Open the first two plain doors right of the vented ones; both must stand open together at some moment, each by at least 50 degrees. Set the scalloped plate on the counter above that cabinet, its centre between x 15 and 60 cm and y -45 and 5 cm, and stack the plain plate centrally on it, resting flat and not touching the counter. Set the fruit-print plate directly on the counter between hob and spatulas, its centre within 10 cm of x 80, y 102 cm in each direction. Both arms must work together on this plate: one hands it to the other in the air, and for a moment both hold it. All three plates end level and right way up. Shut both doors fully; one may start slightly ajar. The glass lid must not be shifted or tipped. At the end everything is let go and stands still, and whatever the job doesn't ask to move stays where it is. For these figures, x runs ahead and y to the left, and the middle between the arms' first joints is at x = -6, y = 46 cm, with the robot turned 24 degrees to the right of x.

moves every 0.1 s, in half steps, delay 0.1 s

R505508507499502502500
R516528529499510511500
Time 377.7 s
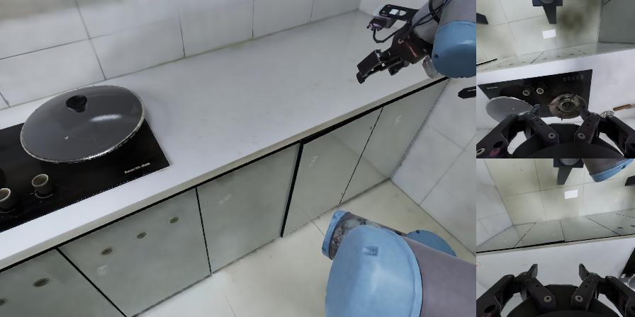C549 R586611411483588544407499464087 L344608321484587546406500466087

R534562558497524521500
R557604588495538534500
R580646612494554549500
R599686623491566561500
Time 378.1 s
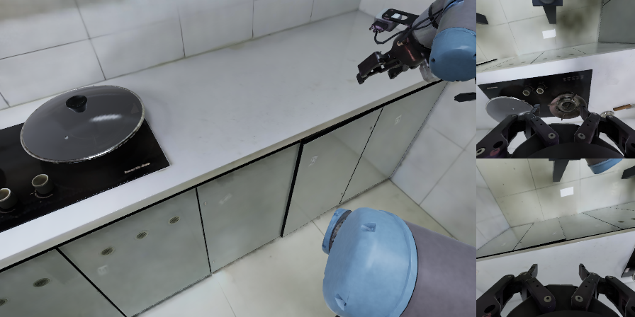C549 R591619418479587545404489475087 L344608321484587546406500466087

R615716618490578572500
R591674587491562557500
R594686570492568564500
R591692550492572569500
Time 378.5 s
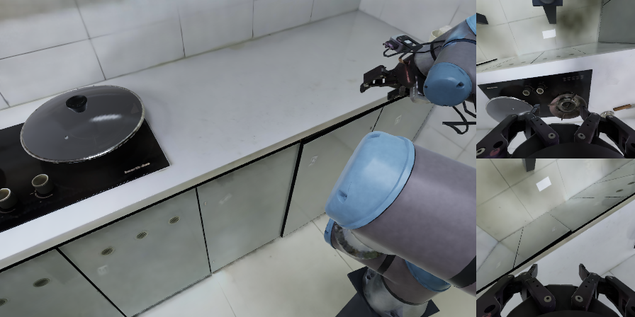C549 R603642432470582549407463504087 L344608321484587546406500466087

R591706534492580578500
R584706517493584583500
R570692497494584586500
R553664483497578580500
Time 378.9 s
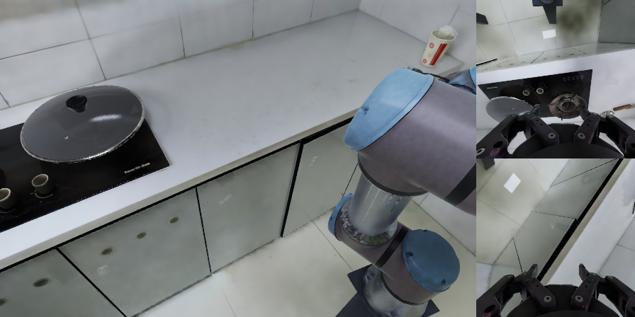C549 R614667436463572558429437533087 L344608321484587546406500466087

R537632475498570574500
R522598473499556561500
R513566477500542546500
R506540485500526530500
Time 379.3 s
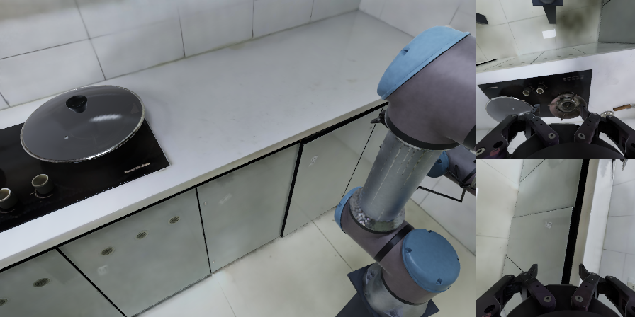C549 R619682433461562568462422549087 L344608321484587546406500466087

R503522490499516518500
R500512496500508509500
R501506498
hold
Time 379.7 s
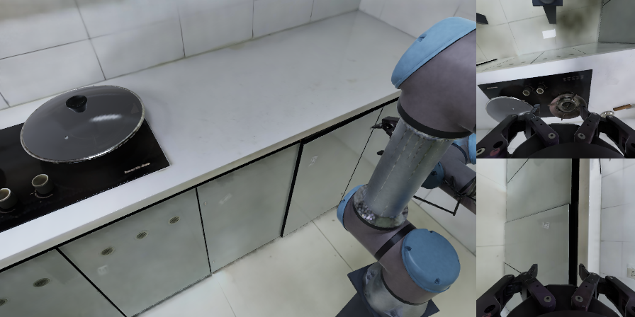C549 R619685432461559570471419551087 L344608321484587546406500466087

hold
hold
hold
hold
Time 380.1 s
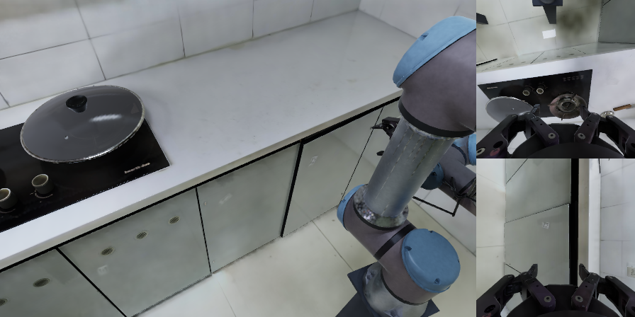C549 R619685432461559571472419552087 L344608321484587546406500466087

R499500502
R501502510
R502506522504500500500
R500512537
R500516550508500502500
R496524562510498503500
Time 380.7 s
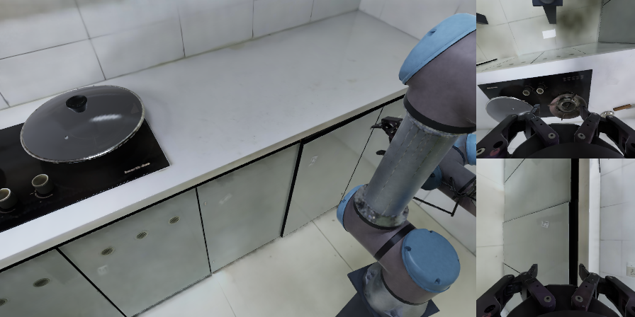C549 R619686435461558571472418551087 L344608321484587546406500466087

R489530569511498504500
R480538574512498507500
R469544572512496507500
R461548567512496507500
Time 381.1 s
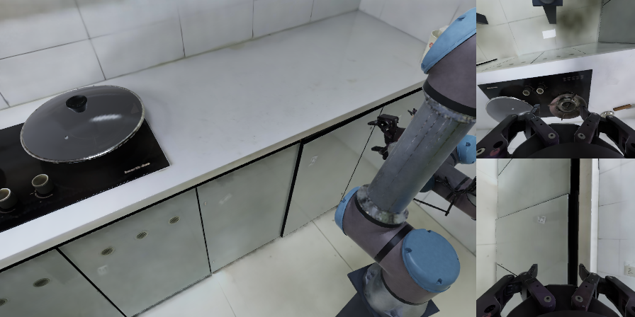C549 R618690444459554574473416546087 L344608321484587546406500466087

R453550561512496507500
R449550552512496507500
R447546542510496508500
R453540531510496508500
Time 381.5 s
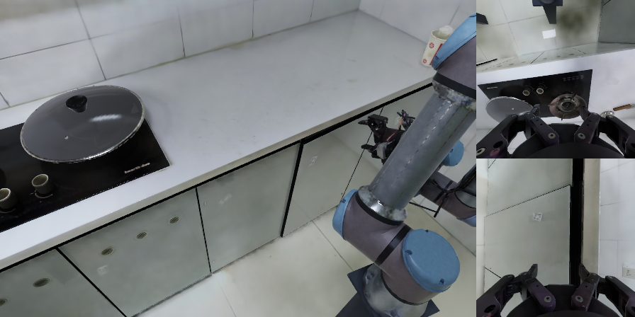C549 R613696451456549576475413542087 L344608321484587546406500466087

R462530520506496506500
R474520513505496503500
R484512507
R493506505
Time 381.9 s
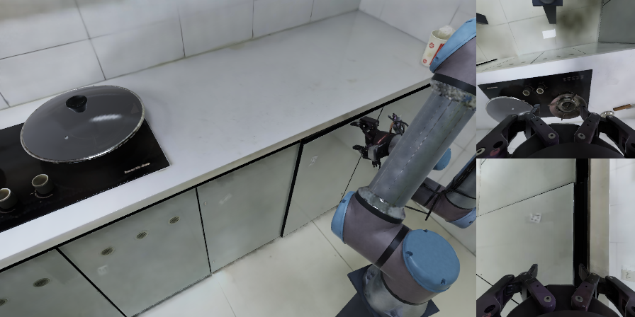C549 R608700453454546576476411539087 L344608321484587546406500466087

R496502503
hold
hold
hold
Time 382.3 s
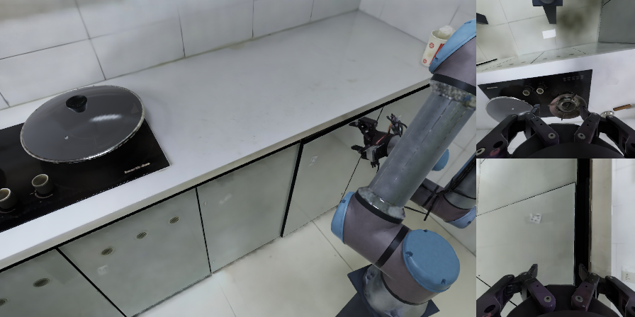C549 R608700453454545576476411538087 L344608321484587546406500467087

hold
L503502511499502502500
L514508537494508506500
L531518581491516513500
L559530633486526522500
L597546686480538532500
L645564730477550542500
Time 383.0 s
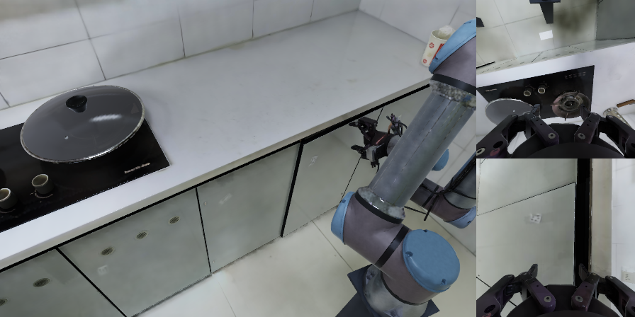C549 R608700453454545576476411538087 L348611332482588543404493474087

L629556689482542536500
L677572709483550543500
L639554650489536533500
L701576674489546542500
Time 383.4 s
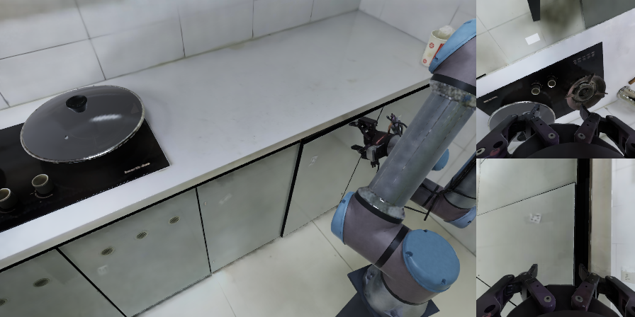C549 R608700453454545576476411538087 L366618357475588540403476494087

L660560629492536532500
L734586652492550544500
L689568613494538536500
L768598627495552547500
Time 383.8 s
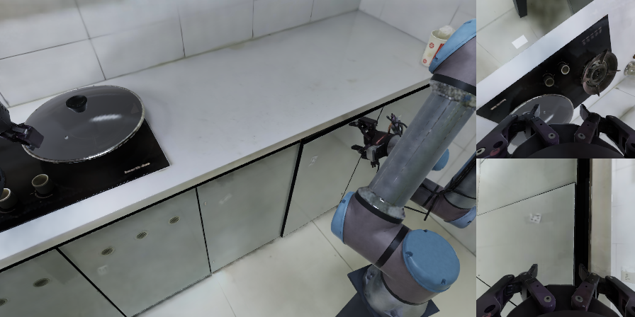C549 R608700453454545576476411538087 L388627375469585541409461512087

L712578592496540537500
L792606592499554547500
L730584563501542535500
L805614551504554546500
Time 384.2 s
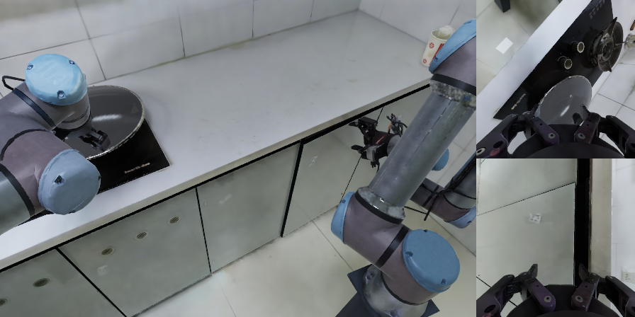C549 R608700453454545576476411538087 L418638387463580547421446529087

L739588531504542534500
L807618511508554543500
L735592499507540533500
L792616476510550540500
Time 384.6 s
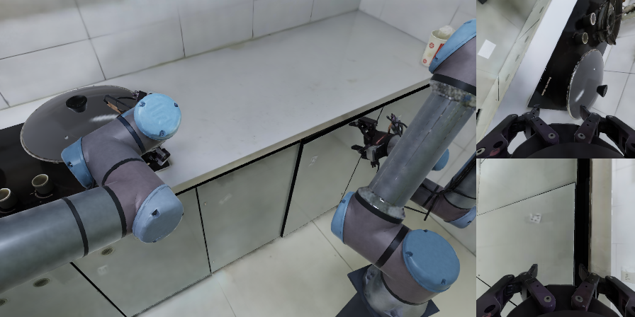C549 R608700453454545576476411538087 L450650391461573556438434542087

L722590474509538530500
L764610447512548536500
L699584454511536526500
L726600430513542530500
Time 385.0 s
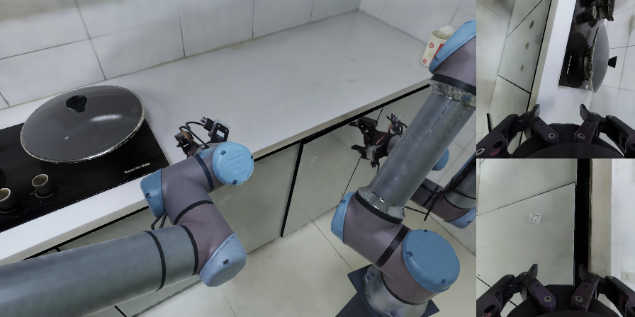C549 R608700453454545576476411538087 L480662387462565566456424549087

L730606414515544531500
L682586427512534525500
L667580425513532523500
L625562439509524516500
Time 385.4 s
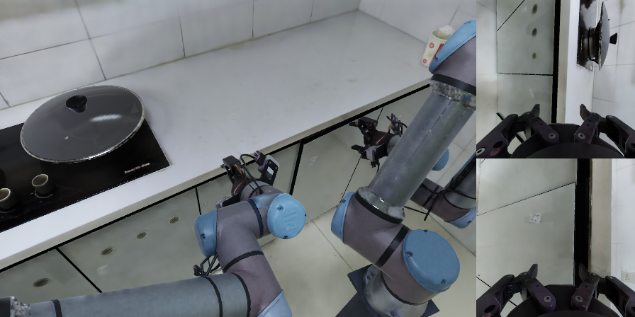C549 R608700453454545576476411538087 L504673378466557575473418550087

L586542456508518511500
L552526472503512506500
L529514484503506504500
L514508492
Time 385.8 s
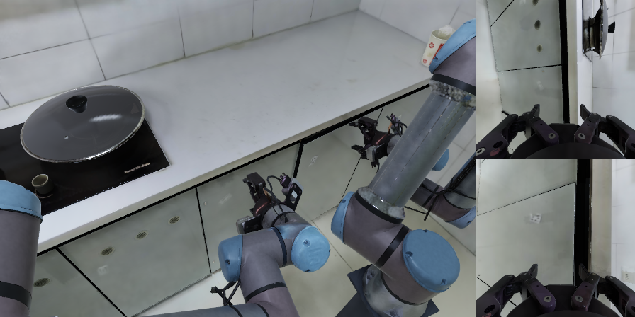C549 R608700453454545576476411538087 L514678373469553579480415550087

L506504497
L503502499
hold
hold
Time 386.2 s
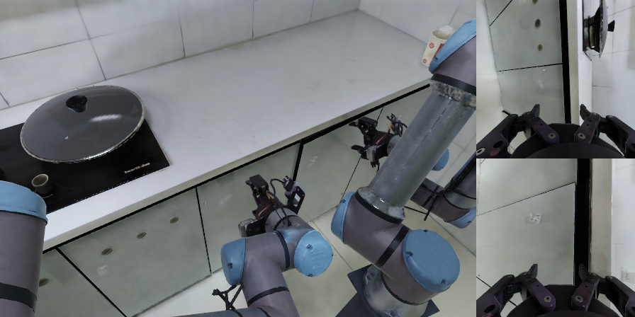C549 R608700453454545576476411538087 L515679373469553579481415549087

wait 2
L497522535502496501500
L486576613509484505500
L461634686515474506500
L464624670514476508500
L453626664512476507500
L463588610509484505500
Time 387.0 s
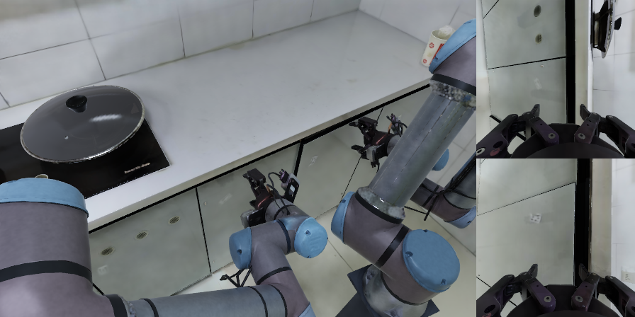C549 R608700453454545576476411538087 L512692391461548579479412543087

L473558570505490503500
L483532539504494502500
L491516520
L494508511
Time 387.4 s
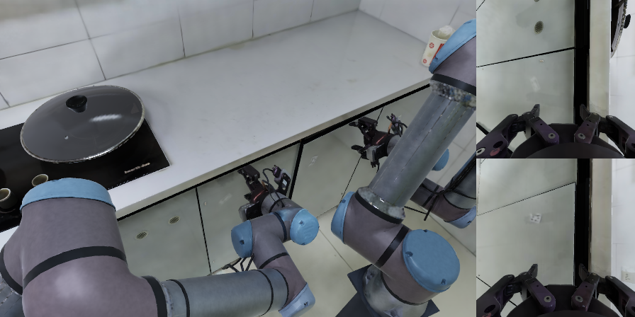C549 R608700453454545576476411538087 L509699399457545578478411540087

L497504505
hold
hold
hold
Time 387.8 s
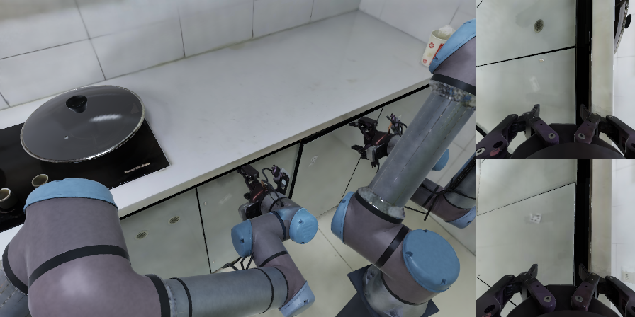C549 R608700453454545576476411538087 L509699400456545578478411540087

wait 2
R499502502 L500498500
L499500502
R498504504 L498500504
R497504505 L497502505
R496504507 L497502505
R496504507 L496504507
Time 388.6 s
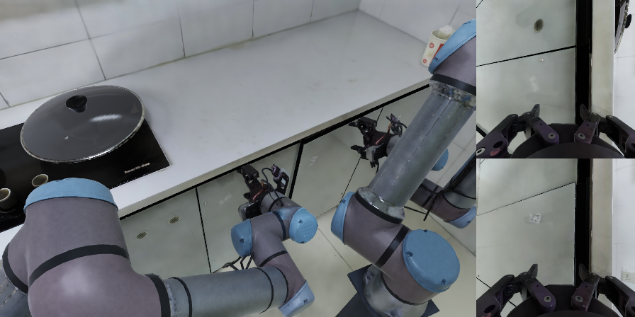C549 R607700454454545576476411538087 L509699401457545578478411540087

R498504508 L496506507
R499504506 L496506507
R499504506 L496506507
R499504506 L496506507
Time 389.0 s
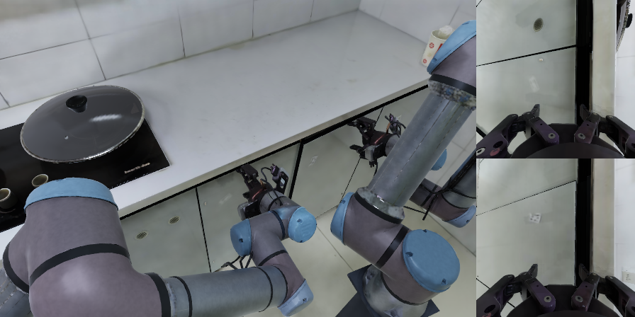C549 R607701454454545576476411538087 L508700401456545578478411540087

R496504507 L496504507
R496504507 L496504507
R496504507498502499500 L496504507
R496504507 L498504508
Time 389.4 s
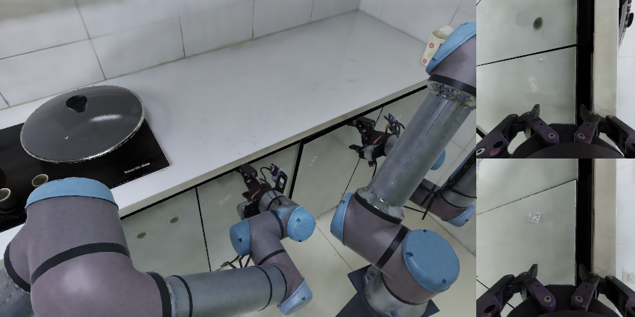C549 R607701455454545576476411538087 L508700402456545578478411540087

R499506506 L498504508499500497500
R499506506 L498506508
R499504506 L497506505
R499504506 L497506505
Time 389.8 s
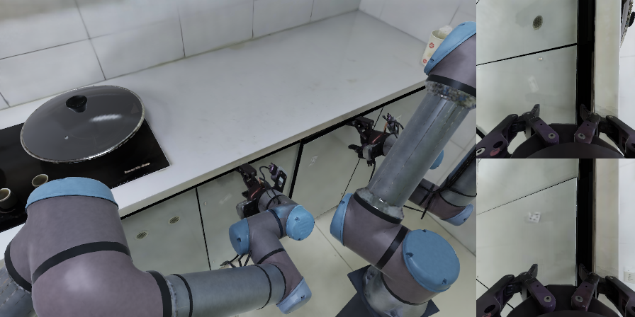C549 R606702456454546576476411539087 L507700403457546578477411540087

R496504507 L497506505
R496504507 L497506505
R496504507 L497506505
R496504507 L497506505
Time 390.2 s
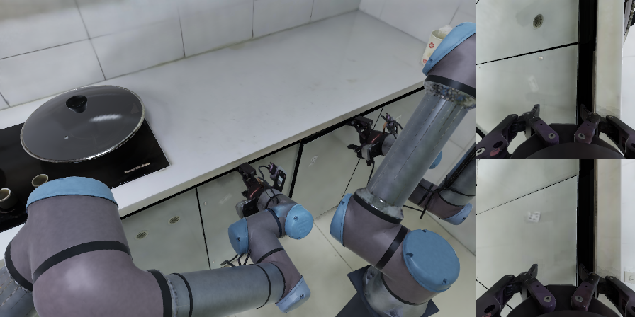C549 R606702457454546576476411539087 L507701403457546578477411540087

R498504508 L497504505
R499504506 L497504505
R499504506 L497504505
R497504505 L497504505
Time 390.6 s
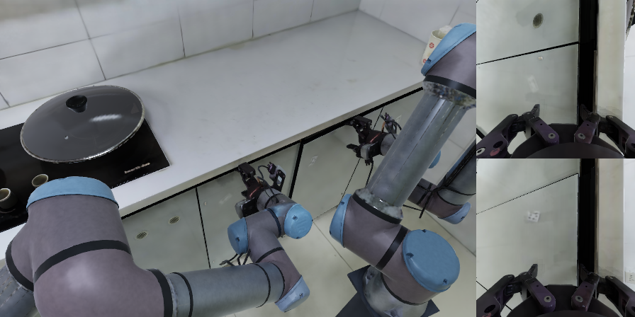C549 R605703457454546576476411539087 L507701404457546578477411540087

R496504507 L497504505
R496504507 L497504505
R498504508 L497504505
R499504506 L497504505
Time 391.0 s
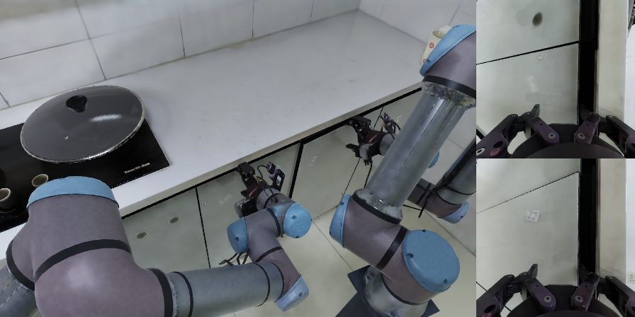C549 R605703458454546576476411539087 L506702404457546578477411540087

R500502504 L497504505
L497506505
L496506507
L496506507
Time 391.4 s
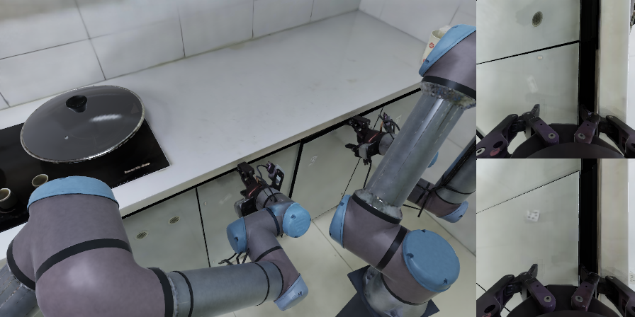C549 R605703459454546576476411539087 L506702405457546578477411540087

L496506507
L498506508
L496506507
L496504507
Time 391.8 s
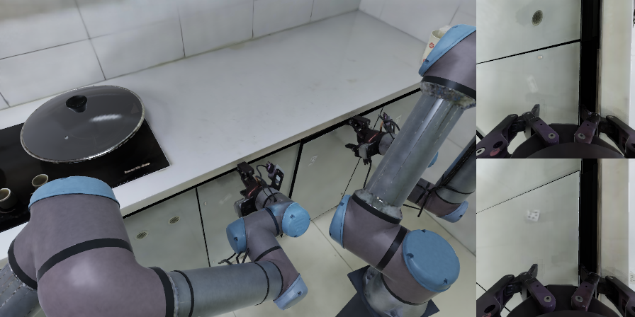C549 R605703459454546576476411539087 L506702405457546578477411540087

L500500500
hold
L501500498
hold
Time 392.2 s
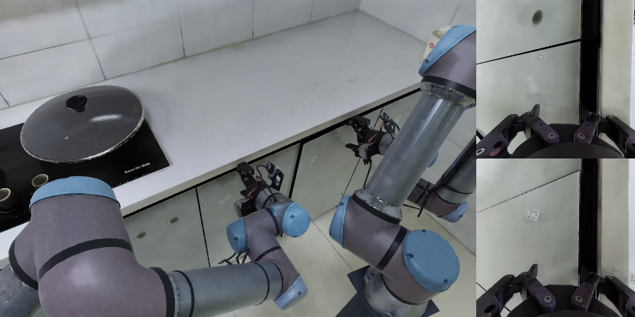C549 R605703459455546576476411539087 L506703405457546578477411540087

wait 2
R499502502 L502502501
R499504502 L501504503
R498506504 L500504504
R498506504 L498506504
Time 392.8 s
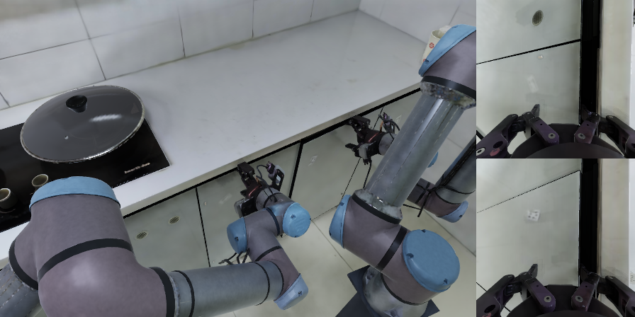C549 R605704459454546576476411539087 L506702405457546578477411540087

R498504504 L497506505
R500504500 L495506504
R501504498500498500500 L496506503500504500500
R504504493500494500500 L497506501500506500500
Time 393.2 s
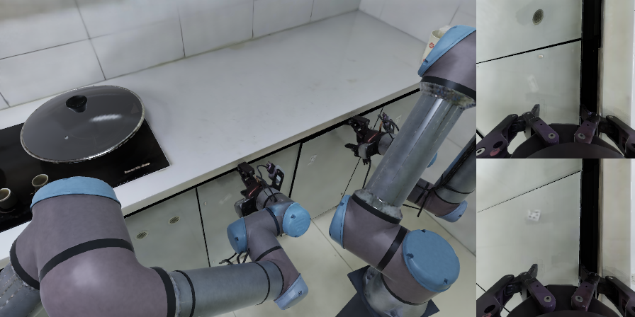C549 R604704459454546576476411539088 L507703406457546578477411540087

R507504488500490500500 L497506496500508500500
R511504483497488501500 L500506491499512502500
R513504480497486501500 L501504487499514502500
R515504476497486501500 L503504481499516502500
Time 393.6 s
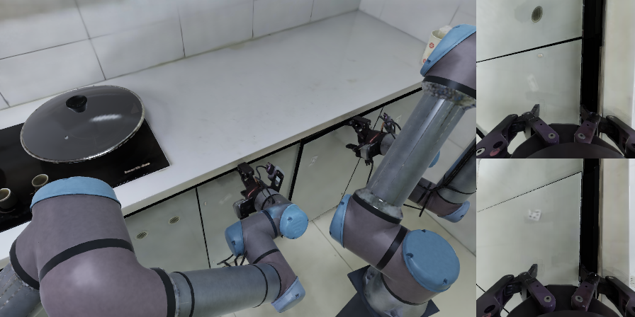C549 R605704458451545575474411537088 L507703405460546580478411540087

R515504476497484501500 L504506480499518502500
R517504477497486501500 L504506480499518502500
R517504477500486500500 L504506480499520502500
R516504479500486500500 L503506479499520502500
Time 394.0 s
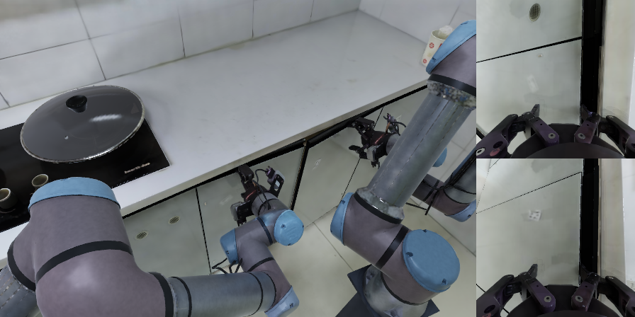C549 R607704456446546571472411536088 L508703403466546582481411542087

R516504479500486500500 L503506479497520501500
R516504479498486499500 L504506477497520501500
R516504479497486501500 L502506476497520501500
R518504480497486501500 L502506476499520502500
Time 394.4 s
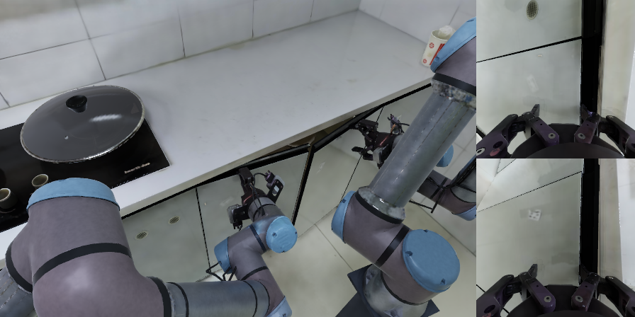C549 R609704453442545568470411534088 L509703401473546585485411543087

R518504480497486501500 L502506476499520502500
R518504480498486499500 L500506475499520502500
R518504480498486499500 L500506475499520502500
R520504481498486499500 L500508475499522502500
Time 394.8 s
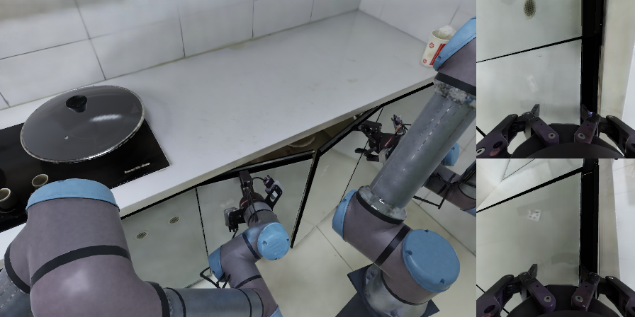C549 R611704451438545564468411532088 L509703398480546587489411544087

R520504481498486499500 L498508474499522502500
R520504481498486499500 L498508474499522502500
R522504480498486499500 L498508471499522502500
R522502480498484499500 L498508471499524502500
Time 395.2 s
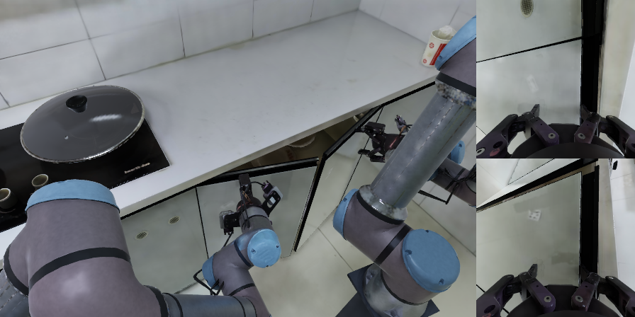C549 R613704449435545560466411530088 L510703395488546588492411545087

R525502479498484499500 L496508470499524502500
R526502478498482499500 L496506470499526502500
R528502479498482499500 L494506469499526502500
R530502478498480499500 L492508468499526502500
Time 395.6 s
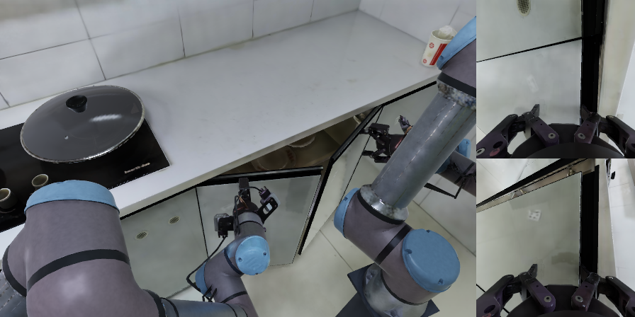C549 R615704447431546556464411528088 L510703391498546589497411545087

R530502478498480499500 L491508467499526502500
R534502475500478500500 L492508466499528502500
R536502476500476500500 L490508465499528502500
R541502475500474500500 L488508464499528502500
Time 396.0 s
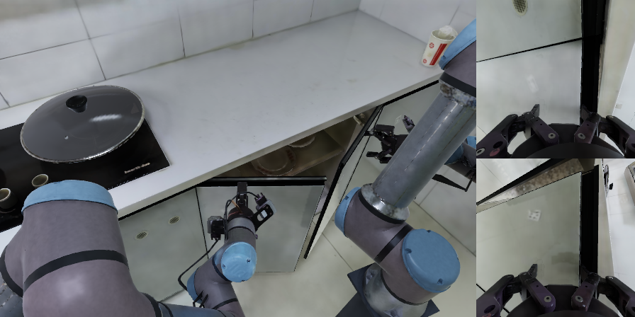C549 R619704445426546549462411525088 L510703387508546589502411546087

R543502476500472500500 L485508465501530503500
R534502480498478499500 L488508473500522504500
R536502481498478499500 L487508474500522504500
R537502482500476500500 L486508476498520504500
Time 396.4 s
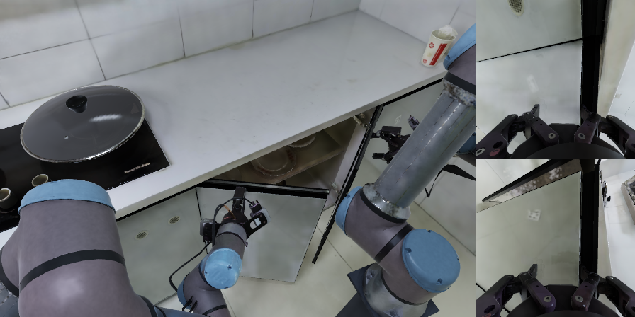C549 R623704442421546541459411521088 L509703383518545587507411545087

R536502484500478500500 L487506479499518502500
R539502483500476500500 L485506478499518502500
R541502484500474500500 L484506480499520502500
R541502484500476500500 L484508480501518503500
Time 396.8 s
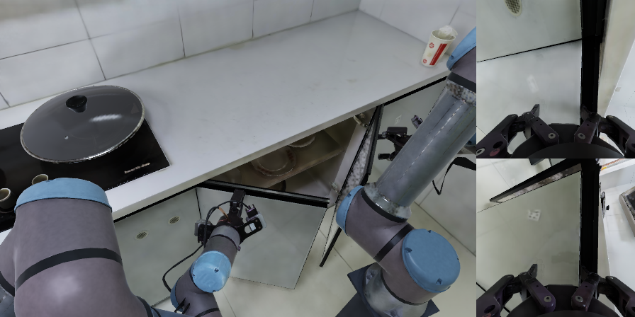C549 R628704440418546534457411517088 L509703380525545586510411544087

R544502486500474500500 L482508479501520503500
R546502487500472500500 L482508479501520503500
R545502488500474500500 L481506480501518503500
R547502489500472500500 L481506480498518504500
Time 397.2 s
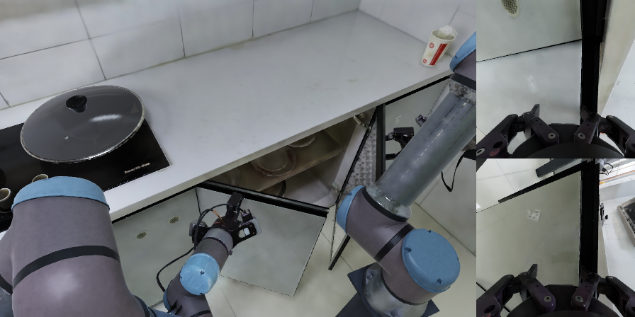C549 R633704439414546524456411512088 L508703378532545583514411543087

R547502489500472500500 L479506479498518504500
R546502491500474500500 L479506479498518504500
R545502493500472500500 L479508479499520502500
R547502494500472500500 L479508479501520503500
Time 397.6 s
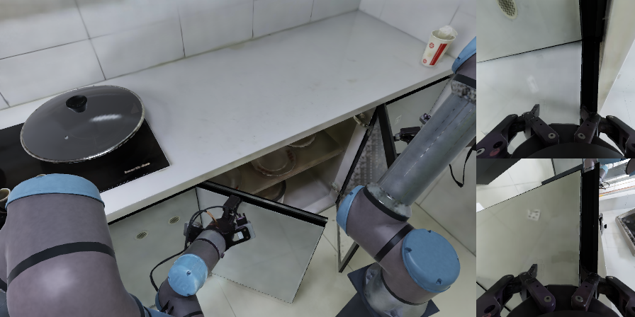C549 R638704437412546515455411507088 L507703375538545580518411542087

R544502495500472500500 L478508481501518503500
R546502496500472500500 L478508481501520503500
R547502498500472500500 L478508481501520503500
R544502499498474499500 L477508483499518502500
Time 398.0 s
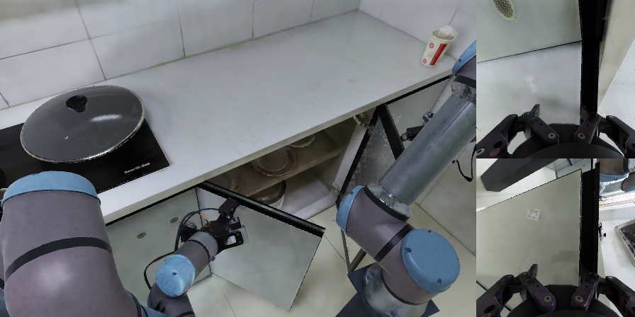C549 R644704437411546505454411502088 L505703372545545577521411540087

R544502499498472499500 L476508482499518502500
R546502500498472499500 L476506482498518504500
R543502501500472500500 L476506482500518504500
R544502504500472500500 L476506482500518504500
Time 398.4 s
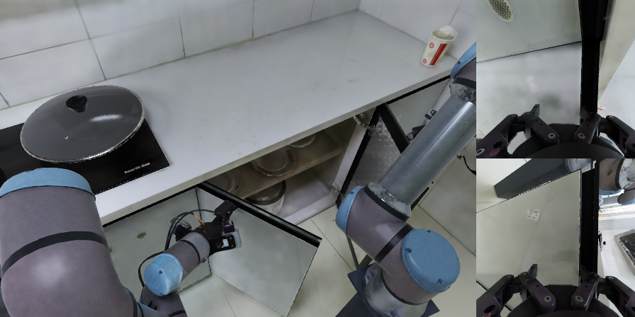C549 R649703437411546494454411497088 L503703370551545573524411538087

R545502504500472500500 L476508482501520503500
R543502505499472502500 L475508484501518503500
R543502505499474502500 L476508485499518502500
R540502506499474502500 L476508485499518502500
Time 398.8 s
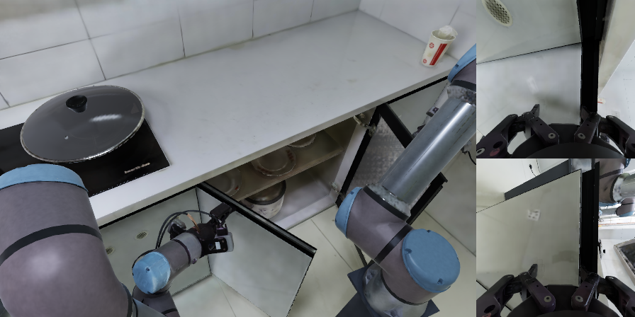C549 R655703438413546484455411492088 L501703368557545569528411536087

R537502507500476500500 L478508486499516502500
R533502507500478500500 L479508488499514502500
R531502506500480500500 L481508489501514503500
R527502506500482500500 L480508491501512503500
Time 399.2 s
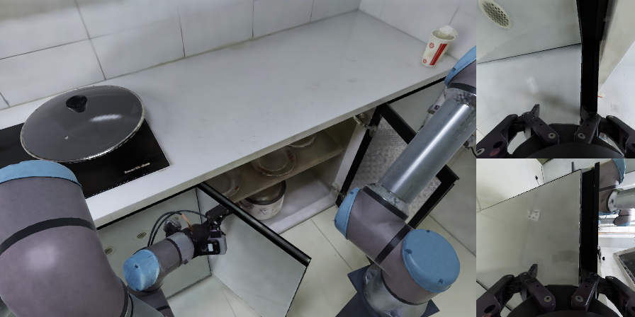C549 R659703439414546476456411487088 L500703366562545565530411534087

R525502505500484500500 L482506492501510503500
R522502505500486500500 L482506492499510502500
R520502504500486500500 L483506493499508502500
R519502503500488500500 L485508494499508502500
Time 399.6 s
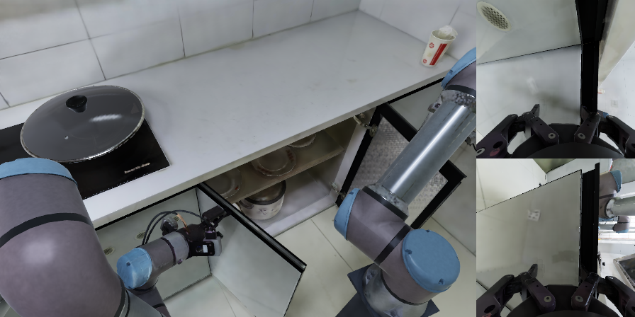C549 R662703440416546471457411484088 L498703365565545562531411532087

R516504504498490499500 L487508495498506504500
R514504503498490499500 L486508497498506504500
R512504502498492499500 L486506497500506504500
R512504502500492500500 L488508498
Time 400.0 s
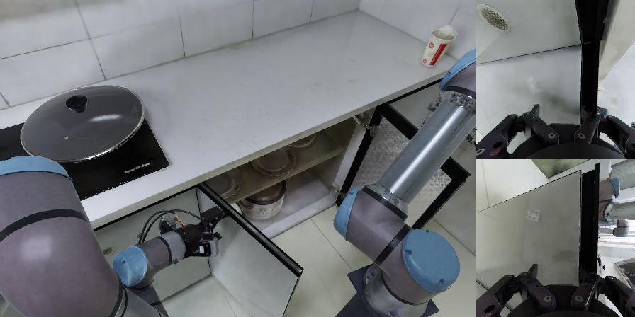C549 R664703441417546467457411483088 L498703364566545560532411531087

R511504504500492500500 L488508498
R510504503500492500500 L488506498499504502500
R510504503500492500500 L488506498
R508504502499494502500 L488506498
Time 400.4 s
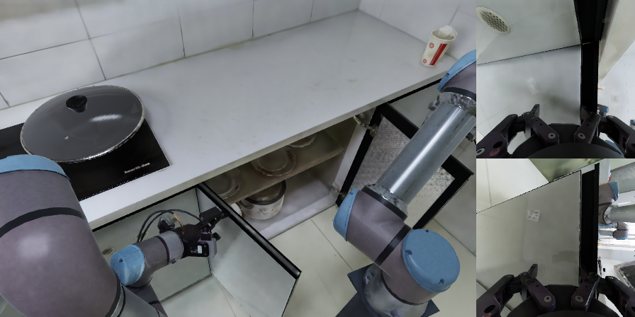C549 R665703441419546465458411482088 L497703364567545558533411530087

R508504502 L488506498499504502500
R508504502499494502500 L489506499
R508504502 L489506499
R508504502500494500500 L489506499501502503500
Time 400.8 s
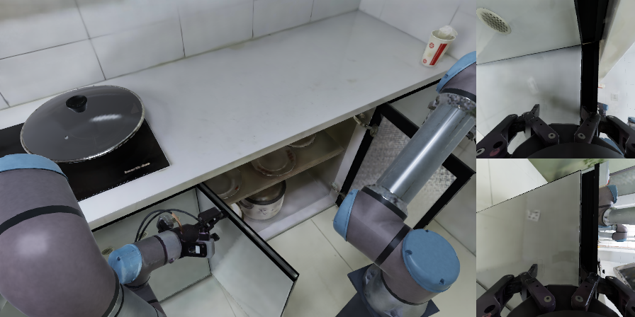C549 R666703442419546463459411481088 L497703363569545557534411530087

R508504502 L489506499501502503500
R508504502500494500500 L489506499501504503500
R510504503 L489506499
R508504502 L489506499
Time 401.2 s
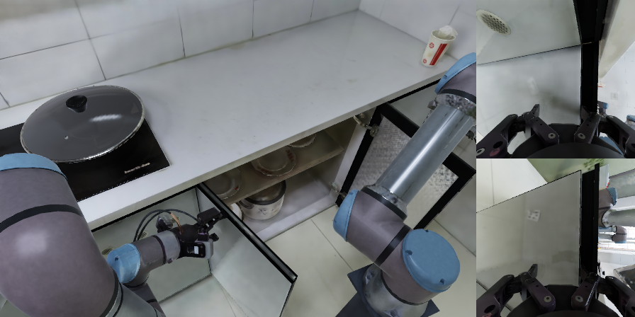C549 R666703442420546462459411480088 L496703363569545556534411529087

R506504501 L491506500
R504504500 L491506500
R503504499 L493506501
R503504499 L493506501
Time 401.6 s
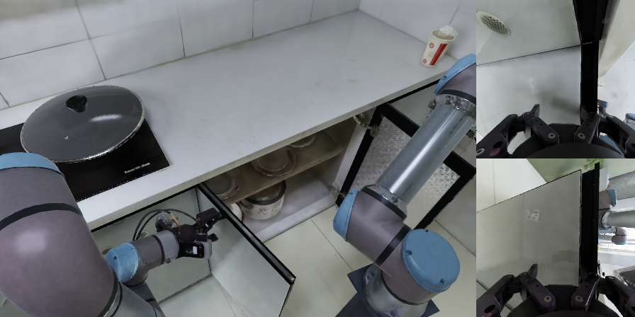C549 R667703443420546461459411480088 L496703363570545556535411529087

R500500500 L500500500500500500500
hold
R500498500 L500498500
R499496502 L501496498
L501494498
L501496498
L499496497
hold
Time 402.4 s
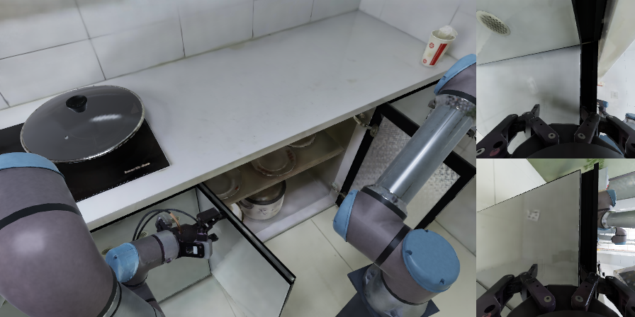C549 R667703443420546461459411480087 L496703363570545556535411529087

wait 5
R511486504502500496500
R522472510504502493500
R530440512505510487500
R536412513506520481500
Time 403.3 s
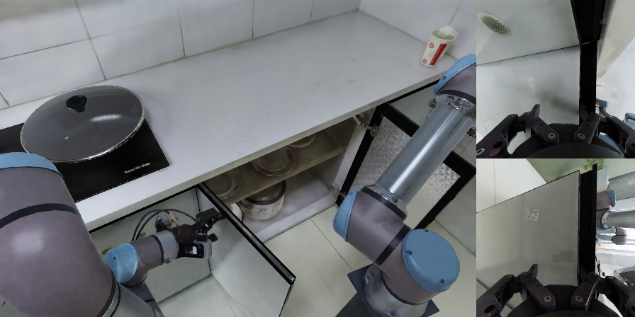C549 R668701443421547461458412479087 L496702362570545556535411529087

R533386511505534478500
R527372508505544475500
R523364504506550473500
R521360503506554473500
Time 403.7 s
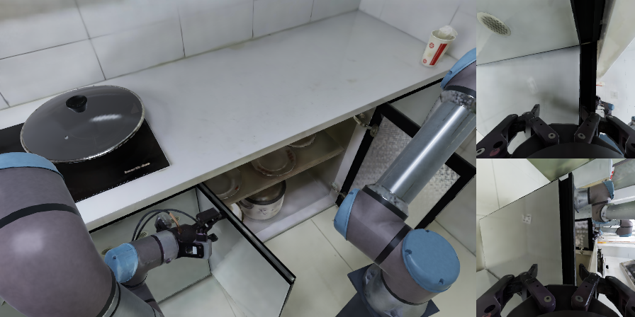C549 R672688445421555473447416484087 L496702362570545556535411529087

R520358502506554473500
R520358502506556473500
R518358501506556473500
R519356499506556473500
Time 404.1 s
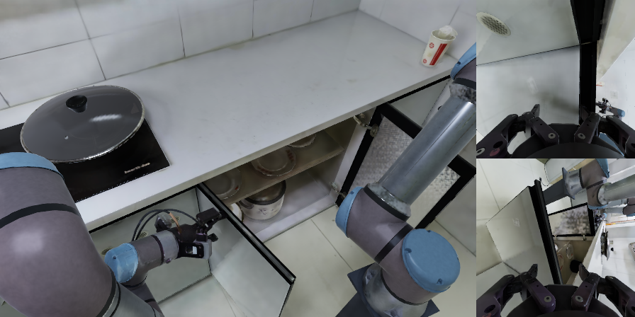C549 R675671445424564493436423496087 L496702362570545556535411529087

R514390499504542480500
R510424499503530486500
R505456498502516492500
R503478499502508496500
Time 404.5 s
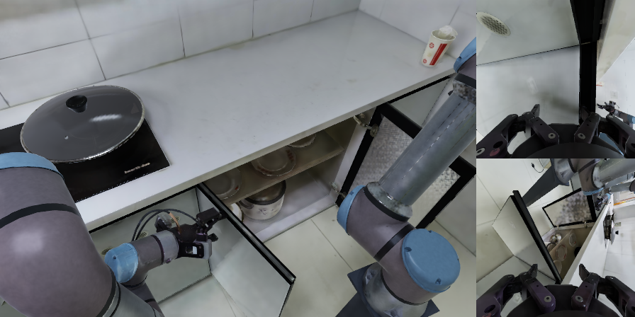C549 R676659445429570506430429506087 L496702362570545556535411529087

R503488499
R500494500
R500496500
hold
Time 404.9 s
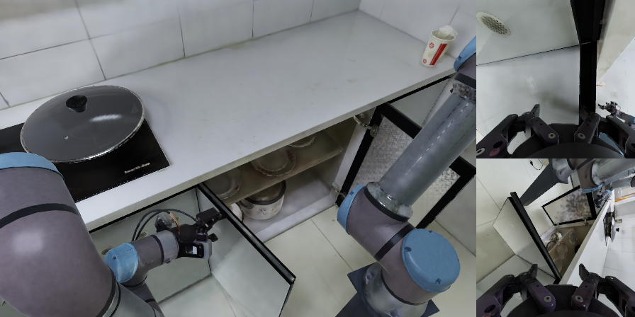C549 R676658445430571507430429507087 L496702362570545556535411529087

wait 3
R496504500498500499500
R485508499496502500500
R467514498489506499500
R443522496483510498500
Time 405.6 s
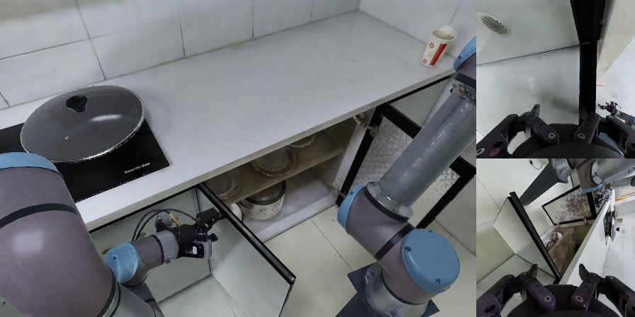C549 R675658445430571507430429508087 L496702362570545556535411529087

R417532493477514496500
R392542489470520493500
R368552482465524492500
R346562472460528489500
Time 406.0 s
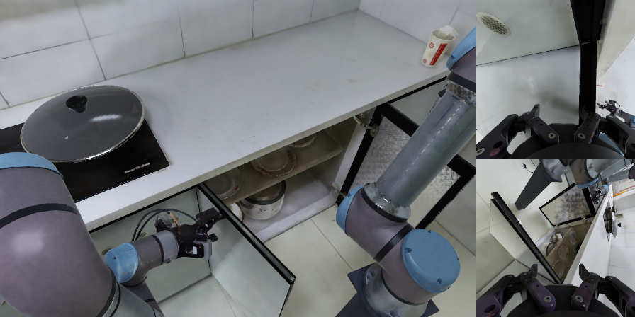C549 R665662444431573505429432520087 L496702362570545556535411529087

R328570460457530488500
R312578447455534487500
R300586431452538483500
R293592416452540483500
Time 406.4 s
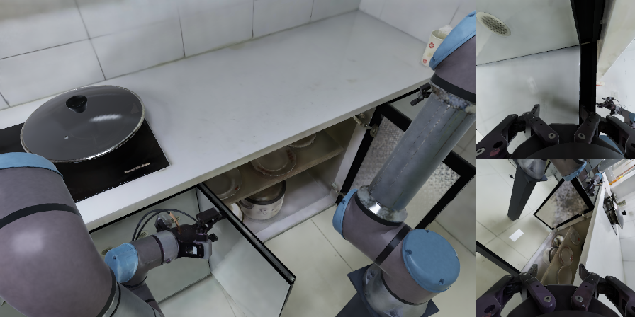C549 R644670440435576500430441541087 L496702362570545556535411529087

R287598401452544480500
R287602385453544481500
R338578409465534485500
R342580397466536483500
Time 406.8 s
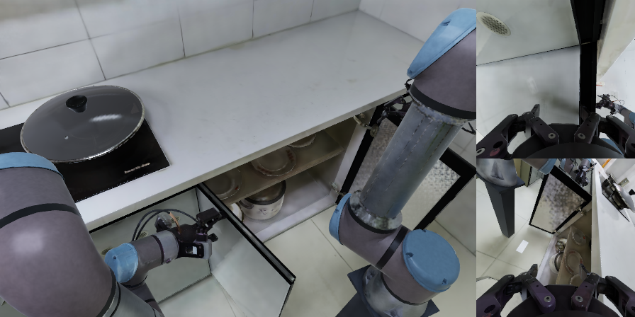C549 R619682428441581495436457563087 L496702362570545556535411529087

R345582387467536484500
R336590371467540482500
R335594357465542481500
R340594350467542482500
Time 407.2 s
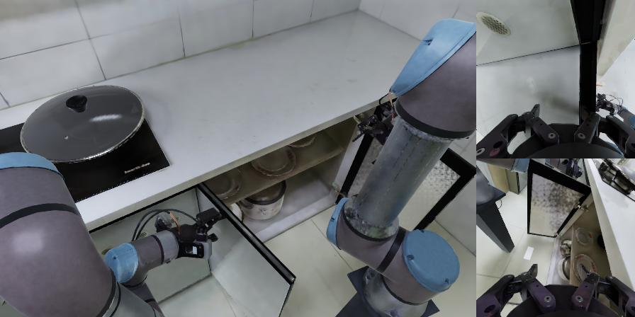C549 R600692415446584493444470577087 L496702362570545556535411529087

R355590349469542481500
R370584355473538483500
R389576366476534485500
R409566384482530488500
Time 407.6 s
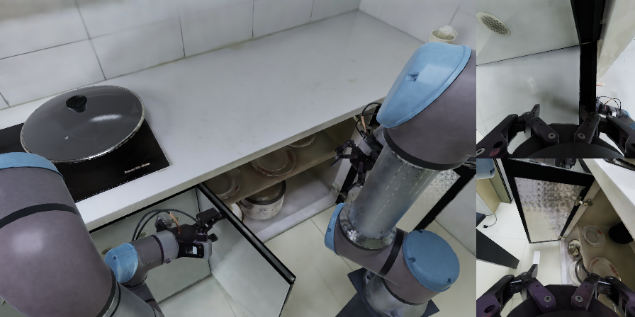C549 R583702397451587491457485589087 L496702362570545556535411529087

R429552404485524490500
R450538429490518492500
R468524455493510496500
R482514474496506498500
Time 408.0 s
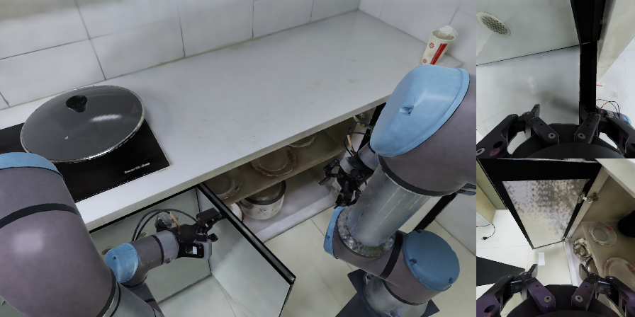C549 R574708386453588491465491593087 L496702362570545556535411529087

R492508486
R495504493
R497502496
hold
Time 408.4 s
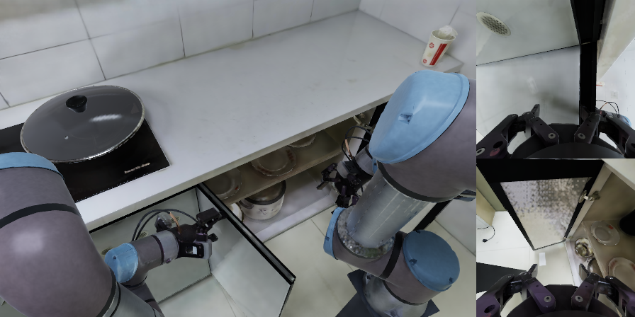C549 R573709385454588491466492594087 L496702362570545556535411529087

hold
R501502503
R504502514503500499500
R507504529504502500500
R512508548509502500500
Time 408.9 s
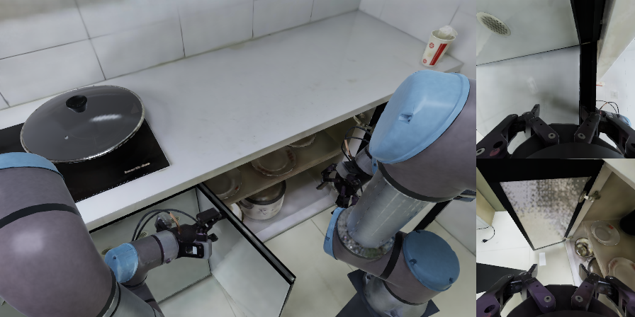C549 R573709385454588491466492594087 L496702362570545556535411529087

R516510570513504501500
R522514589519506499500
R524520609523506499500
R529524626527506501500
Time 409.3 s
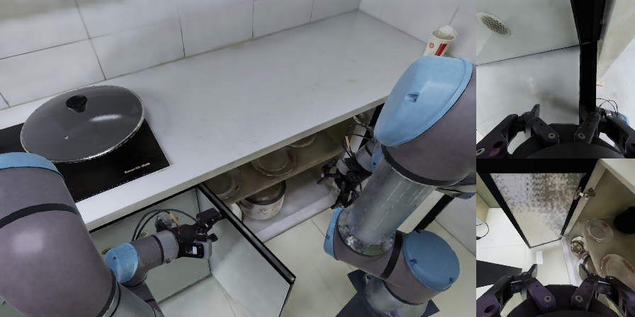C549 R575711394454589497468486594087 L496702362570545556535411529087

R531528638530506500500
R533534651533508502500
R534538658536508501500
R535544665539508503500
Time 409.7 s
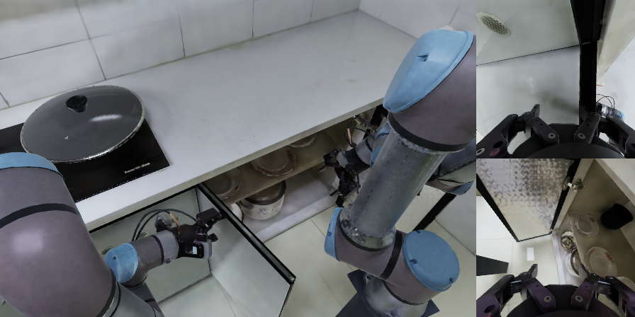C549 R579714410453588510471474592087 L496702362570545556535411529087

R532548666542506503500
R530554665544506504500
R526558660544504504500
R522564651545504504500
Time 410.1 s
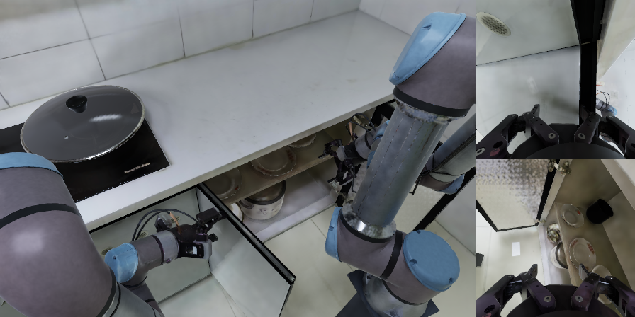C549 R583720430453584526474458587087 L496702362570545556535411529087

R516568641546502503500
R509570628548502504500
R502574613548500504500
R495574596547500505500
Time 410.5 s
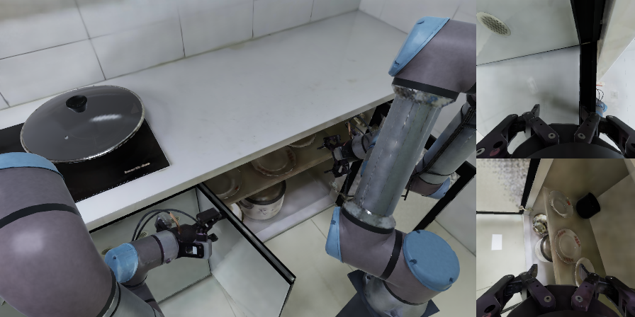C549 R585728447452577543475442577087 L496702362570545556535411529087

R487576577547498505500
R480574557545496504500
R473574540545496504500
R467572523543494505500
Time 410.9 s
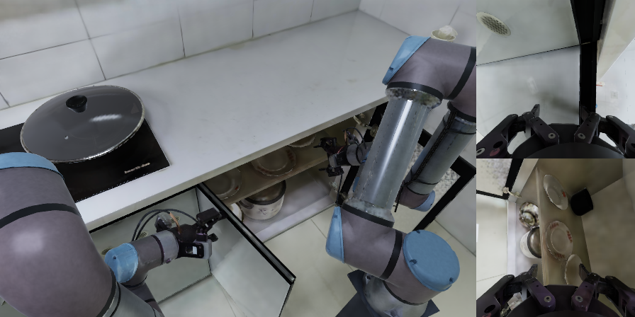C549 R583737457450566556476427564087 L496702362570545556535411529087

R462568507541494504500
R456564492539492503500
R454560479538492502500
R453554470533492502500
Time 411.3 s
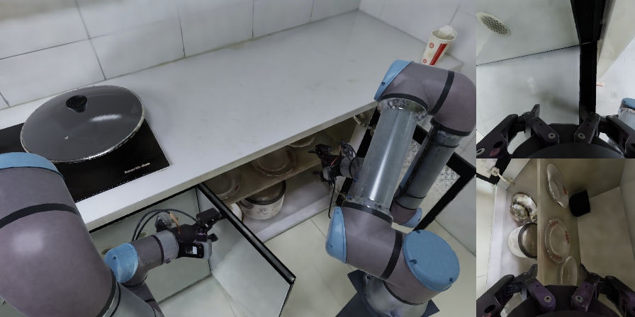C549 R579745458448555565476417550087 L496702362570545556535411529087

R452550462530492503500
R454544459527492501500
R459538459522494501500
R464530462520494502500
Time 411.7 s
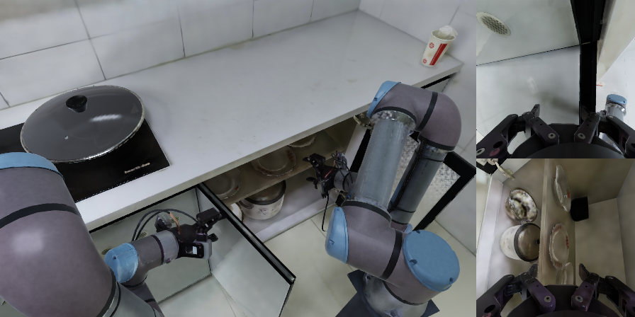C549 R573751453445546570475411539087 L496702362570545556535411529087

R470524467515496501500
R479518477511496501500
R485512485507498499500
R493508492
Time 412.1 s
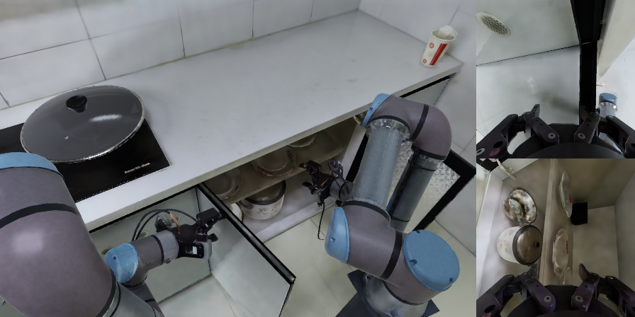C549 R570753450444541571475409533087 L496702362570545556535411529087

R496504495
R499504497
hold
hold
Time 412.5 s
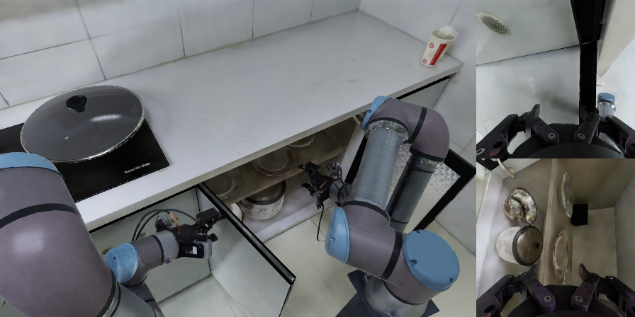C549 R569754449444541572475409532087 L496702362570545556535411529087

hold
hold
hold
hold
R492504510500500500460
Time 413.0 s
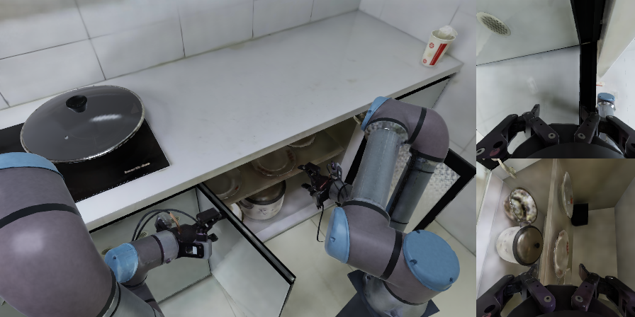C549 R569754449444541572474409532087 L496702362570545556535411529087

R486510517499500502460
R479516525499500502460
R476520530
R474522531500500500460
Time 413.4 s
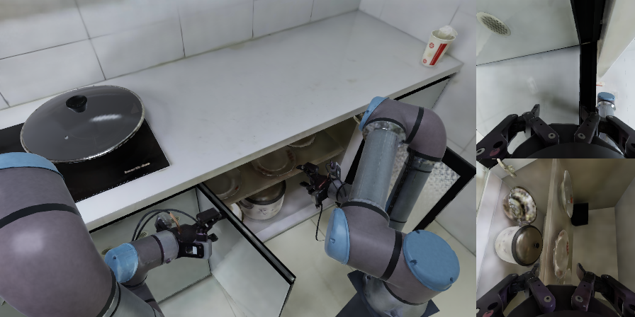C549 R568755451443540572475409532065 L496702362570545556535411529087

R473524533500500500463
R473524533500500500477
R474522531500500500480
R478520527500500500484
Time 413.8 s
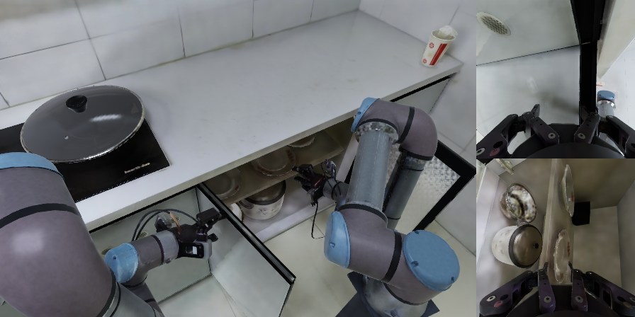C549 R565758455443540572475408531033 L496702362570545556535411529087

R479518525500500500494
R480516523
R481514522
R482514520
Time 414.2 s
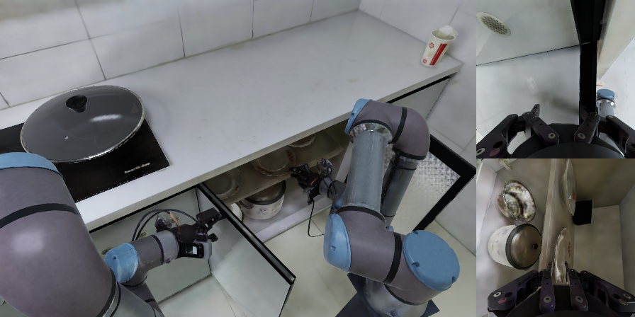C549 R562760458443540572475408531027 L496702362570545556535411529087

R483512518
R486510517
R487510516
R488508514
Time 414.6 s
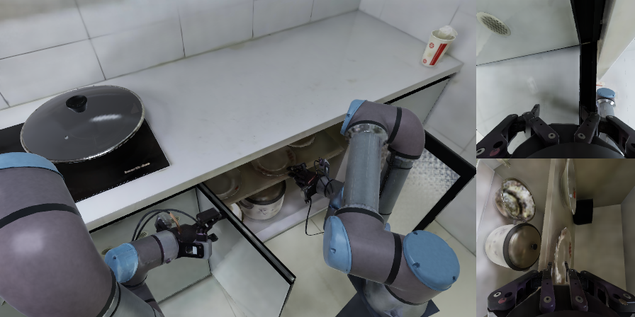C549 R560761460443540572475408531027 L496702362570545556535411529087

R489508512
R490508510
R491508509
R491506509
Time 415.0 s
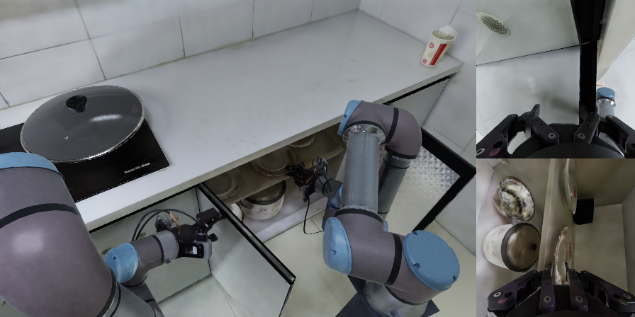C549 R559762462443540572475408531027 L496702362570545556535411529087

R492506507
R493506508
R494504506
R494504506
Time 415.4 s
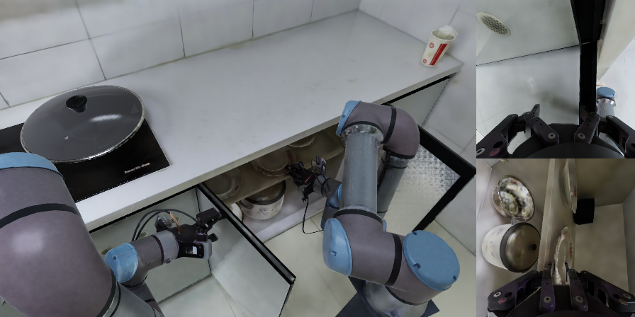C549 R558763463443540572475408531027 L496702362570545556535411529087

R494504506
R494504506
R494504506
R494504506
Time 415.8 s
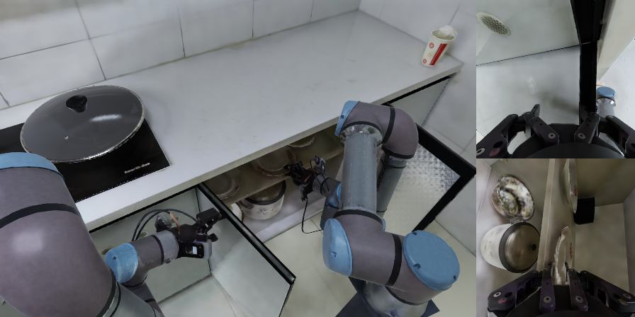C549 R558763464443540572475408531027 L496702362570545556535411529087

R494504506
R493506505
R493506505
R495504504
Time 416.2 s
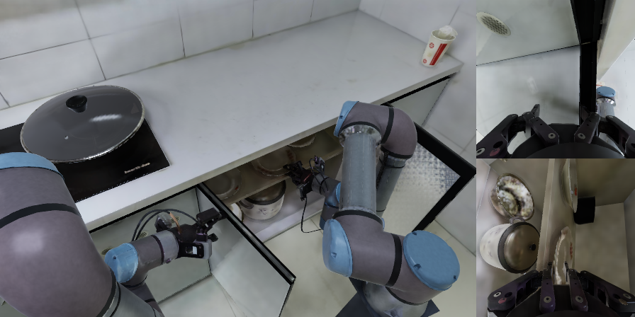C549 R557764464443540572475408531027 L496702362570545556535411529087

R496504503
hold
hold
hold
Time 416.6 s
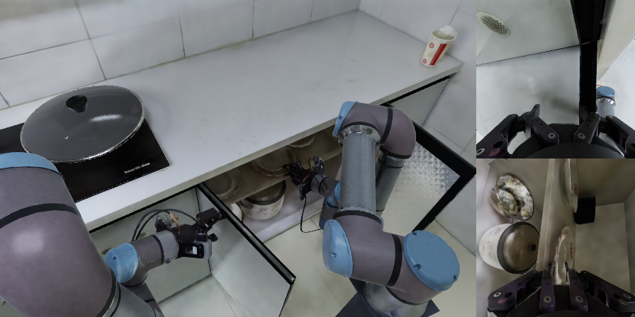C549 R557764465443540572475408531027 L496702362570545556535411529087

R498500499500500500472
R498500499500500500472
R500500500500500500472
hold
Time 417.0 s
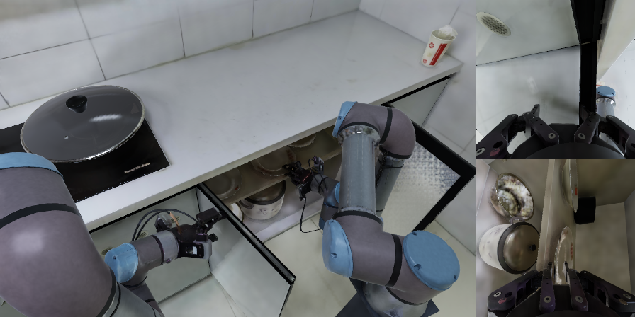C549 R557764465443540572475408531019 L496702362570545556535411529087

R500500500500500500481
R500500500500500500493
R500500500500500500493
R500500500500500500493
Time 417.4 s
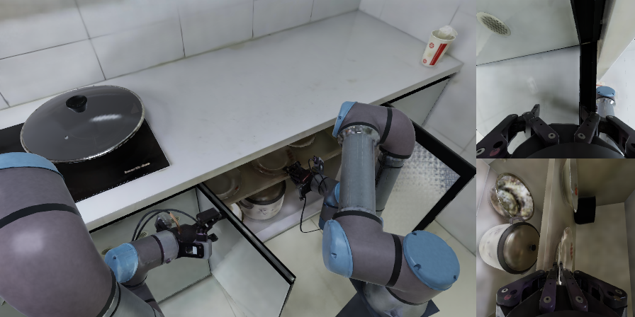C549 R557764465443540572475408531007 L496702362570545556535411529087

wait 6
R497490494
R491480488
R492452486
R495426488
R516404470500490500493
R536392451500482500494
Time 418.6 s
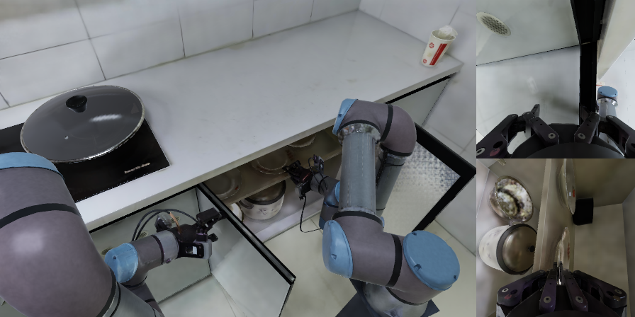C549 R556758463443541572475409532005 L496702362570545556535411529087

R560388428500472500494
R574388411500466500495
R580394405502464501495
R578400404501464503495
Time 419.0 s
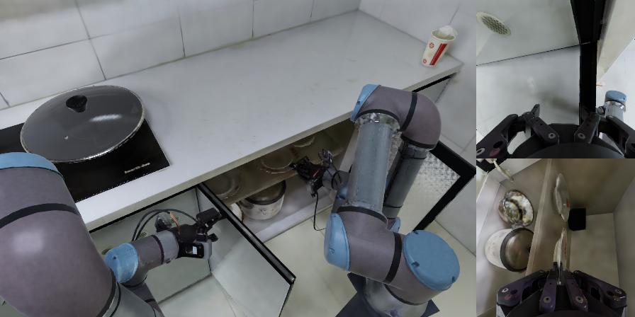C549 R564746454435542564470409530005 L496702362570545556535411529087

R572410412503466504495
R564418417503470504495
R558424424503472504495
R553430429504474502495
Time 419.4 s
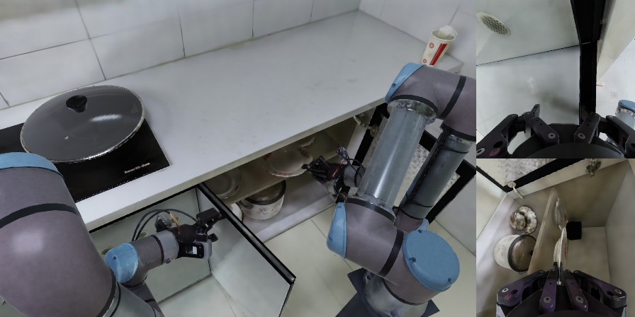C549 R572736444427542554467409525005 L496702362570545556535411529087

R552434430504476502495
R549436431504476502495
R554434427502474501495
R555432425502472501495
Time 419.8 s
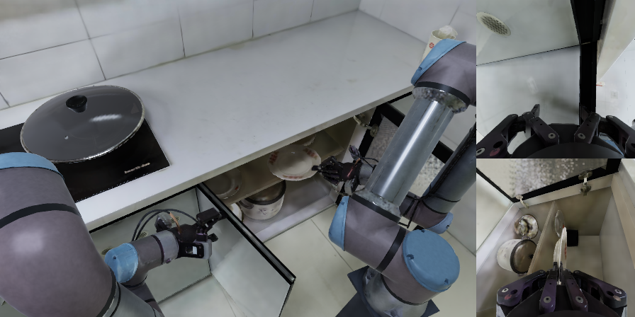C549 R579729436421541546465409521005 L496702362570545556535411529087

R564424417502470501495
R571416409502466501495
R581406398502462501495
R588398391501458503495
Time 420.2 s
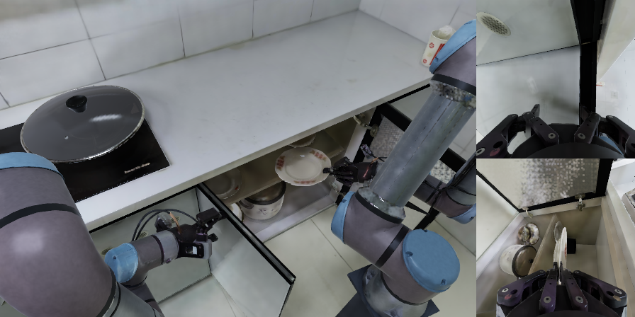C549 R587721426416541535462409516005 L496702362570545556535411529087

R591388388501458503495
R571408413501468503495
R571402416502468501495
R566388429502472501495
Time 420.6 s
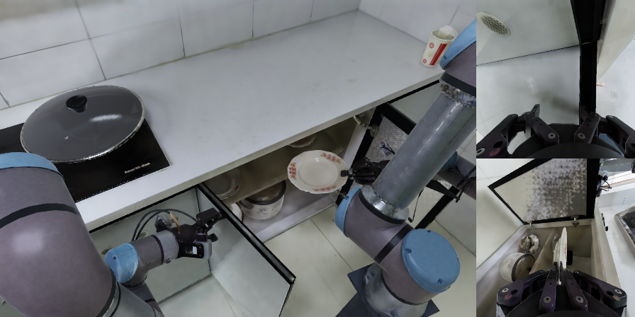C549 R597709414411540521461409510005 L496702362570545556535411529087

R568370439500474500495
R562348459500480500495
R555334478500486500495
R546324500500492500495
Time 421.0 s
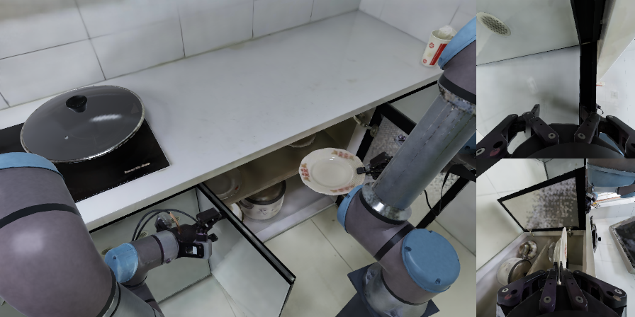C549 R605694407409540512460408506005 L496702362570545556535411529087

R536320518501498498495
R523362520
R512368541501504498495
R500372562500508500495
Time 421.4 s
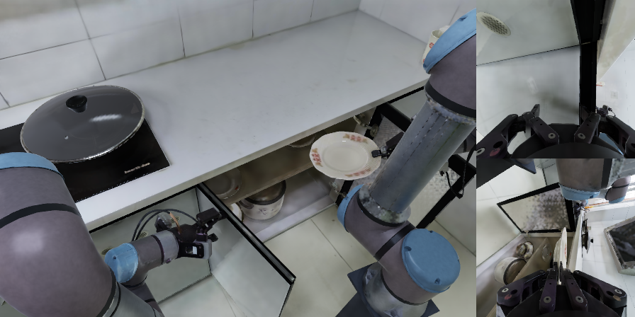C549 R609675409409541511460409506005 L496702362570545556535411529087

R487374591500512500495
R477376613500516500495
R469380631500518500495
R463386642502520501495
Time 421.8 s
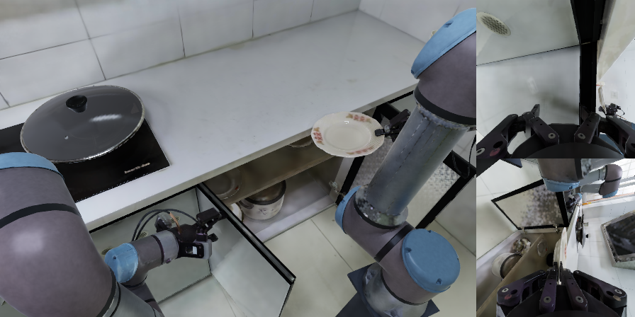C549 R608660420410541516460409508005 L496702362570545556535411529087

R469414611502514501495
R467416614502516501495
R466414616500516500495
R463408630500518500495
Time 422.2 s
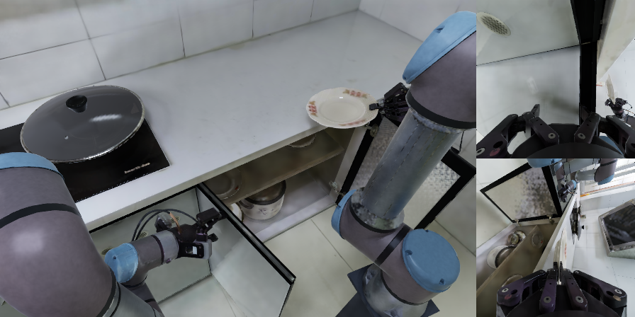C549 R604649434411540522461409511005 L496702362570545556535411529087

R460402640501520498495
R469422611501516498495
R476444576502510501495
R487466545
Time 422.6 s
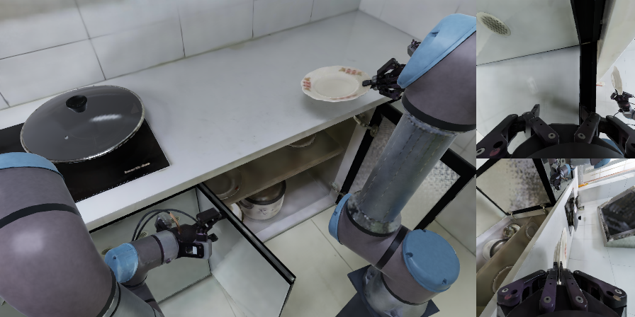C549 R599639449413541528461409514005 L496702362570545556535411529087

R492482523
R498490512
R499494506
R501498503
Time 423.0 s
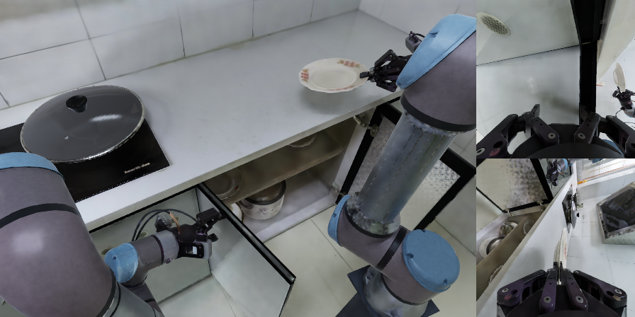C549 R598637452413540529462408514005 L496702362570545556535411529087

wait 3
R501506503
R499520513501502498495
R496542528501504498495
R492564544500508500495
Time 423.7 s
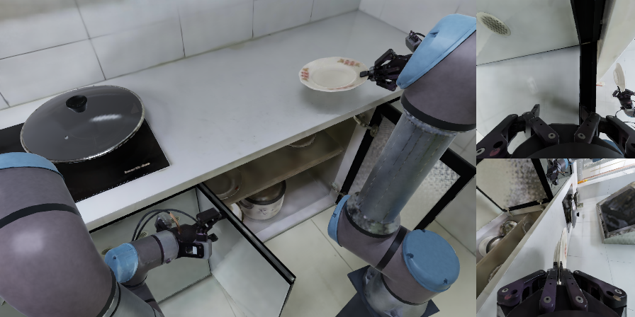C549 R599638453414540530462409513005 L496702362570545556535411529087

R485586556500510500495
R479600564499512502495
R472608567501512503495
R465608563501512503495
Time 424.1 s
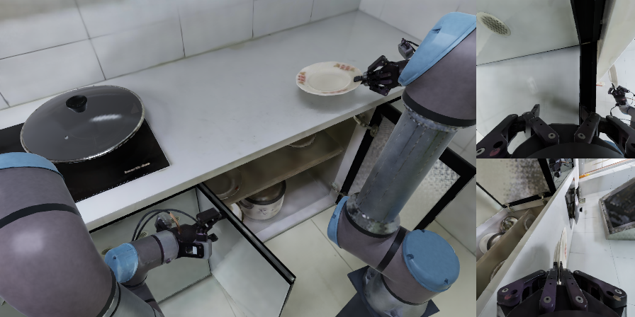C549 R597648460415540534462409515005 L496702362570545556535411529087

R459602557502510505495
R458592548502508505495
R460576535502508505495
R467556523502506505495
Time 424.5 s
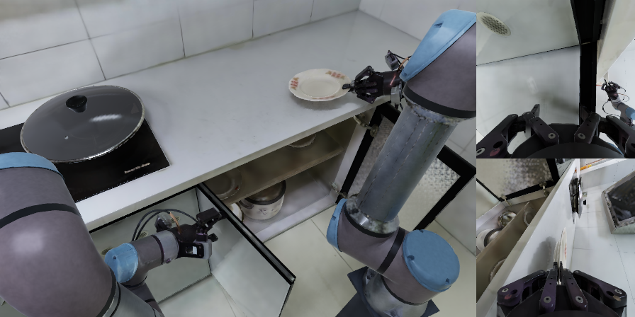C549 R593660467416539538465408515005 L496702362570545556535411529087

R476536514
R484520507
R492512502
R496506500
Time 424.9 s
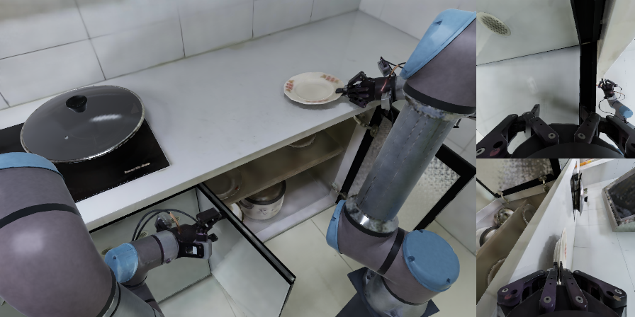C549 R590664469416537539466407515005 L496702362570545556535411529087

R498504499
hold
hold
hold
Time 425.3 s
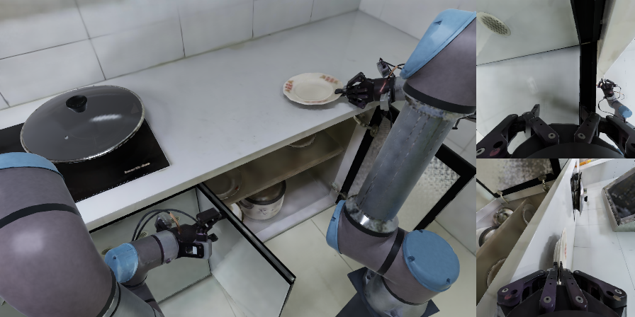C549 R590665469416537539467407516005 L496702362570545556535411529087

R500502500
R500504500
R500506500
R500506500
R500508500
R500508500
R500508500
R500508500
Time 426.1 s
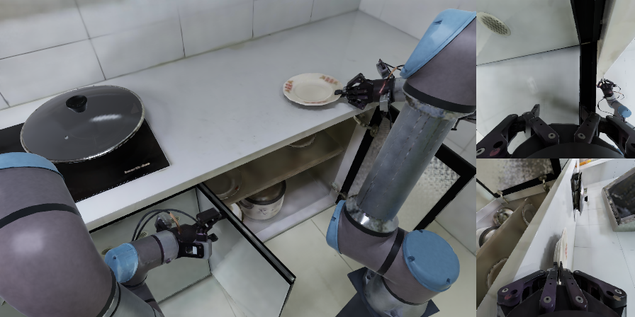C549 R590666469416537539467407516005 L496702362570545556535411529087

R500508500
R500508500
R500500500
R500500500
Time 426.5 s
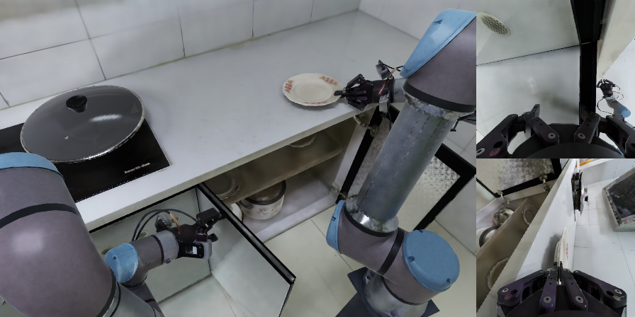C549 R590667469416537539467407516005 L496702362570545556535411529087

hold
hold
R500500500498500492521
R500500500493500484521
R501502498490500476521
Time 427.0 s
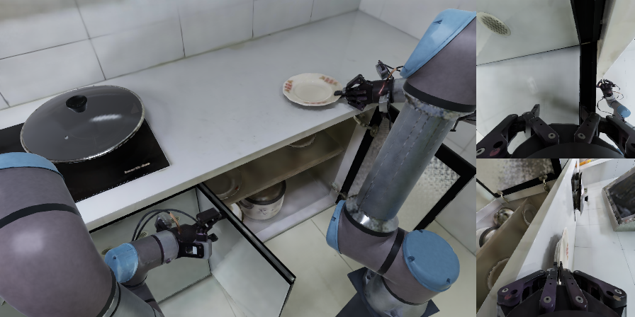C549 R590667469416538539466408516005 L496702362570545556535411529087

R503502499488500473521
R514498496490500476516
R525496491494500483500
R535494487497500489500
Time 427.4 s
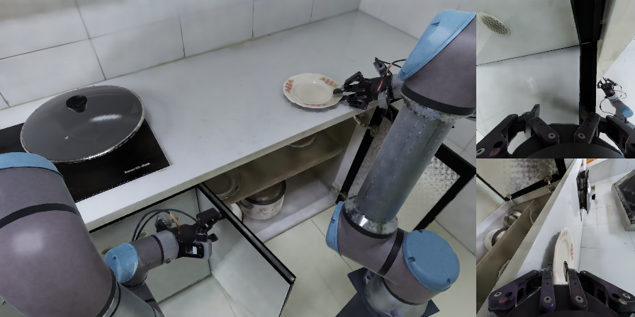C549 R590667468420548537457412521026 L496702362570545556535411529087

R541494484
R538494484
R554474477
R570456468
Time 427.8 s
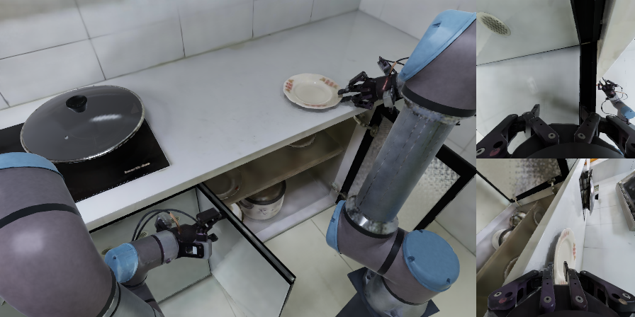C549 R595666466421550537455413521026 L496702362570545556535411529087

R587436461
R598424456
R604418452
R605414450
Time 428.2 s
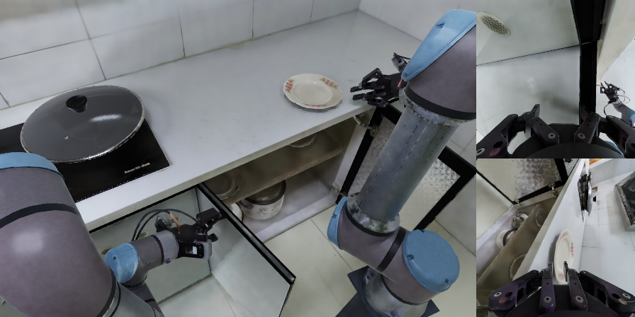C549 R605659462422550537455413521026 L496702362570545556535411529087

R580434462
R556454474
R532472483
R516484491
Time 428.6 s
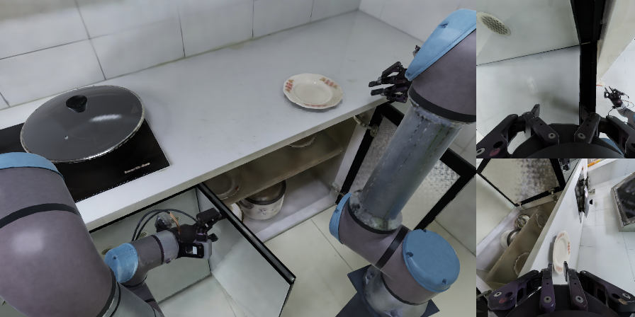C549 R614652458422550537455413521026 L496702362570545556535411529087

R509492496
R505496498
hold
hold
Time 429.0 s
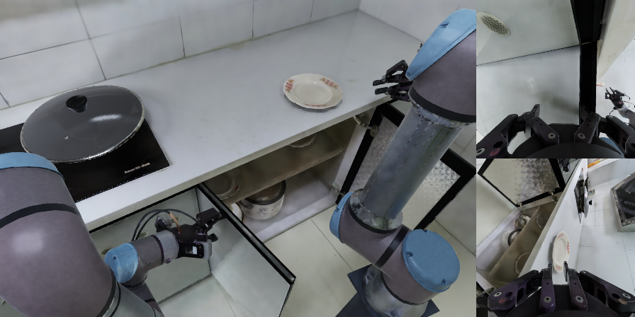C549 R615651457422550537454414521026 L496702362570545556535411529087

hold
R497502501
hold
R497502501
R497502501
hold
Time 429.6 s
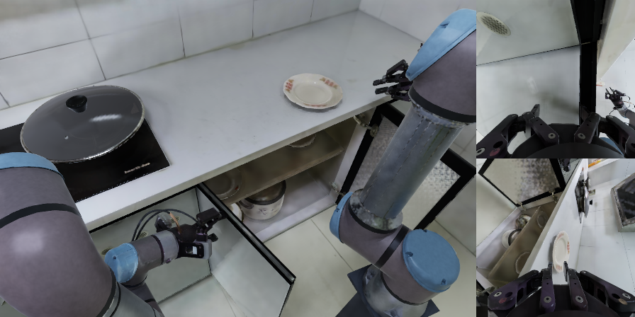C549 R615651457422550537454414521026 L496702362570545556535411529087

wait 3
R501504498
R500514496496500498500
R500530491494502494500
R501548485491504491500
R503568479487506486500
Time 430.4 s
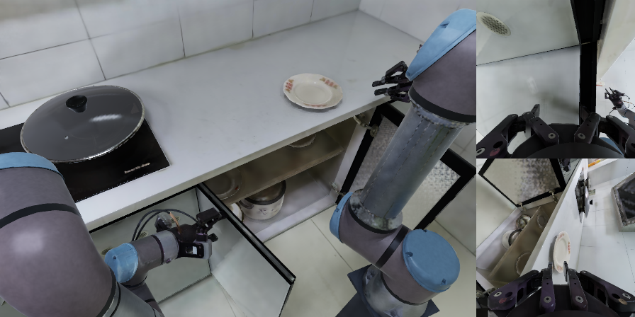C549 R615653457422552536454414523026 L496702362570545556535411529087

R506586473485510482500
R507600467483512477500
R510612462480516473500
R512620457478520470500
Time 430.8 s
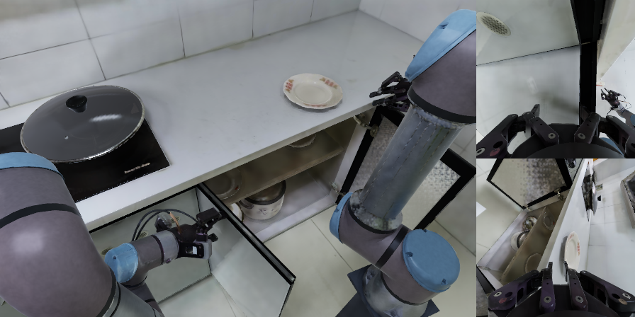C549 R616664453428560536448420530026 L496702362570545556535411529087

R514626453479526468500
R516626450478530465500
R520624447481536464500
R521616445482540463500
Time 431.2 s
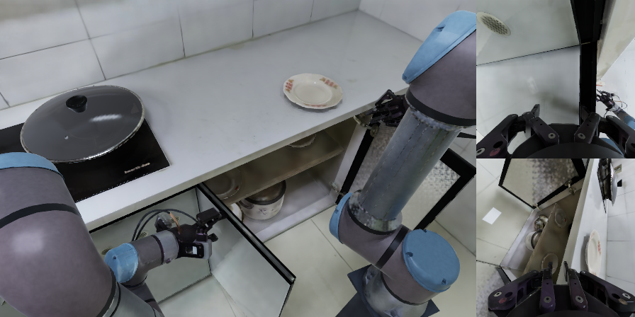C549 R617679448441572536442431543026 L496702362570545556535411529087

R523608442484544464500
R524596440488546464500
R524582440492550466500
R524568440495550468500
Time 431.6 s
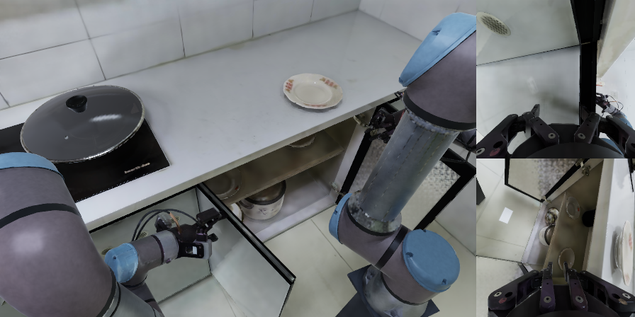C549 R620693441459582540442443558026 L496702362570545556535411529087

R523556442498550471500
R522542444501548473500
R518532446502546476500
R516522450504542480500
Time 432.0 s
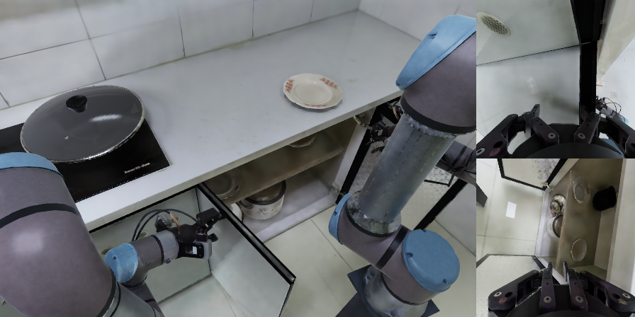C549 R622699434478586546449450570026 L496702362570545556535411529087

R514512458505536482500
R512506466505528487500
R509502475503520490500
R507500483502514492500
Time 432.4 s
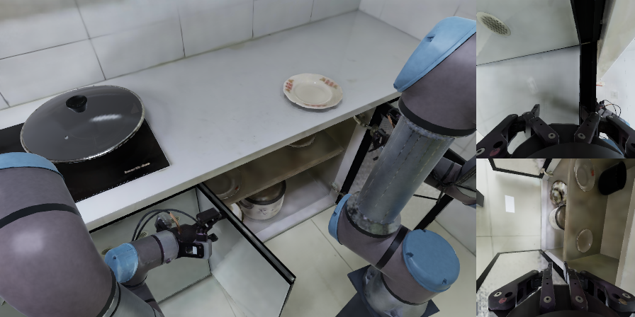C549 R624701429491586550456452576026 L496702362570545556535411529087

R503500490500508496500
R503498495
hold
hold
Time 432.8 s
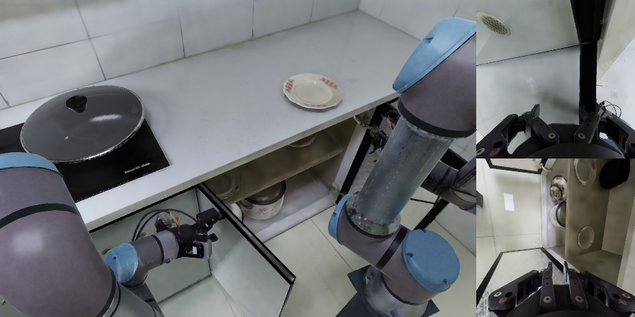C549 R624701428494586550458452577026 L496702362570545556535411529087

hold
R503500506503500499500
R503504524504500502500
R503512552507502504500
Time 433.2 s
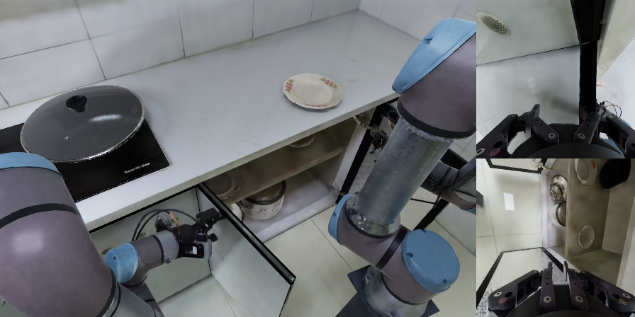C549 R624701428495586550458452577026 L496702362570545556535411529087

R501524585511502509500
R499538618517502511500
R490558643520502513500
R476580660523502517500
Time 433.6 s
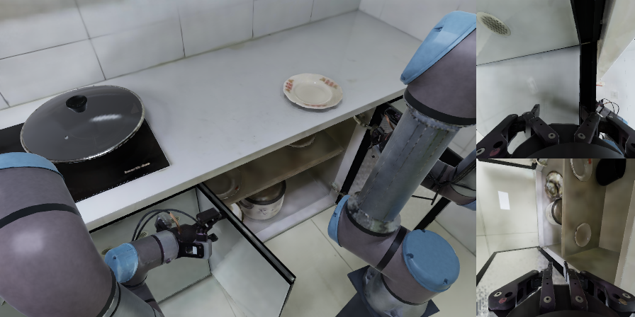C549 R625704439492583555460447575026 L496702362570545556535411529087

R459604667525500521500
R438628662525500525500
R418648649524498527500
R400664628523496529500
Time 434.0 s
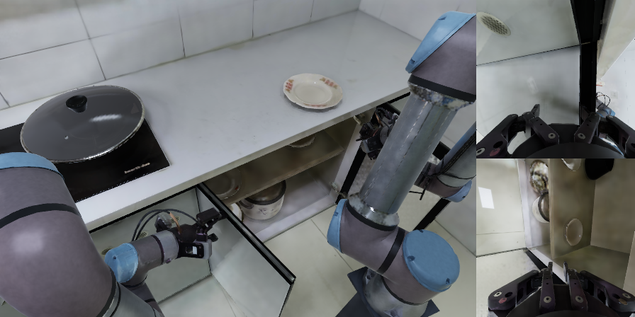C549 R620716459486576563466437569026 L496702362570545556535411529087

R387670602521496528500
R382668574518494526500
R384656548515494522500
R397634525512494520500
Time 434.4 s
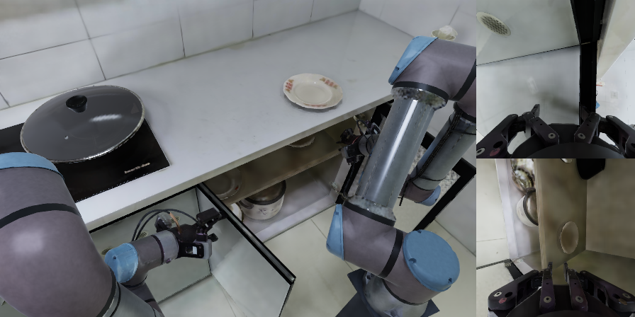C549 R607736471477569569472428563026 L496702362570545556535411529087

R420602513510496515500
R447566505506498510500
R468540501503498506500
R482522499
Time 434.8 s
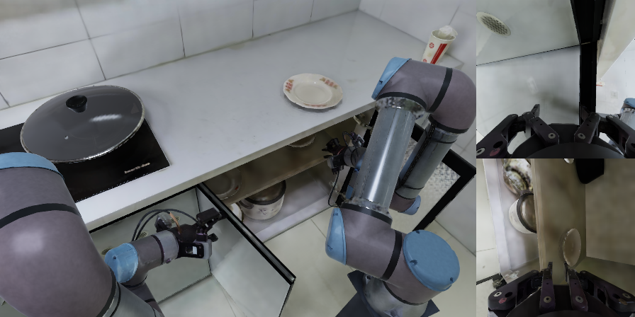C549 R598747473472565571475424560026 L496702362570545556535411529087

R491512500
R496506500
R497504501
hold
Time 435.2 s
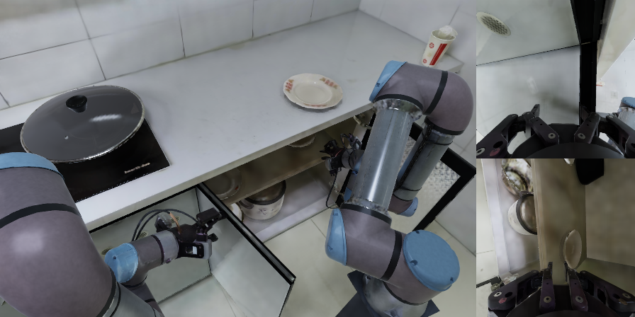C549 R597748472471564571476423560026 L496702362570545556535411529087

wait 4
R495504509
R489508519
R485512528
R482514533
R480516537
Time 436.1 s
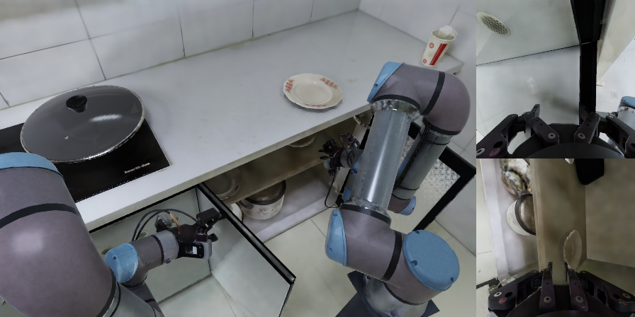C549 R595750475471564571476423559026 L496702362570545556535411529087

R479516539
R479516539
R480516541
R480518541
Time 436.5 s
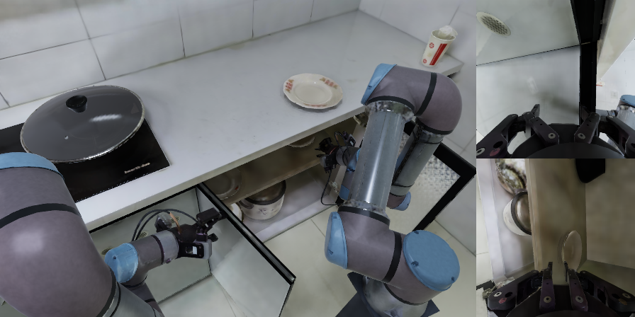C549 R593751480471564571476423559026 L496702362570545556535411529087

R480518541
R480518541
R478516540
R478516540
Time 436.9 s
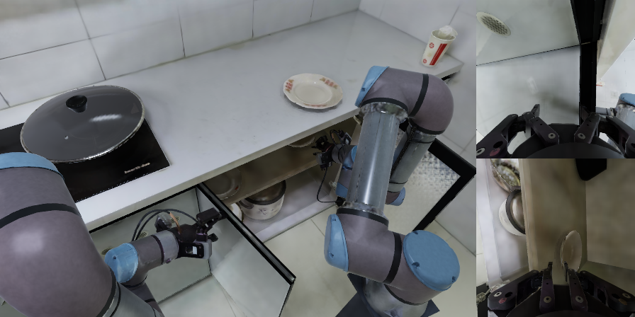C549 R590754485471564571476423559026 L496702362570545556535411529087

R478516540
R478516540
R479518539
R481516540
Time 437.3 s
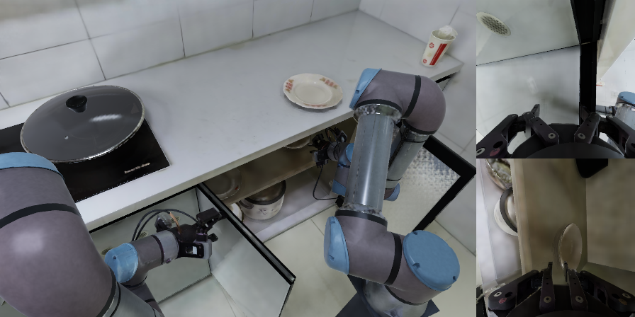C549 R587756489471564571476423559026 L496702362570545556535411529087

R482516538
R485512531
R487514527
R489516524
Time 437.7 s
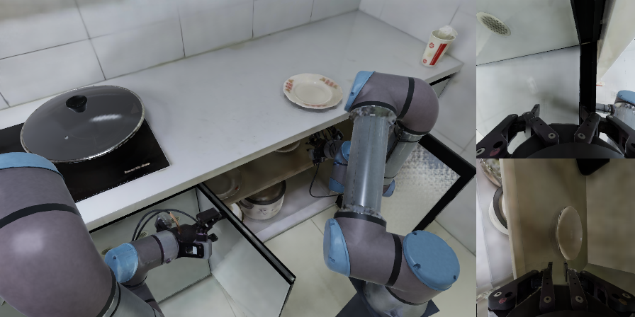C549 R585757494471564571476423559026 L496702362570545556535411529087

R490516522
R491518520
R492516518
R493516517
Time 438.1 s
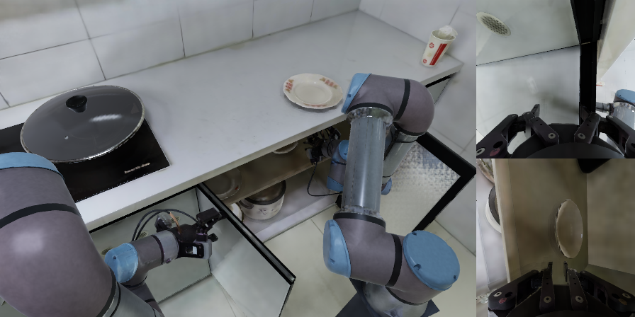C549 R584759496471564571476423559026 L496702362570545556535411529087

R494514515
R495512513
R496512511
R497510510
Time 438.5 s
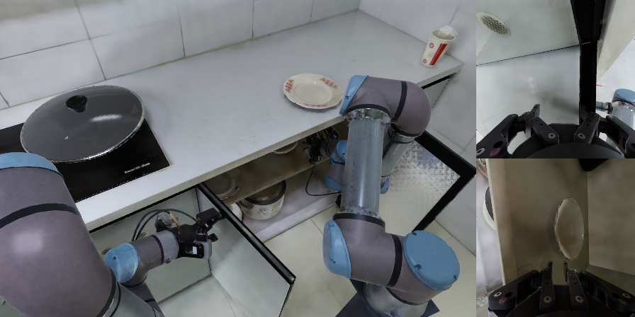C549 R583761498471564571476423559026 L496702362570545556535411529087

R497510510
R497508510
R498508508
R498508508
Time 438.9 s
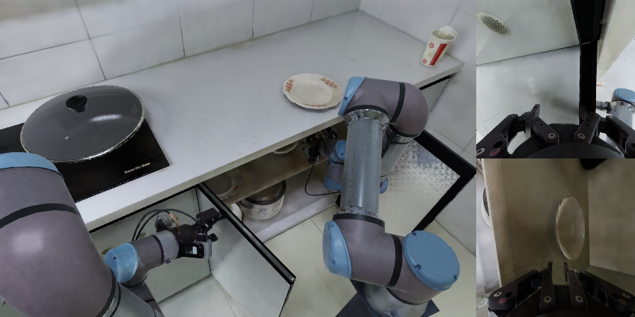C549 R583762499471564571476423559026 L496702362570545556535411529087

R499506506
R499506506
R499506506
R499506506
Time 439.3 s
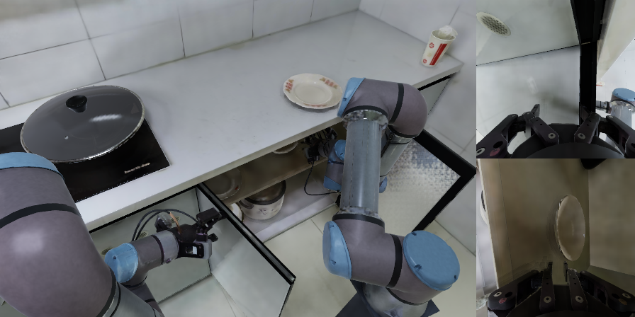C549 R582763500471564571476423559026 L496702362570545556535411529087

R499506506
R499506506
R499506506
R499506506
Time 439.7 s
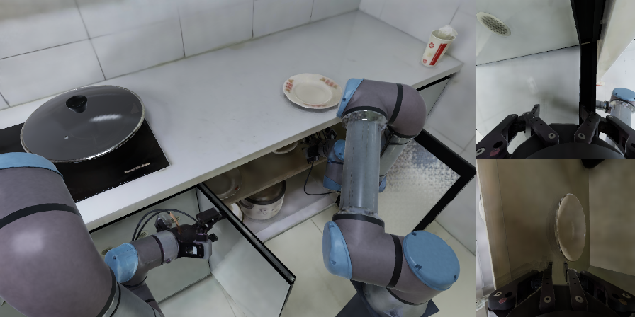C549 R582763501471564571476423559026 L496702362570545556535411529087

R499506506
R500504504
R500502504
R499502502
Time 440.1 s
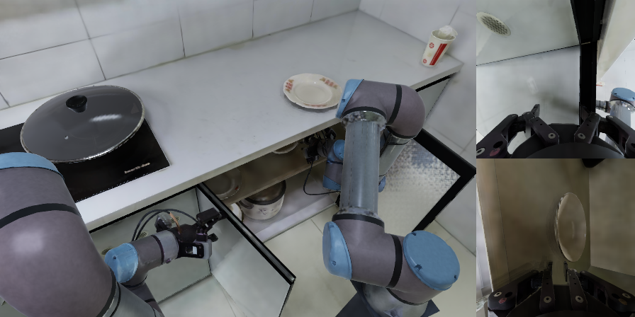C549 R582764501471564571476423559026 L496702362570545556535411529087

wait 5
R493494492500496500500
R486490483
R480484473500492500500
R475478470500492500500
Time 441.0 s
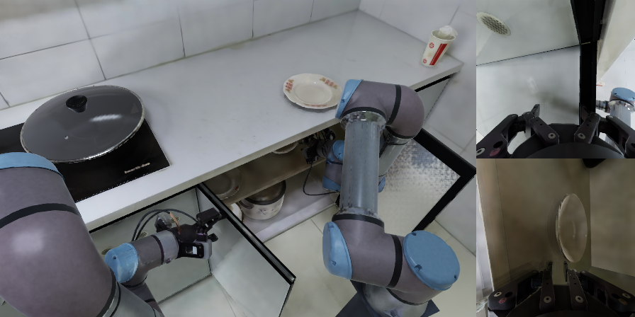C549 R581764500470565570475424560026 L496702362570545556535411529087

R473476467500490500500
R471476466500490500500
R471474466502490501500
R475478470502492501500
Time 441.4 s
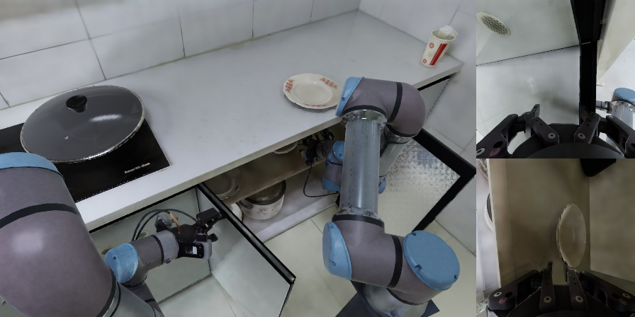C549 R578762496468565569473424559026 L496702362570545556535411529087

R471480475502492501500
R467484477500492500500
R461486479500490500500
R457488479500490500500
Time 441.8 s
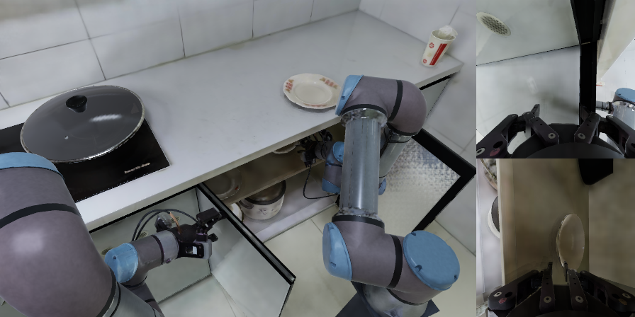C549 R574760493465565568471424558026 L496702362570545556535411529087

R457490479500490500500
R459490480500490500500
R460490481502490501500
R464490482503492499500
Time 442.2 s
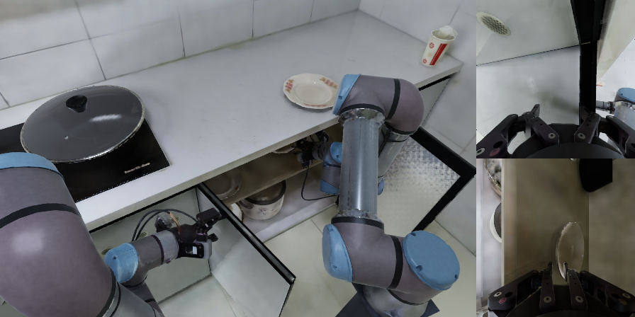C549 R569760490463565566469424557026 L496702362570545556535411529087

R471492486503492499500
R476496494
R482502504
R486506508
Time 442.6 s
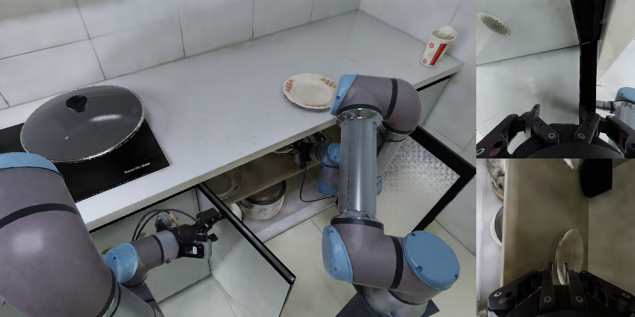C549 R566759488461564566467424556026 L496702362570545556535411529087

R489508512
R489512512
R491512511
R491512511
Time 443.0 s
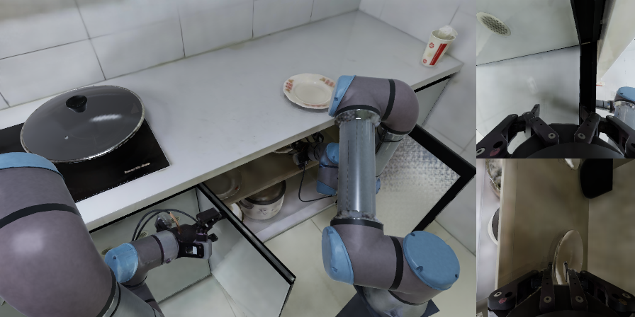C549 R564760490461564566467423555026 L496702362570545556535411529087

R494512511
R495510509
R495508509
R496508507
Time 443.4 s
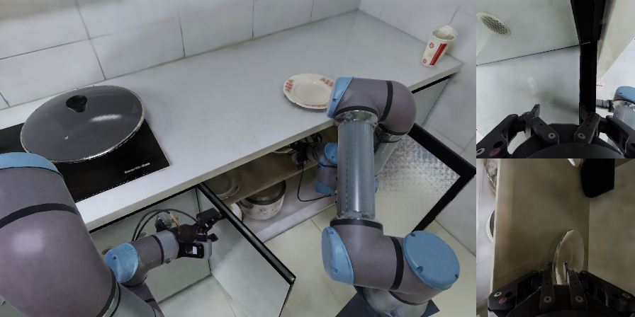C549 R564761491461564566467423555026 L496702362570545556535411529087

R496508507
R496506507
R496506507
R497506505
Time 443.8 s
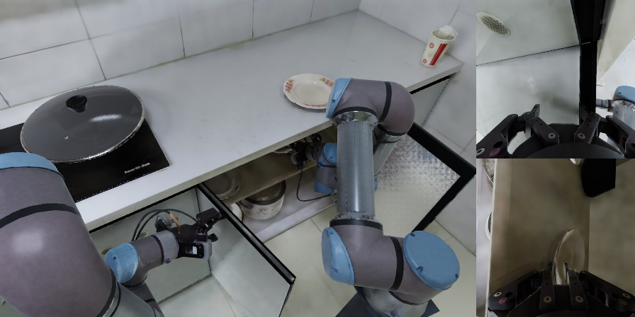C549 R563762492461564566467423555026 L496702362570545556535411529087

R497506505
R495506504
R495506504
R495506504
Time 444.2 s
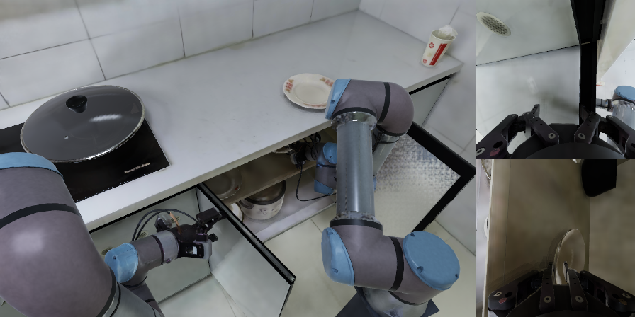C549 R563763493461564566467423555026 L496702362570545556535411529087

R497506505
R497506505
R497504505
R498504504
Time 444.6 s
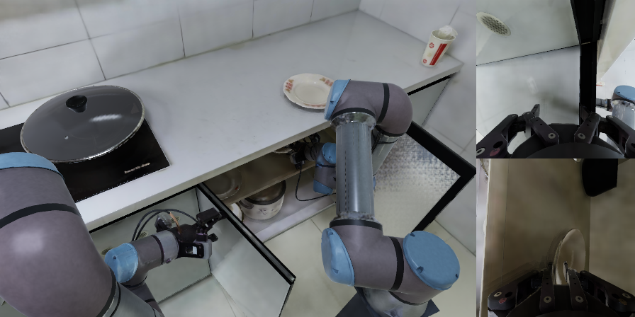C549 R562764493461564566467423555026 L496702362570545556535411529087

hold
hold
hold
hold
R500500500499500502474
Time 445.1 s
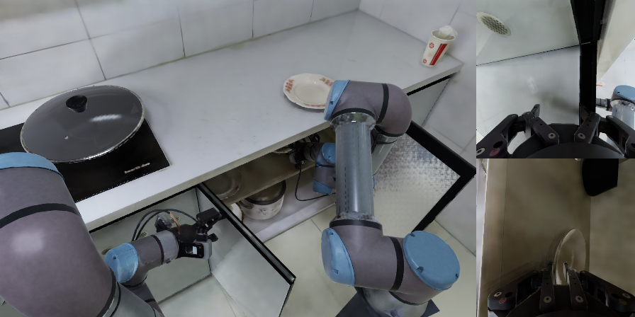C549 R562764494461564566467423555026 L496702362570545556535411529087

R500500500499500502474
R500500500500500500474
hold
R500498500500500500482
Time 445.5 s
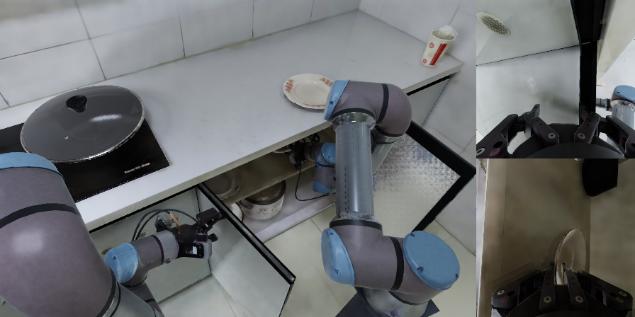C549 R562764494460564566467423555006 L496702362570545556535411529087

R500498500500500500494
R500498500500500500494
R500498500500500500494
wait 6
R502472501
R502446501
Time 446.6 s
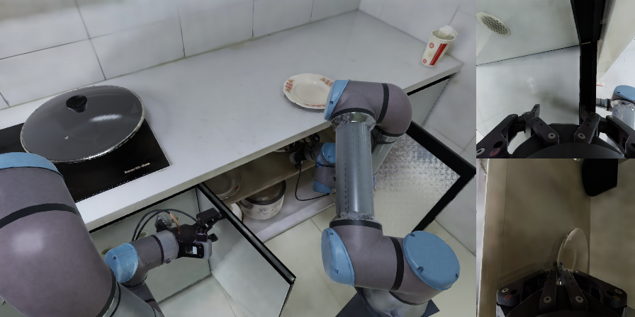C549 R562764494460564566467423555006 L496702362570545556535411529087

R511418481500494500494
R520400459500488500494
R523414451500486500494
R523432449500486500494
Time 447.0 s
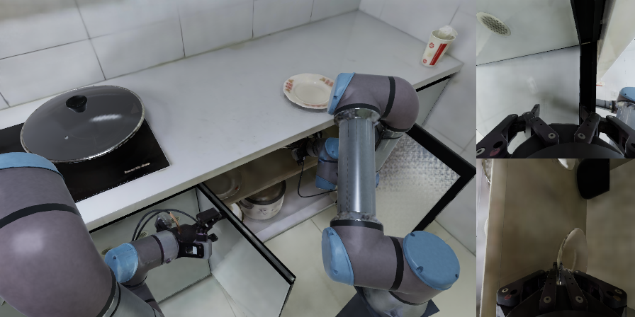C549 R564754491459564564465423554006 L496702362570545556535411529087

R521452450500486500494
R521464454500486500494
R520472456500488500494
R519474458500488500494
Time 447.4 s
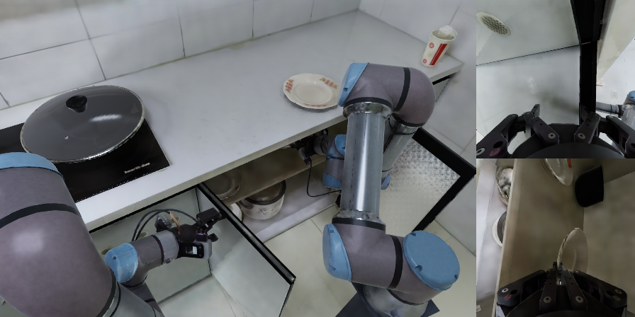C549 R566748485455564562462424552006 L496702362570545556535411529087

R518476460500488500494
R517478461500488500494
R517478461500488500494
R517478461500488500494
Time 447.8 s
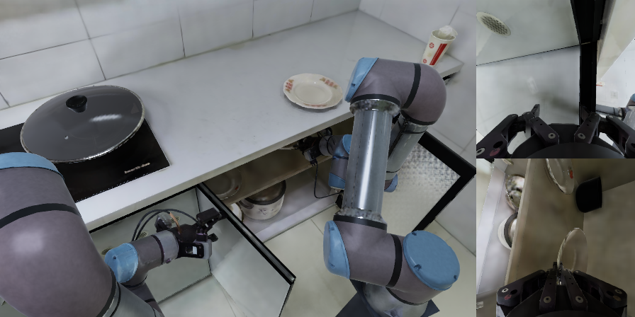C549 R569745480452564560460424550006 L496702362570545556535411529087

R518478460500488500494
R518478460500488500494
R518478460500488500494
R518478460500488500494
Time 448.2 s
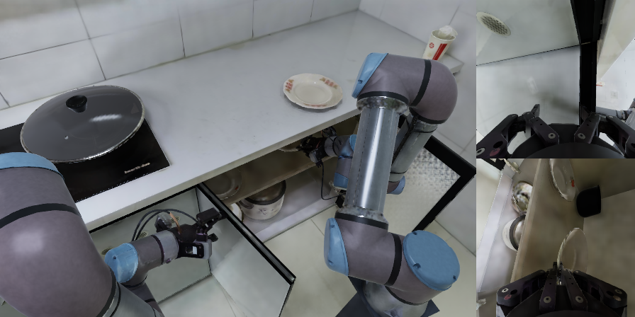C549 R571742476449565557457424548006 L496702362570545556535411529087

R518478460499488502494
R518478460499490502494
R518478460499490502494
R518478460500490500494
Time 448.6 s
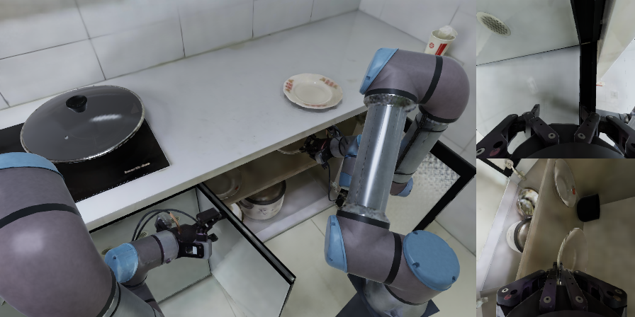C549 R573739471446564555455424546006 L496702362570545556535411529087

R518478460500488500494
R518478460500488500494
R518478460500488500494
R518478460500488500494
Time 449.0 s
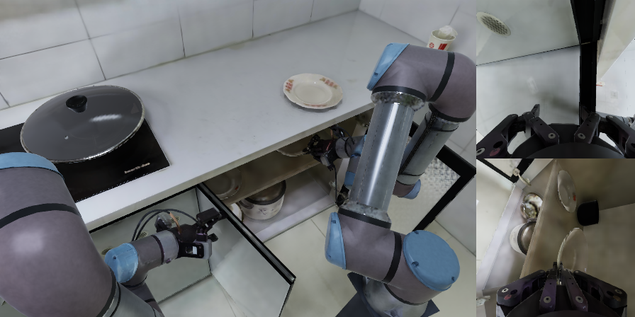C549 R575737466444565552453424544006 L496702362570545556535411529087

R518478460500488500494
R517480461500488500494
R517480461500488500494
R517478461500488500494
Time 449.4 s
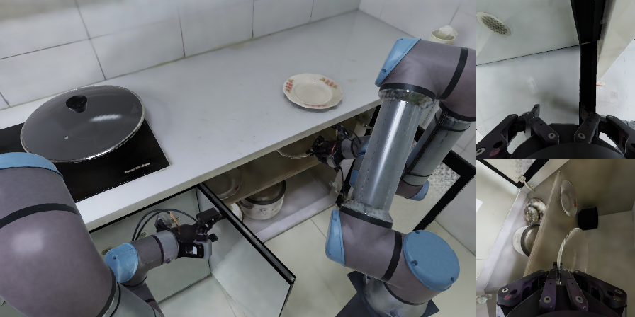C549 R578734461442565549451424542006 L496702362570545556535411529087

R518478460500488500494
R518478460499488502494
R518478460499488502494
R518478460499488502494
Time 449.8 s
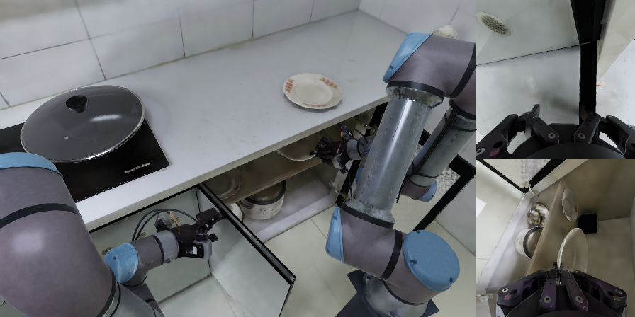C549 R580731457439565546449424539006 L496702362570545556535411529087

R518478460502488501494
R518478460502490501494
R518478460502490501494
R518478460500490500494
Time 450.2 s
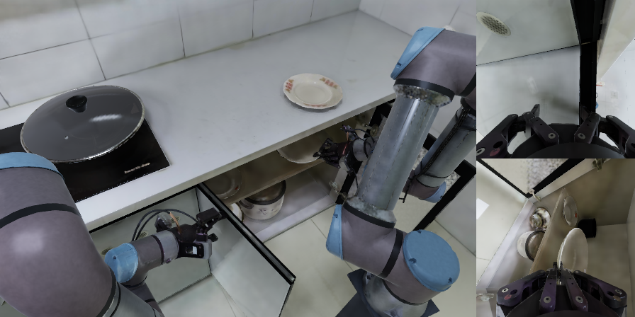C549 R582729452437564543447423537006 L496702362570545556535411529087

R518478460500488500494
R518478460500488500494
R518478460500488500494
R518478460499488502494
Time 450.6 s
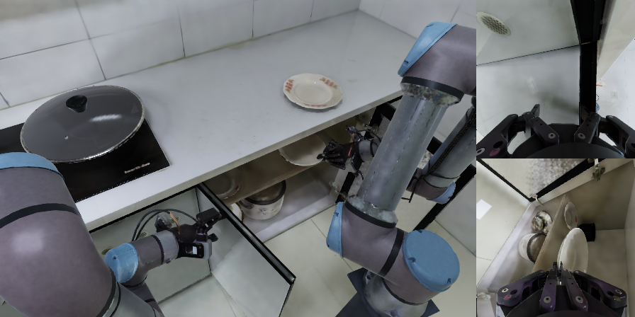C549 R584726447435564540445424534006 L496702362570545556535411529087

R518478460499488502494
R517480461499488502494
R518480460500488500494
R518480460500488500494
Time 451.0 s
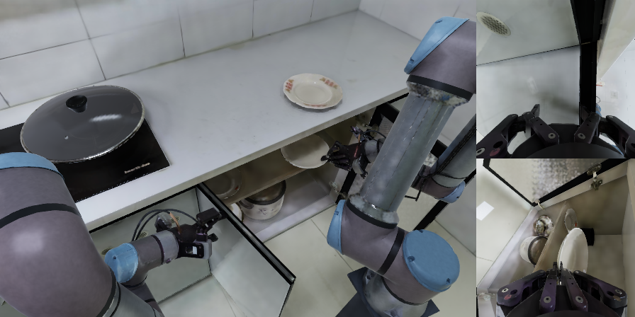C549 R587723442433564537444423531006 L496702362570545556535411529087

R518478460500488500494
R518478460500488500494
R518478460500488500494
R520478459500488500494
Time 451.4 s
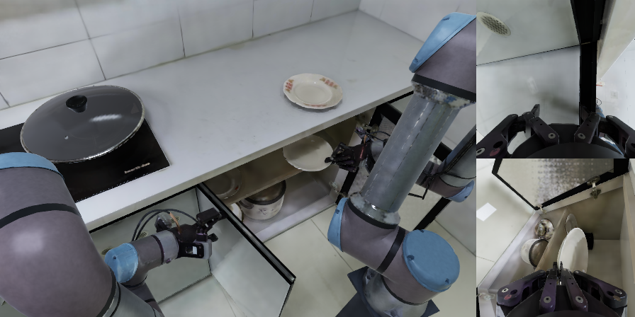C549 R589720438431564534442423528006 L496702362570545556535411529087

R519478458500488500494
R518480460500490500494
R518480460500490500494
R518480460500490500494
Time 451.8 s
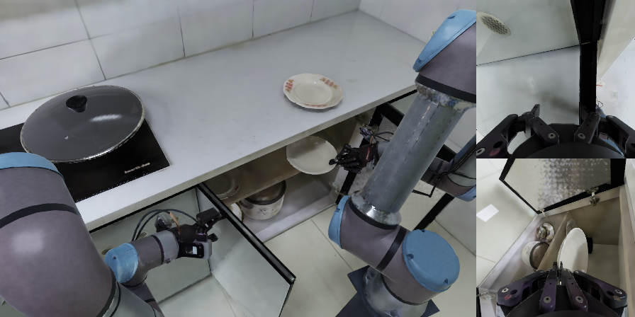C549 R591718433430564531441423525006 L496702362570545556535411529087

R518480460500488500494
R518478460499488502494
R518478460497488501494
R519478460500488500494
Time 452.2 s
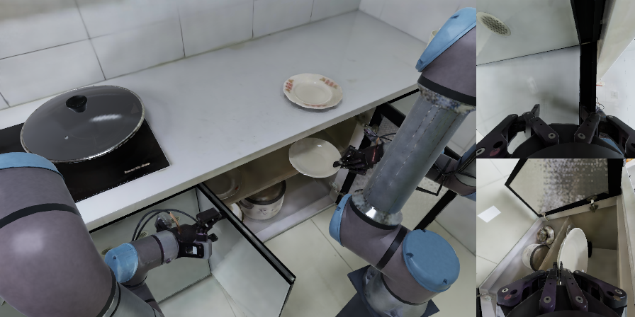C549 R593715428428564527440423523006 L496702362570545556535411529087

R519478460500488500494
R519478460500488500494
R519478460500488500494
R519478460500488500494
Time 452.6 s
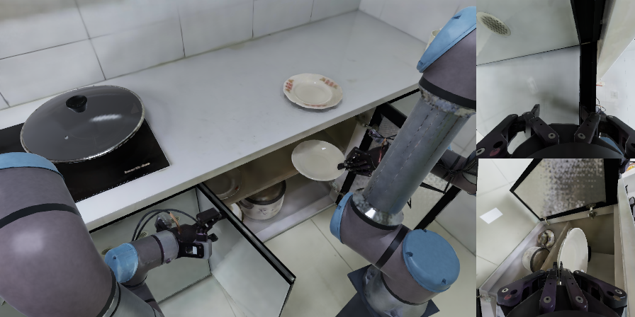C549 R596712423427564523439423520006 L496702362570545556535411529087

R521478461500488500494
R521476461500488500494
R521476461500488500494
R521476461500488500494
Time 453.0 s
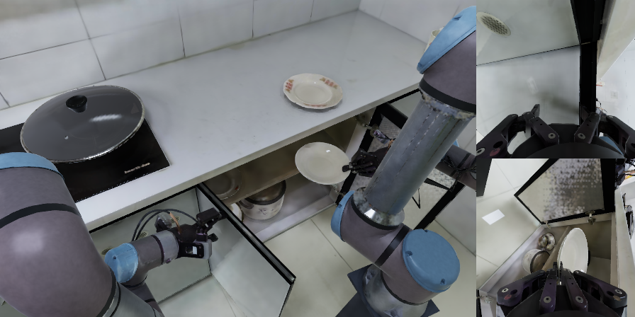C549 R598710418426564520438423517006 L496702362570545556535411529087

R519476460500488500494
R518476462500490500494
R531446448500484500494
R543414435500480500494
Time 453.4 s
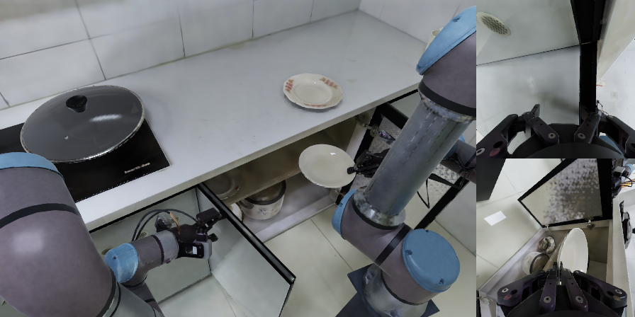C549 R600706414425564516437423514006 L496702362570545556535411529087

R550378443500480500494
R550348455500484500494
R545330481500488500494
R538320501500494500494
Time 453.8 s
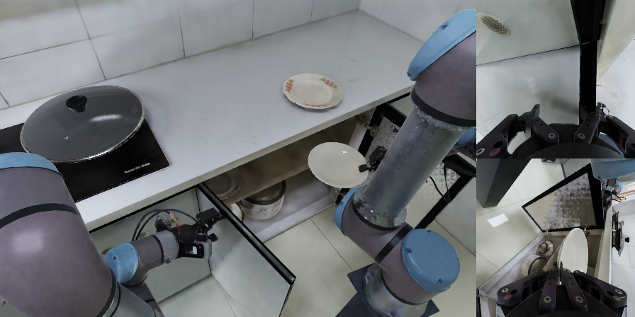C549 R606691407424564511436423509006 L496702362570545556535411529087

R526360507
R515362531499502502494
R505364553497506501494
R492364585497510501494
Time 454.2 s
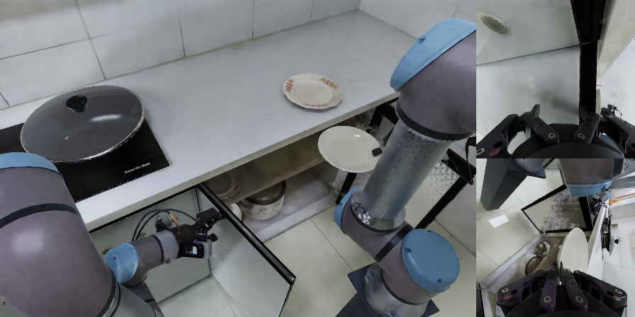C549 R609673410424564510436423509006 L496702362570545556535411529087

R482366611500514500494
R471374632500518500494
R473406606500514500494
R468412612500516500494
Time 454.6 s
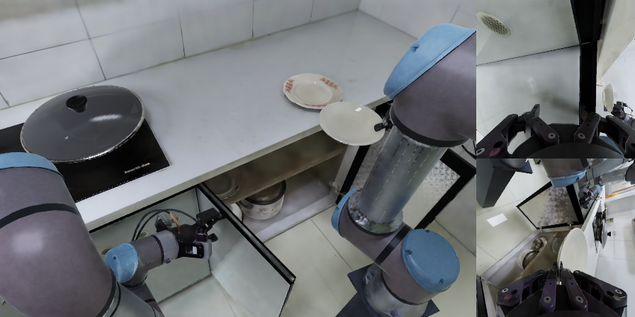C549 R607658423425564514437424513006 L496702362570545556535411529087

R466414620500516500494
R462408635500518500494
R457400648500520500494
R466422616499514502494
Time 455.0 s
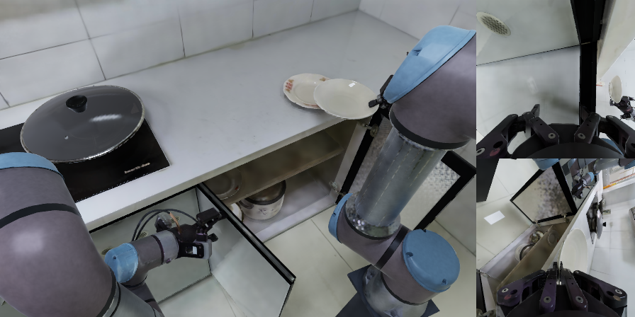C549 R603647437426565520438424517006 L496702362570545556535411529087

R464420619499516502494
R474444584499510502494
R483460559500508500494
R490478535
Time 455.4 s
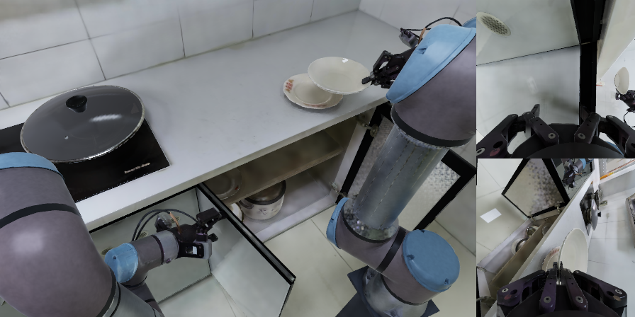C549 R600639450427564524439424521006 L496702362570545556535411529087

R494488519
R499496511
R499498506
R500500504
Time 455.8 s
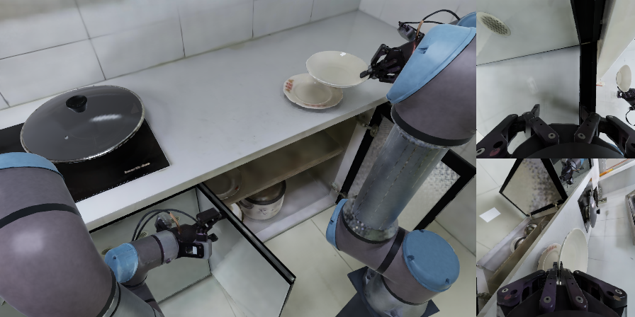C549 R599637452428565524439424522006 L496702362570545556535411529087

hold
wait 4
R499508502
R497524514499502497494
R490550531497504494494
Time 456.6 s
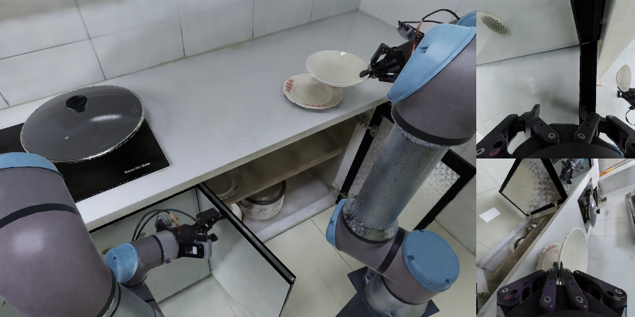C549 R599637453428565525439424521006 L496702362570545556535411529087

R482576549494506490494
R473600565493508487494
R464614574493512484494
R456620576494514483494
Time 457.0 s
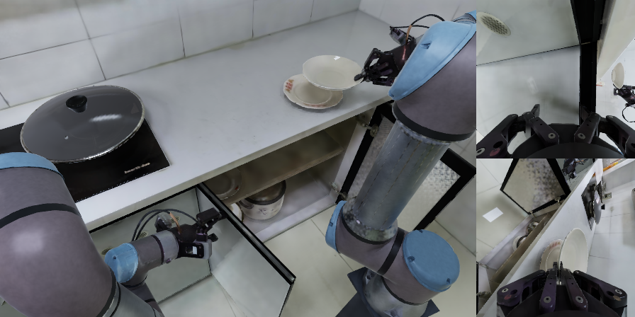C549 R597647459431568525436427525006 L496702362570545556535411529087

R453614572495514484494
R455600562498512487494
R462576548499510490494
R473550528498506495494
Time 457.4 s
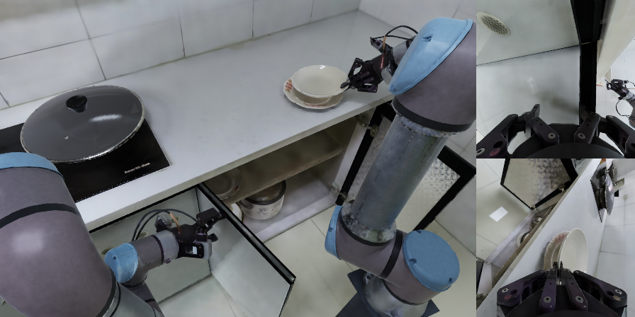C549 R592660467437573528433431529006 L496702362570545556535411529087

R484530516
R492516507
R496510503
R497506501
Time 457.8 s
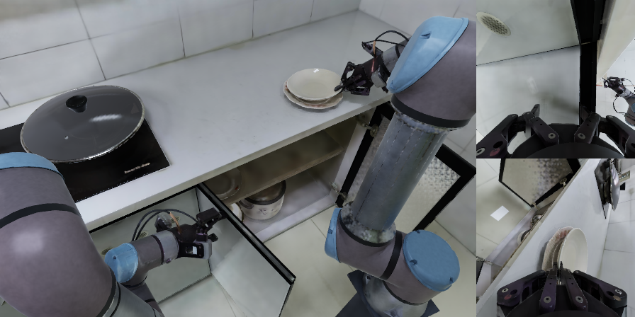C549 R590663470438574528433432531006 L496702362570545556535411529087

R498504499
hold
hold
hold
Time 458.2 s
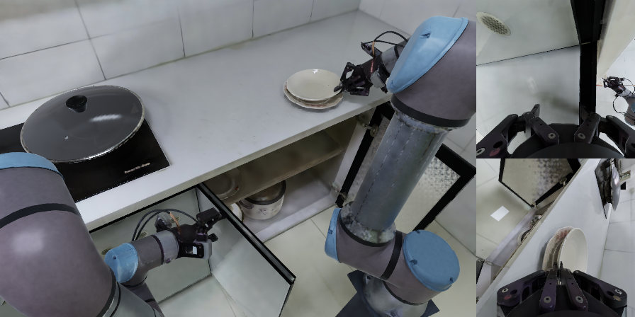C549 R589664469439574528433432531006 L496702362570545556535411529087

R500502500
R500502500
R500504500
R500506500
R500508500
R500508500
R500508500
R502508501
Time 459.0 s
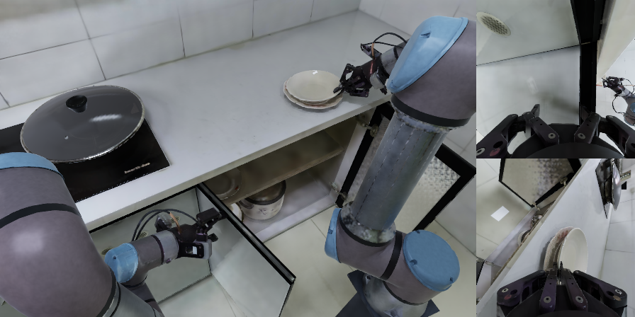C549 R589665469439574528433432531006 L496702362570545556535411529087

R502508501
R502508501
R500508500
R500508500
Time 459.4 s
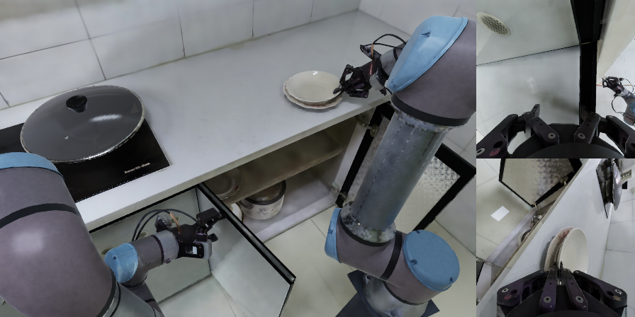C549 R589666469439574528433432531006 L496702362570545556535411529087

R500508500
R500500500
hold
hold
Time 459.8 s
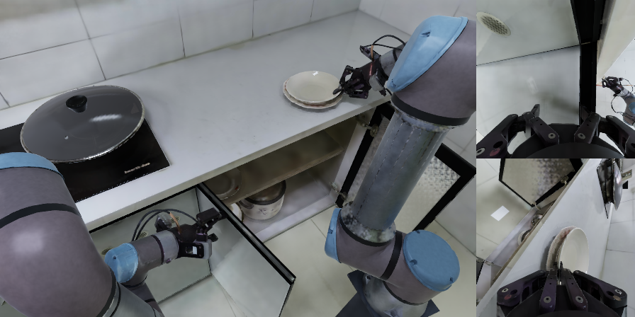C549 R589666470439574528433432531006 L496702362570545556535411529087

hold
R500498500500500500515
R500498500500500500515
R500498500500500500515
R500500500500500500515
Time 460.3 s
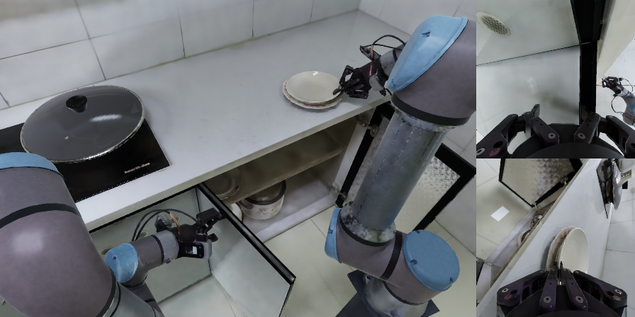C549 R589666469438574528433432531009 L496702362570545556535411529087

R502500501500500500511
R500500500
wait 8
R509496496
R520490493
R530484487
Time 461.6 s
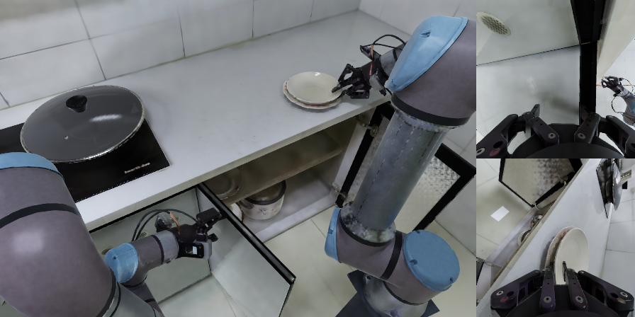C549 R590666469438574528433432531020 L496702362570545556535411529087

R535478485
R538474484
R555458475
R572444469
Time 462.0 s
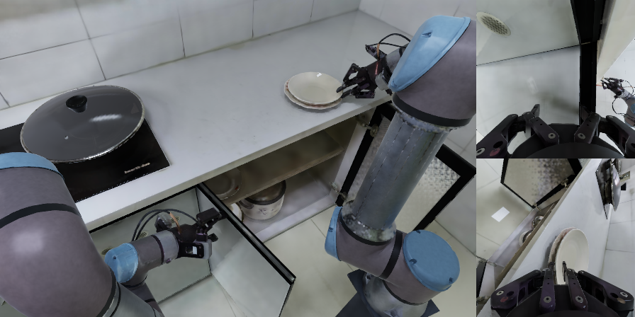C549 R594664467438574528433432531020 L496702362570545556535411529087

R587428461
R598420456
R601414453
R605412450
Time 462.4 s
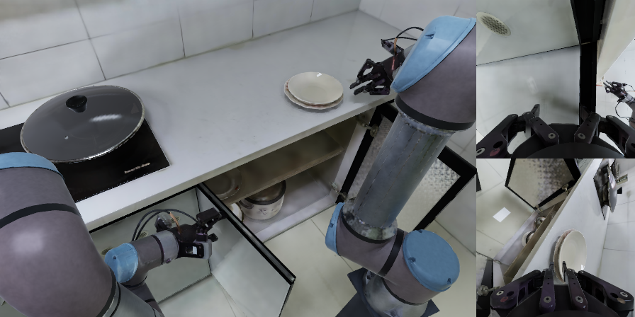C549 R605656463438574528433432531020 L496702362570545556535411529087

R580432462
R556452474
R531472485
R516484493
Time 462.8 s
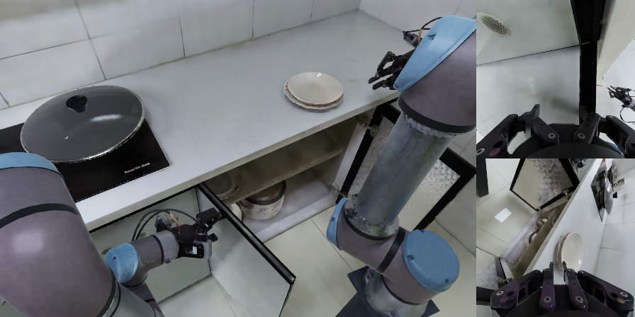C549 R614648458438574528433432531020 L496702362570545556535411529087

R506492497
hold
R496502503
R494504503
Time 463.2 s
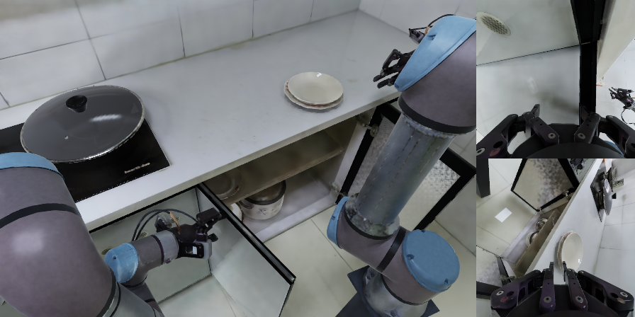C549 R615646457438574528433432531020 L496702362570545556535411529087

R494504503
R494504503
R495504502
R497504501
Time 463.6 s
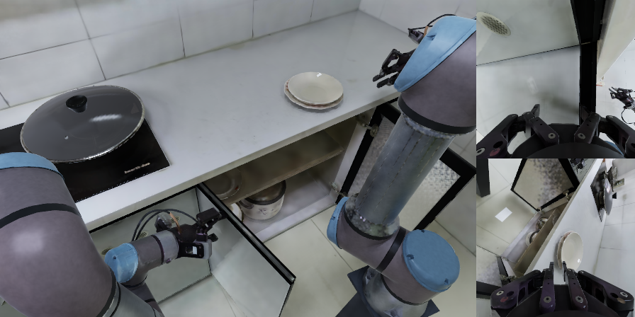C549 R615647458439574528433433531020 L496702362570545556535411529087

hold
hold
hold
hold
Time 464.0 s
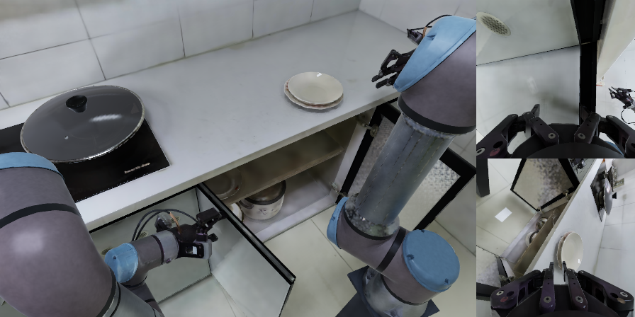C549 R615647458438574528433432531020 L496702362570545556535411529087

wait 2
R497506494498502499500
R482526479491506500500
R462556454479512500500
R437592424468518501500
R412626390454526500500
R392658356443532500500
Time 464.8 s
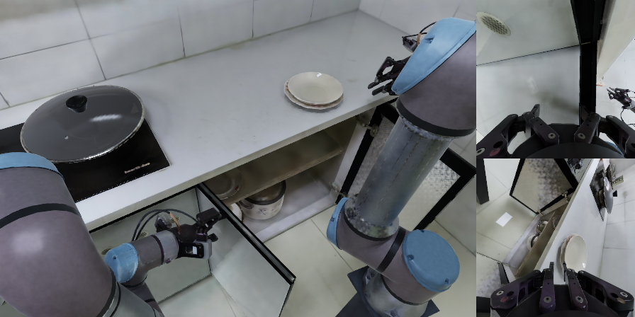C549 R609655452439576524436435541020 L496702362570545556535411529087

R378680323433538497500
R404644356447530496500
R398650337444534494500
R394654319441536491500
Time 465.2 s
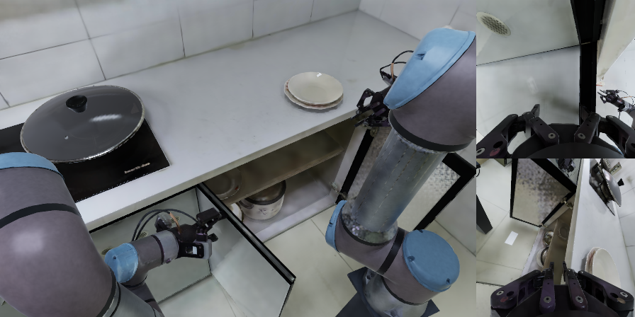C549 R596674433442581513443449564020 L496702362570545556535411529087

R417622352455530491500
R411630330451534489500
R412632319450536486500
R411634305450536484500
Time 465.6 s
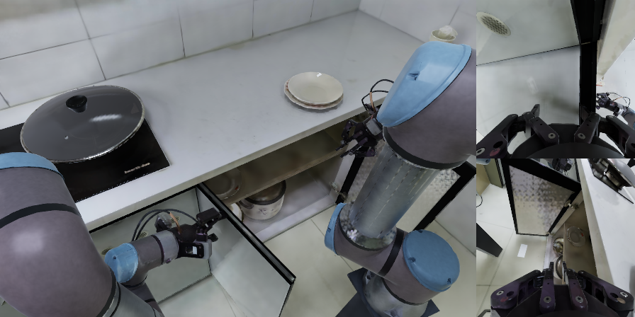C549 R585691413446584503452467581020 L496702362570545556535411529087

R415628305451536482500
R429610326457532483500
R449582365468524487500
R467552411480516491500
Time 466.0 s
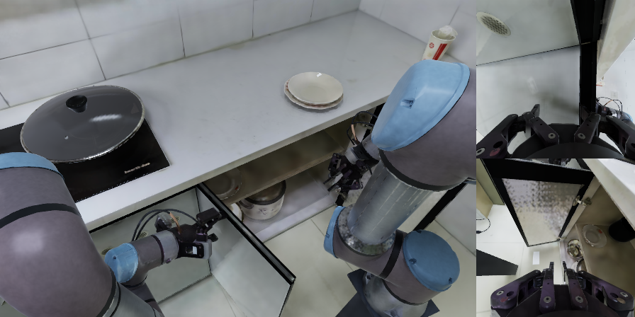C549 R575705391452587493463487592020 L496702362570545556535411529087

R482530446489508494500
R492514473495504497500
R496508486
R498504495
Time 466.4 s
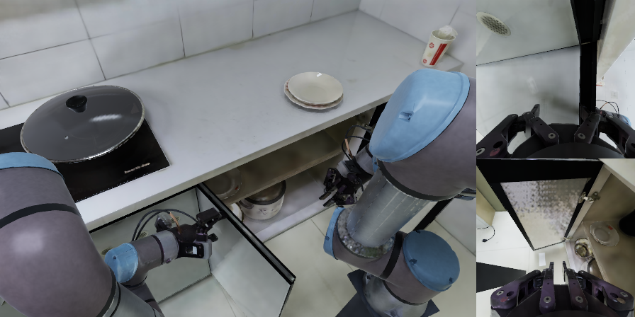C549 R573709385453588490466492594020 L496702362570545556535411529087

hold
hold
hold
R501500503
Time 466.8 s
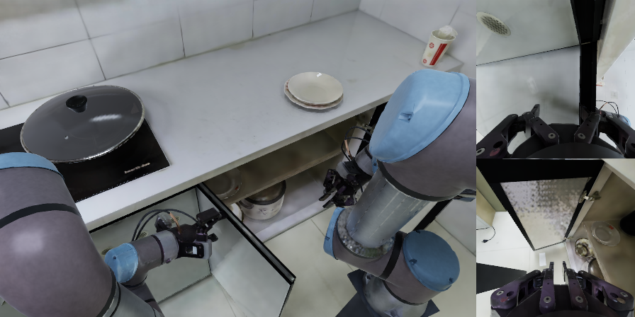C549 R573709384453588490466492594020 L496702362570545556535411529087

R501502510501500498500
R502504522504500497500
R503508536508500498500
R504510550511498497500
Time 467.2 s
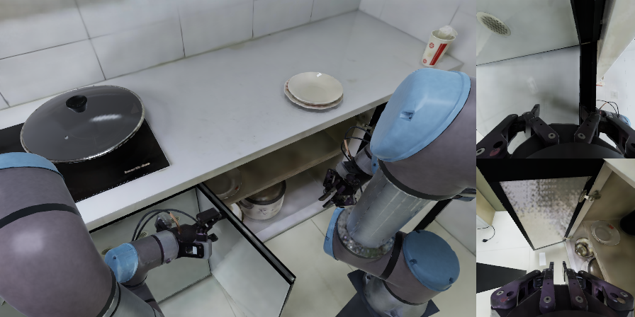C549 R573710386454588491466492594020 L496702362570545556535411529087

R505514566515498497500
R501518581518498496500
R501524594521496495500
R495528605523496495500
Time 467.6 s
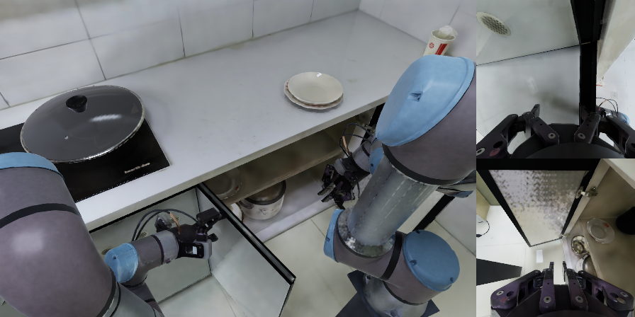C549 R574712394456590496465486593020 L496702362570545556535411529087

R489532615528496495500
R483536623530496496500
R475540628532494495500
R467544630533494498500
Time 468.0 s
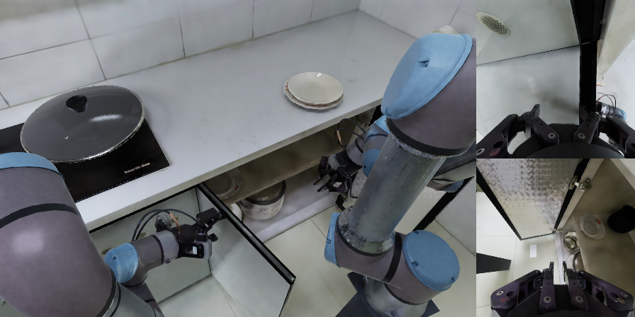C549 R573716407458591506463477590020 L496702362570545556535411529087

R458548630535492499500
R447550629538492501500
R437554623540490502500
R426556614539490503500
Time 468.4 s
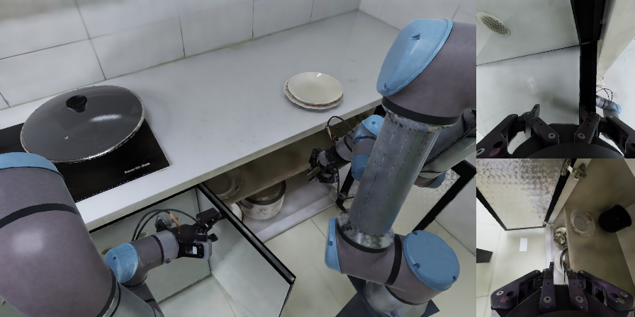C549 R568722423458589518460464584020 L496702362570545556535411529087

R417558605541490504500
R409560591540488506500
R400560578541488509500
R395562563540486511500
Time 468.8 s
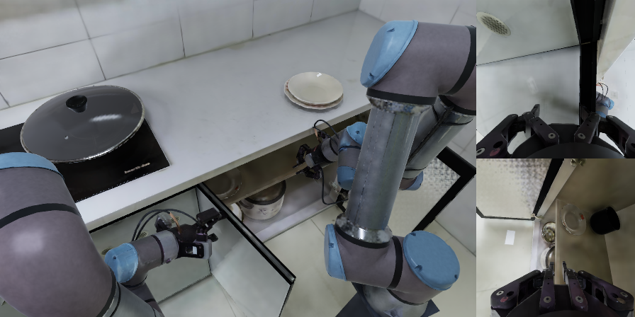C549 R558729436456584531457450575020 L496702362570545556535411529087

R388560546540486511500
R386560529539486512500
R387558511536484513500
R387556495536484513500
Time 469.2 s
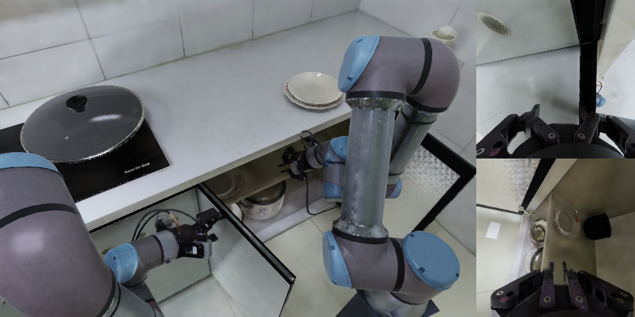C549 R544736441450576542455436563020 L496702362570545556535411529087

R391554479533484514500
R396550465533484514500
R402546455531484515500
R409542445528484515500
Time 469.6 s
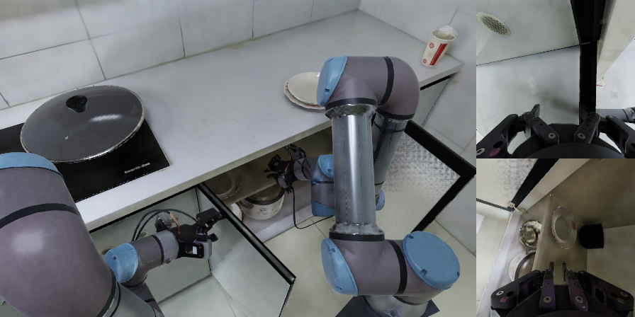C549 R531742439443567548455426550020 L496702362570545556535411529087

R416538440525486513500
R426534436523486513500
R434530437519488511500
R446526441518488510500
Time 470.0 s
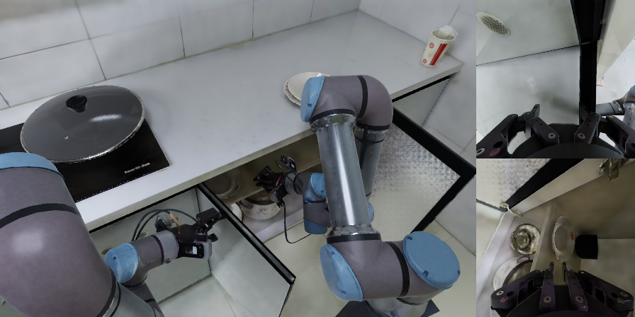C549 R522746432437558551457419539020 L496702362570545556535411529087

R455522448514490508500
R465518456511492509500
R474512468508494507500
R485508478504496505500
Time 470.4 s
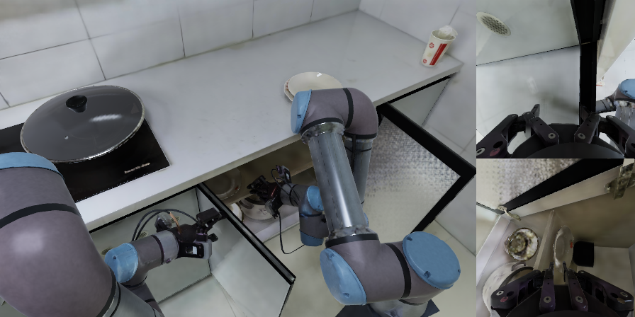C549 R516749426433553552458415533020 L496702362570545556535411529087

R491506488
R495504493
R497502496
hold
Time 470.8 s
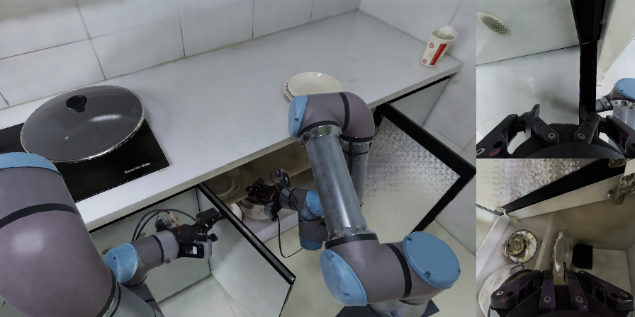C549 R515749424432552552459414531020 L496702362570545556535411529087

hold
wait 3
R492508507500500500507
R484514512501500498507
R475520516501500498507
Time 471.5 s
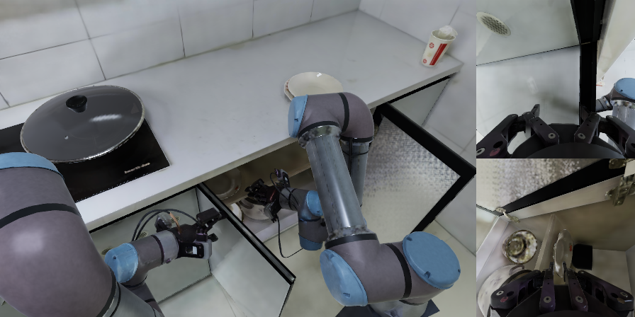C549 R515750424431551552459414531020 L496702362570545556535411529087

R472524519501500498507
R468526521
R466528520
R466528520
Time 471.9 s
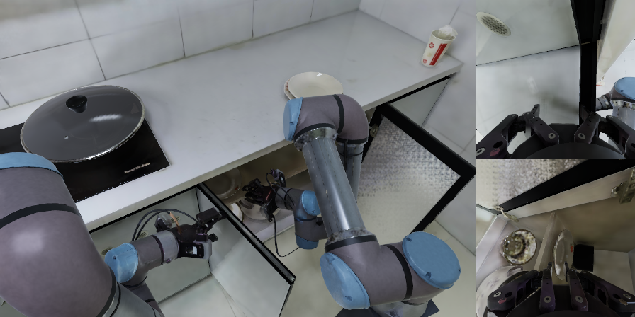C549 R511752427432551552459414531028 L496702362570545556535411529087

R469526519
R472522517
R475520516
R477518517
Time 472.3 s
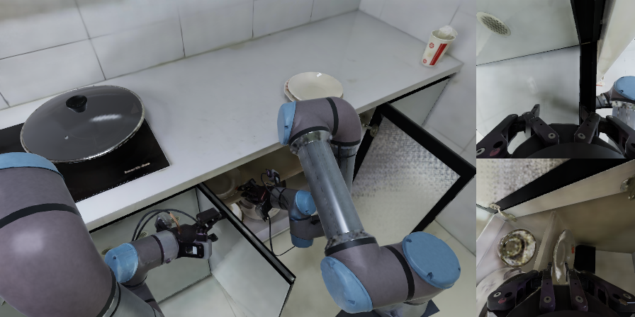C549 R507755429432551552459414530028 L496702362570545556535411529087

R480518516
R481516514
R483516514
R484514512
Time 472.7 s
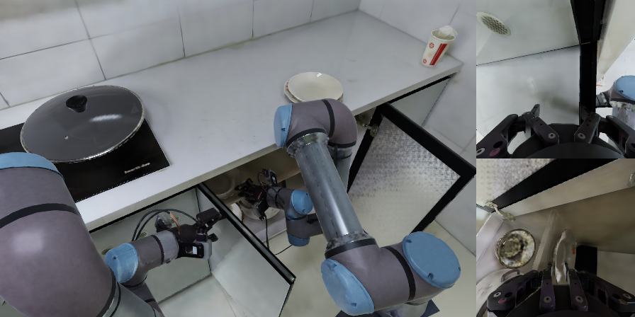C549 R505757431432551552459414530028 L496702362570545556535411529087

R485512510
R487512511
R488510509
R489510508
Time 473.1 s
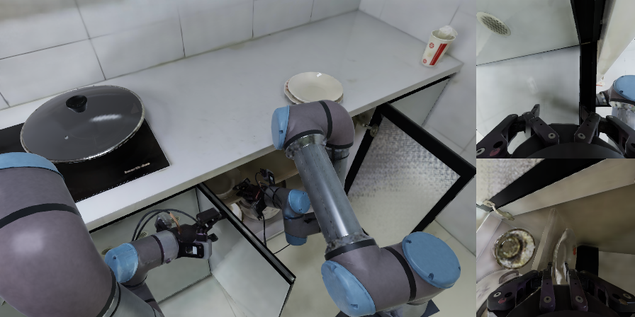C549 R503759432432551552459414530028 L496702362570545556535411529087

R492508507
R492508507
R493506505
R493506505
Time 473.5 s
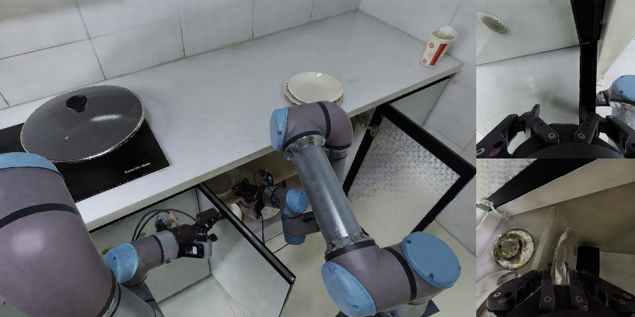C549 R502760433432551552459414530028 L496702362570545556535411529087

R494506506
R494506506
R495506504
R495506504
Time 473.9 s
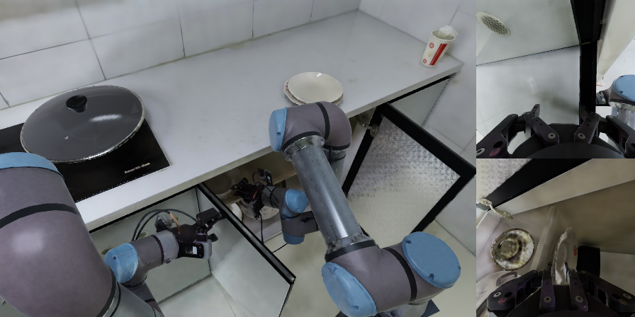C549 R501760434432551552459414530028 L496702362570545556535411529087

R495506504
R495504504
R495504504
R495504504
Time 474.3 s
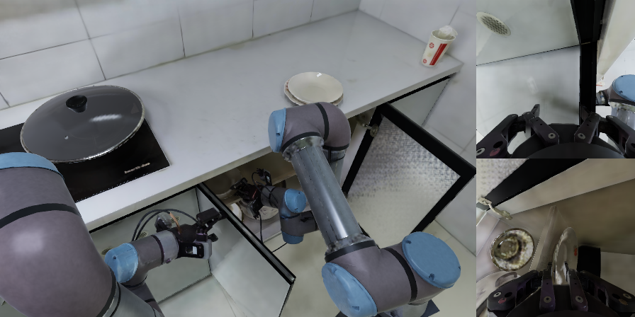C549 R501761434432551552459414530028 L496702362570545556535411529087

R495506504
R495504504
R496504503
hold
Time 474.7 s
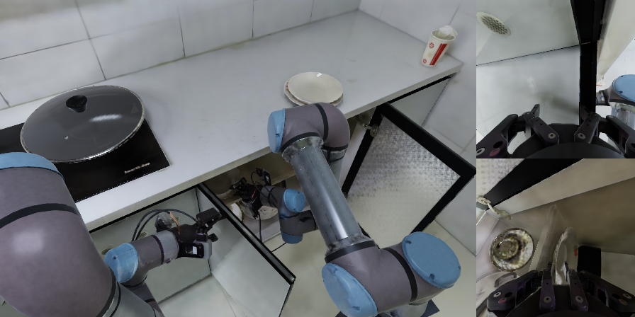C549 R500761435432551552459414530028 L496702362570545556535411529087

hold
hold
hold
R500502500500500500472
R500500500500500500472
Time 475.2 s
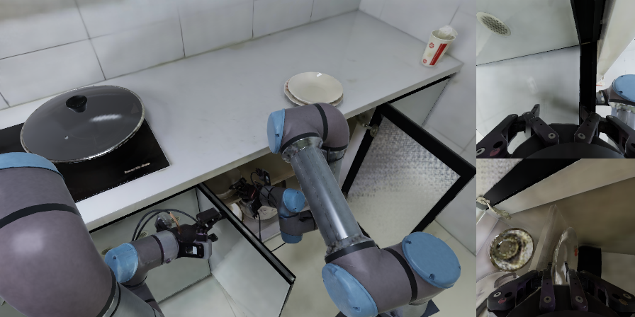C549 R500761435432551552459414531028 L496702362570545556535411529087

R500500500500500500472
hold
R500500500500500500481
R500500500500500500495
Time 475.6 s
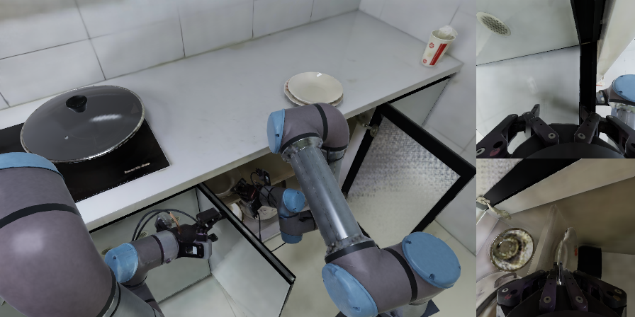C549 R500761435432551552459414531005 L496702362570545556535411529087

R500500500500500500495
R500500500500500500495
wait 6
R507472504
R512446507
R534416500499492502495
R551392494501486503495
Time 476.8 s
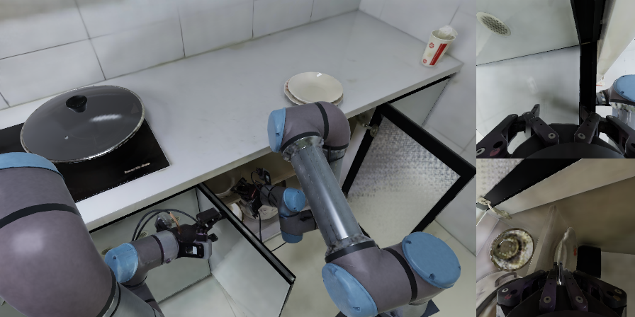C549 R501758435432552552458414531005 L496702362570545556535411529087

R581386474502470505495
R606384456502456505495
R618388444502448508495
R623392438504444509495
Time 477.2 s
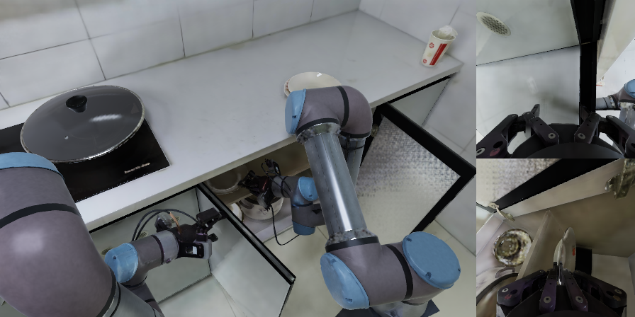C549 R511746432425552541455414525005 L496702362570545556535411529087

R616400438503448511495
R607406442503452511495
R598416447503460511495
R589422451504464509495
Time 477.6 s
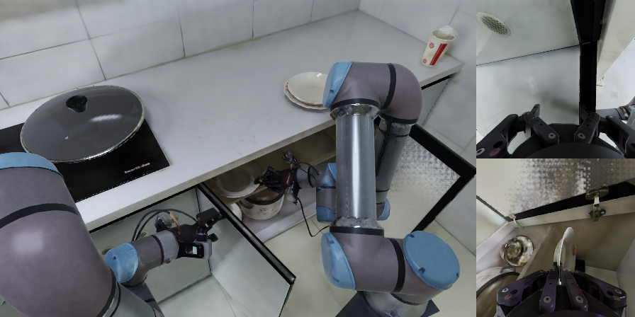C549 R525735425416549524453413515005 L496702362570545556535411529087

R584428451502468508495
R583430452503470506495
R588426448502472505495
R593424446502472505495
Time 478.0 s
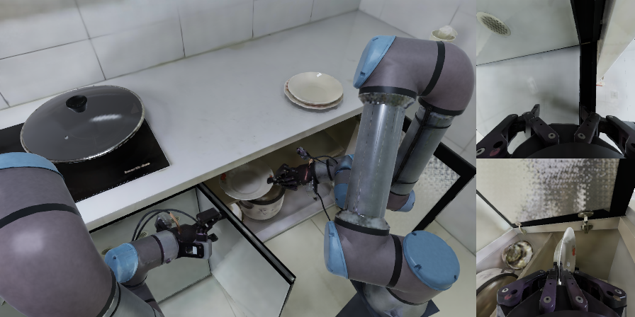C549 R537726418412547511454412507005 L496702362570545556535411529087

R609414439503474504495
R619406433501474503495
R631398428501474503495
R603418442501480503495
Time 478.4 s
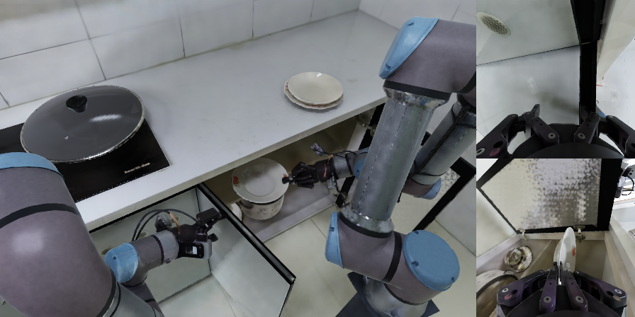C549 R549717412411546503454411503005 L496702362570545556535411529087

R606414440501480503495
R612410438501480503495
R625402434502478501495
R623384431502478501495
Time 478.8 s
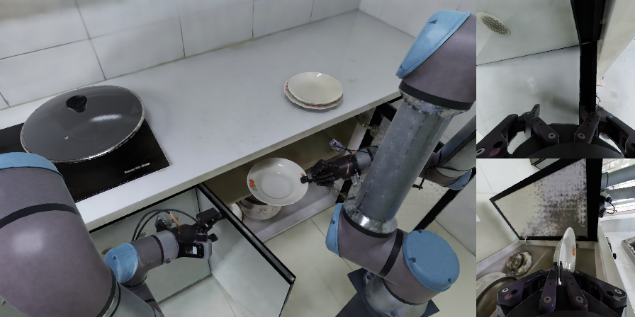C549 R563707405411545495455411499005 L496702362570545556535411529087

R593404446502484501495
R584392446502486501495
R557374449500490500495
R539350450500494500495
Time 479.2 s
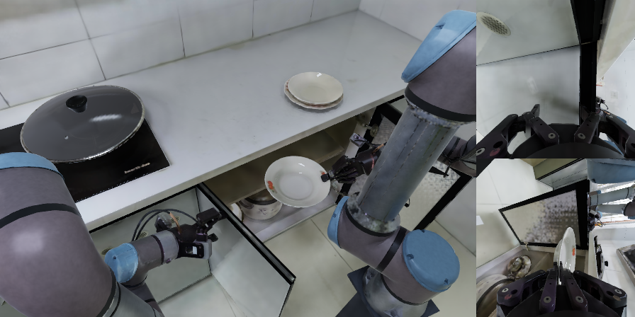C549 R575694398411545489455411495005 L496702362570545556535411529087

R509332450
R483322452500500500495
R477362462
R455366462500504500495
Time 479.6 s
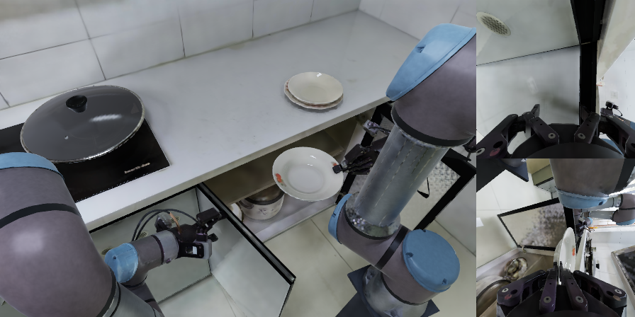C549 R576675392412545488455411495005 L496702362570545556535411529087

R437370456
R413368450500506500495
R393366441
R411398454
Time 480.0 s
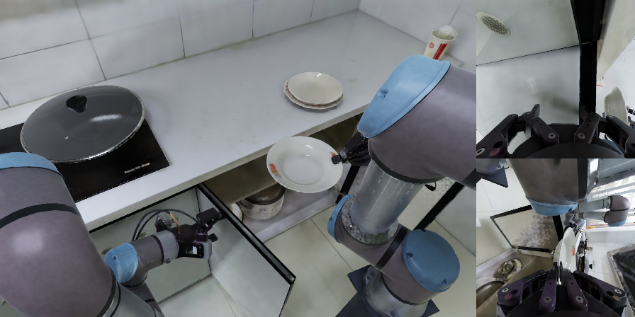C549 R568659387411545489455411496005 L496702362570545556535411529087

R403402449
R397402446502504501495
R384394441
R374384435502504501495
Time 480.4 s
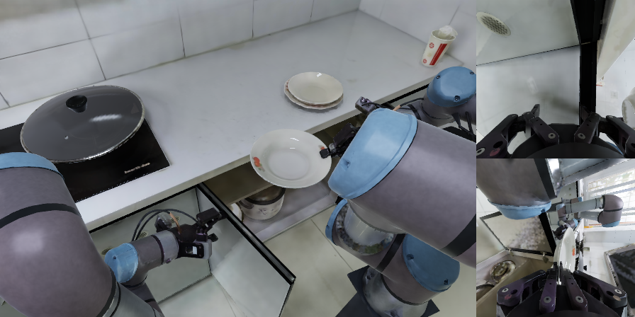C549 R556647381411545490455411496005 L496702362570545556535411529087

R400410450
R397406446500504500495
R394404444
R382394440501504498495
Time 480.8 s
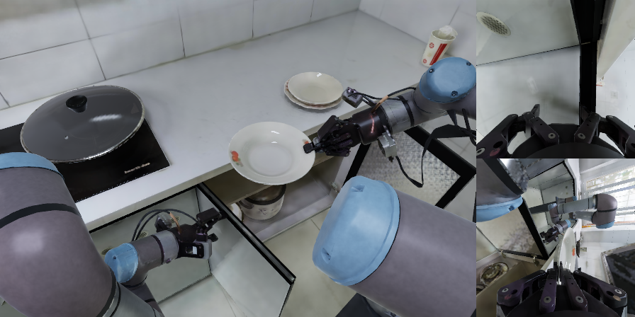C549 R542635374411545492455411497005 L496702362570545556535411529087

R372384434
R401408448
R432434462
R461460476
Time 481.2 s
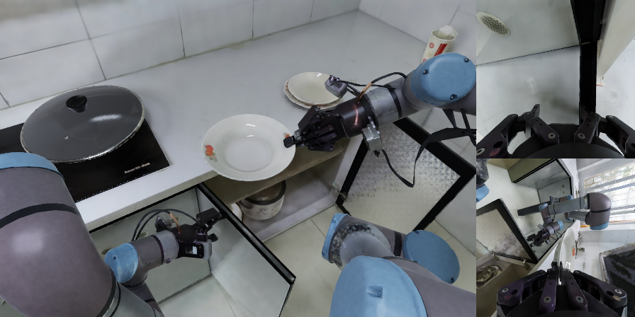C549 R529623367411546493454411497005 L496702362570545556535411529087

R479478488
R491490495
R496496500
hold
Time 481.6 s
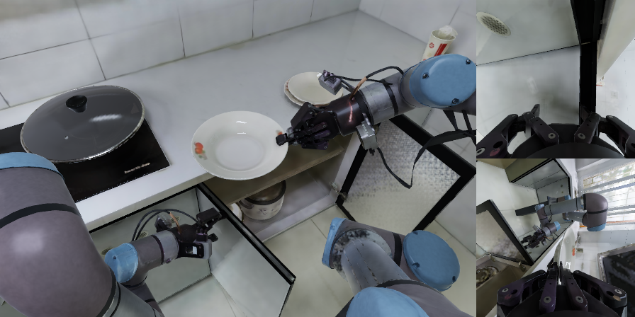C549 R526620365411546493454411497005 L496702362570545556535411529087

hold
R504502502
R504504502
R504502502
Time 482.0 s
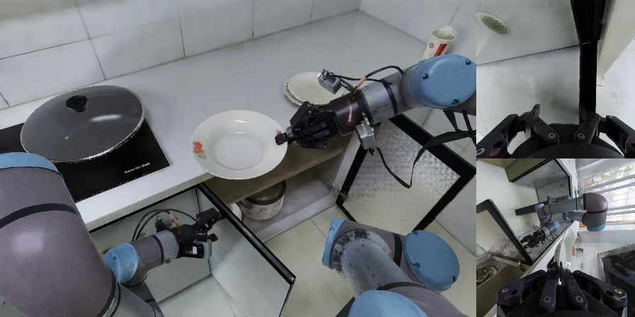C549 R526620366411546493454411496005 L496702362570545556535411529087

R503502499
hold
hold
L490484492
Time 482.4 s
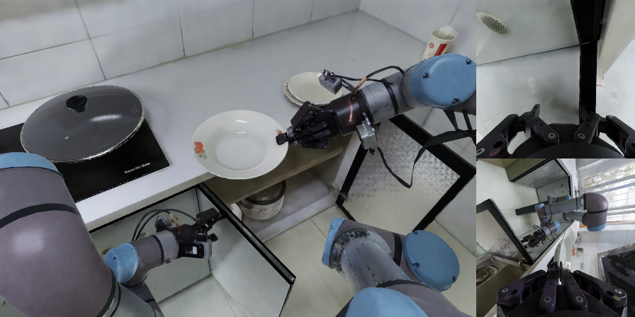C549 R527621366411546493454411497005 L496702362570545556535411529087

L479468484
L463434468500496500500
L450406454500494500500
L440380439500488500500
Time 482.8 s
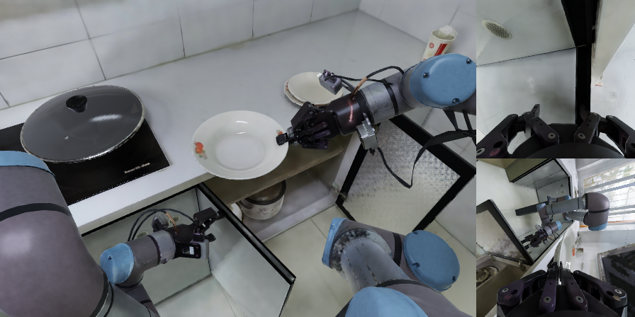C549 R527621366411546493454411497005 L493697360569545556535411529087

L433360431500486500500
L435346428500484500500
L450380445500488500500
L454374447500488500500
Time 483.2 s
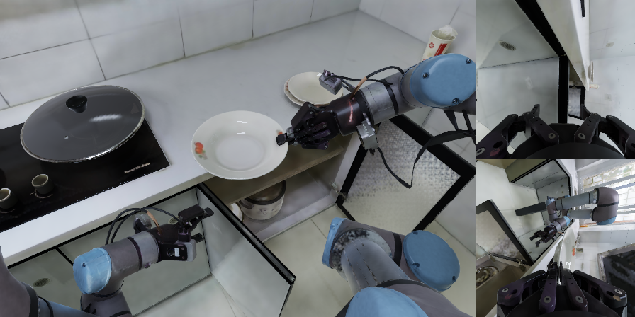C549 R527621366411546493454411497005 L486680352566545560533411531087

L463366450499490502500
L470348451499492502500
L478330453499492502500
L484320455
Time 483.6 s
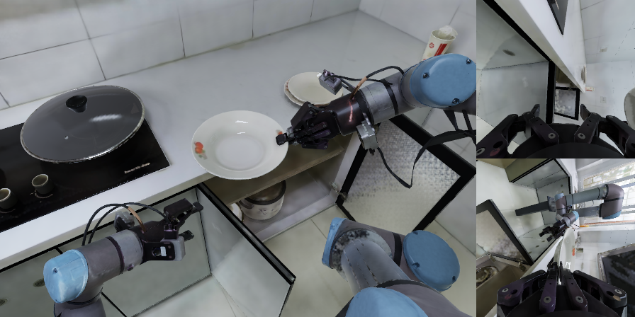C549 R527621366411546493454411497005 L482664347563546563532411532087

L489360466
L492358468
L494352469
L495336468500496500500
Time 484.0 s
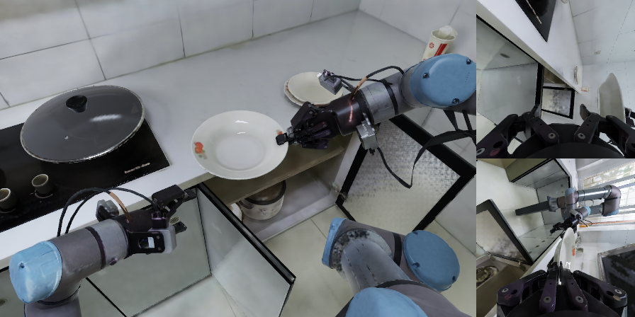C549 R527621366411546493454411497005 L481646342562546564532411533087

L497322464
L496360470
L496356470
L496350470
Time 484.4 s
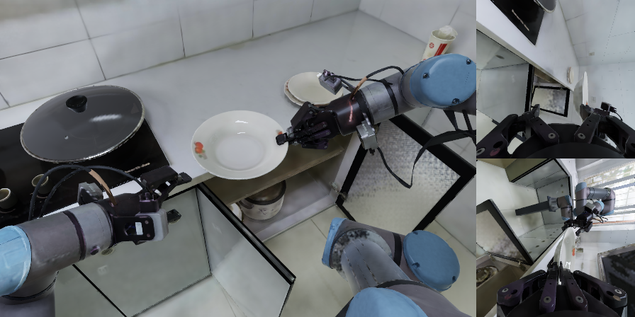C549 R527621366411546493454411497005 L481627338561546564532411533087

L497382476
L496414482
L497450489
L498474495
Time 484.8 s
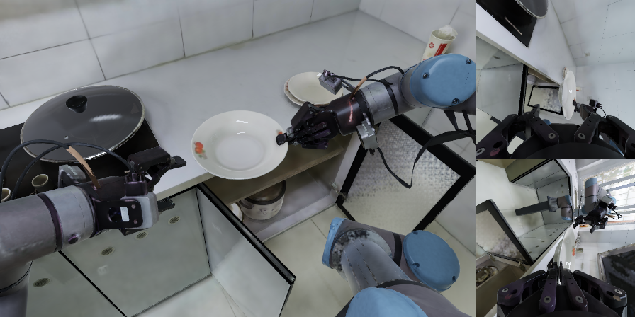C549 R527621366411546493454411497005 L480614336561546564532411534087

L499486497
L500492500
L500496500
hold
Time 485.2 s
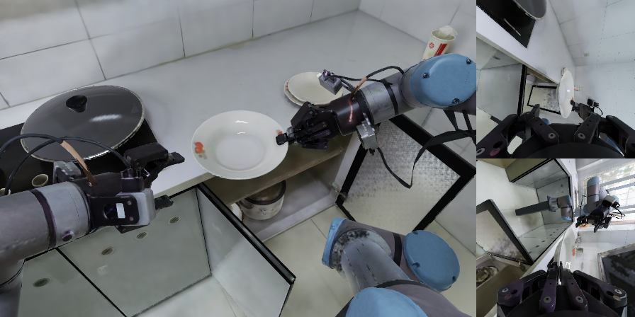C549 R527621366411546493454411497005 L480612336561546565532411534087

hold
hold
hold
L507508508500498500460
L514512517498498499460
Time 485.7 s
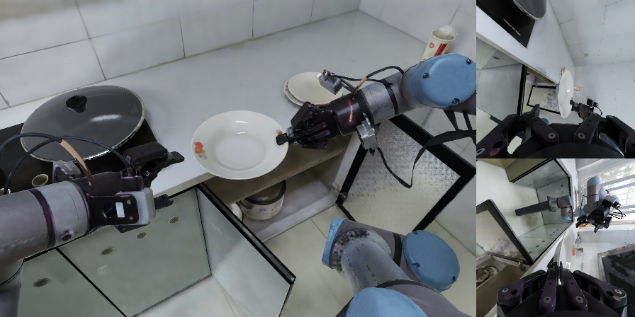C549 R527621366411546493454411497005 L480612336561546565532411533087

L518518526498498499460
L522520530
L525522534499498497460
L526522535499500497475
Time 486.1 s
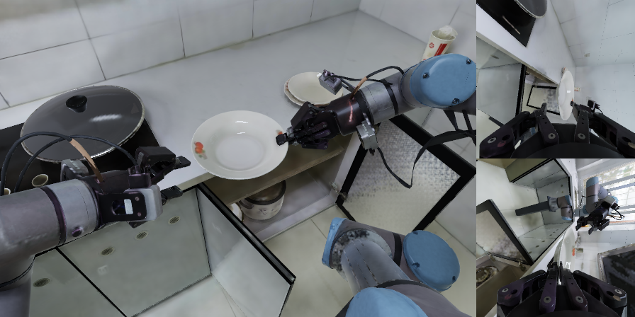C549 R527621366411546493454411497005 L482614339561546565531411535047

L526522532499500497487
L524520531499500497487
L519516524
L518514521
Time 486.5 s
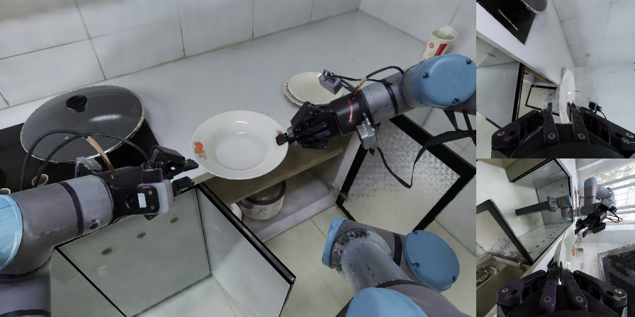C549 R527621366411546493454411497005 L485616342561546565529411535034

L516514520
L517514519
L515512518
L515512518
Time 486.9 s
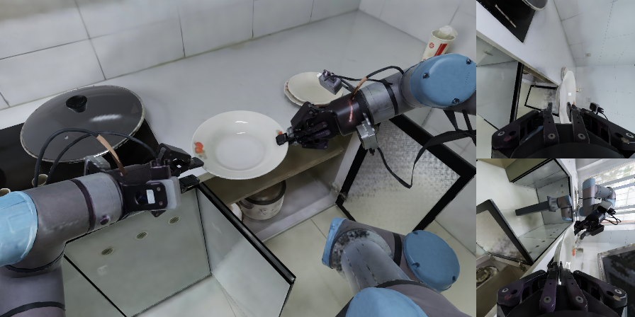C549 R527621366411546493454411497005 L487618345561545565529411535034

L515510515
L513510514
L513510514
L511508513
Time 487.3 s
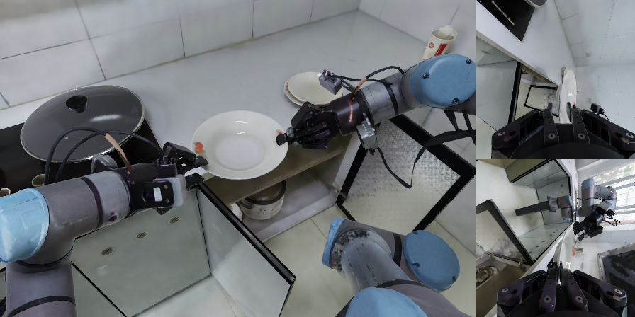C549 R527621366411546493454411497005 L489619346561545565529411535034

L510508510
L509508509
L509506509
L507506508
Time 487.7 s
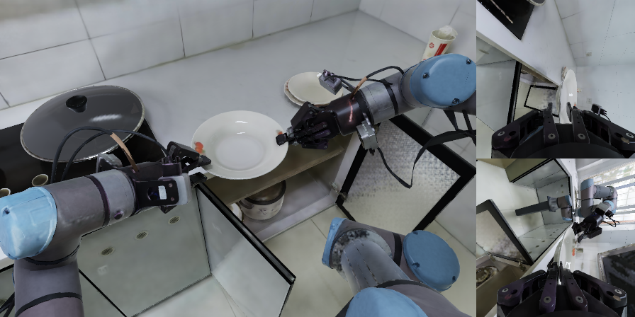C549 R527621366411546493454411497005 L490620348561545565529411535034

L507506508
L505506507
L506504506
L506504506
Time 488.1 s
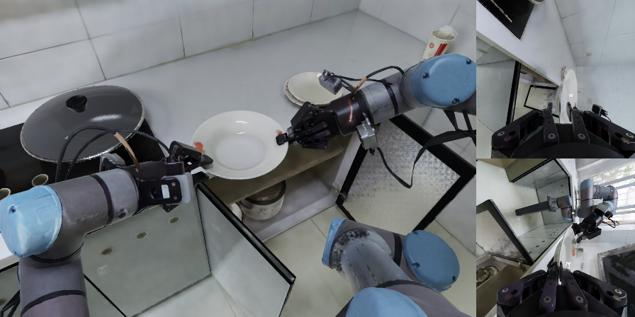C549 R527621366411546493454411497005 L491620349561545565529411535034

L506504506
L506504506
L506504506
L506504506
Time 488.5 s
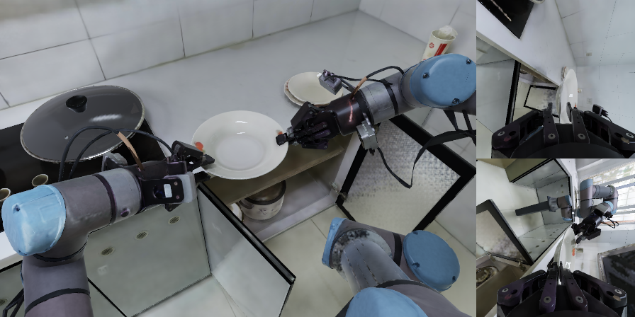C549 R527621366411546493454411497005 L492621349561545565529411535034

L503504506
L503504506
L504504505
L503504504
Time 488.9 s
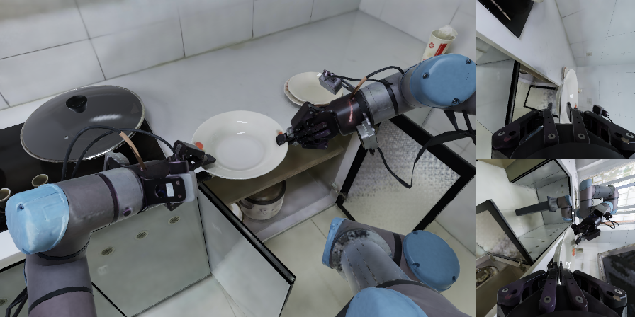C549 R527621366411546493454411497005 L492621350561545565529411535034

L504502502
L502502501
hold
hold
L500500500500500500465
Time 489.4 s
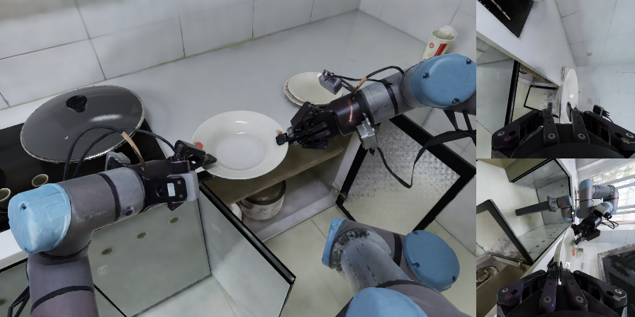C549 R527621366411546493454411497005 L492622350561545565529411535034

L500500500500500500465
L500500500500500500465
hold
L500500500500500500478
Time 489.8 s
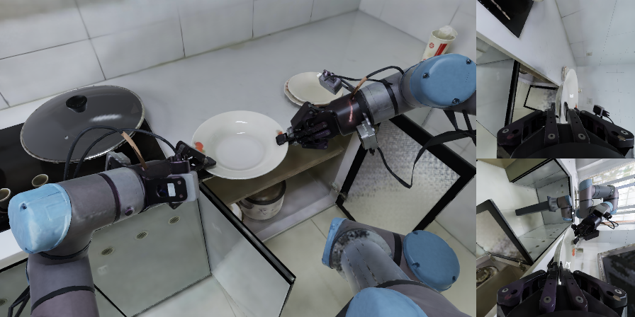C549 R527621366411546493454411497005 L492622350561546565529411535007

L500500500500500500493
L500500500500500500495
L500500500500500500495
L500500500500500500495
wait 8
R500500500500502500540
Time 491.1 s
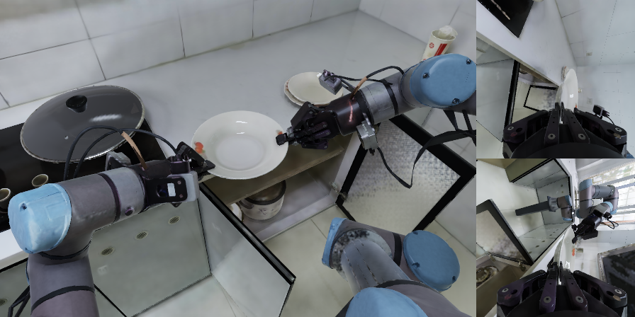C549 R527621366411546493454411497005 L492622350561545565529411535005

R500500500500502500540
R500500500500502500540
R500502500499502502540
R500502500500500500540
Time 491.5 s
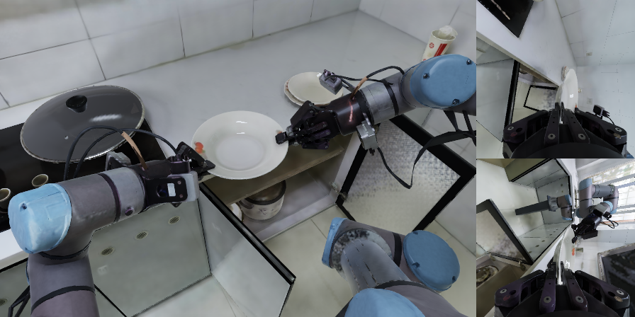C549 R527620366411546494454411497026 L493622350561545565529411535005

R500502500500500500540
R500500500500500500540
R500500500500500500540
R500500500500500500539
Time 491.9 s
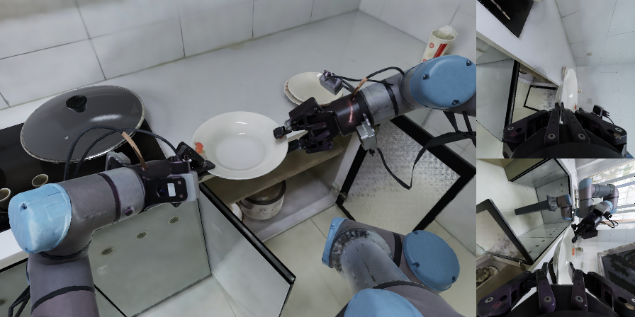C549 R527621366411545494455411497058 L493622350561545565529411535005

R500500500500500500529
R500500500500500500515
hold
hold
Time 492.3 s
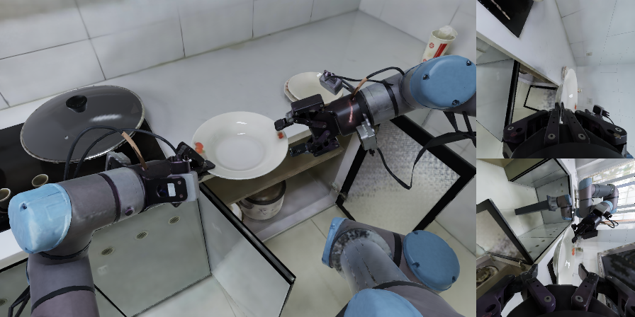C549 R527621366411545494455411497087 L493622350561546565529411535005

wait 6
R515490501
R533478502
R562460504
R586442506
R608428507
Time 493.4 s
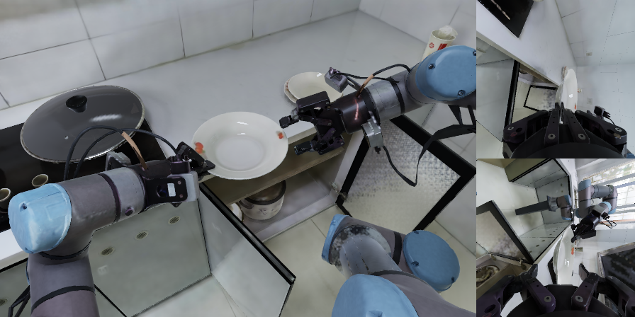C549 R531618366411546494454411497087 L493622350561546565529411535005

R621418507
R596432505
R567452503
R538470501
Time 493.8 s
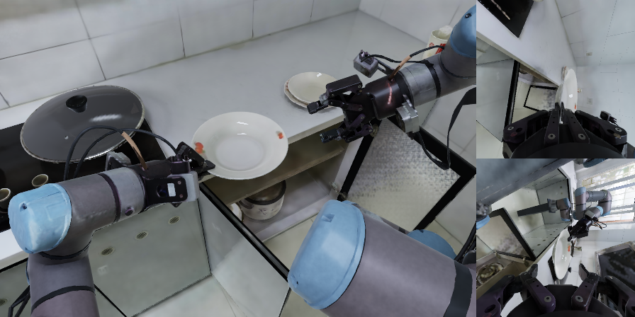C549 R544609367411546494454411497087 L493622350561546565529411535005

R519484499
R510492499
R505496498
hold
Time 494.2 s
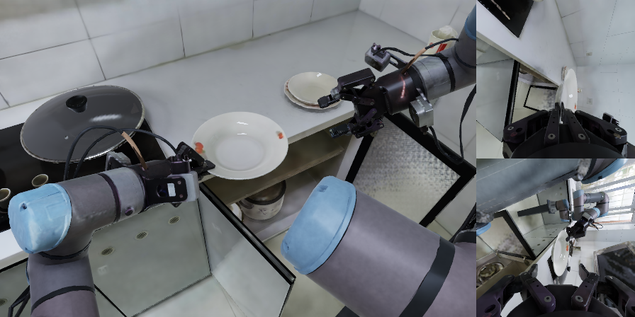C549 R547607367411545494455411497087 L492622350561545565529411535005

hold
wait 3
L493500505
L471496520500496500495
L436492542502490501495
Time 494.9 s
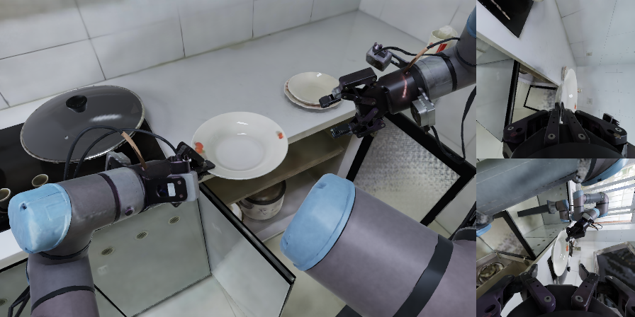C549 R547607367411545494455411497087 L492621350561545565529411535005

L393488566501482503495
L343484590503474504495
L296478605502466505495
L249474613502460505495
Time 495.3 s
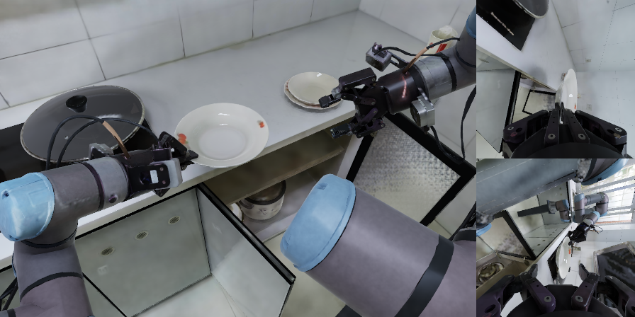C549 R547607367411545494455411497087 L478620359555546570527411537005

L293480585502468505495
L262476579502464505495
L229474570502460505494
L278480551501466503494
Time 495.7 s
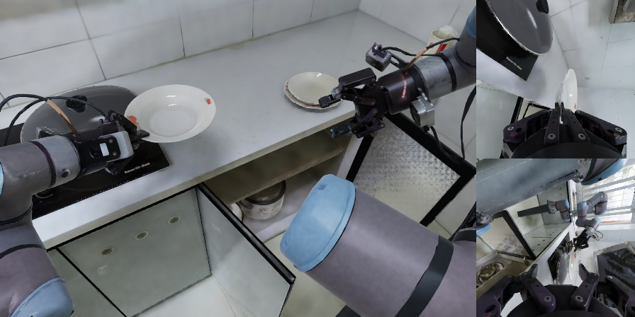C549 R547607367411545494455411497087 L450617371543546578523411540005

L237476542502460505494
L204474524502456505494
L258478513500464504494
L223476494502458505494
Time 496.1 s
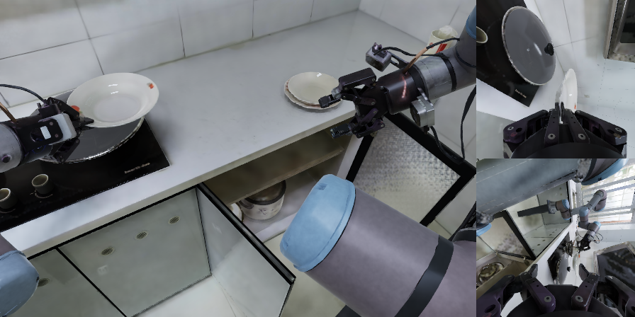C549 R547607367411545494455411497087 L417614376528546584517411543005

L296482488500468504494
L258480467500462504494
L226476443500456504494
L274480446500464504494
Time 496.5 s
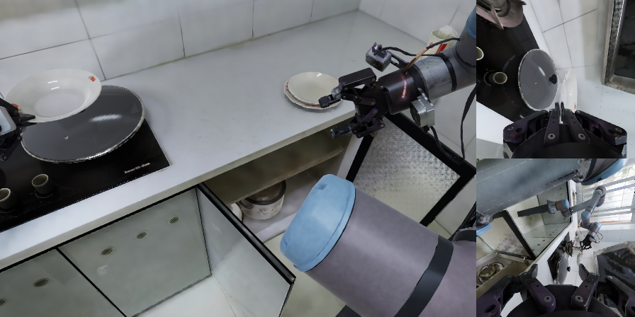C549 R547607367411545494455411497087 L389611374514546588512412545005

L249478421500458504494
L242478397501456507494
L296482411500464504494
L287482390499460506494
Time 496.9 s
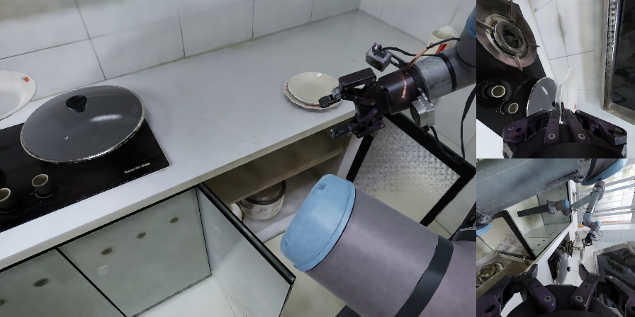C549 R547607367411545494455411497087 L358608364497546589506412546005

L292482372499460506494
L289480352499456506494
L338484379500466504494
L352486375500468504494
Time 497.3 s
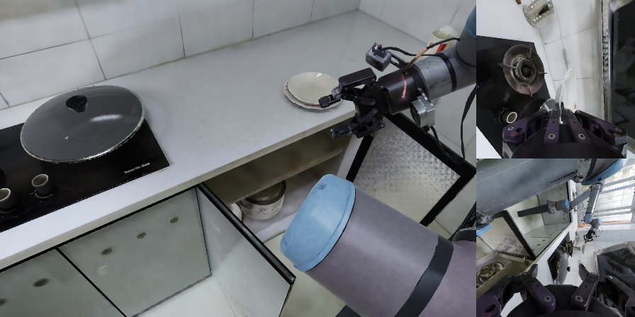C549 R547607367411545494455411497087 L333606349481546587500412547005

L371488377500470504494
L383488381498472504494
L402490391498474504494
L427492417499480502494
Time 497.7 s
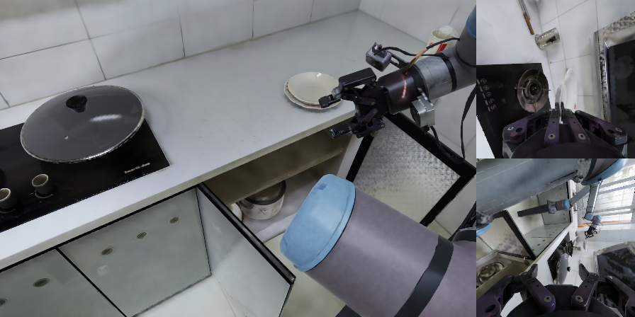C549 R547607367411545494455411497087 L318604335470546583496412547005

L455496445499488502494
L474498468500492500494
L488500484
L495502493
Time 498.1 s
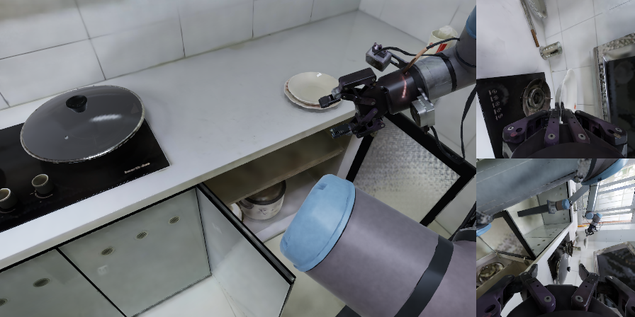C549 R547607367411545494455411497087 L312603329465546582493412547005

L497502496
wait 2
L486512501498496499494
L450544509497486496494
L400592511498470492494
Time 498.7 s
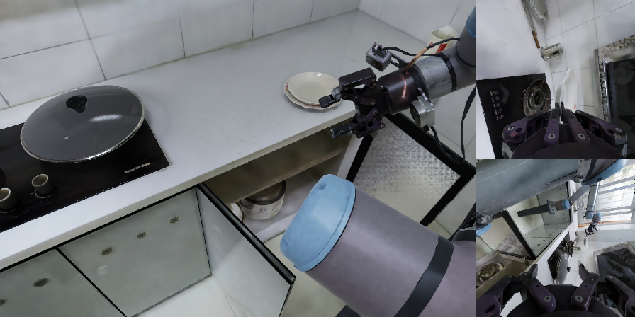C549 R547607367411545494455411497087 L311604328464546581492412547005

L344648505498450487494
L303702485498434483494
L335670480499444486494
L326696452499438486494
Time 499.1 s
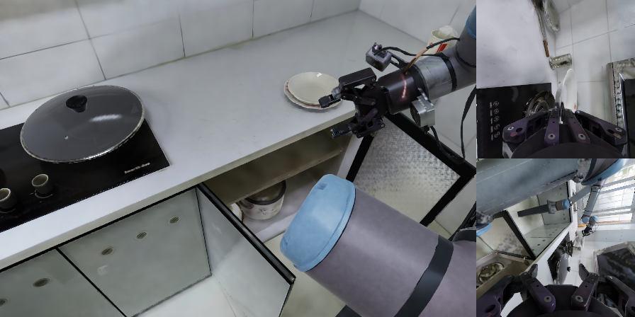C549 R547607367411545494455411497087 L292622329451550571478413545005

L329710424501434487494
L366668433500448488494
L373676412501446489494
L392660406500450491494
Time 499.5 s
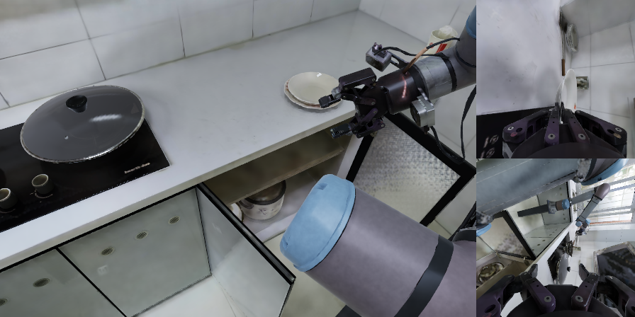C549 R547607367411545494455411497087 L274644321438553558463415538005

L415634414501458494494
L442596436500470496494
L465558460501482498494
L482532479501490498494
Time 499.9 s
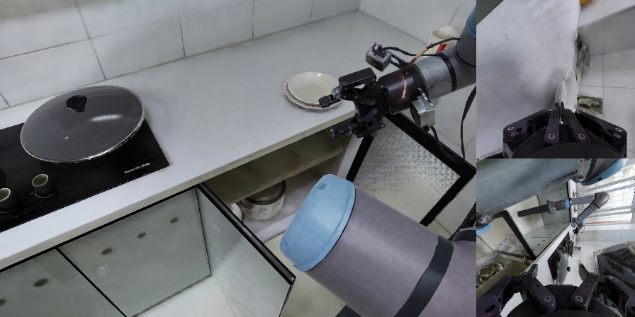C549 R547607367411545494455411497087 L264659312430554547455416531005

L491516491
L497508496
hold
hold
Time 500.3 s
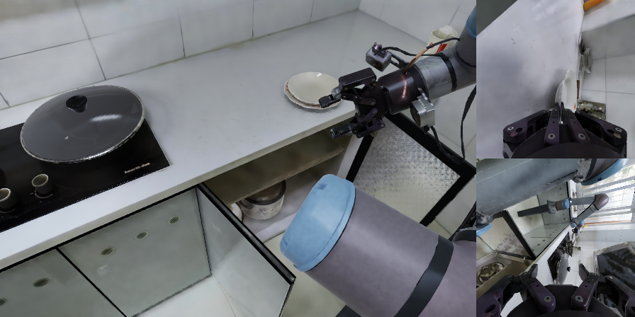C549 R547607367411545494455411497087 L263661311430555546454416529005

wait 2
L499500502
L499502502
L499504502
L499506502
L500506500
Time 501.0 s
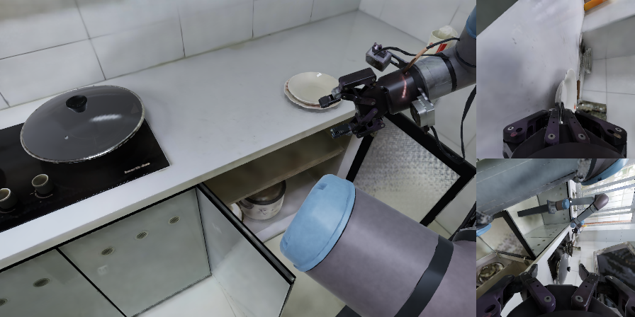C549 R547607367411545494455411497087 L263662311430555545454416529005

L500506500
L500508500
L500508500
L500508500
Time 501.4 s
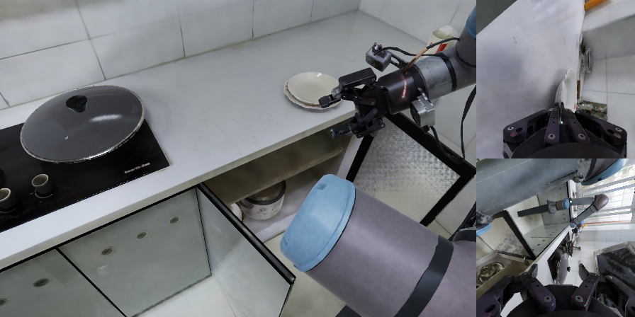C549 R547607367411545494455411497087 L263663311430555546454416529005

L500508500
L500508500
L500508500
L502510501
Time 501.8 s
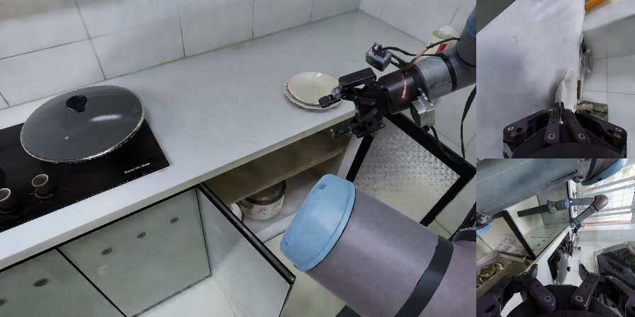C549 R547607367411545494455411497087 L263663311430554546454416529005

L503510499
L500500500
L500500500
hold
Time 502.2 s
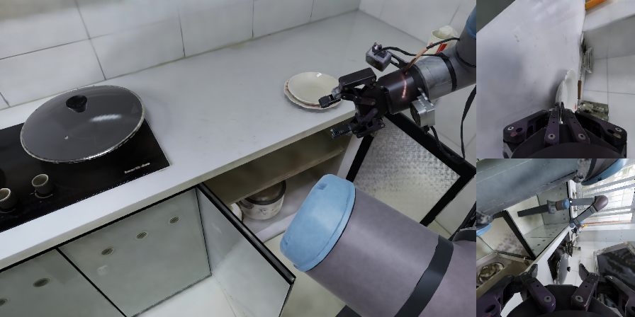C549 R547607367411545494455411497087 L263664311430554546454416529005

hold
hold
L500498500500500500524
L500498500500500500525
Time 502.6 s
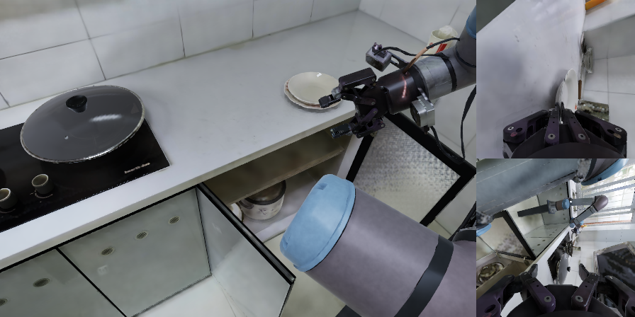C549 R547607367411545494455411497087 L263664311430555545454416529005

L500498500500500500525
L500498500502500501525
L500500500500500500514
hold
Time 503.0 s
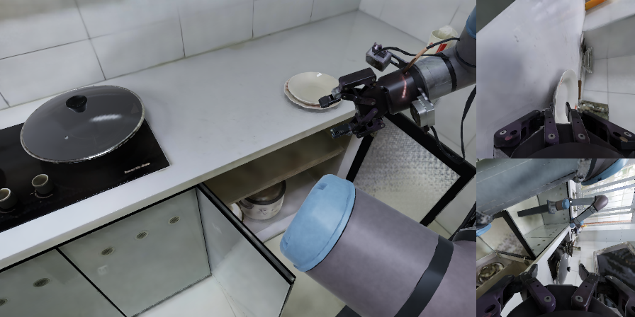C549 R547607367411545494455411497087 L263664311430554546454416529030

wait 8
L510500494
L519498486
L529498480
L536494476
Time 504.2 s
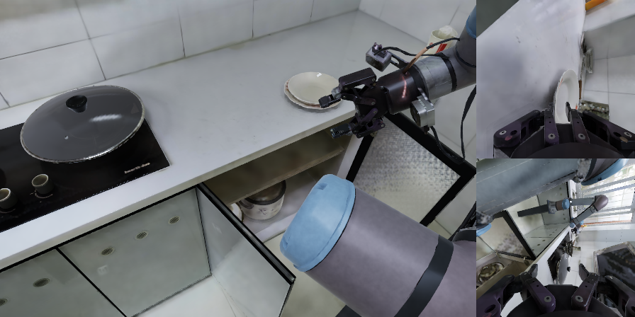C549 R547607367411545494455411497087 L264664310430555545454416530029

L534494480
L549474470
L562456461
L578438449
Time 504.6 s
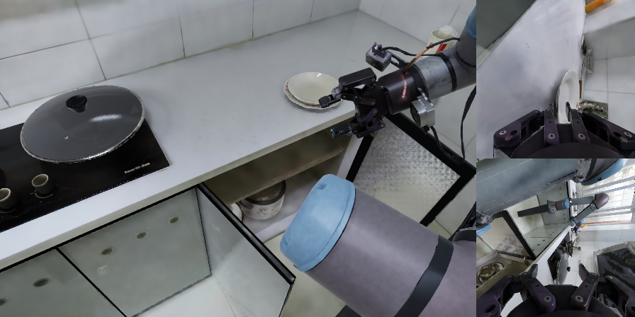C549 R547607367411545494455411497087 L269662307430555545454416530029

L588426443
L596420438
L596418437
L574438452
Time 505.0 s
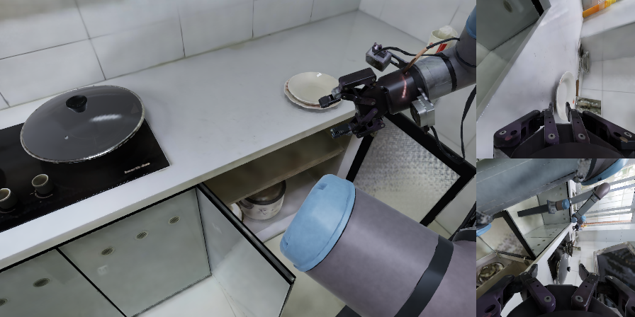C549 R547607367411545494455411497087 L280653300430555545454416529029

L551458466
L529478480
L515490490
L507496495
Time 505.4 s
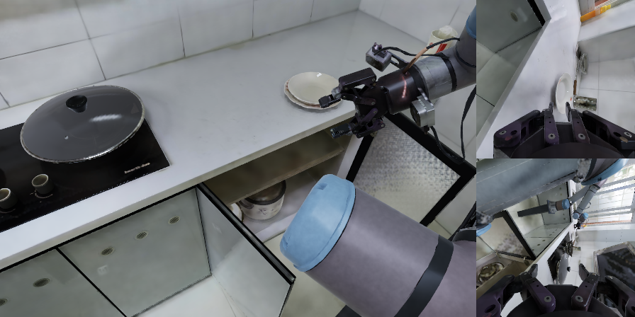C549 R547607367411545494455411497087 L286648296430555545454416529029

L504498497
hold
hold
hold
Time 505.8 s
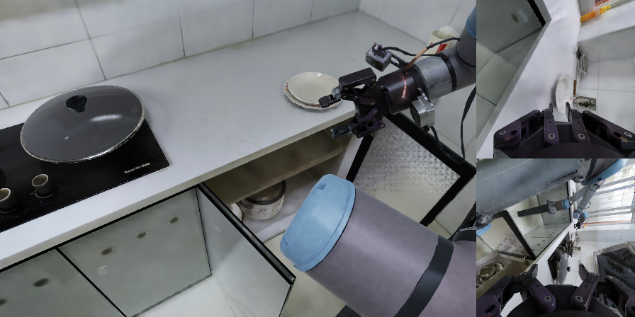C549 R547607367411545494455411497087 L286648296430555545454416529029

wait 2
R505498507
R525490525
R560480553502500496500
R600470587501500494500
R648466620503502490500
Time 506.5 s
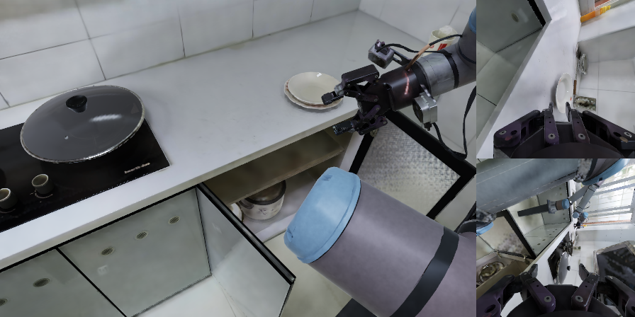C549 R551606371411546494454411497087 L286648296430555545454416529029

R697468652502502488500
R666478626503502490500
R701488640501502489500
R740504653502502488500
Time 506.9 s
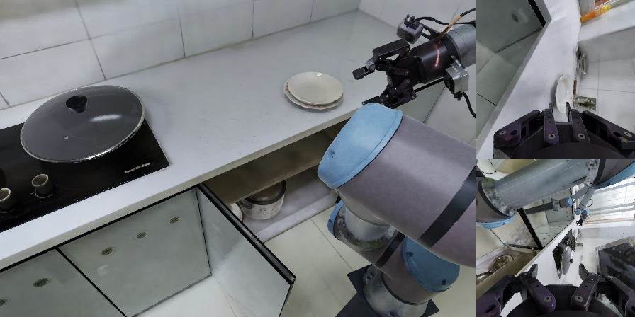C549 R571602387413550495450413497087 L286648296430555546454416529029

R699508623501502489500
R742528638502502488500
R682526600502502492500
R727548614501502489500
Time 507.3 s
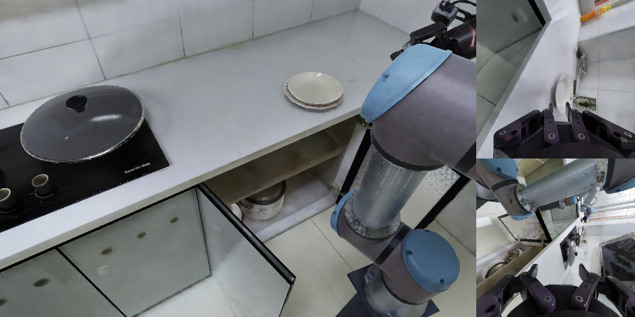C549 R598604404416554496447416497087 L286648296430555546454416529029

R771572622501502487500
R724564598501502489500
R759590602500502488500
R691572571500502491500
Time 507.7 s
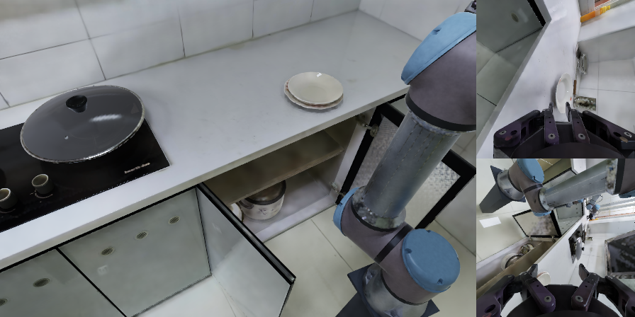C549 R626611417418557497443418497087 L286648296430555546454416529029

R721596571499502490500
R739616568500502488500
R695596552500502491500
R703610546500502491500
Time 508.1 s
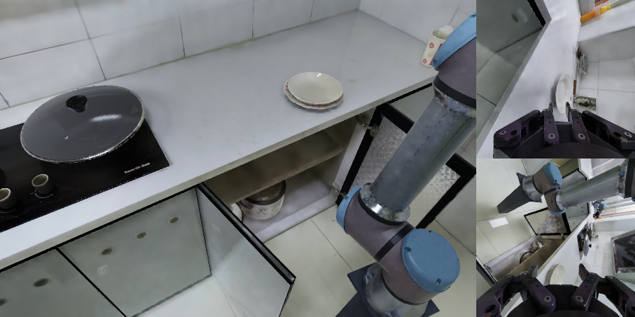C549 R652622426420561498439420498087 L286648296430555546454416529029

R692612537500502491500
R676610528499502493500
R642592521499502493500
R596564512
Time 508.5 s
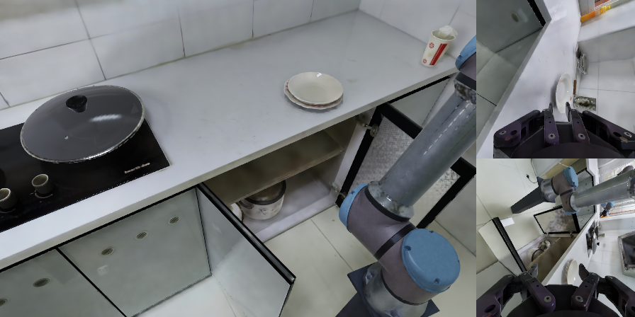C549 R674635430422563499437422498087 L286648296430555546454416529029

R558538507
R530520503
R515510501
R507504499
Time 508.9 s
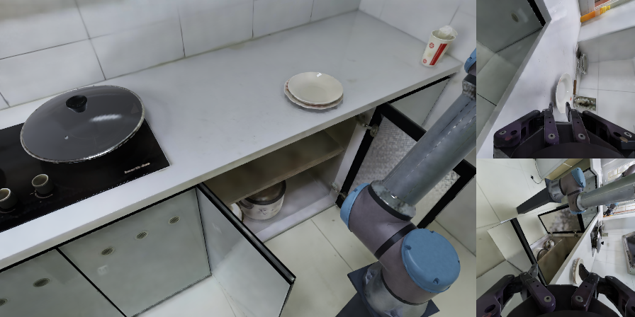C549 R681640431423564499436423499087 L286648296430555546454416529029

R504502500
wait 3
R502520508
R508572527501500503500
R514648553499500506500
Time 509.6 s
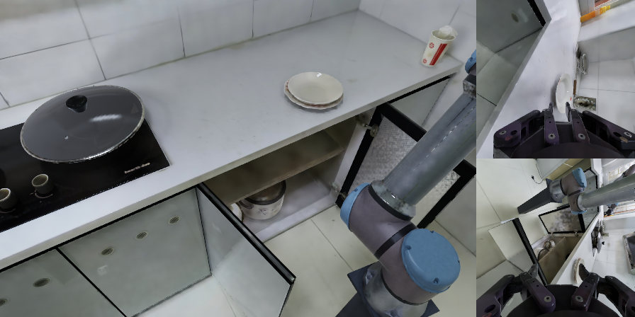C549 R682641431424565499435424499087 L286648296430555546454416529029

R509734578500500509500
R506706567500500509500
R492754573500500509500
R475784571499500511500
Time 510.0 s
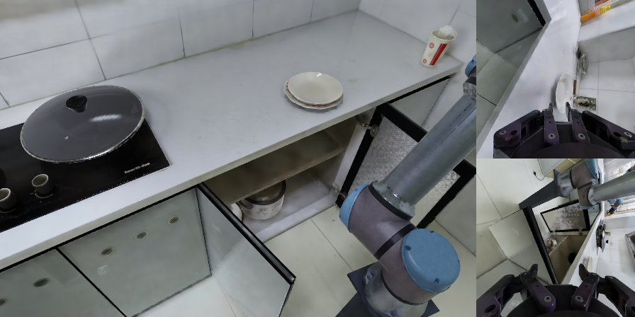C549 R684665439422562499438422498087 L286648296430555546454416529029

R472732555500500509500
R459748550500500509500
R448732540500500509500
R451696530498500508500
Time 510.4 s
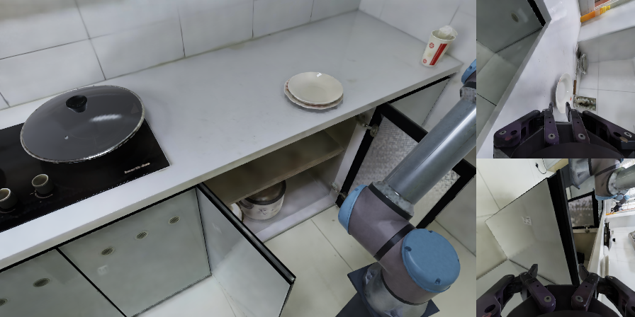C549 R681696446419559499441419498087 L286648296430555546454416529029

R460640519
R472586510
R484546505
R489522503
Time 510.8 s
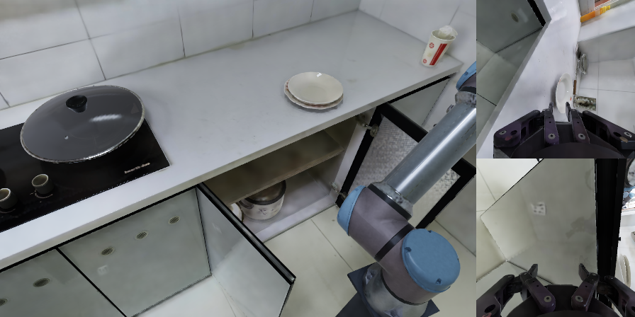C549 R676712449418558498443418499087 L286648296430555546454416529029

R492510502
R495504502
hold
hold
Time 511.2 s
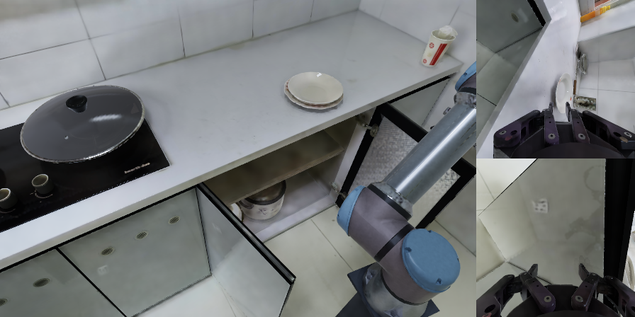C549 R676714449418557498443418499087 L286648296430555546454416529029

hold
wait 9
L507500508500502500500
L524504531498510499500
L553508566496524498500
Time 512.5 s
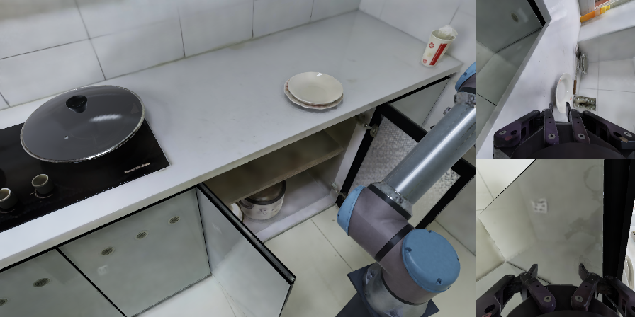C549 R676713449418557498443418499087 L287648296430555546454416530029

L589512604494538494500
L632518639490554492500
L677522664486568492500
L720526676484582491500
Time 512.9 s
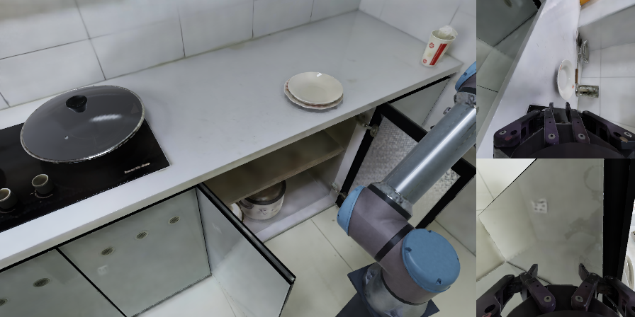C549 R676713449418557498443418499087 L298650310440558555458418539029

L683522637488566493500
L712524630485572494500
L740528620483580493500
L697522590487564495500
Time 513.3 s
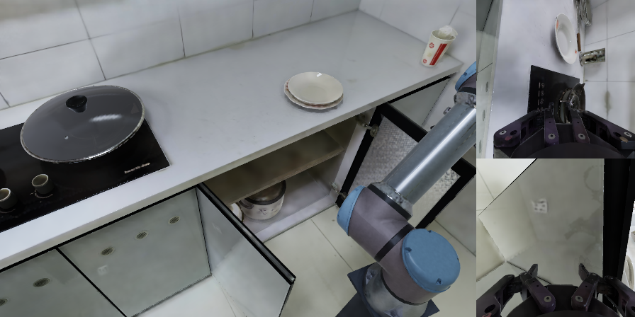C549 R676713449418557498443418499087 L323653328461563567470422556029

L729526582484574496500
L753526564483580498500
L705522547486564497500
L727524531485570499500
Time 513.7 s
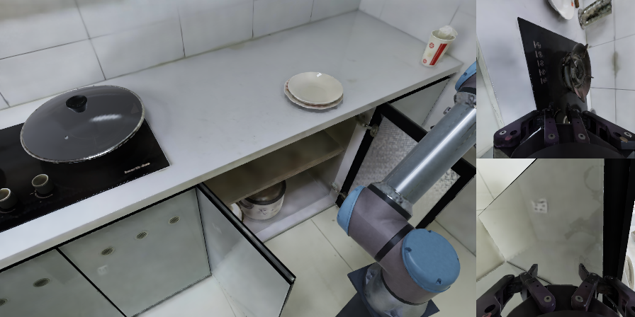C549 R676713449418557498443418499087 L351656338484568571488427567029

L738524512482574499500
L749526495482578499500
L745526477481578501500
L722524467484572500500
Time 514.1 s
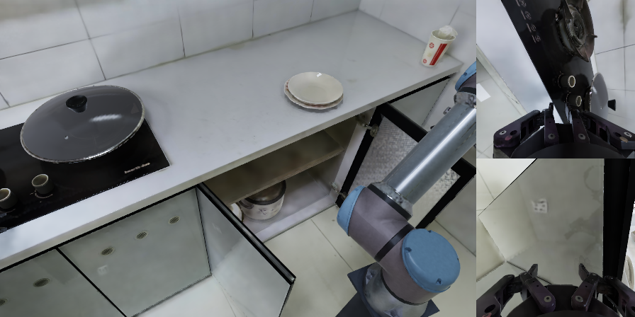C549 R676713449418557498443418499087 L379659340506573568509432573029

L681520461487560502500
L633514466490544501500
L585510474495528502500
L548504483497516501500
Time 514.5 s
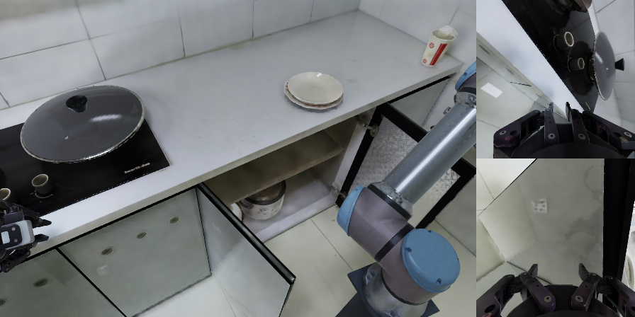C549 R676713449418557498443418499087 L400661335520577561527436572029

L525502491498510499500
L512500495
L505500498
hold
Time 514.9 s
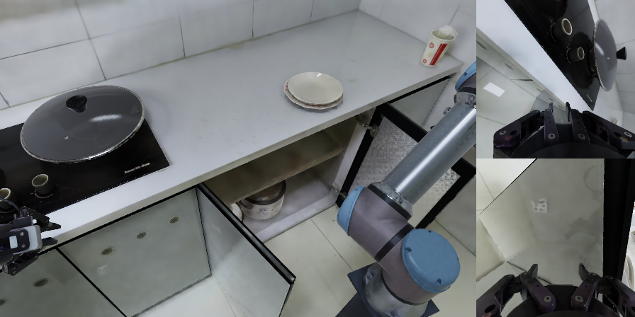C549 R676713449418557498443418499087 L403662334523577559529436571029

hold
hold
L504498505
L516498513502500501500
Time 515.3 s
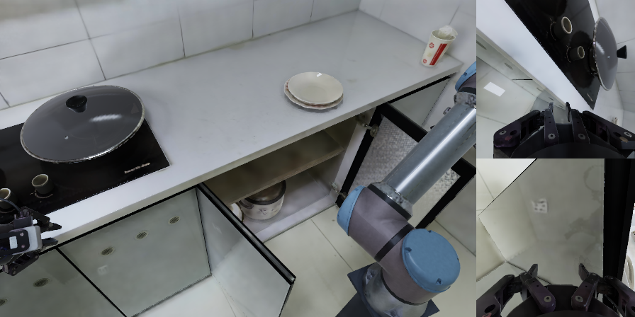C549 R676713449418557498443418499087 L403662334524577559530436571029

L535498528504502500500
L562500545505506498500
L589504563508508498500
L618510576508512498500
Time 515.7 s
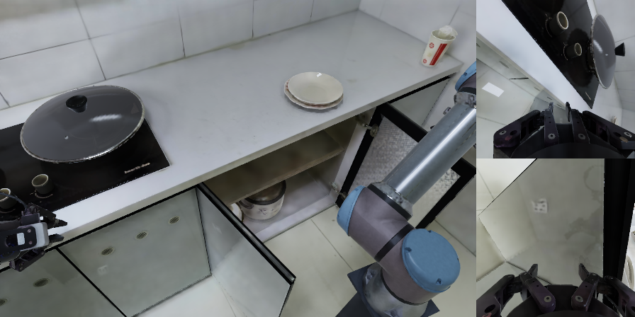C549 R676713449418557498443418499087 L408661338525576560531435569029

L644520586511514497500
L669532591512516495500
L692548592513518493500
L710566583513518493500
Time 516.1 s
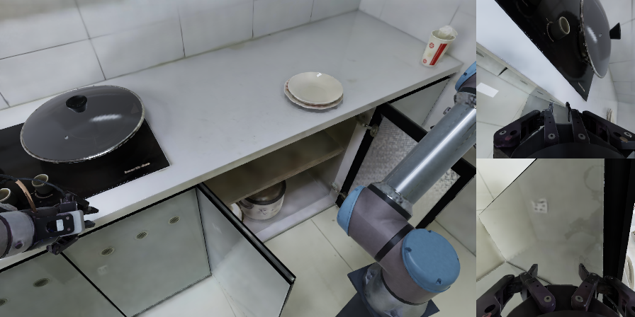C549 R676713449418557498443418499087 L426664349530573562534432564029

L721586571514520492500
L727604556514520492500
L727622536515520490500
L720636516515520490500
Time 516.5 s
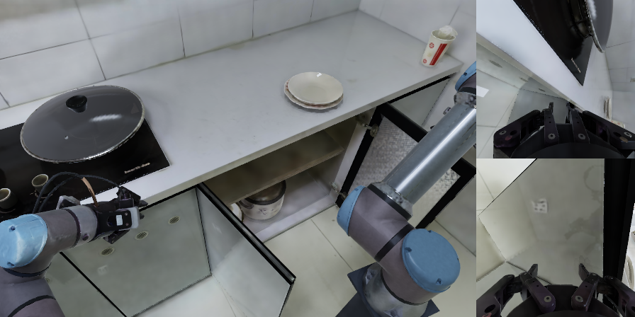C549 R676713449418557498443418499087 L452674358537568563537427557029

L707648497513520489500
L689652481513518489500
L667652466510518490500
L643648456509516489500
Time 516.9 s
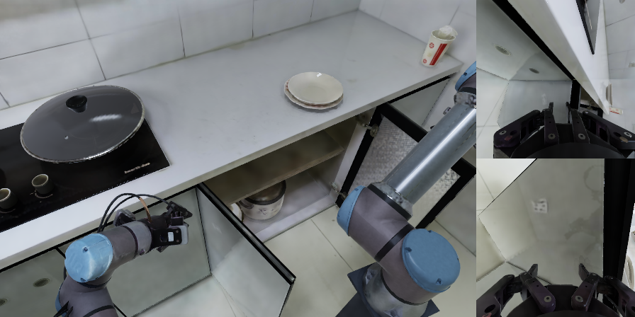C549 R676713449418557498443418499087 L477692358546563563538422550029

L617636450508514490500
L593620451507512492500
L568598455506510494500
L547572464503508495500
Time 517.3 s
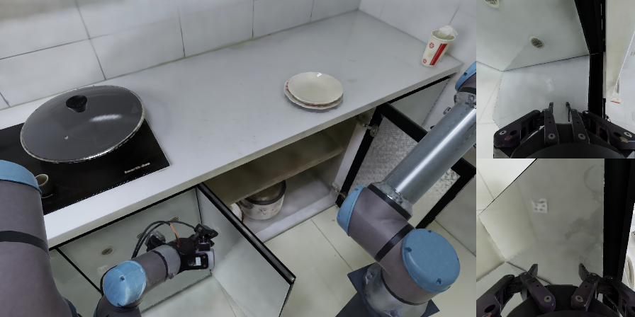C549 R676713449418557498443418499087 L491707352552559562538419545029

L530546475502504496500
L517526486
L508514493
L505506496
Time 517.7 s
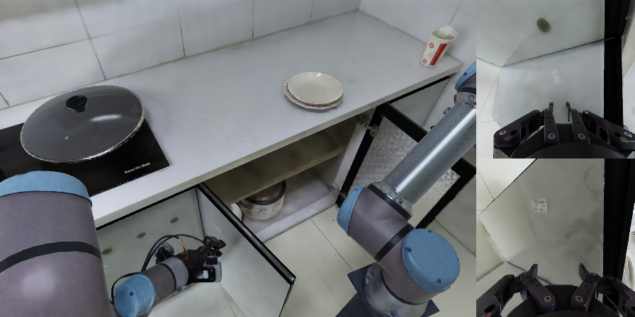C549 R676713449418557498443418499087 L494713349554558562538418543029

L502502496
hold
hold
R496500495503504499500 L505500503500496500540
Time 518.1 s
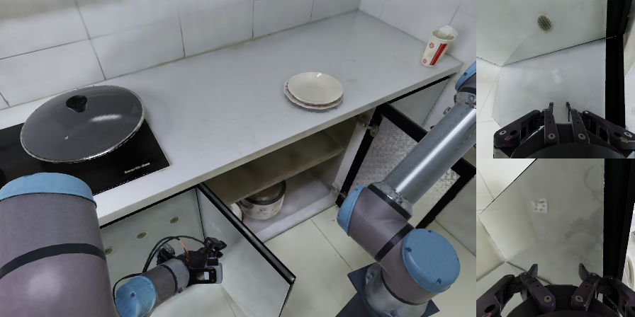C549 R676713449418557498443418499087 L495713349554557562538418543029

R490500492503508499500 L511500506500494500540
R486500488503510499500 L516502509500490500540
R483498486501512498500 L519500511500490500540
R481498485501512498500 L520500513500488500540
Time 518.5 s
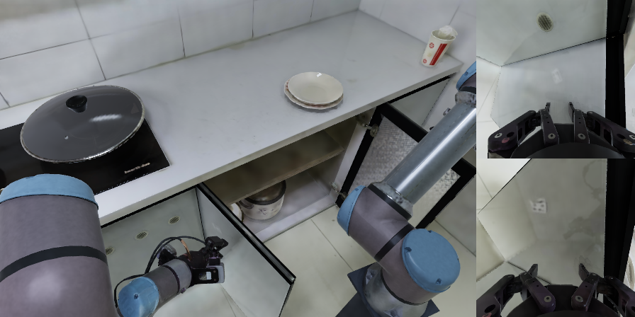C549 R674714448418557501443418500087 L496713350552557563537418544057

R481498485501512498500 L522500514500488500530
R480498487501512498500 L522500514500488500517
R480498487500510500500 L524498515500488500518
R478498486500510500500 L523498517500488500507
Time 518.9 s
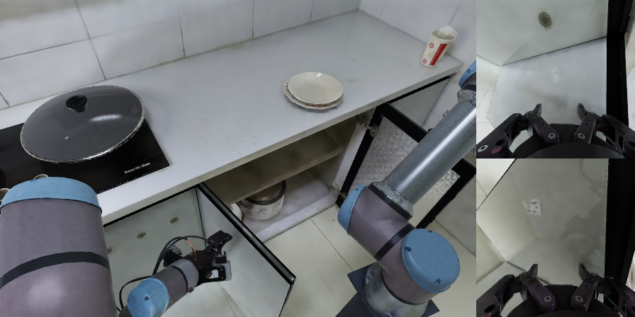C549 R672714446418557505443418503087 L498714351549558566534418546086

R477496487500510500500 L523498517500488500500
R475496487500512500500 L523496520500486500500
R472496485500514500500 L527496522500484500500
R467498484501518498500 L529496525500482500500
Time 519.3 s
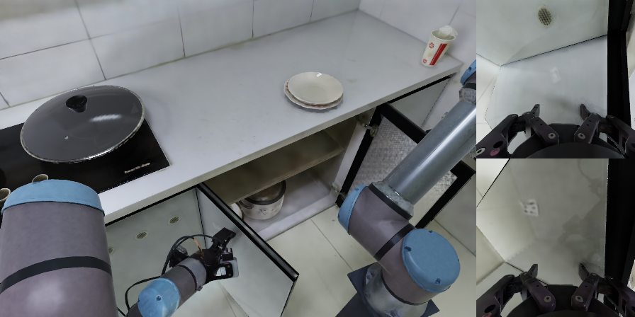C549 R669714444418557509443418506087 L501714353545558568532418548087

R462498482501518498500 L532496529501480498500
R467498484501516498500 L528496527501482498500
R465498485500518500500 L528496529501482498500
R462498486500518500500 L527498531500480500500
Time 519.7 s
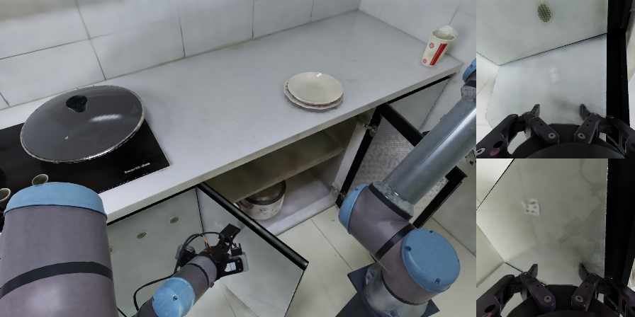C549 R664714442419557514443418510087 L505713356540557572527418550087

R460498485500520500500 L527500533500480500500
R466498488500516500500 L523500529500482500500
R463498489500516500500 L523500529500482500500
R462498490501518498500 L522500530500482500500
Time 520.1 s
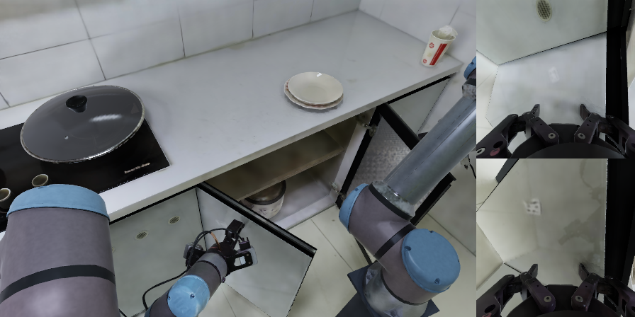C549 R660714441421557520445418514087 L508713360534557575523418552087

R458498493501518498500 L521500532500482500500
R456498492501520498500 L522500535499480502500
R454498493500520500500 L522500535499480502500
R454496493502520501500 L522500535499480502500
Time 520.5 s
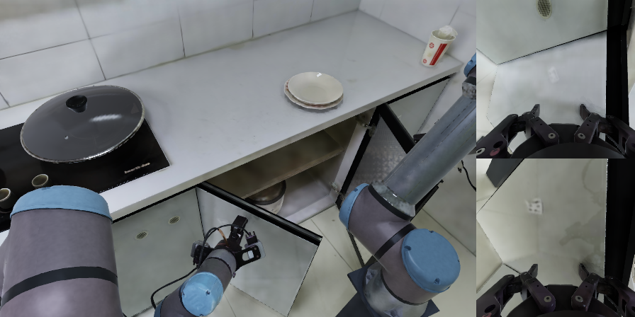C549 R655714439423558526445418518087 L510713364528557577519418554087

R464496494502516501500 L517500528500484500500
R463496496500516500500 L516500529500484500500
R462498498500518500500 L515500531500484500500
R459498500501518498500 L516500534500484500500
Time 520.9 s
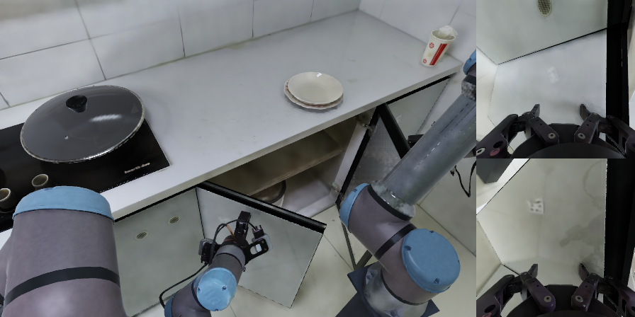C549 R650714439424557532447418522087 L513713367522557579515418555087

R455498503501520498500 L515498535500482500500
R453498502501520498500 L513498539500480500500
R451498503500520500500 L515498540500480500500
R462498502500516500500 L510500531500484500500
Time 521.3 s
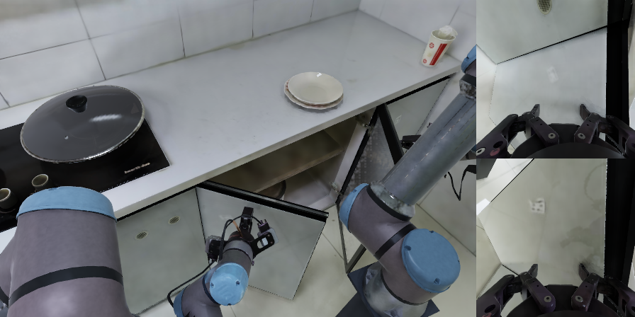C549 R644714439428557538449418526087 L515713371516557580511418556087

R463498505500516500500 L509500533500484500500
R462498507500516500500 L507500533500484500500
R458498509500518500500 L508500536500482500500
R456498510500520500500 L506500540499482502500
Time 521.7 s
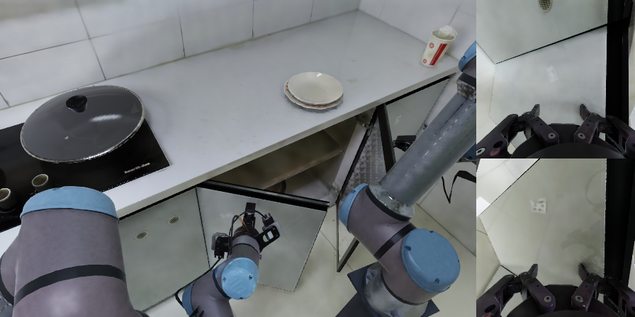C549 R640714439430557543451418530087 L516713375511557581507418557087

R453498511500520500500 L506500542499480502500
R453498511501522498500 L506500542499480502500
R453496515503522499500 L505500541500480500500
R455496516503522499500 L504500543500480500500
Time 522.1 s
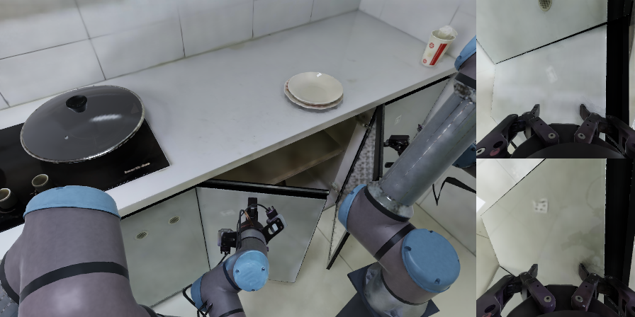C549 R634714441434557549454418534087 L517713380504557582502418557087

R455496519502522501500 L502500542500480500500
R454496521500520500500 L501500544500478500500
R454498521500520500500 L501500544500478500500
R454498521500520500500 L499500543500478500500
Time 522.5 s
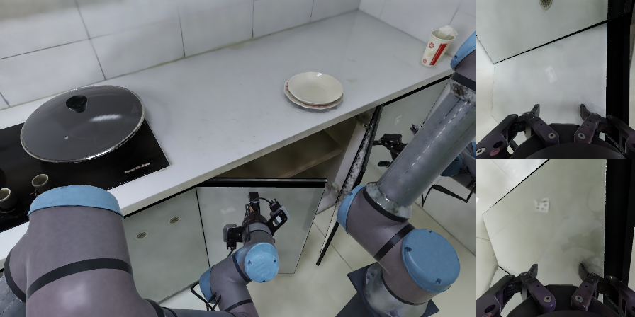C549 R629713443439557555457418538087 L518713384497557582497418557087

R456498522500520500500 L497500542500480500500
R457498524500522500500 L497500542500480500500
R458498527500522500500 L495500543500480500500
R460498526500520500500 L494498540500480500500
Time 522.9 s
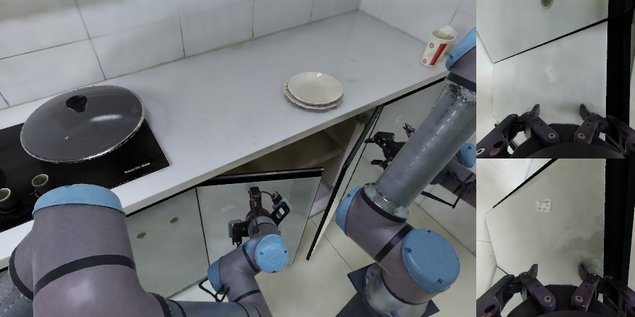C549 R624713446444558560460418542087 L518713389490557581492418557087

R460498526502520501500 L494498540499480502500
R464498524502518501500 L493498537499482502500
R468498521502516501500 L493500533499484502500
R472500521500514500500 L493500530500486500500
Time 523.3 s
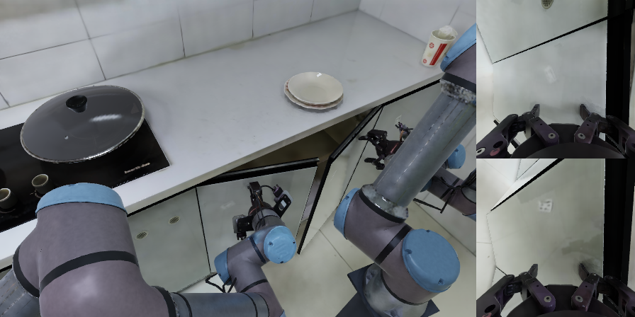C549 R619713449449557565464418545087 L517713394483557580488418556087

R476500519500514500500 L492500527500486500500
R479500518500512500500 L493500526500488500500
R481500517500512500500 L492500523500488500500
R484500516500510500500 L493500521500490500500
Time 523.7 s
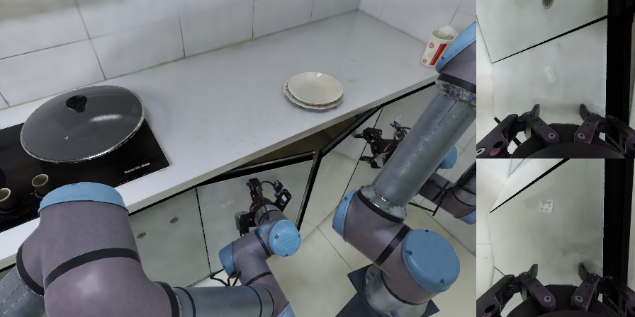C549 R617713451453557567467418546087 L517713397479557579485418555087

R485500515500508500500 L492500518500492500500
R488500514500508500500 L493500517500492500500
R489500512500508500500 L493500517500492500500
R489500512500506500500 L494500515500494500500
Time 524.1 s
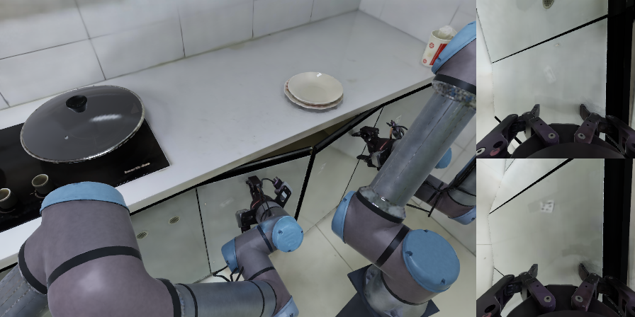C549 R615713453455557569469418548087 L516713398476557579483418555087

R490500510500506500500 L494500515499494502500
R491500509 L493500512
R492500510500506500500 L494500511497494501500
R493500508 L494500511
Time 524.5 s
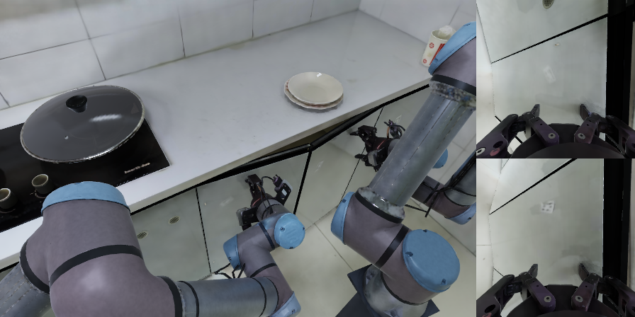C549 R614713454457557570470418548087 L516713400474557578482418554087

R495500509 L494500511
R495500509 L495500509500496500500
R496500507501504498500 L495500509
R496500507 L495500509500496500500
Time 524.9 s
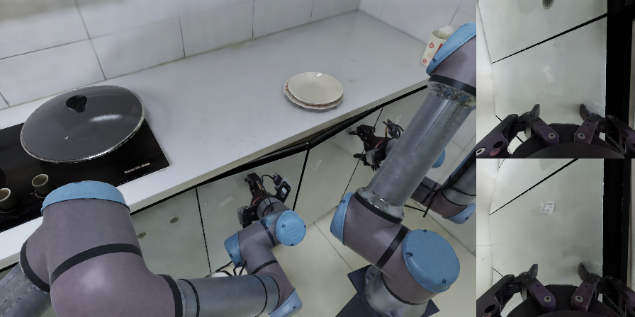C549 R613713455458557571471418549087 L516713401473557577481418554087

R496500507 L495500509
R494500506500504500500 L494500511500496500500
R494500506 L495500509
R493500508500504500500 L495500509500496500500
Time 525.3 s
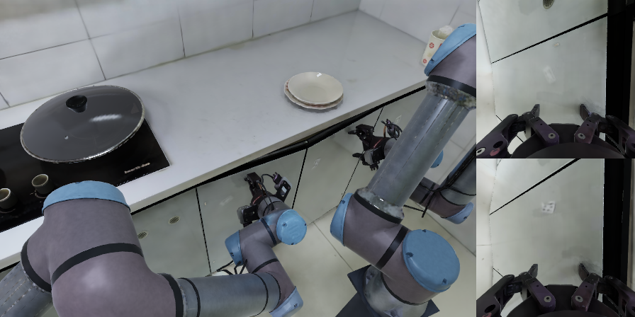C549 R612713455459557571471418549087 L515713401472557577480418554087

R496500507 L495500509
R497500505 L496500507
R498500504 L496500507
L497500505
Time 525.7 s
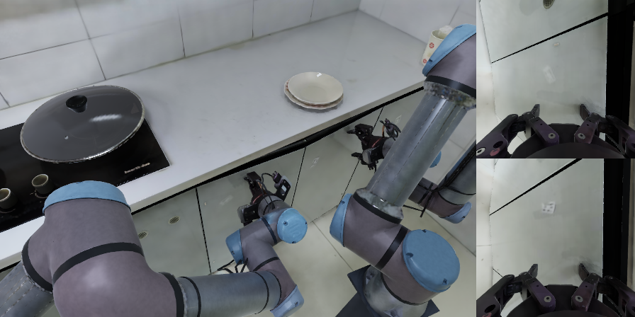C549 R612713456460557572472418550087 L515713402471557577480418553087

L497500505
L498500504
hold
hold
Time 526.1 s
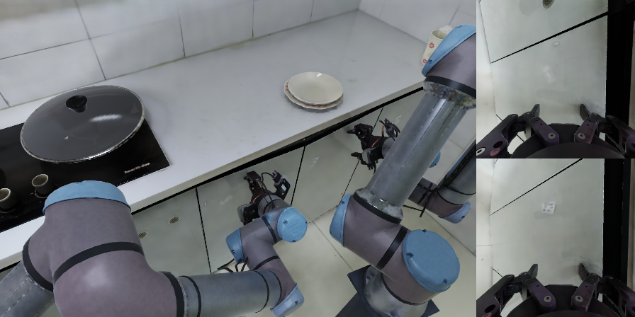C549 R612713456460557572472418550087 L515713403471557577479418553087

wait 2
R499500502
R498500504
R497500505
R497500505
R497500505
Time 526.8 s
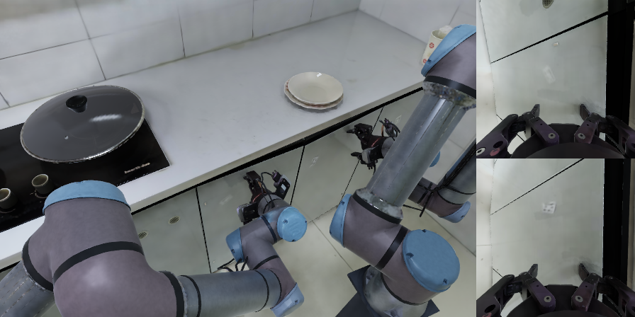C549 R611713457460557572472418550087 L515713403471557577479418554087

R497500505
R497500505
R497500505
R497500505
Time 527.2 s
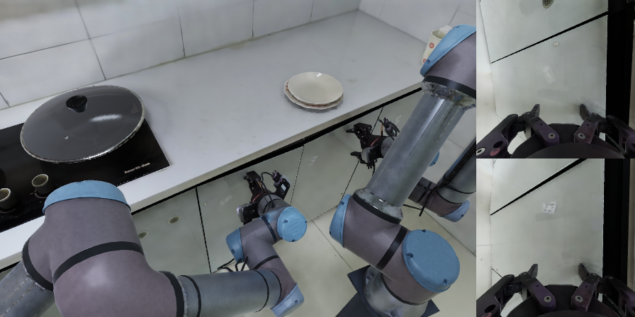C549 R611713457460557572472418550087 L515713403471557577480418554087

R497500505
R497500505
R497500505
R497500505
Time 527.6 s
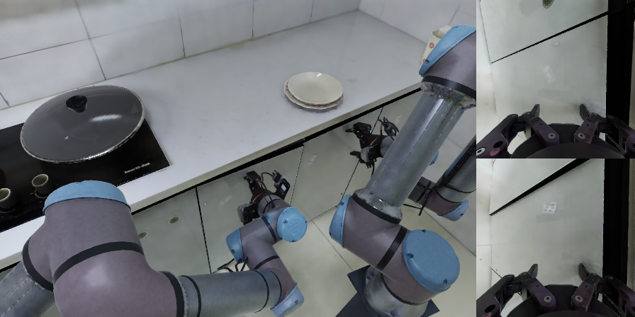C549 R611713458460557572472418550087 L515713403471557577480418554087

R497500505
R497500505
R497500505
R497500505
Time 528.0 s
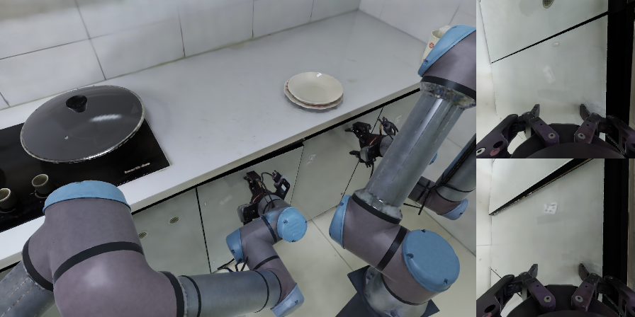C549 R610713459460557572472418550087 L515713403471557577480418554087

R500500500
hold
R501500498
R502498496
hold
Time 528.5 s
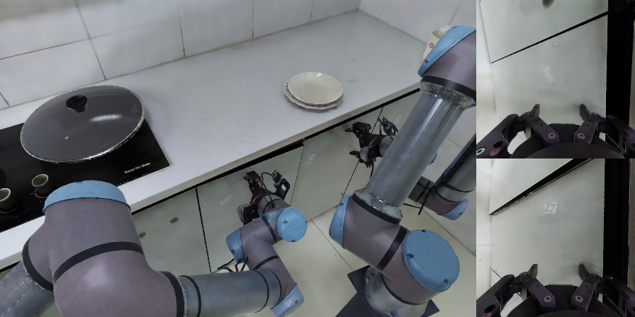C549 R611713458460557572472418550087 L515713403471557577480418554087

hold
L499500502
L498500504
L497500505
L496500507
L496500507
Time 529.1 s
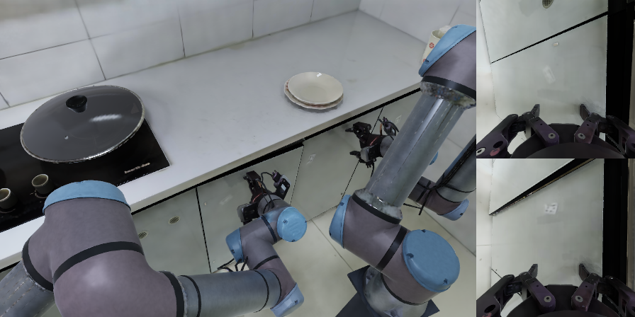C549 R611713458460557572472418550087 L515713403471557577480418554087

L496500507
L496502507
L497502505
L497502505
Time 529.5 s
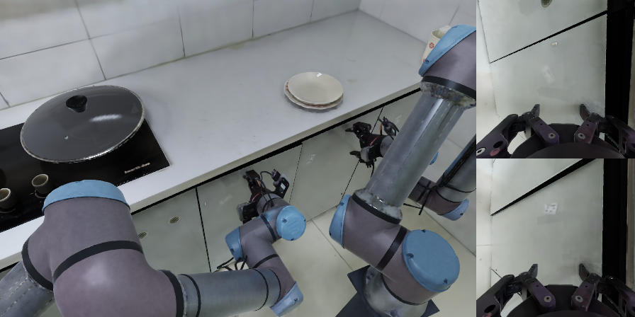C549 R611713458460557572472418550087 L514713404471557577480418553087

L497502505
L497502505
L497502505
L497502505
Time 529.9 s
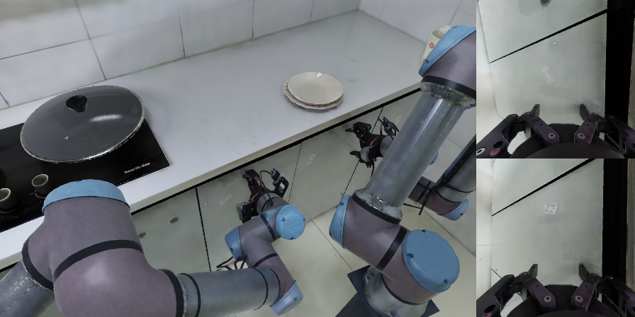C549 R611713458460557572472418550087 L514713404471557577480418553087

L497502505
L497502505
L496502507
L494502506
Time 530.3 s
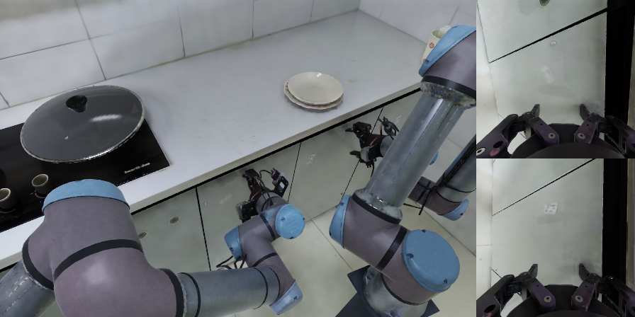C549 R611713458460557572472418550087 L514713405471557577480418554087

L500500500
hold
L501500498
L500500496
L503498495
L503498495
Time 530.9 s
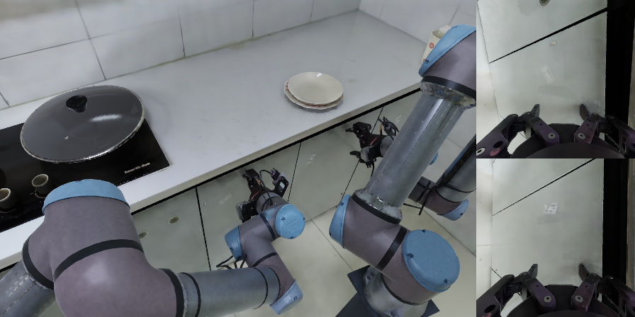C549 R611713458460557572472418550087 L514713404471557577480418554087

L503498495
R517470468 L519468465
R536440435 L537438433
R553412404 L554410402
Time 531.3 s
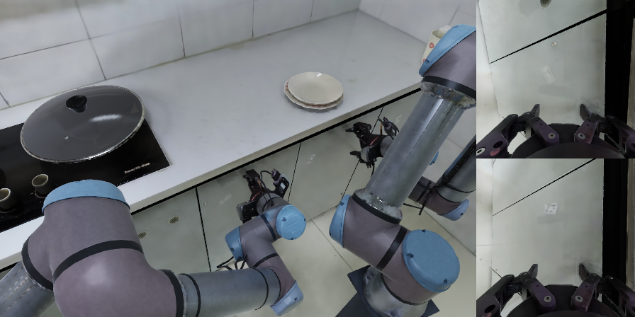C549 R612712456460557572472418550087 L515712402471557577480418554087

R563392382 L565392383
R549414403 L553412404
R533438431 L538436432
R515466460 L519462460
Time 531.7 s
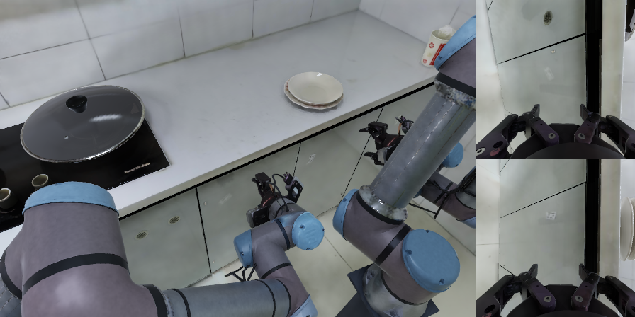C549 R619700444460557572472418550087 L522700390471557577480418554087

R506482481 L511480481
R503492490 L505490491
R500496496 L503494495
L501496498
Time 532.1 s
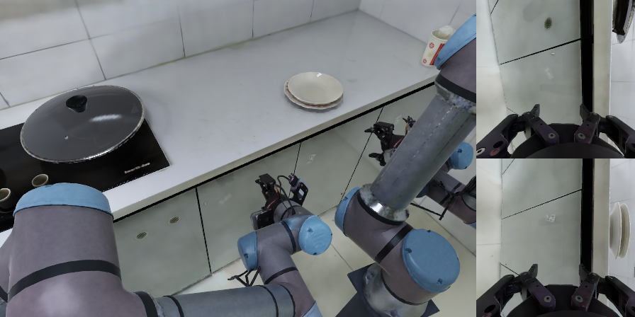C549 R620698442460557572472418550087 L523698388471557577480418554087

hold
hold
hold
hold
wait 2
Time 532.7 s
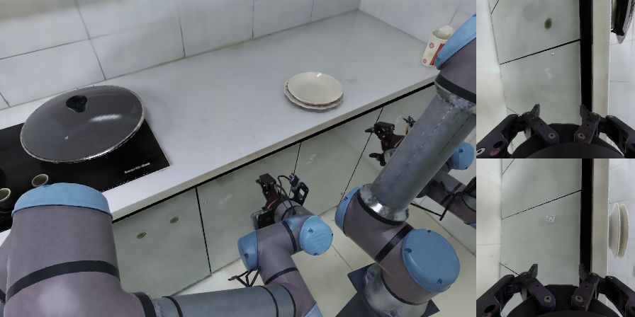C549 R620698442460557572472418549087 L524698387471557577479418554087

hold
hold
hold
hold
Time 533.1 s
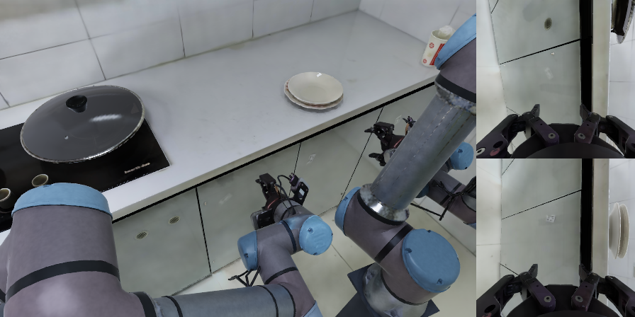C549 R620698442460557572472418549087 L523698388471557577479418553087

hold
hold
hold
hold
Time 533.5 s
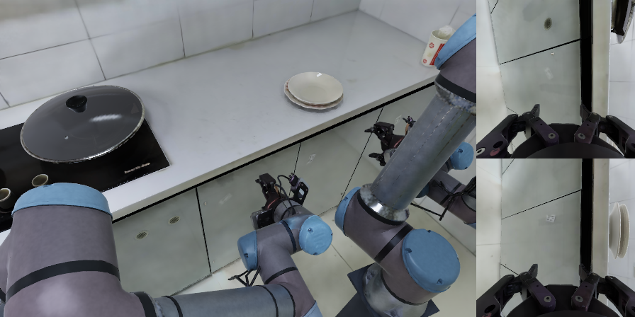C549 R620698442460557572472418550087 L523698388471557577479418554087

done
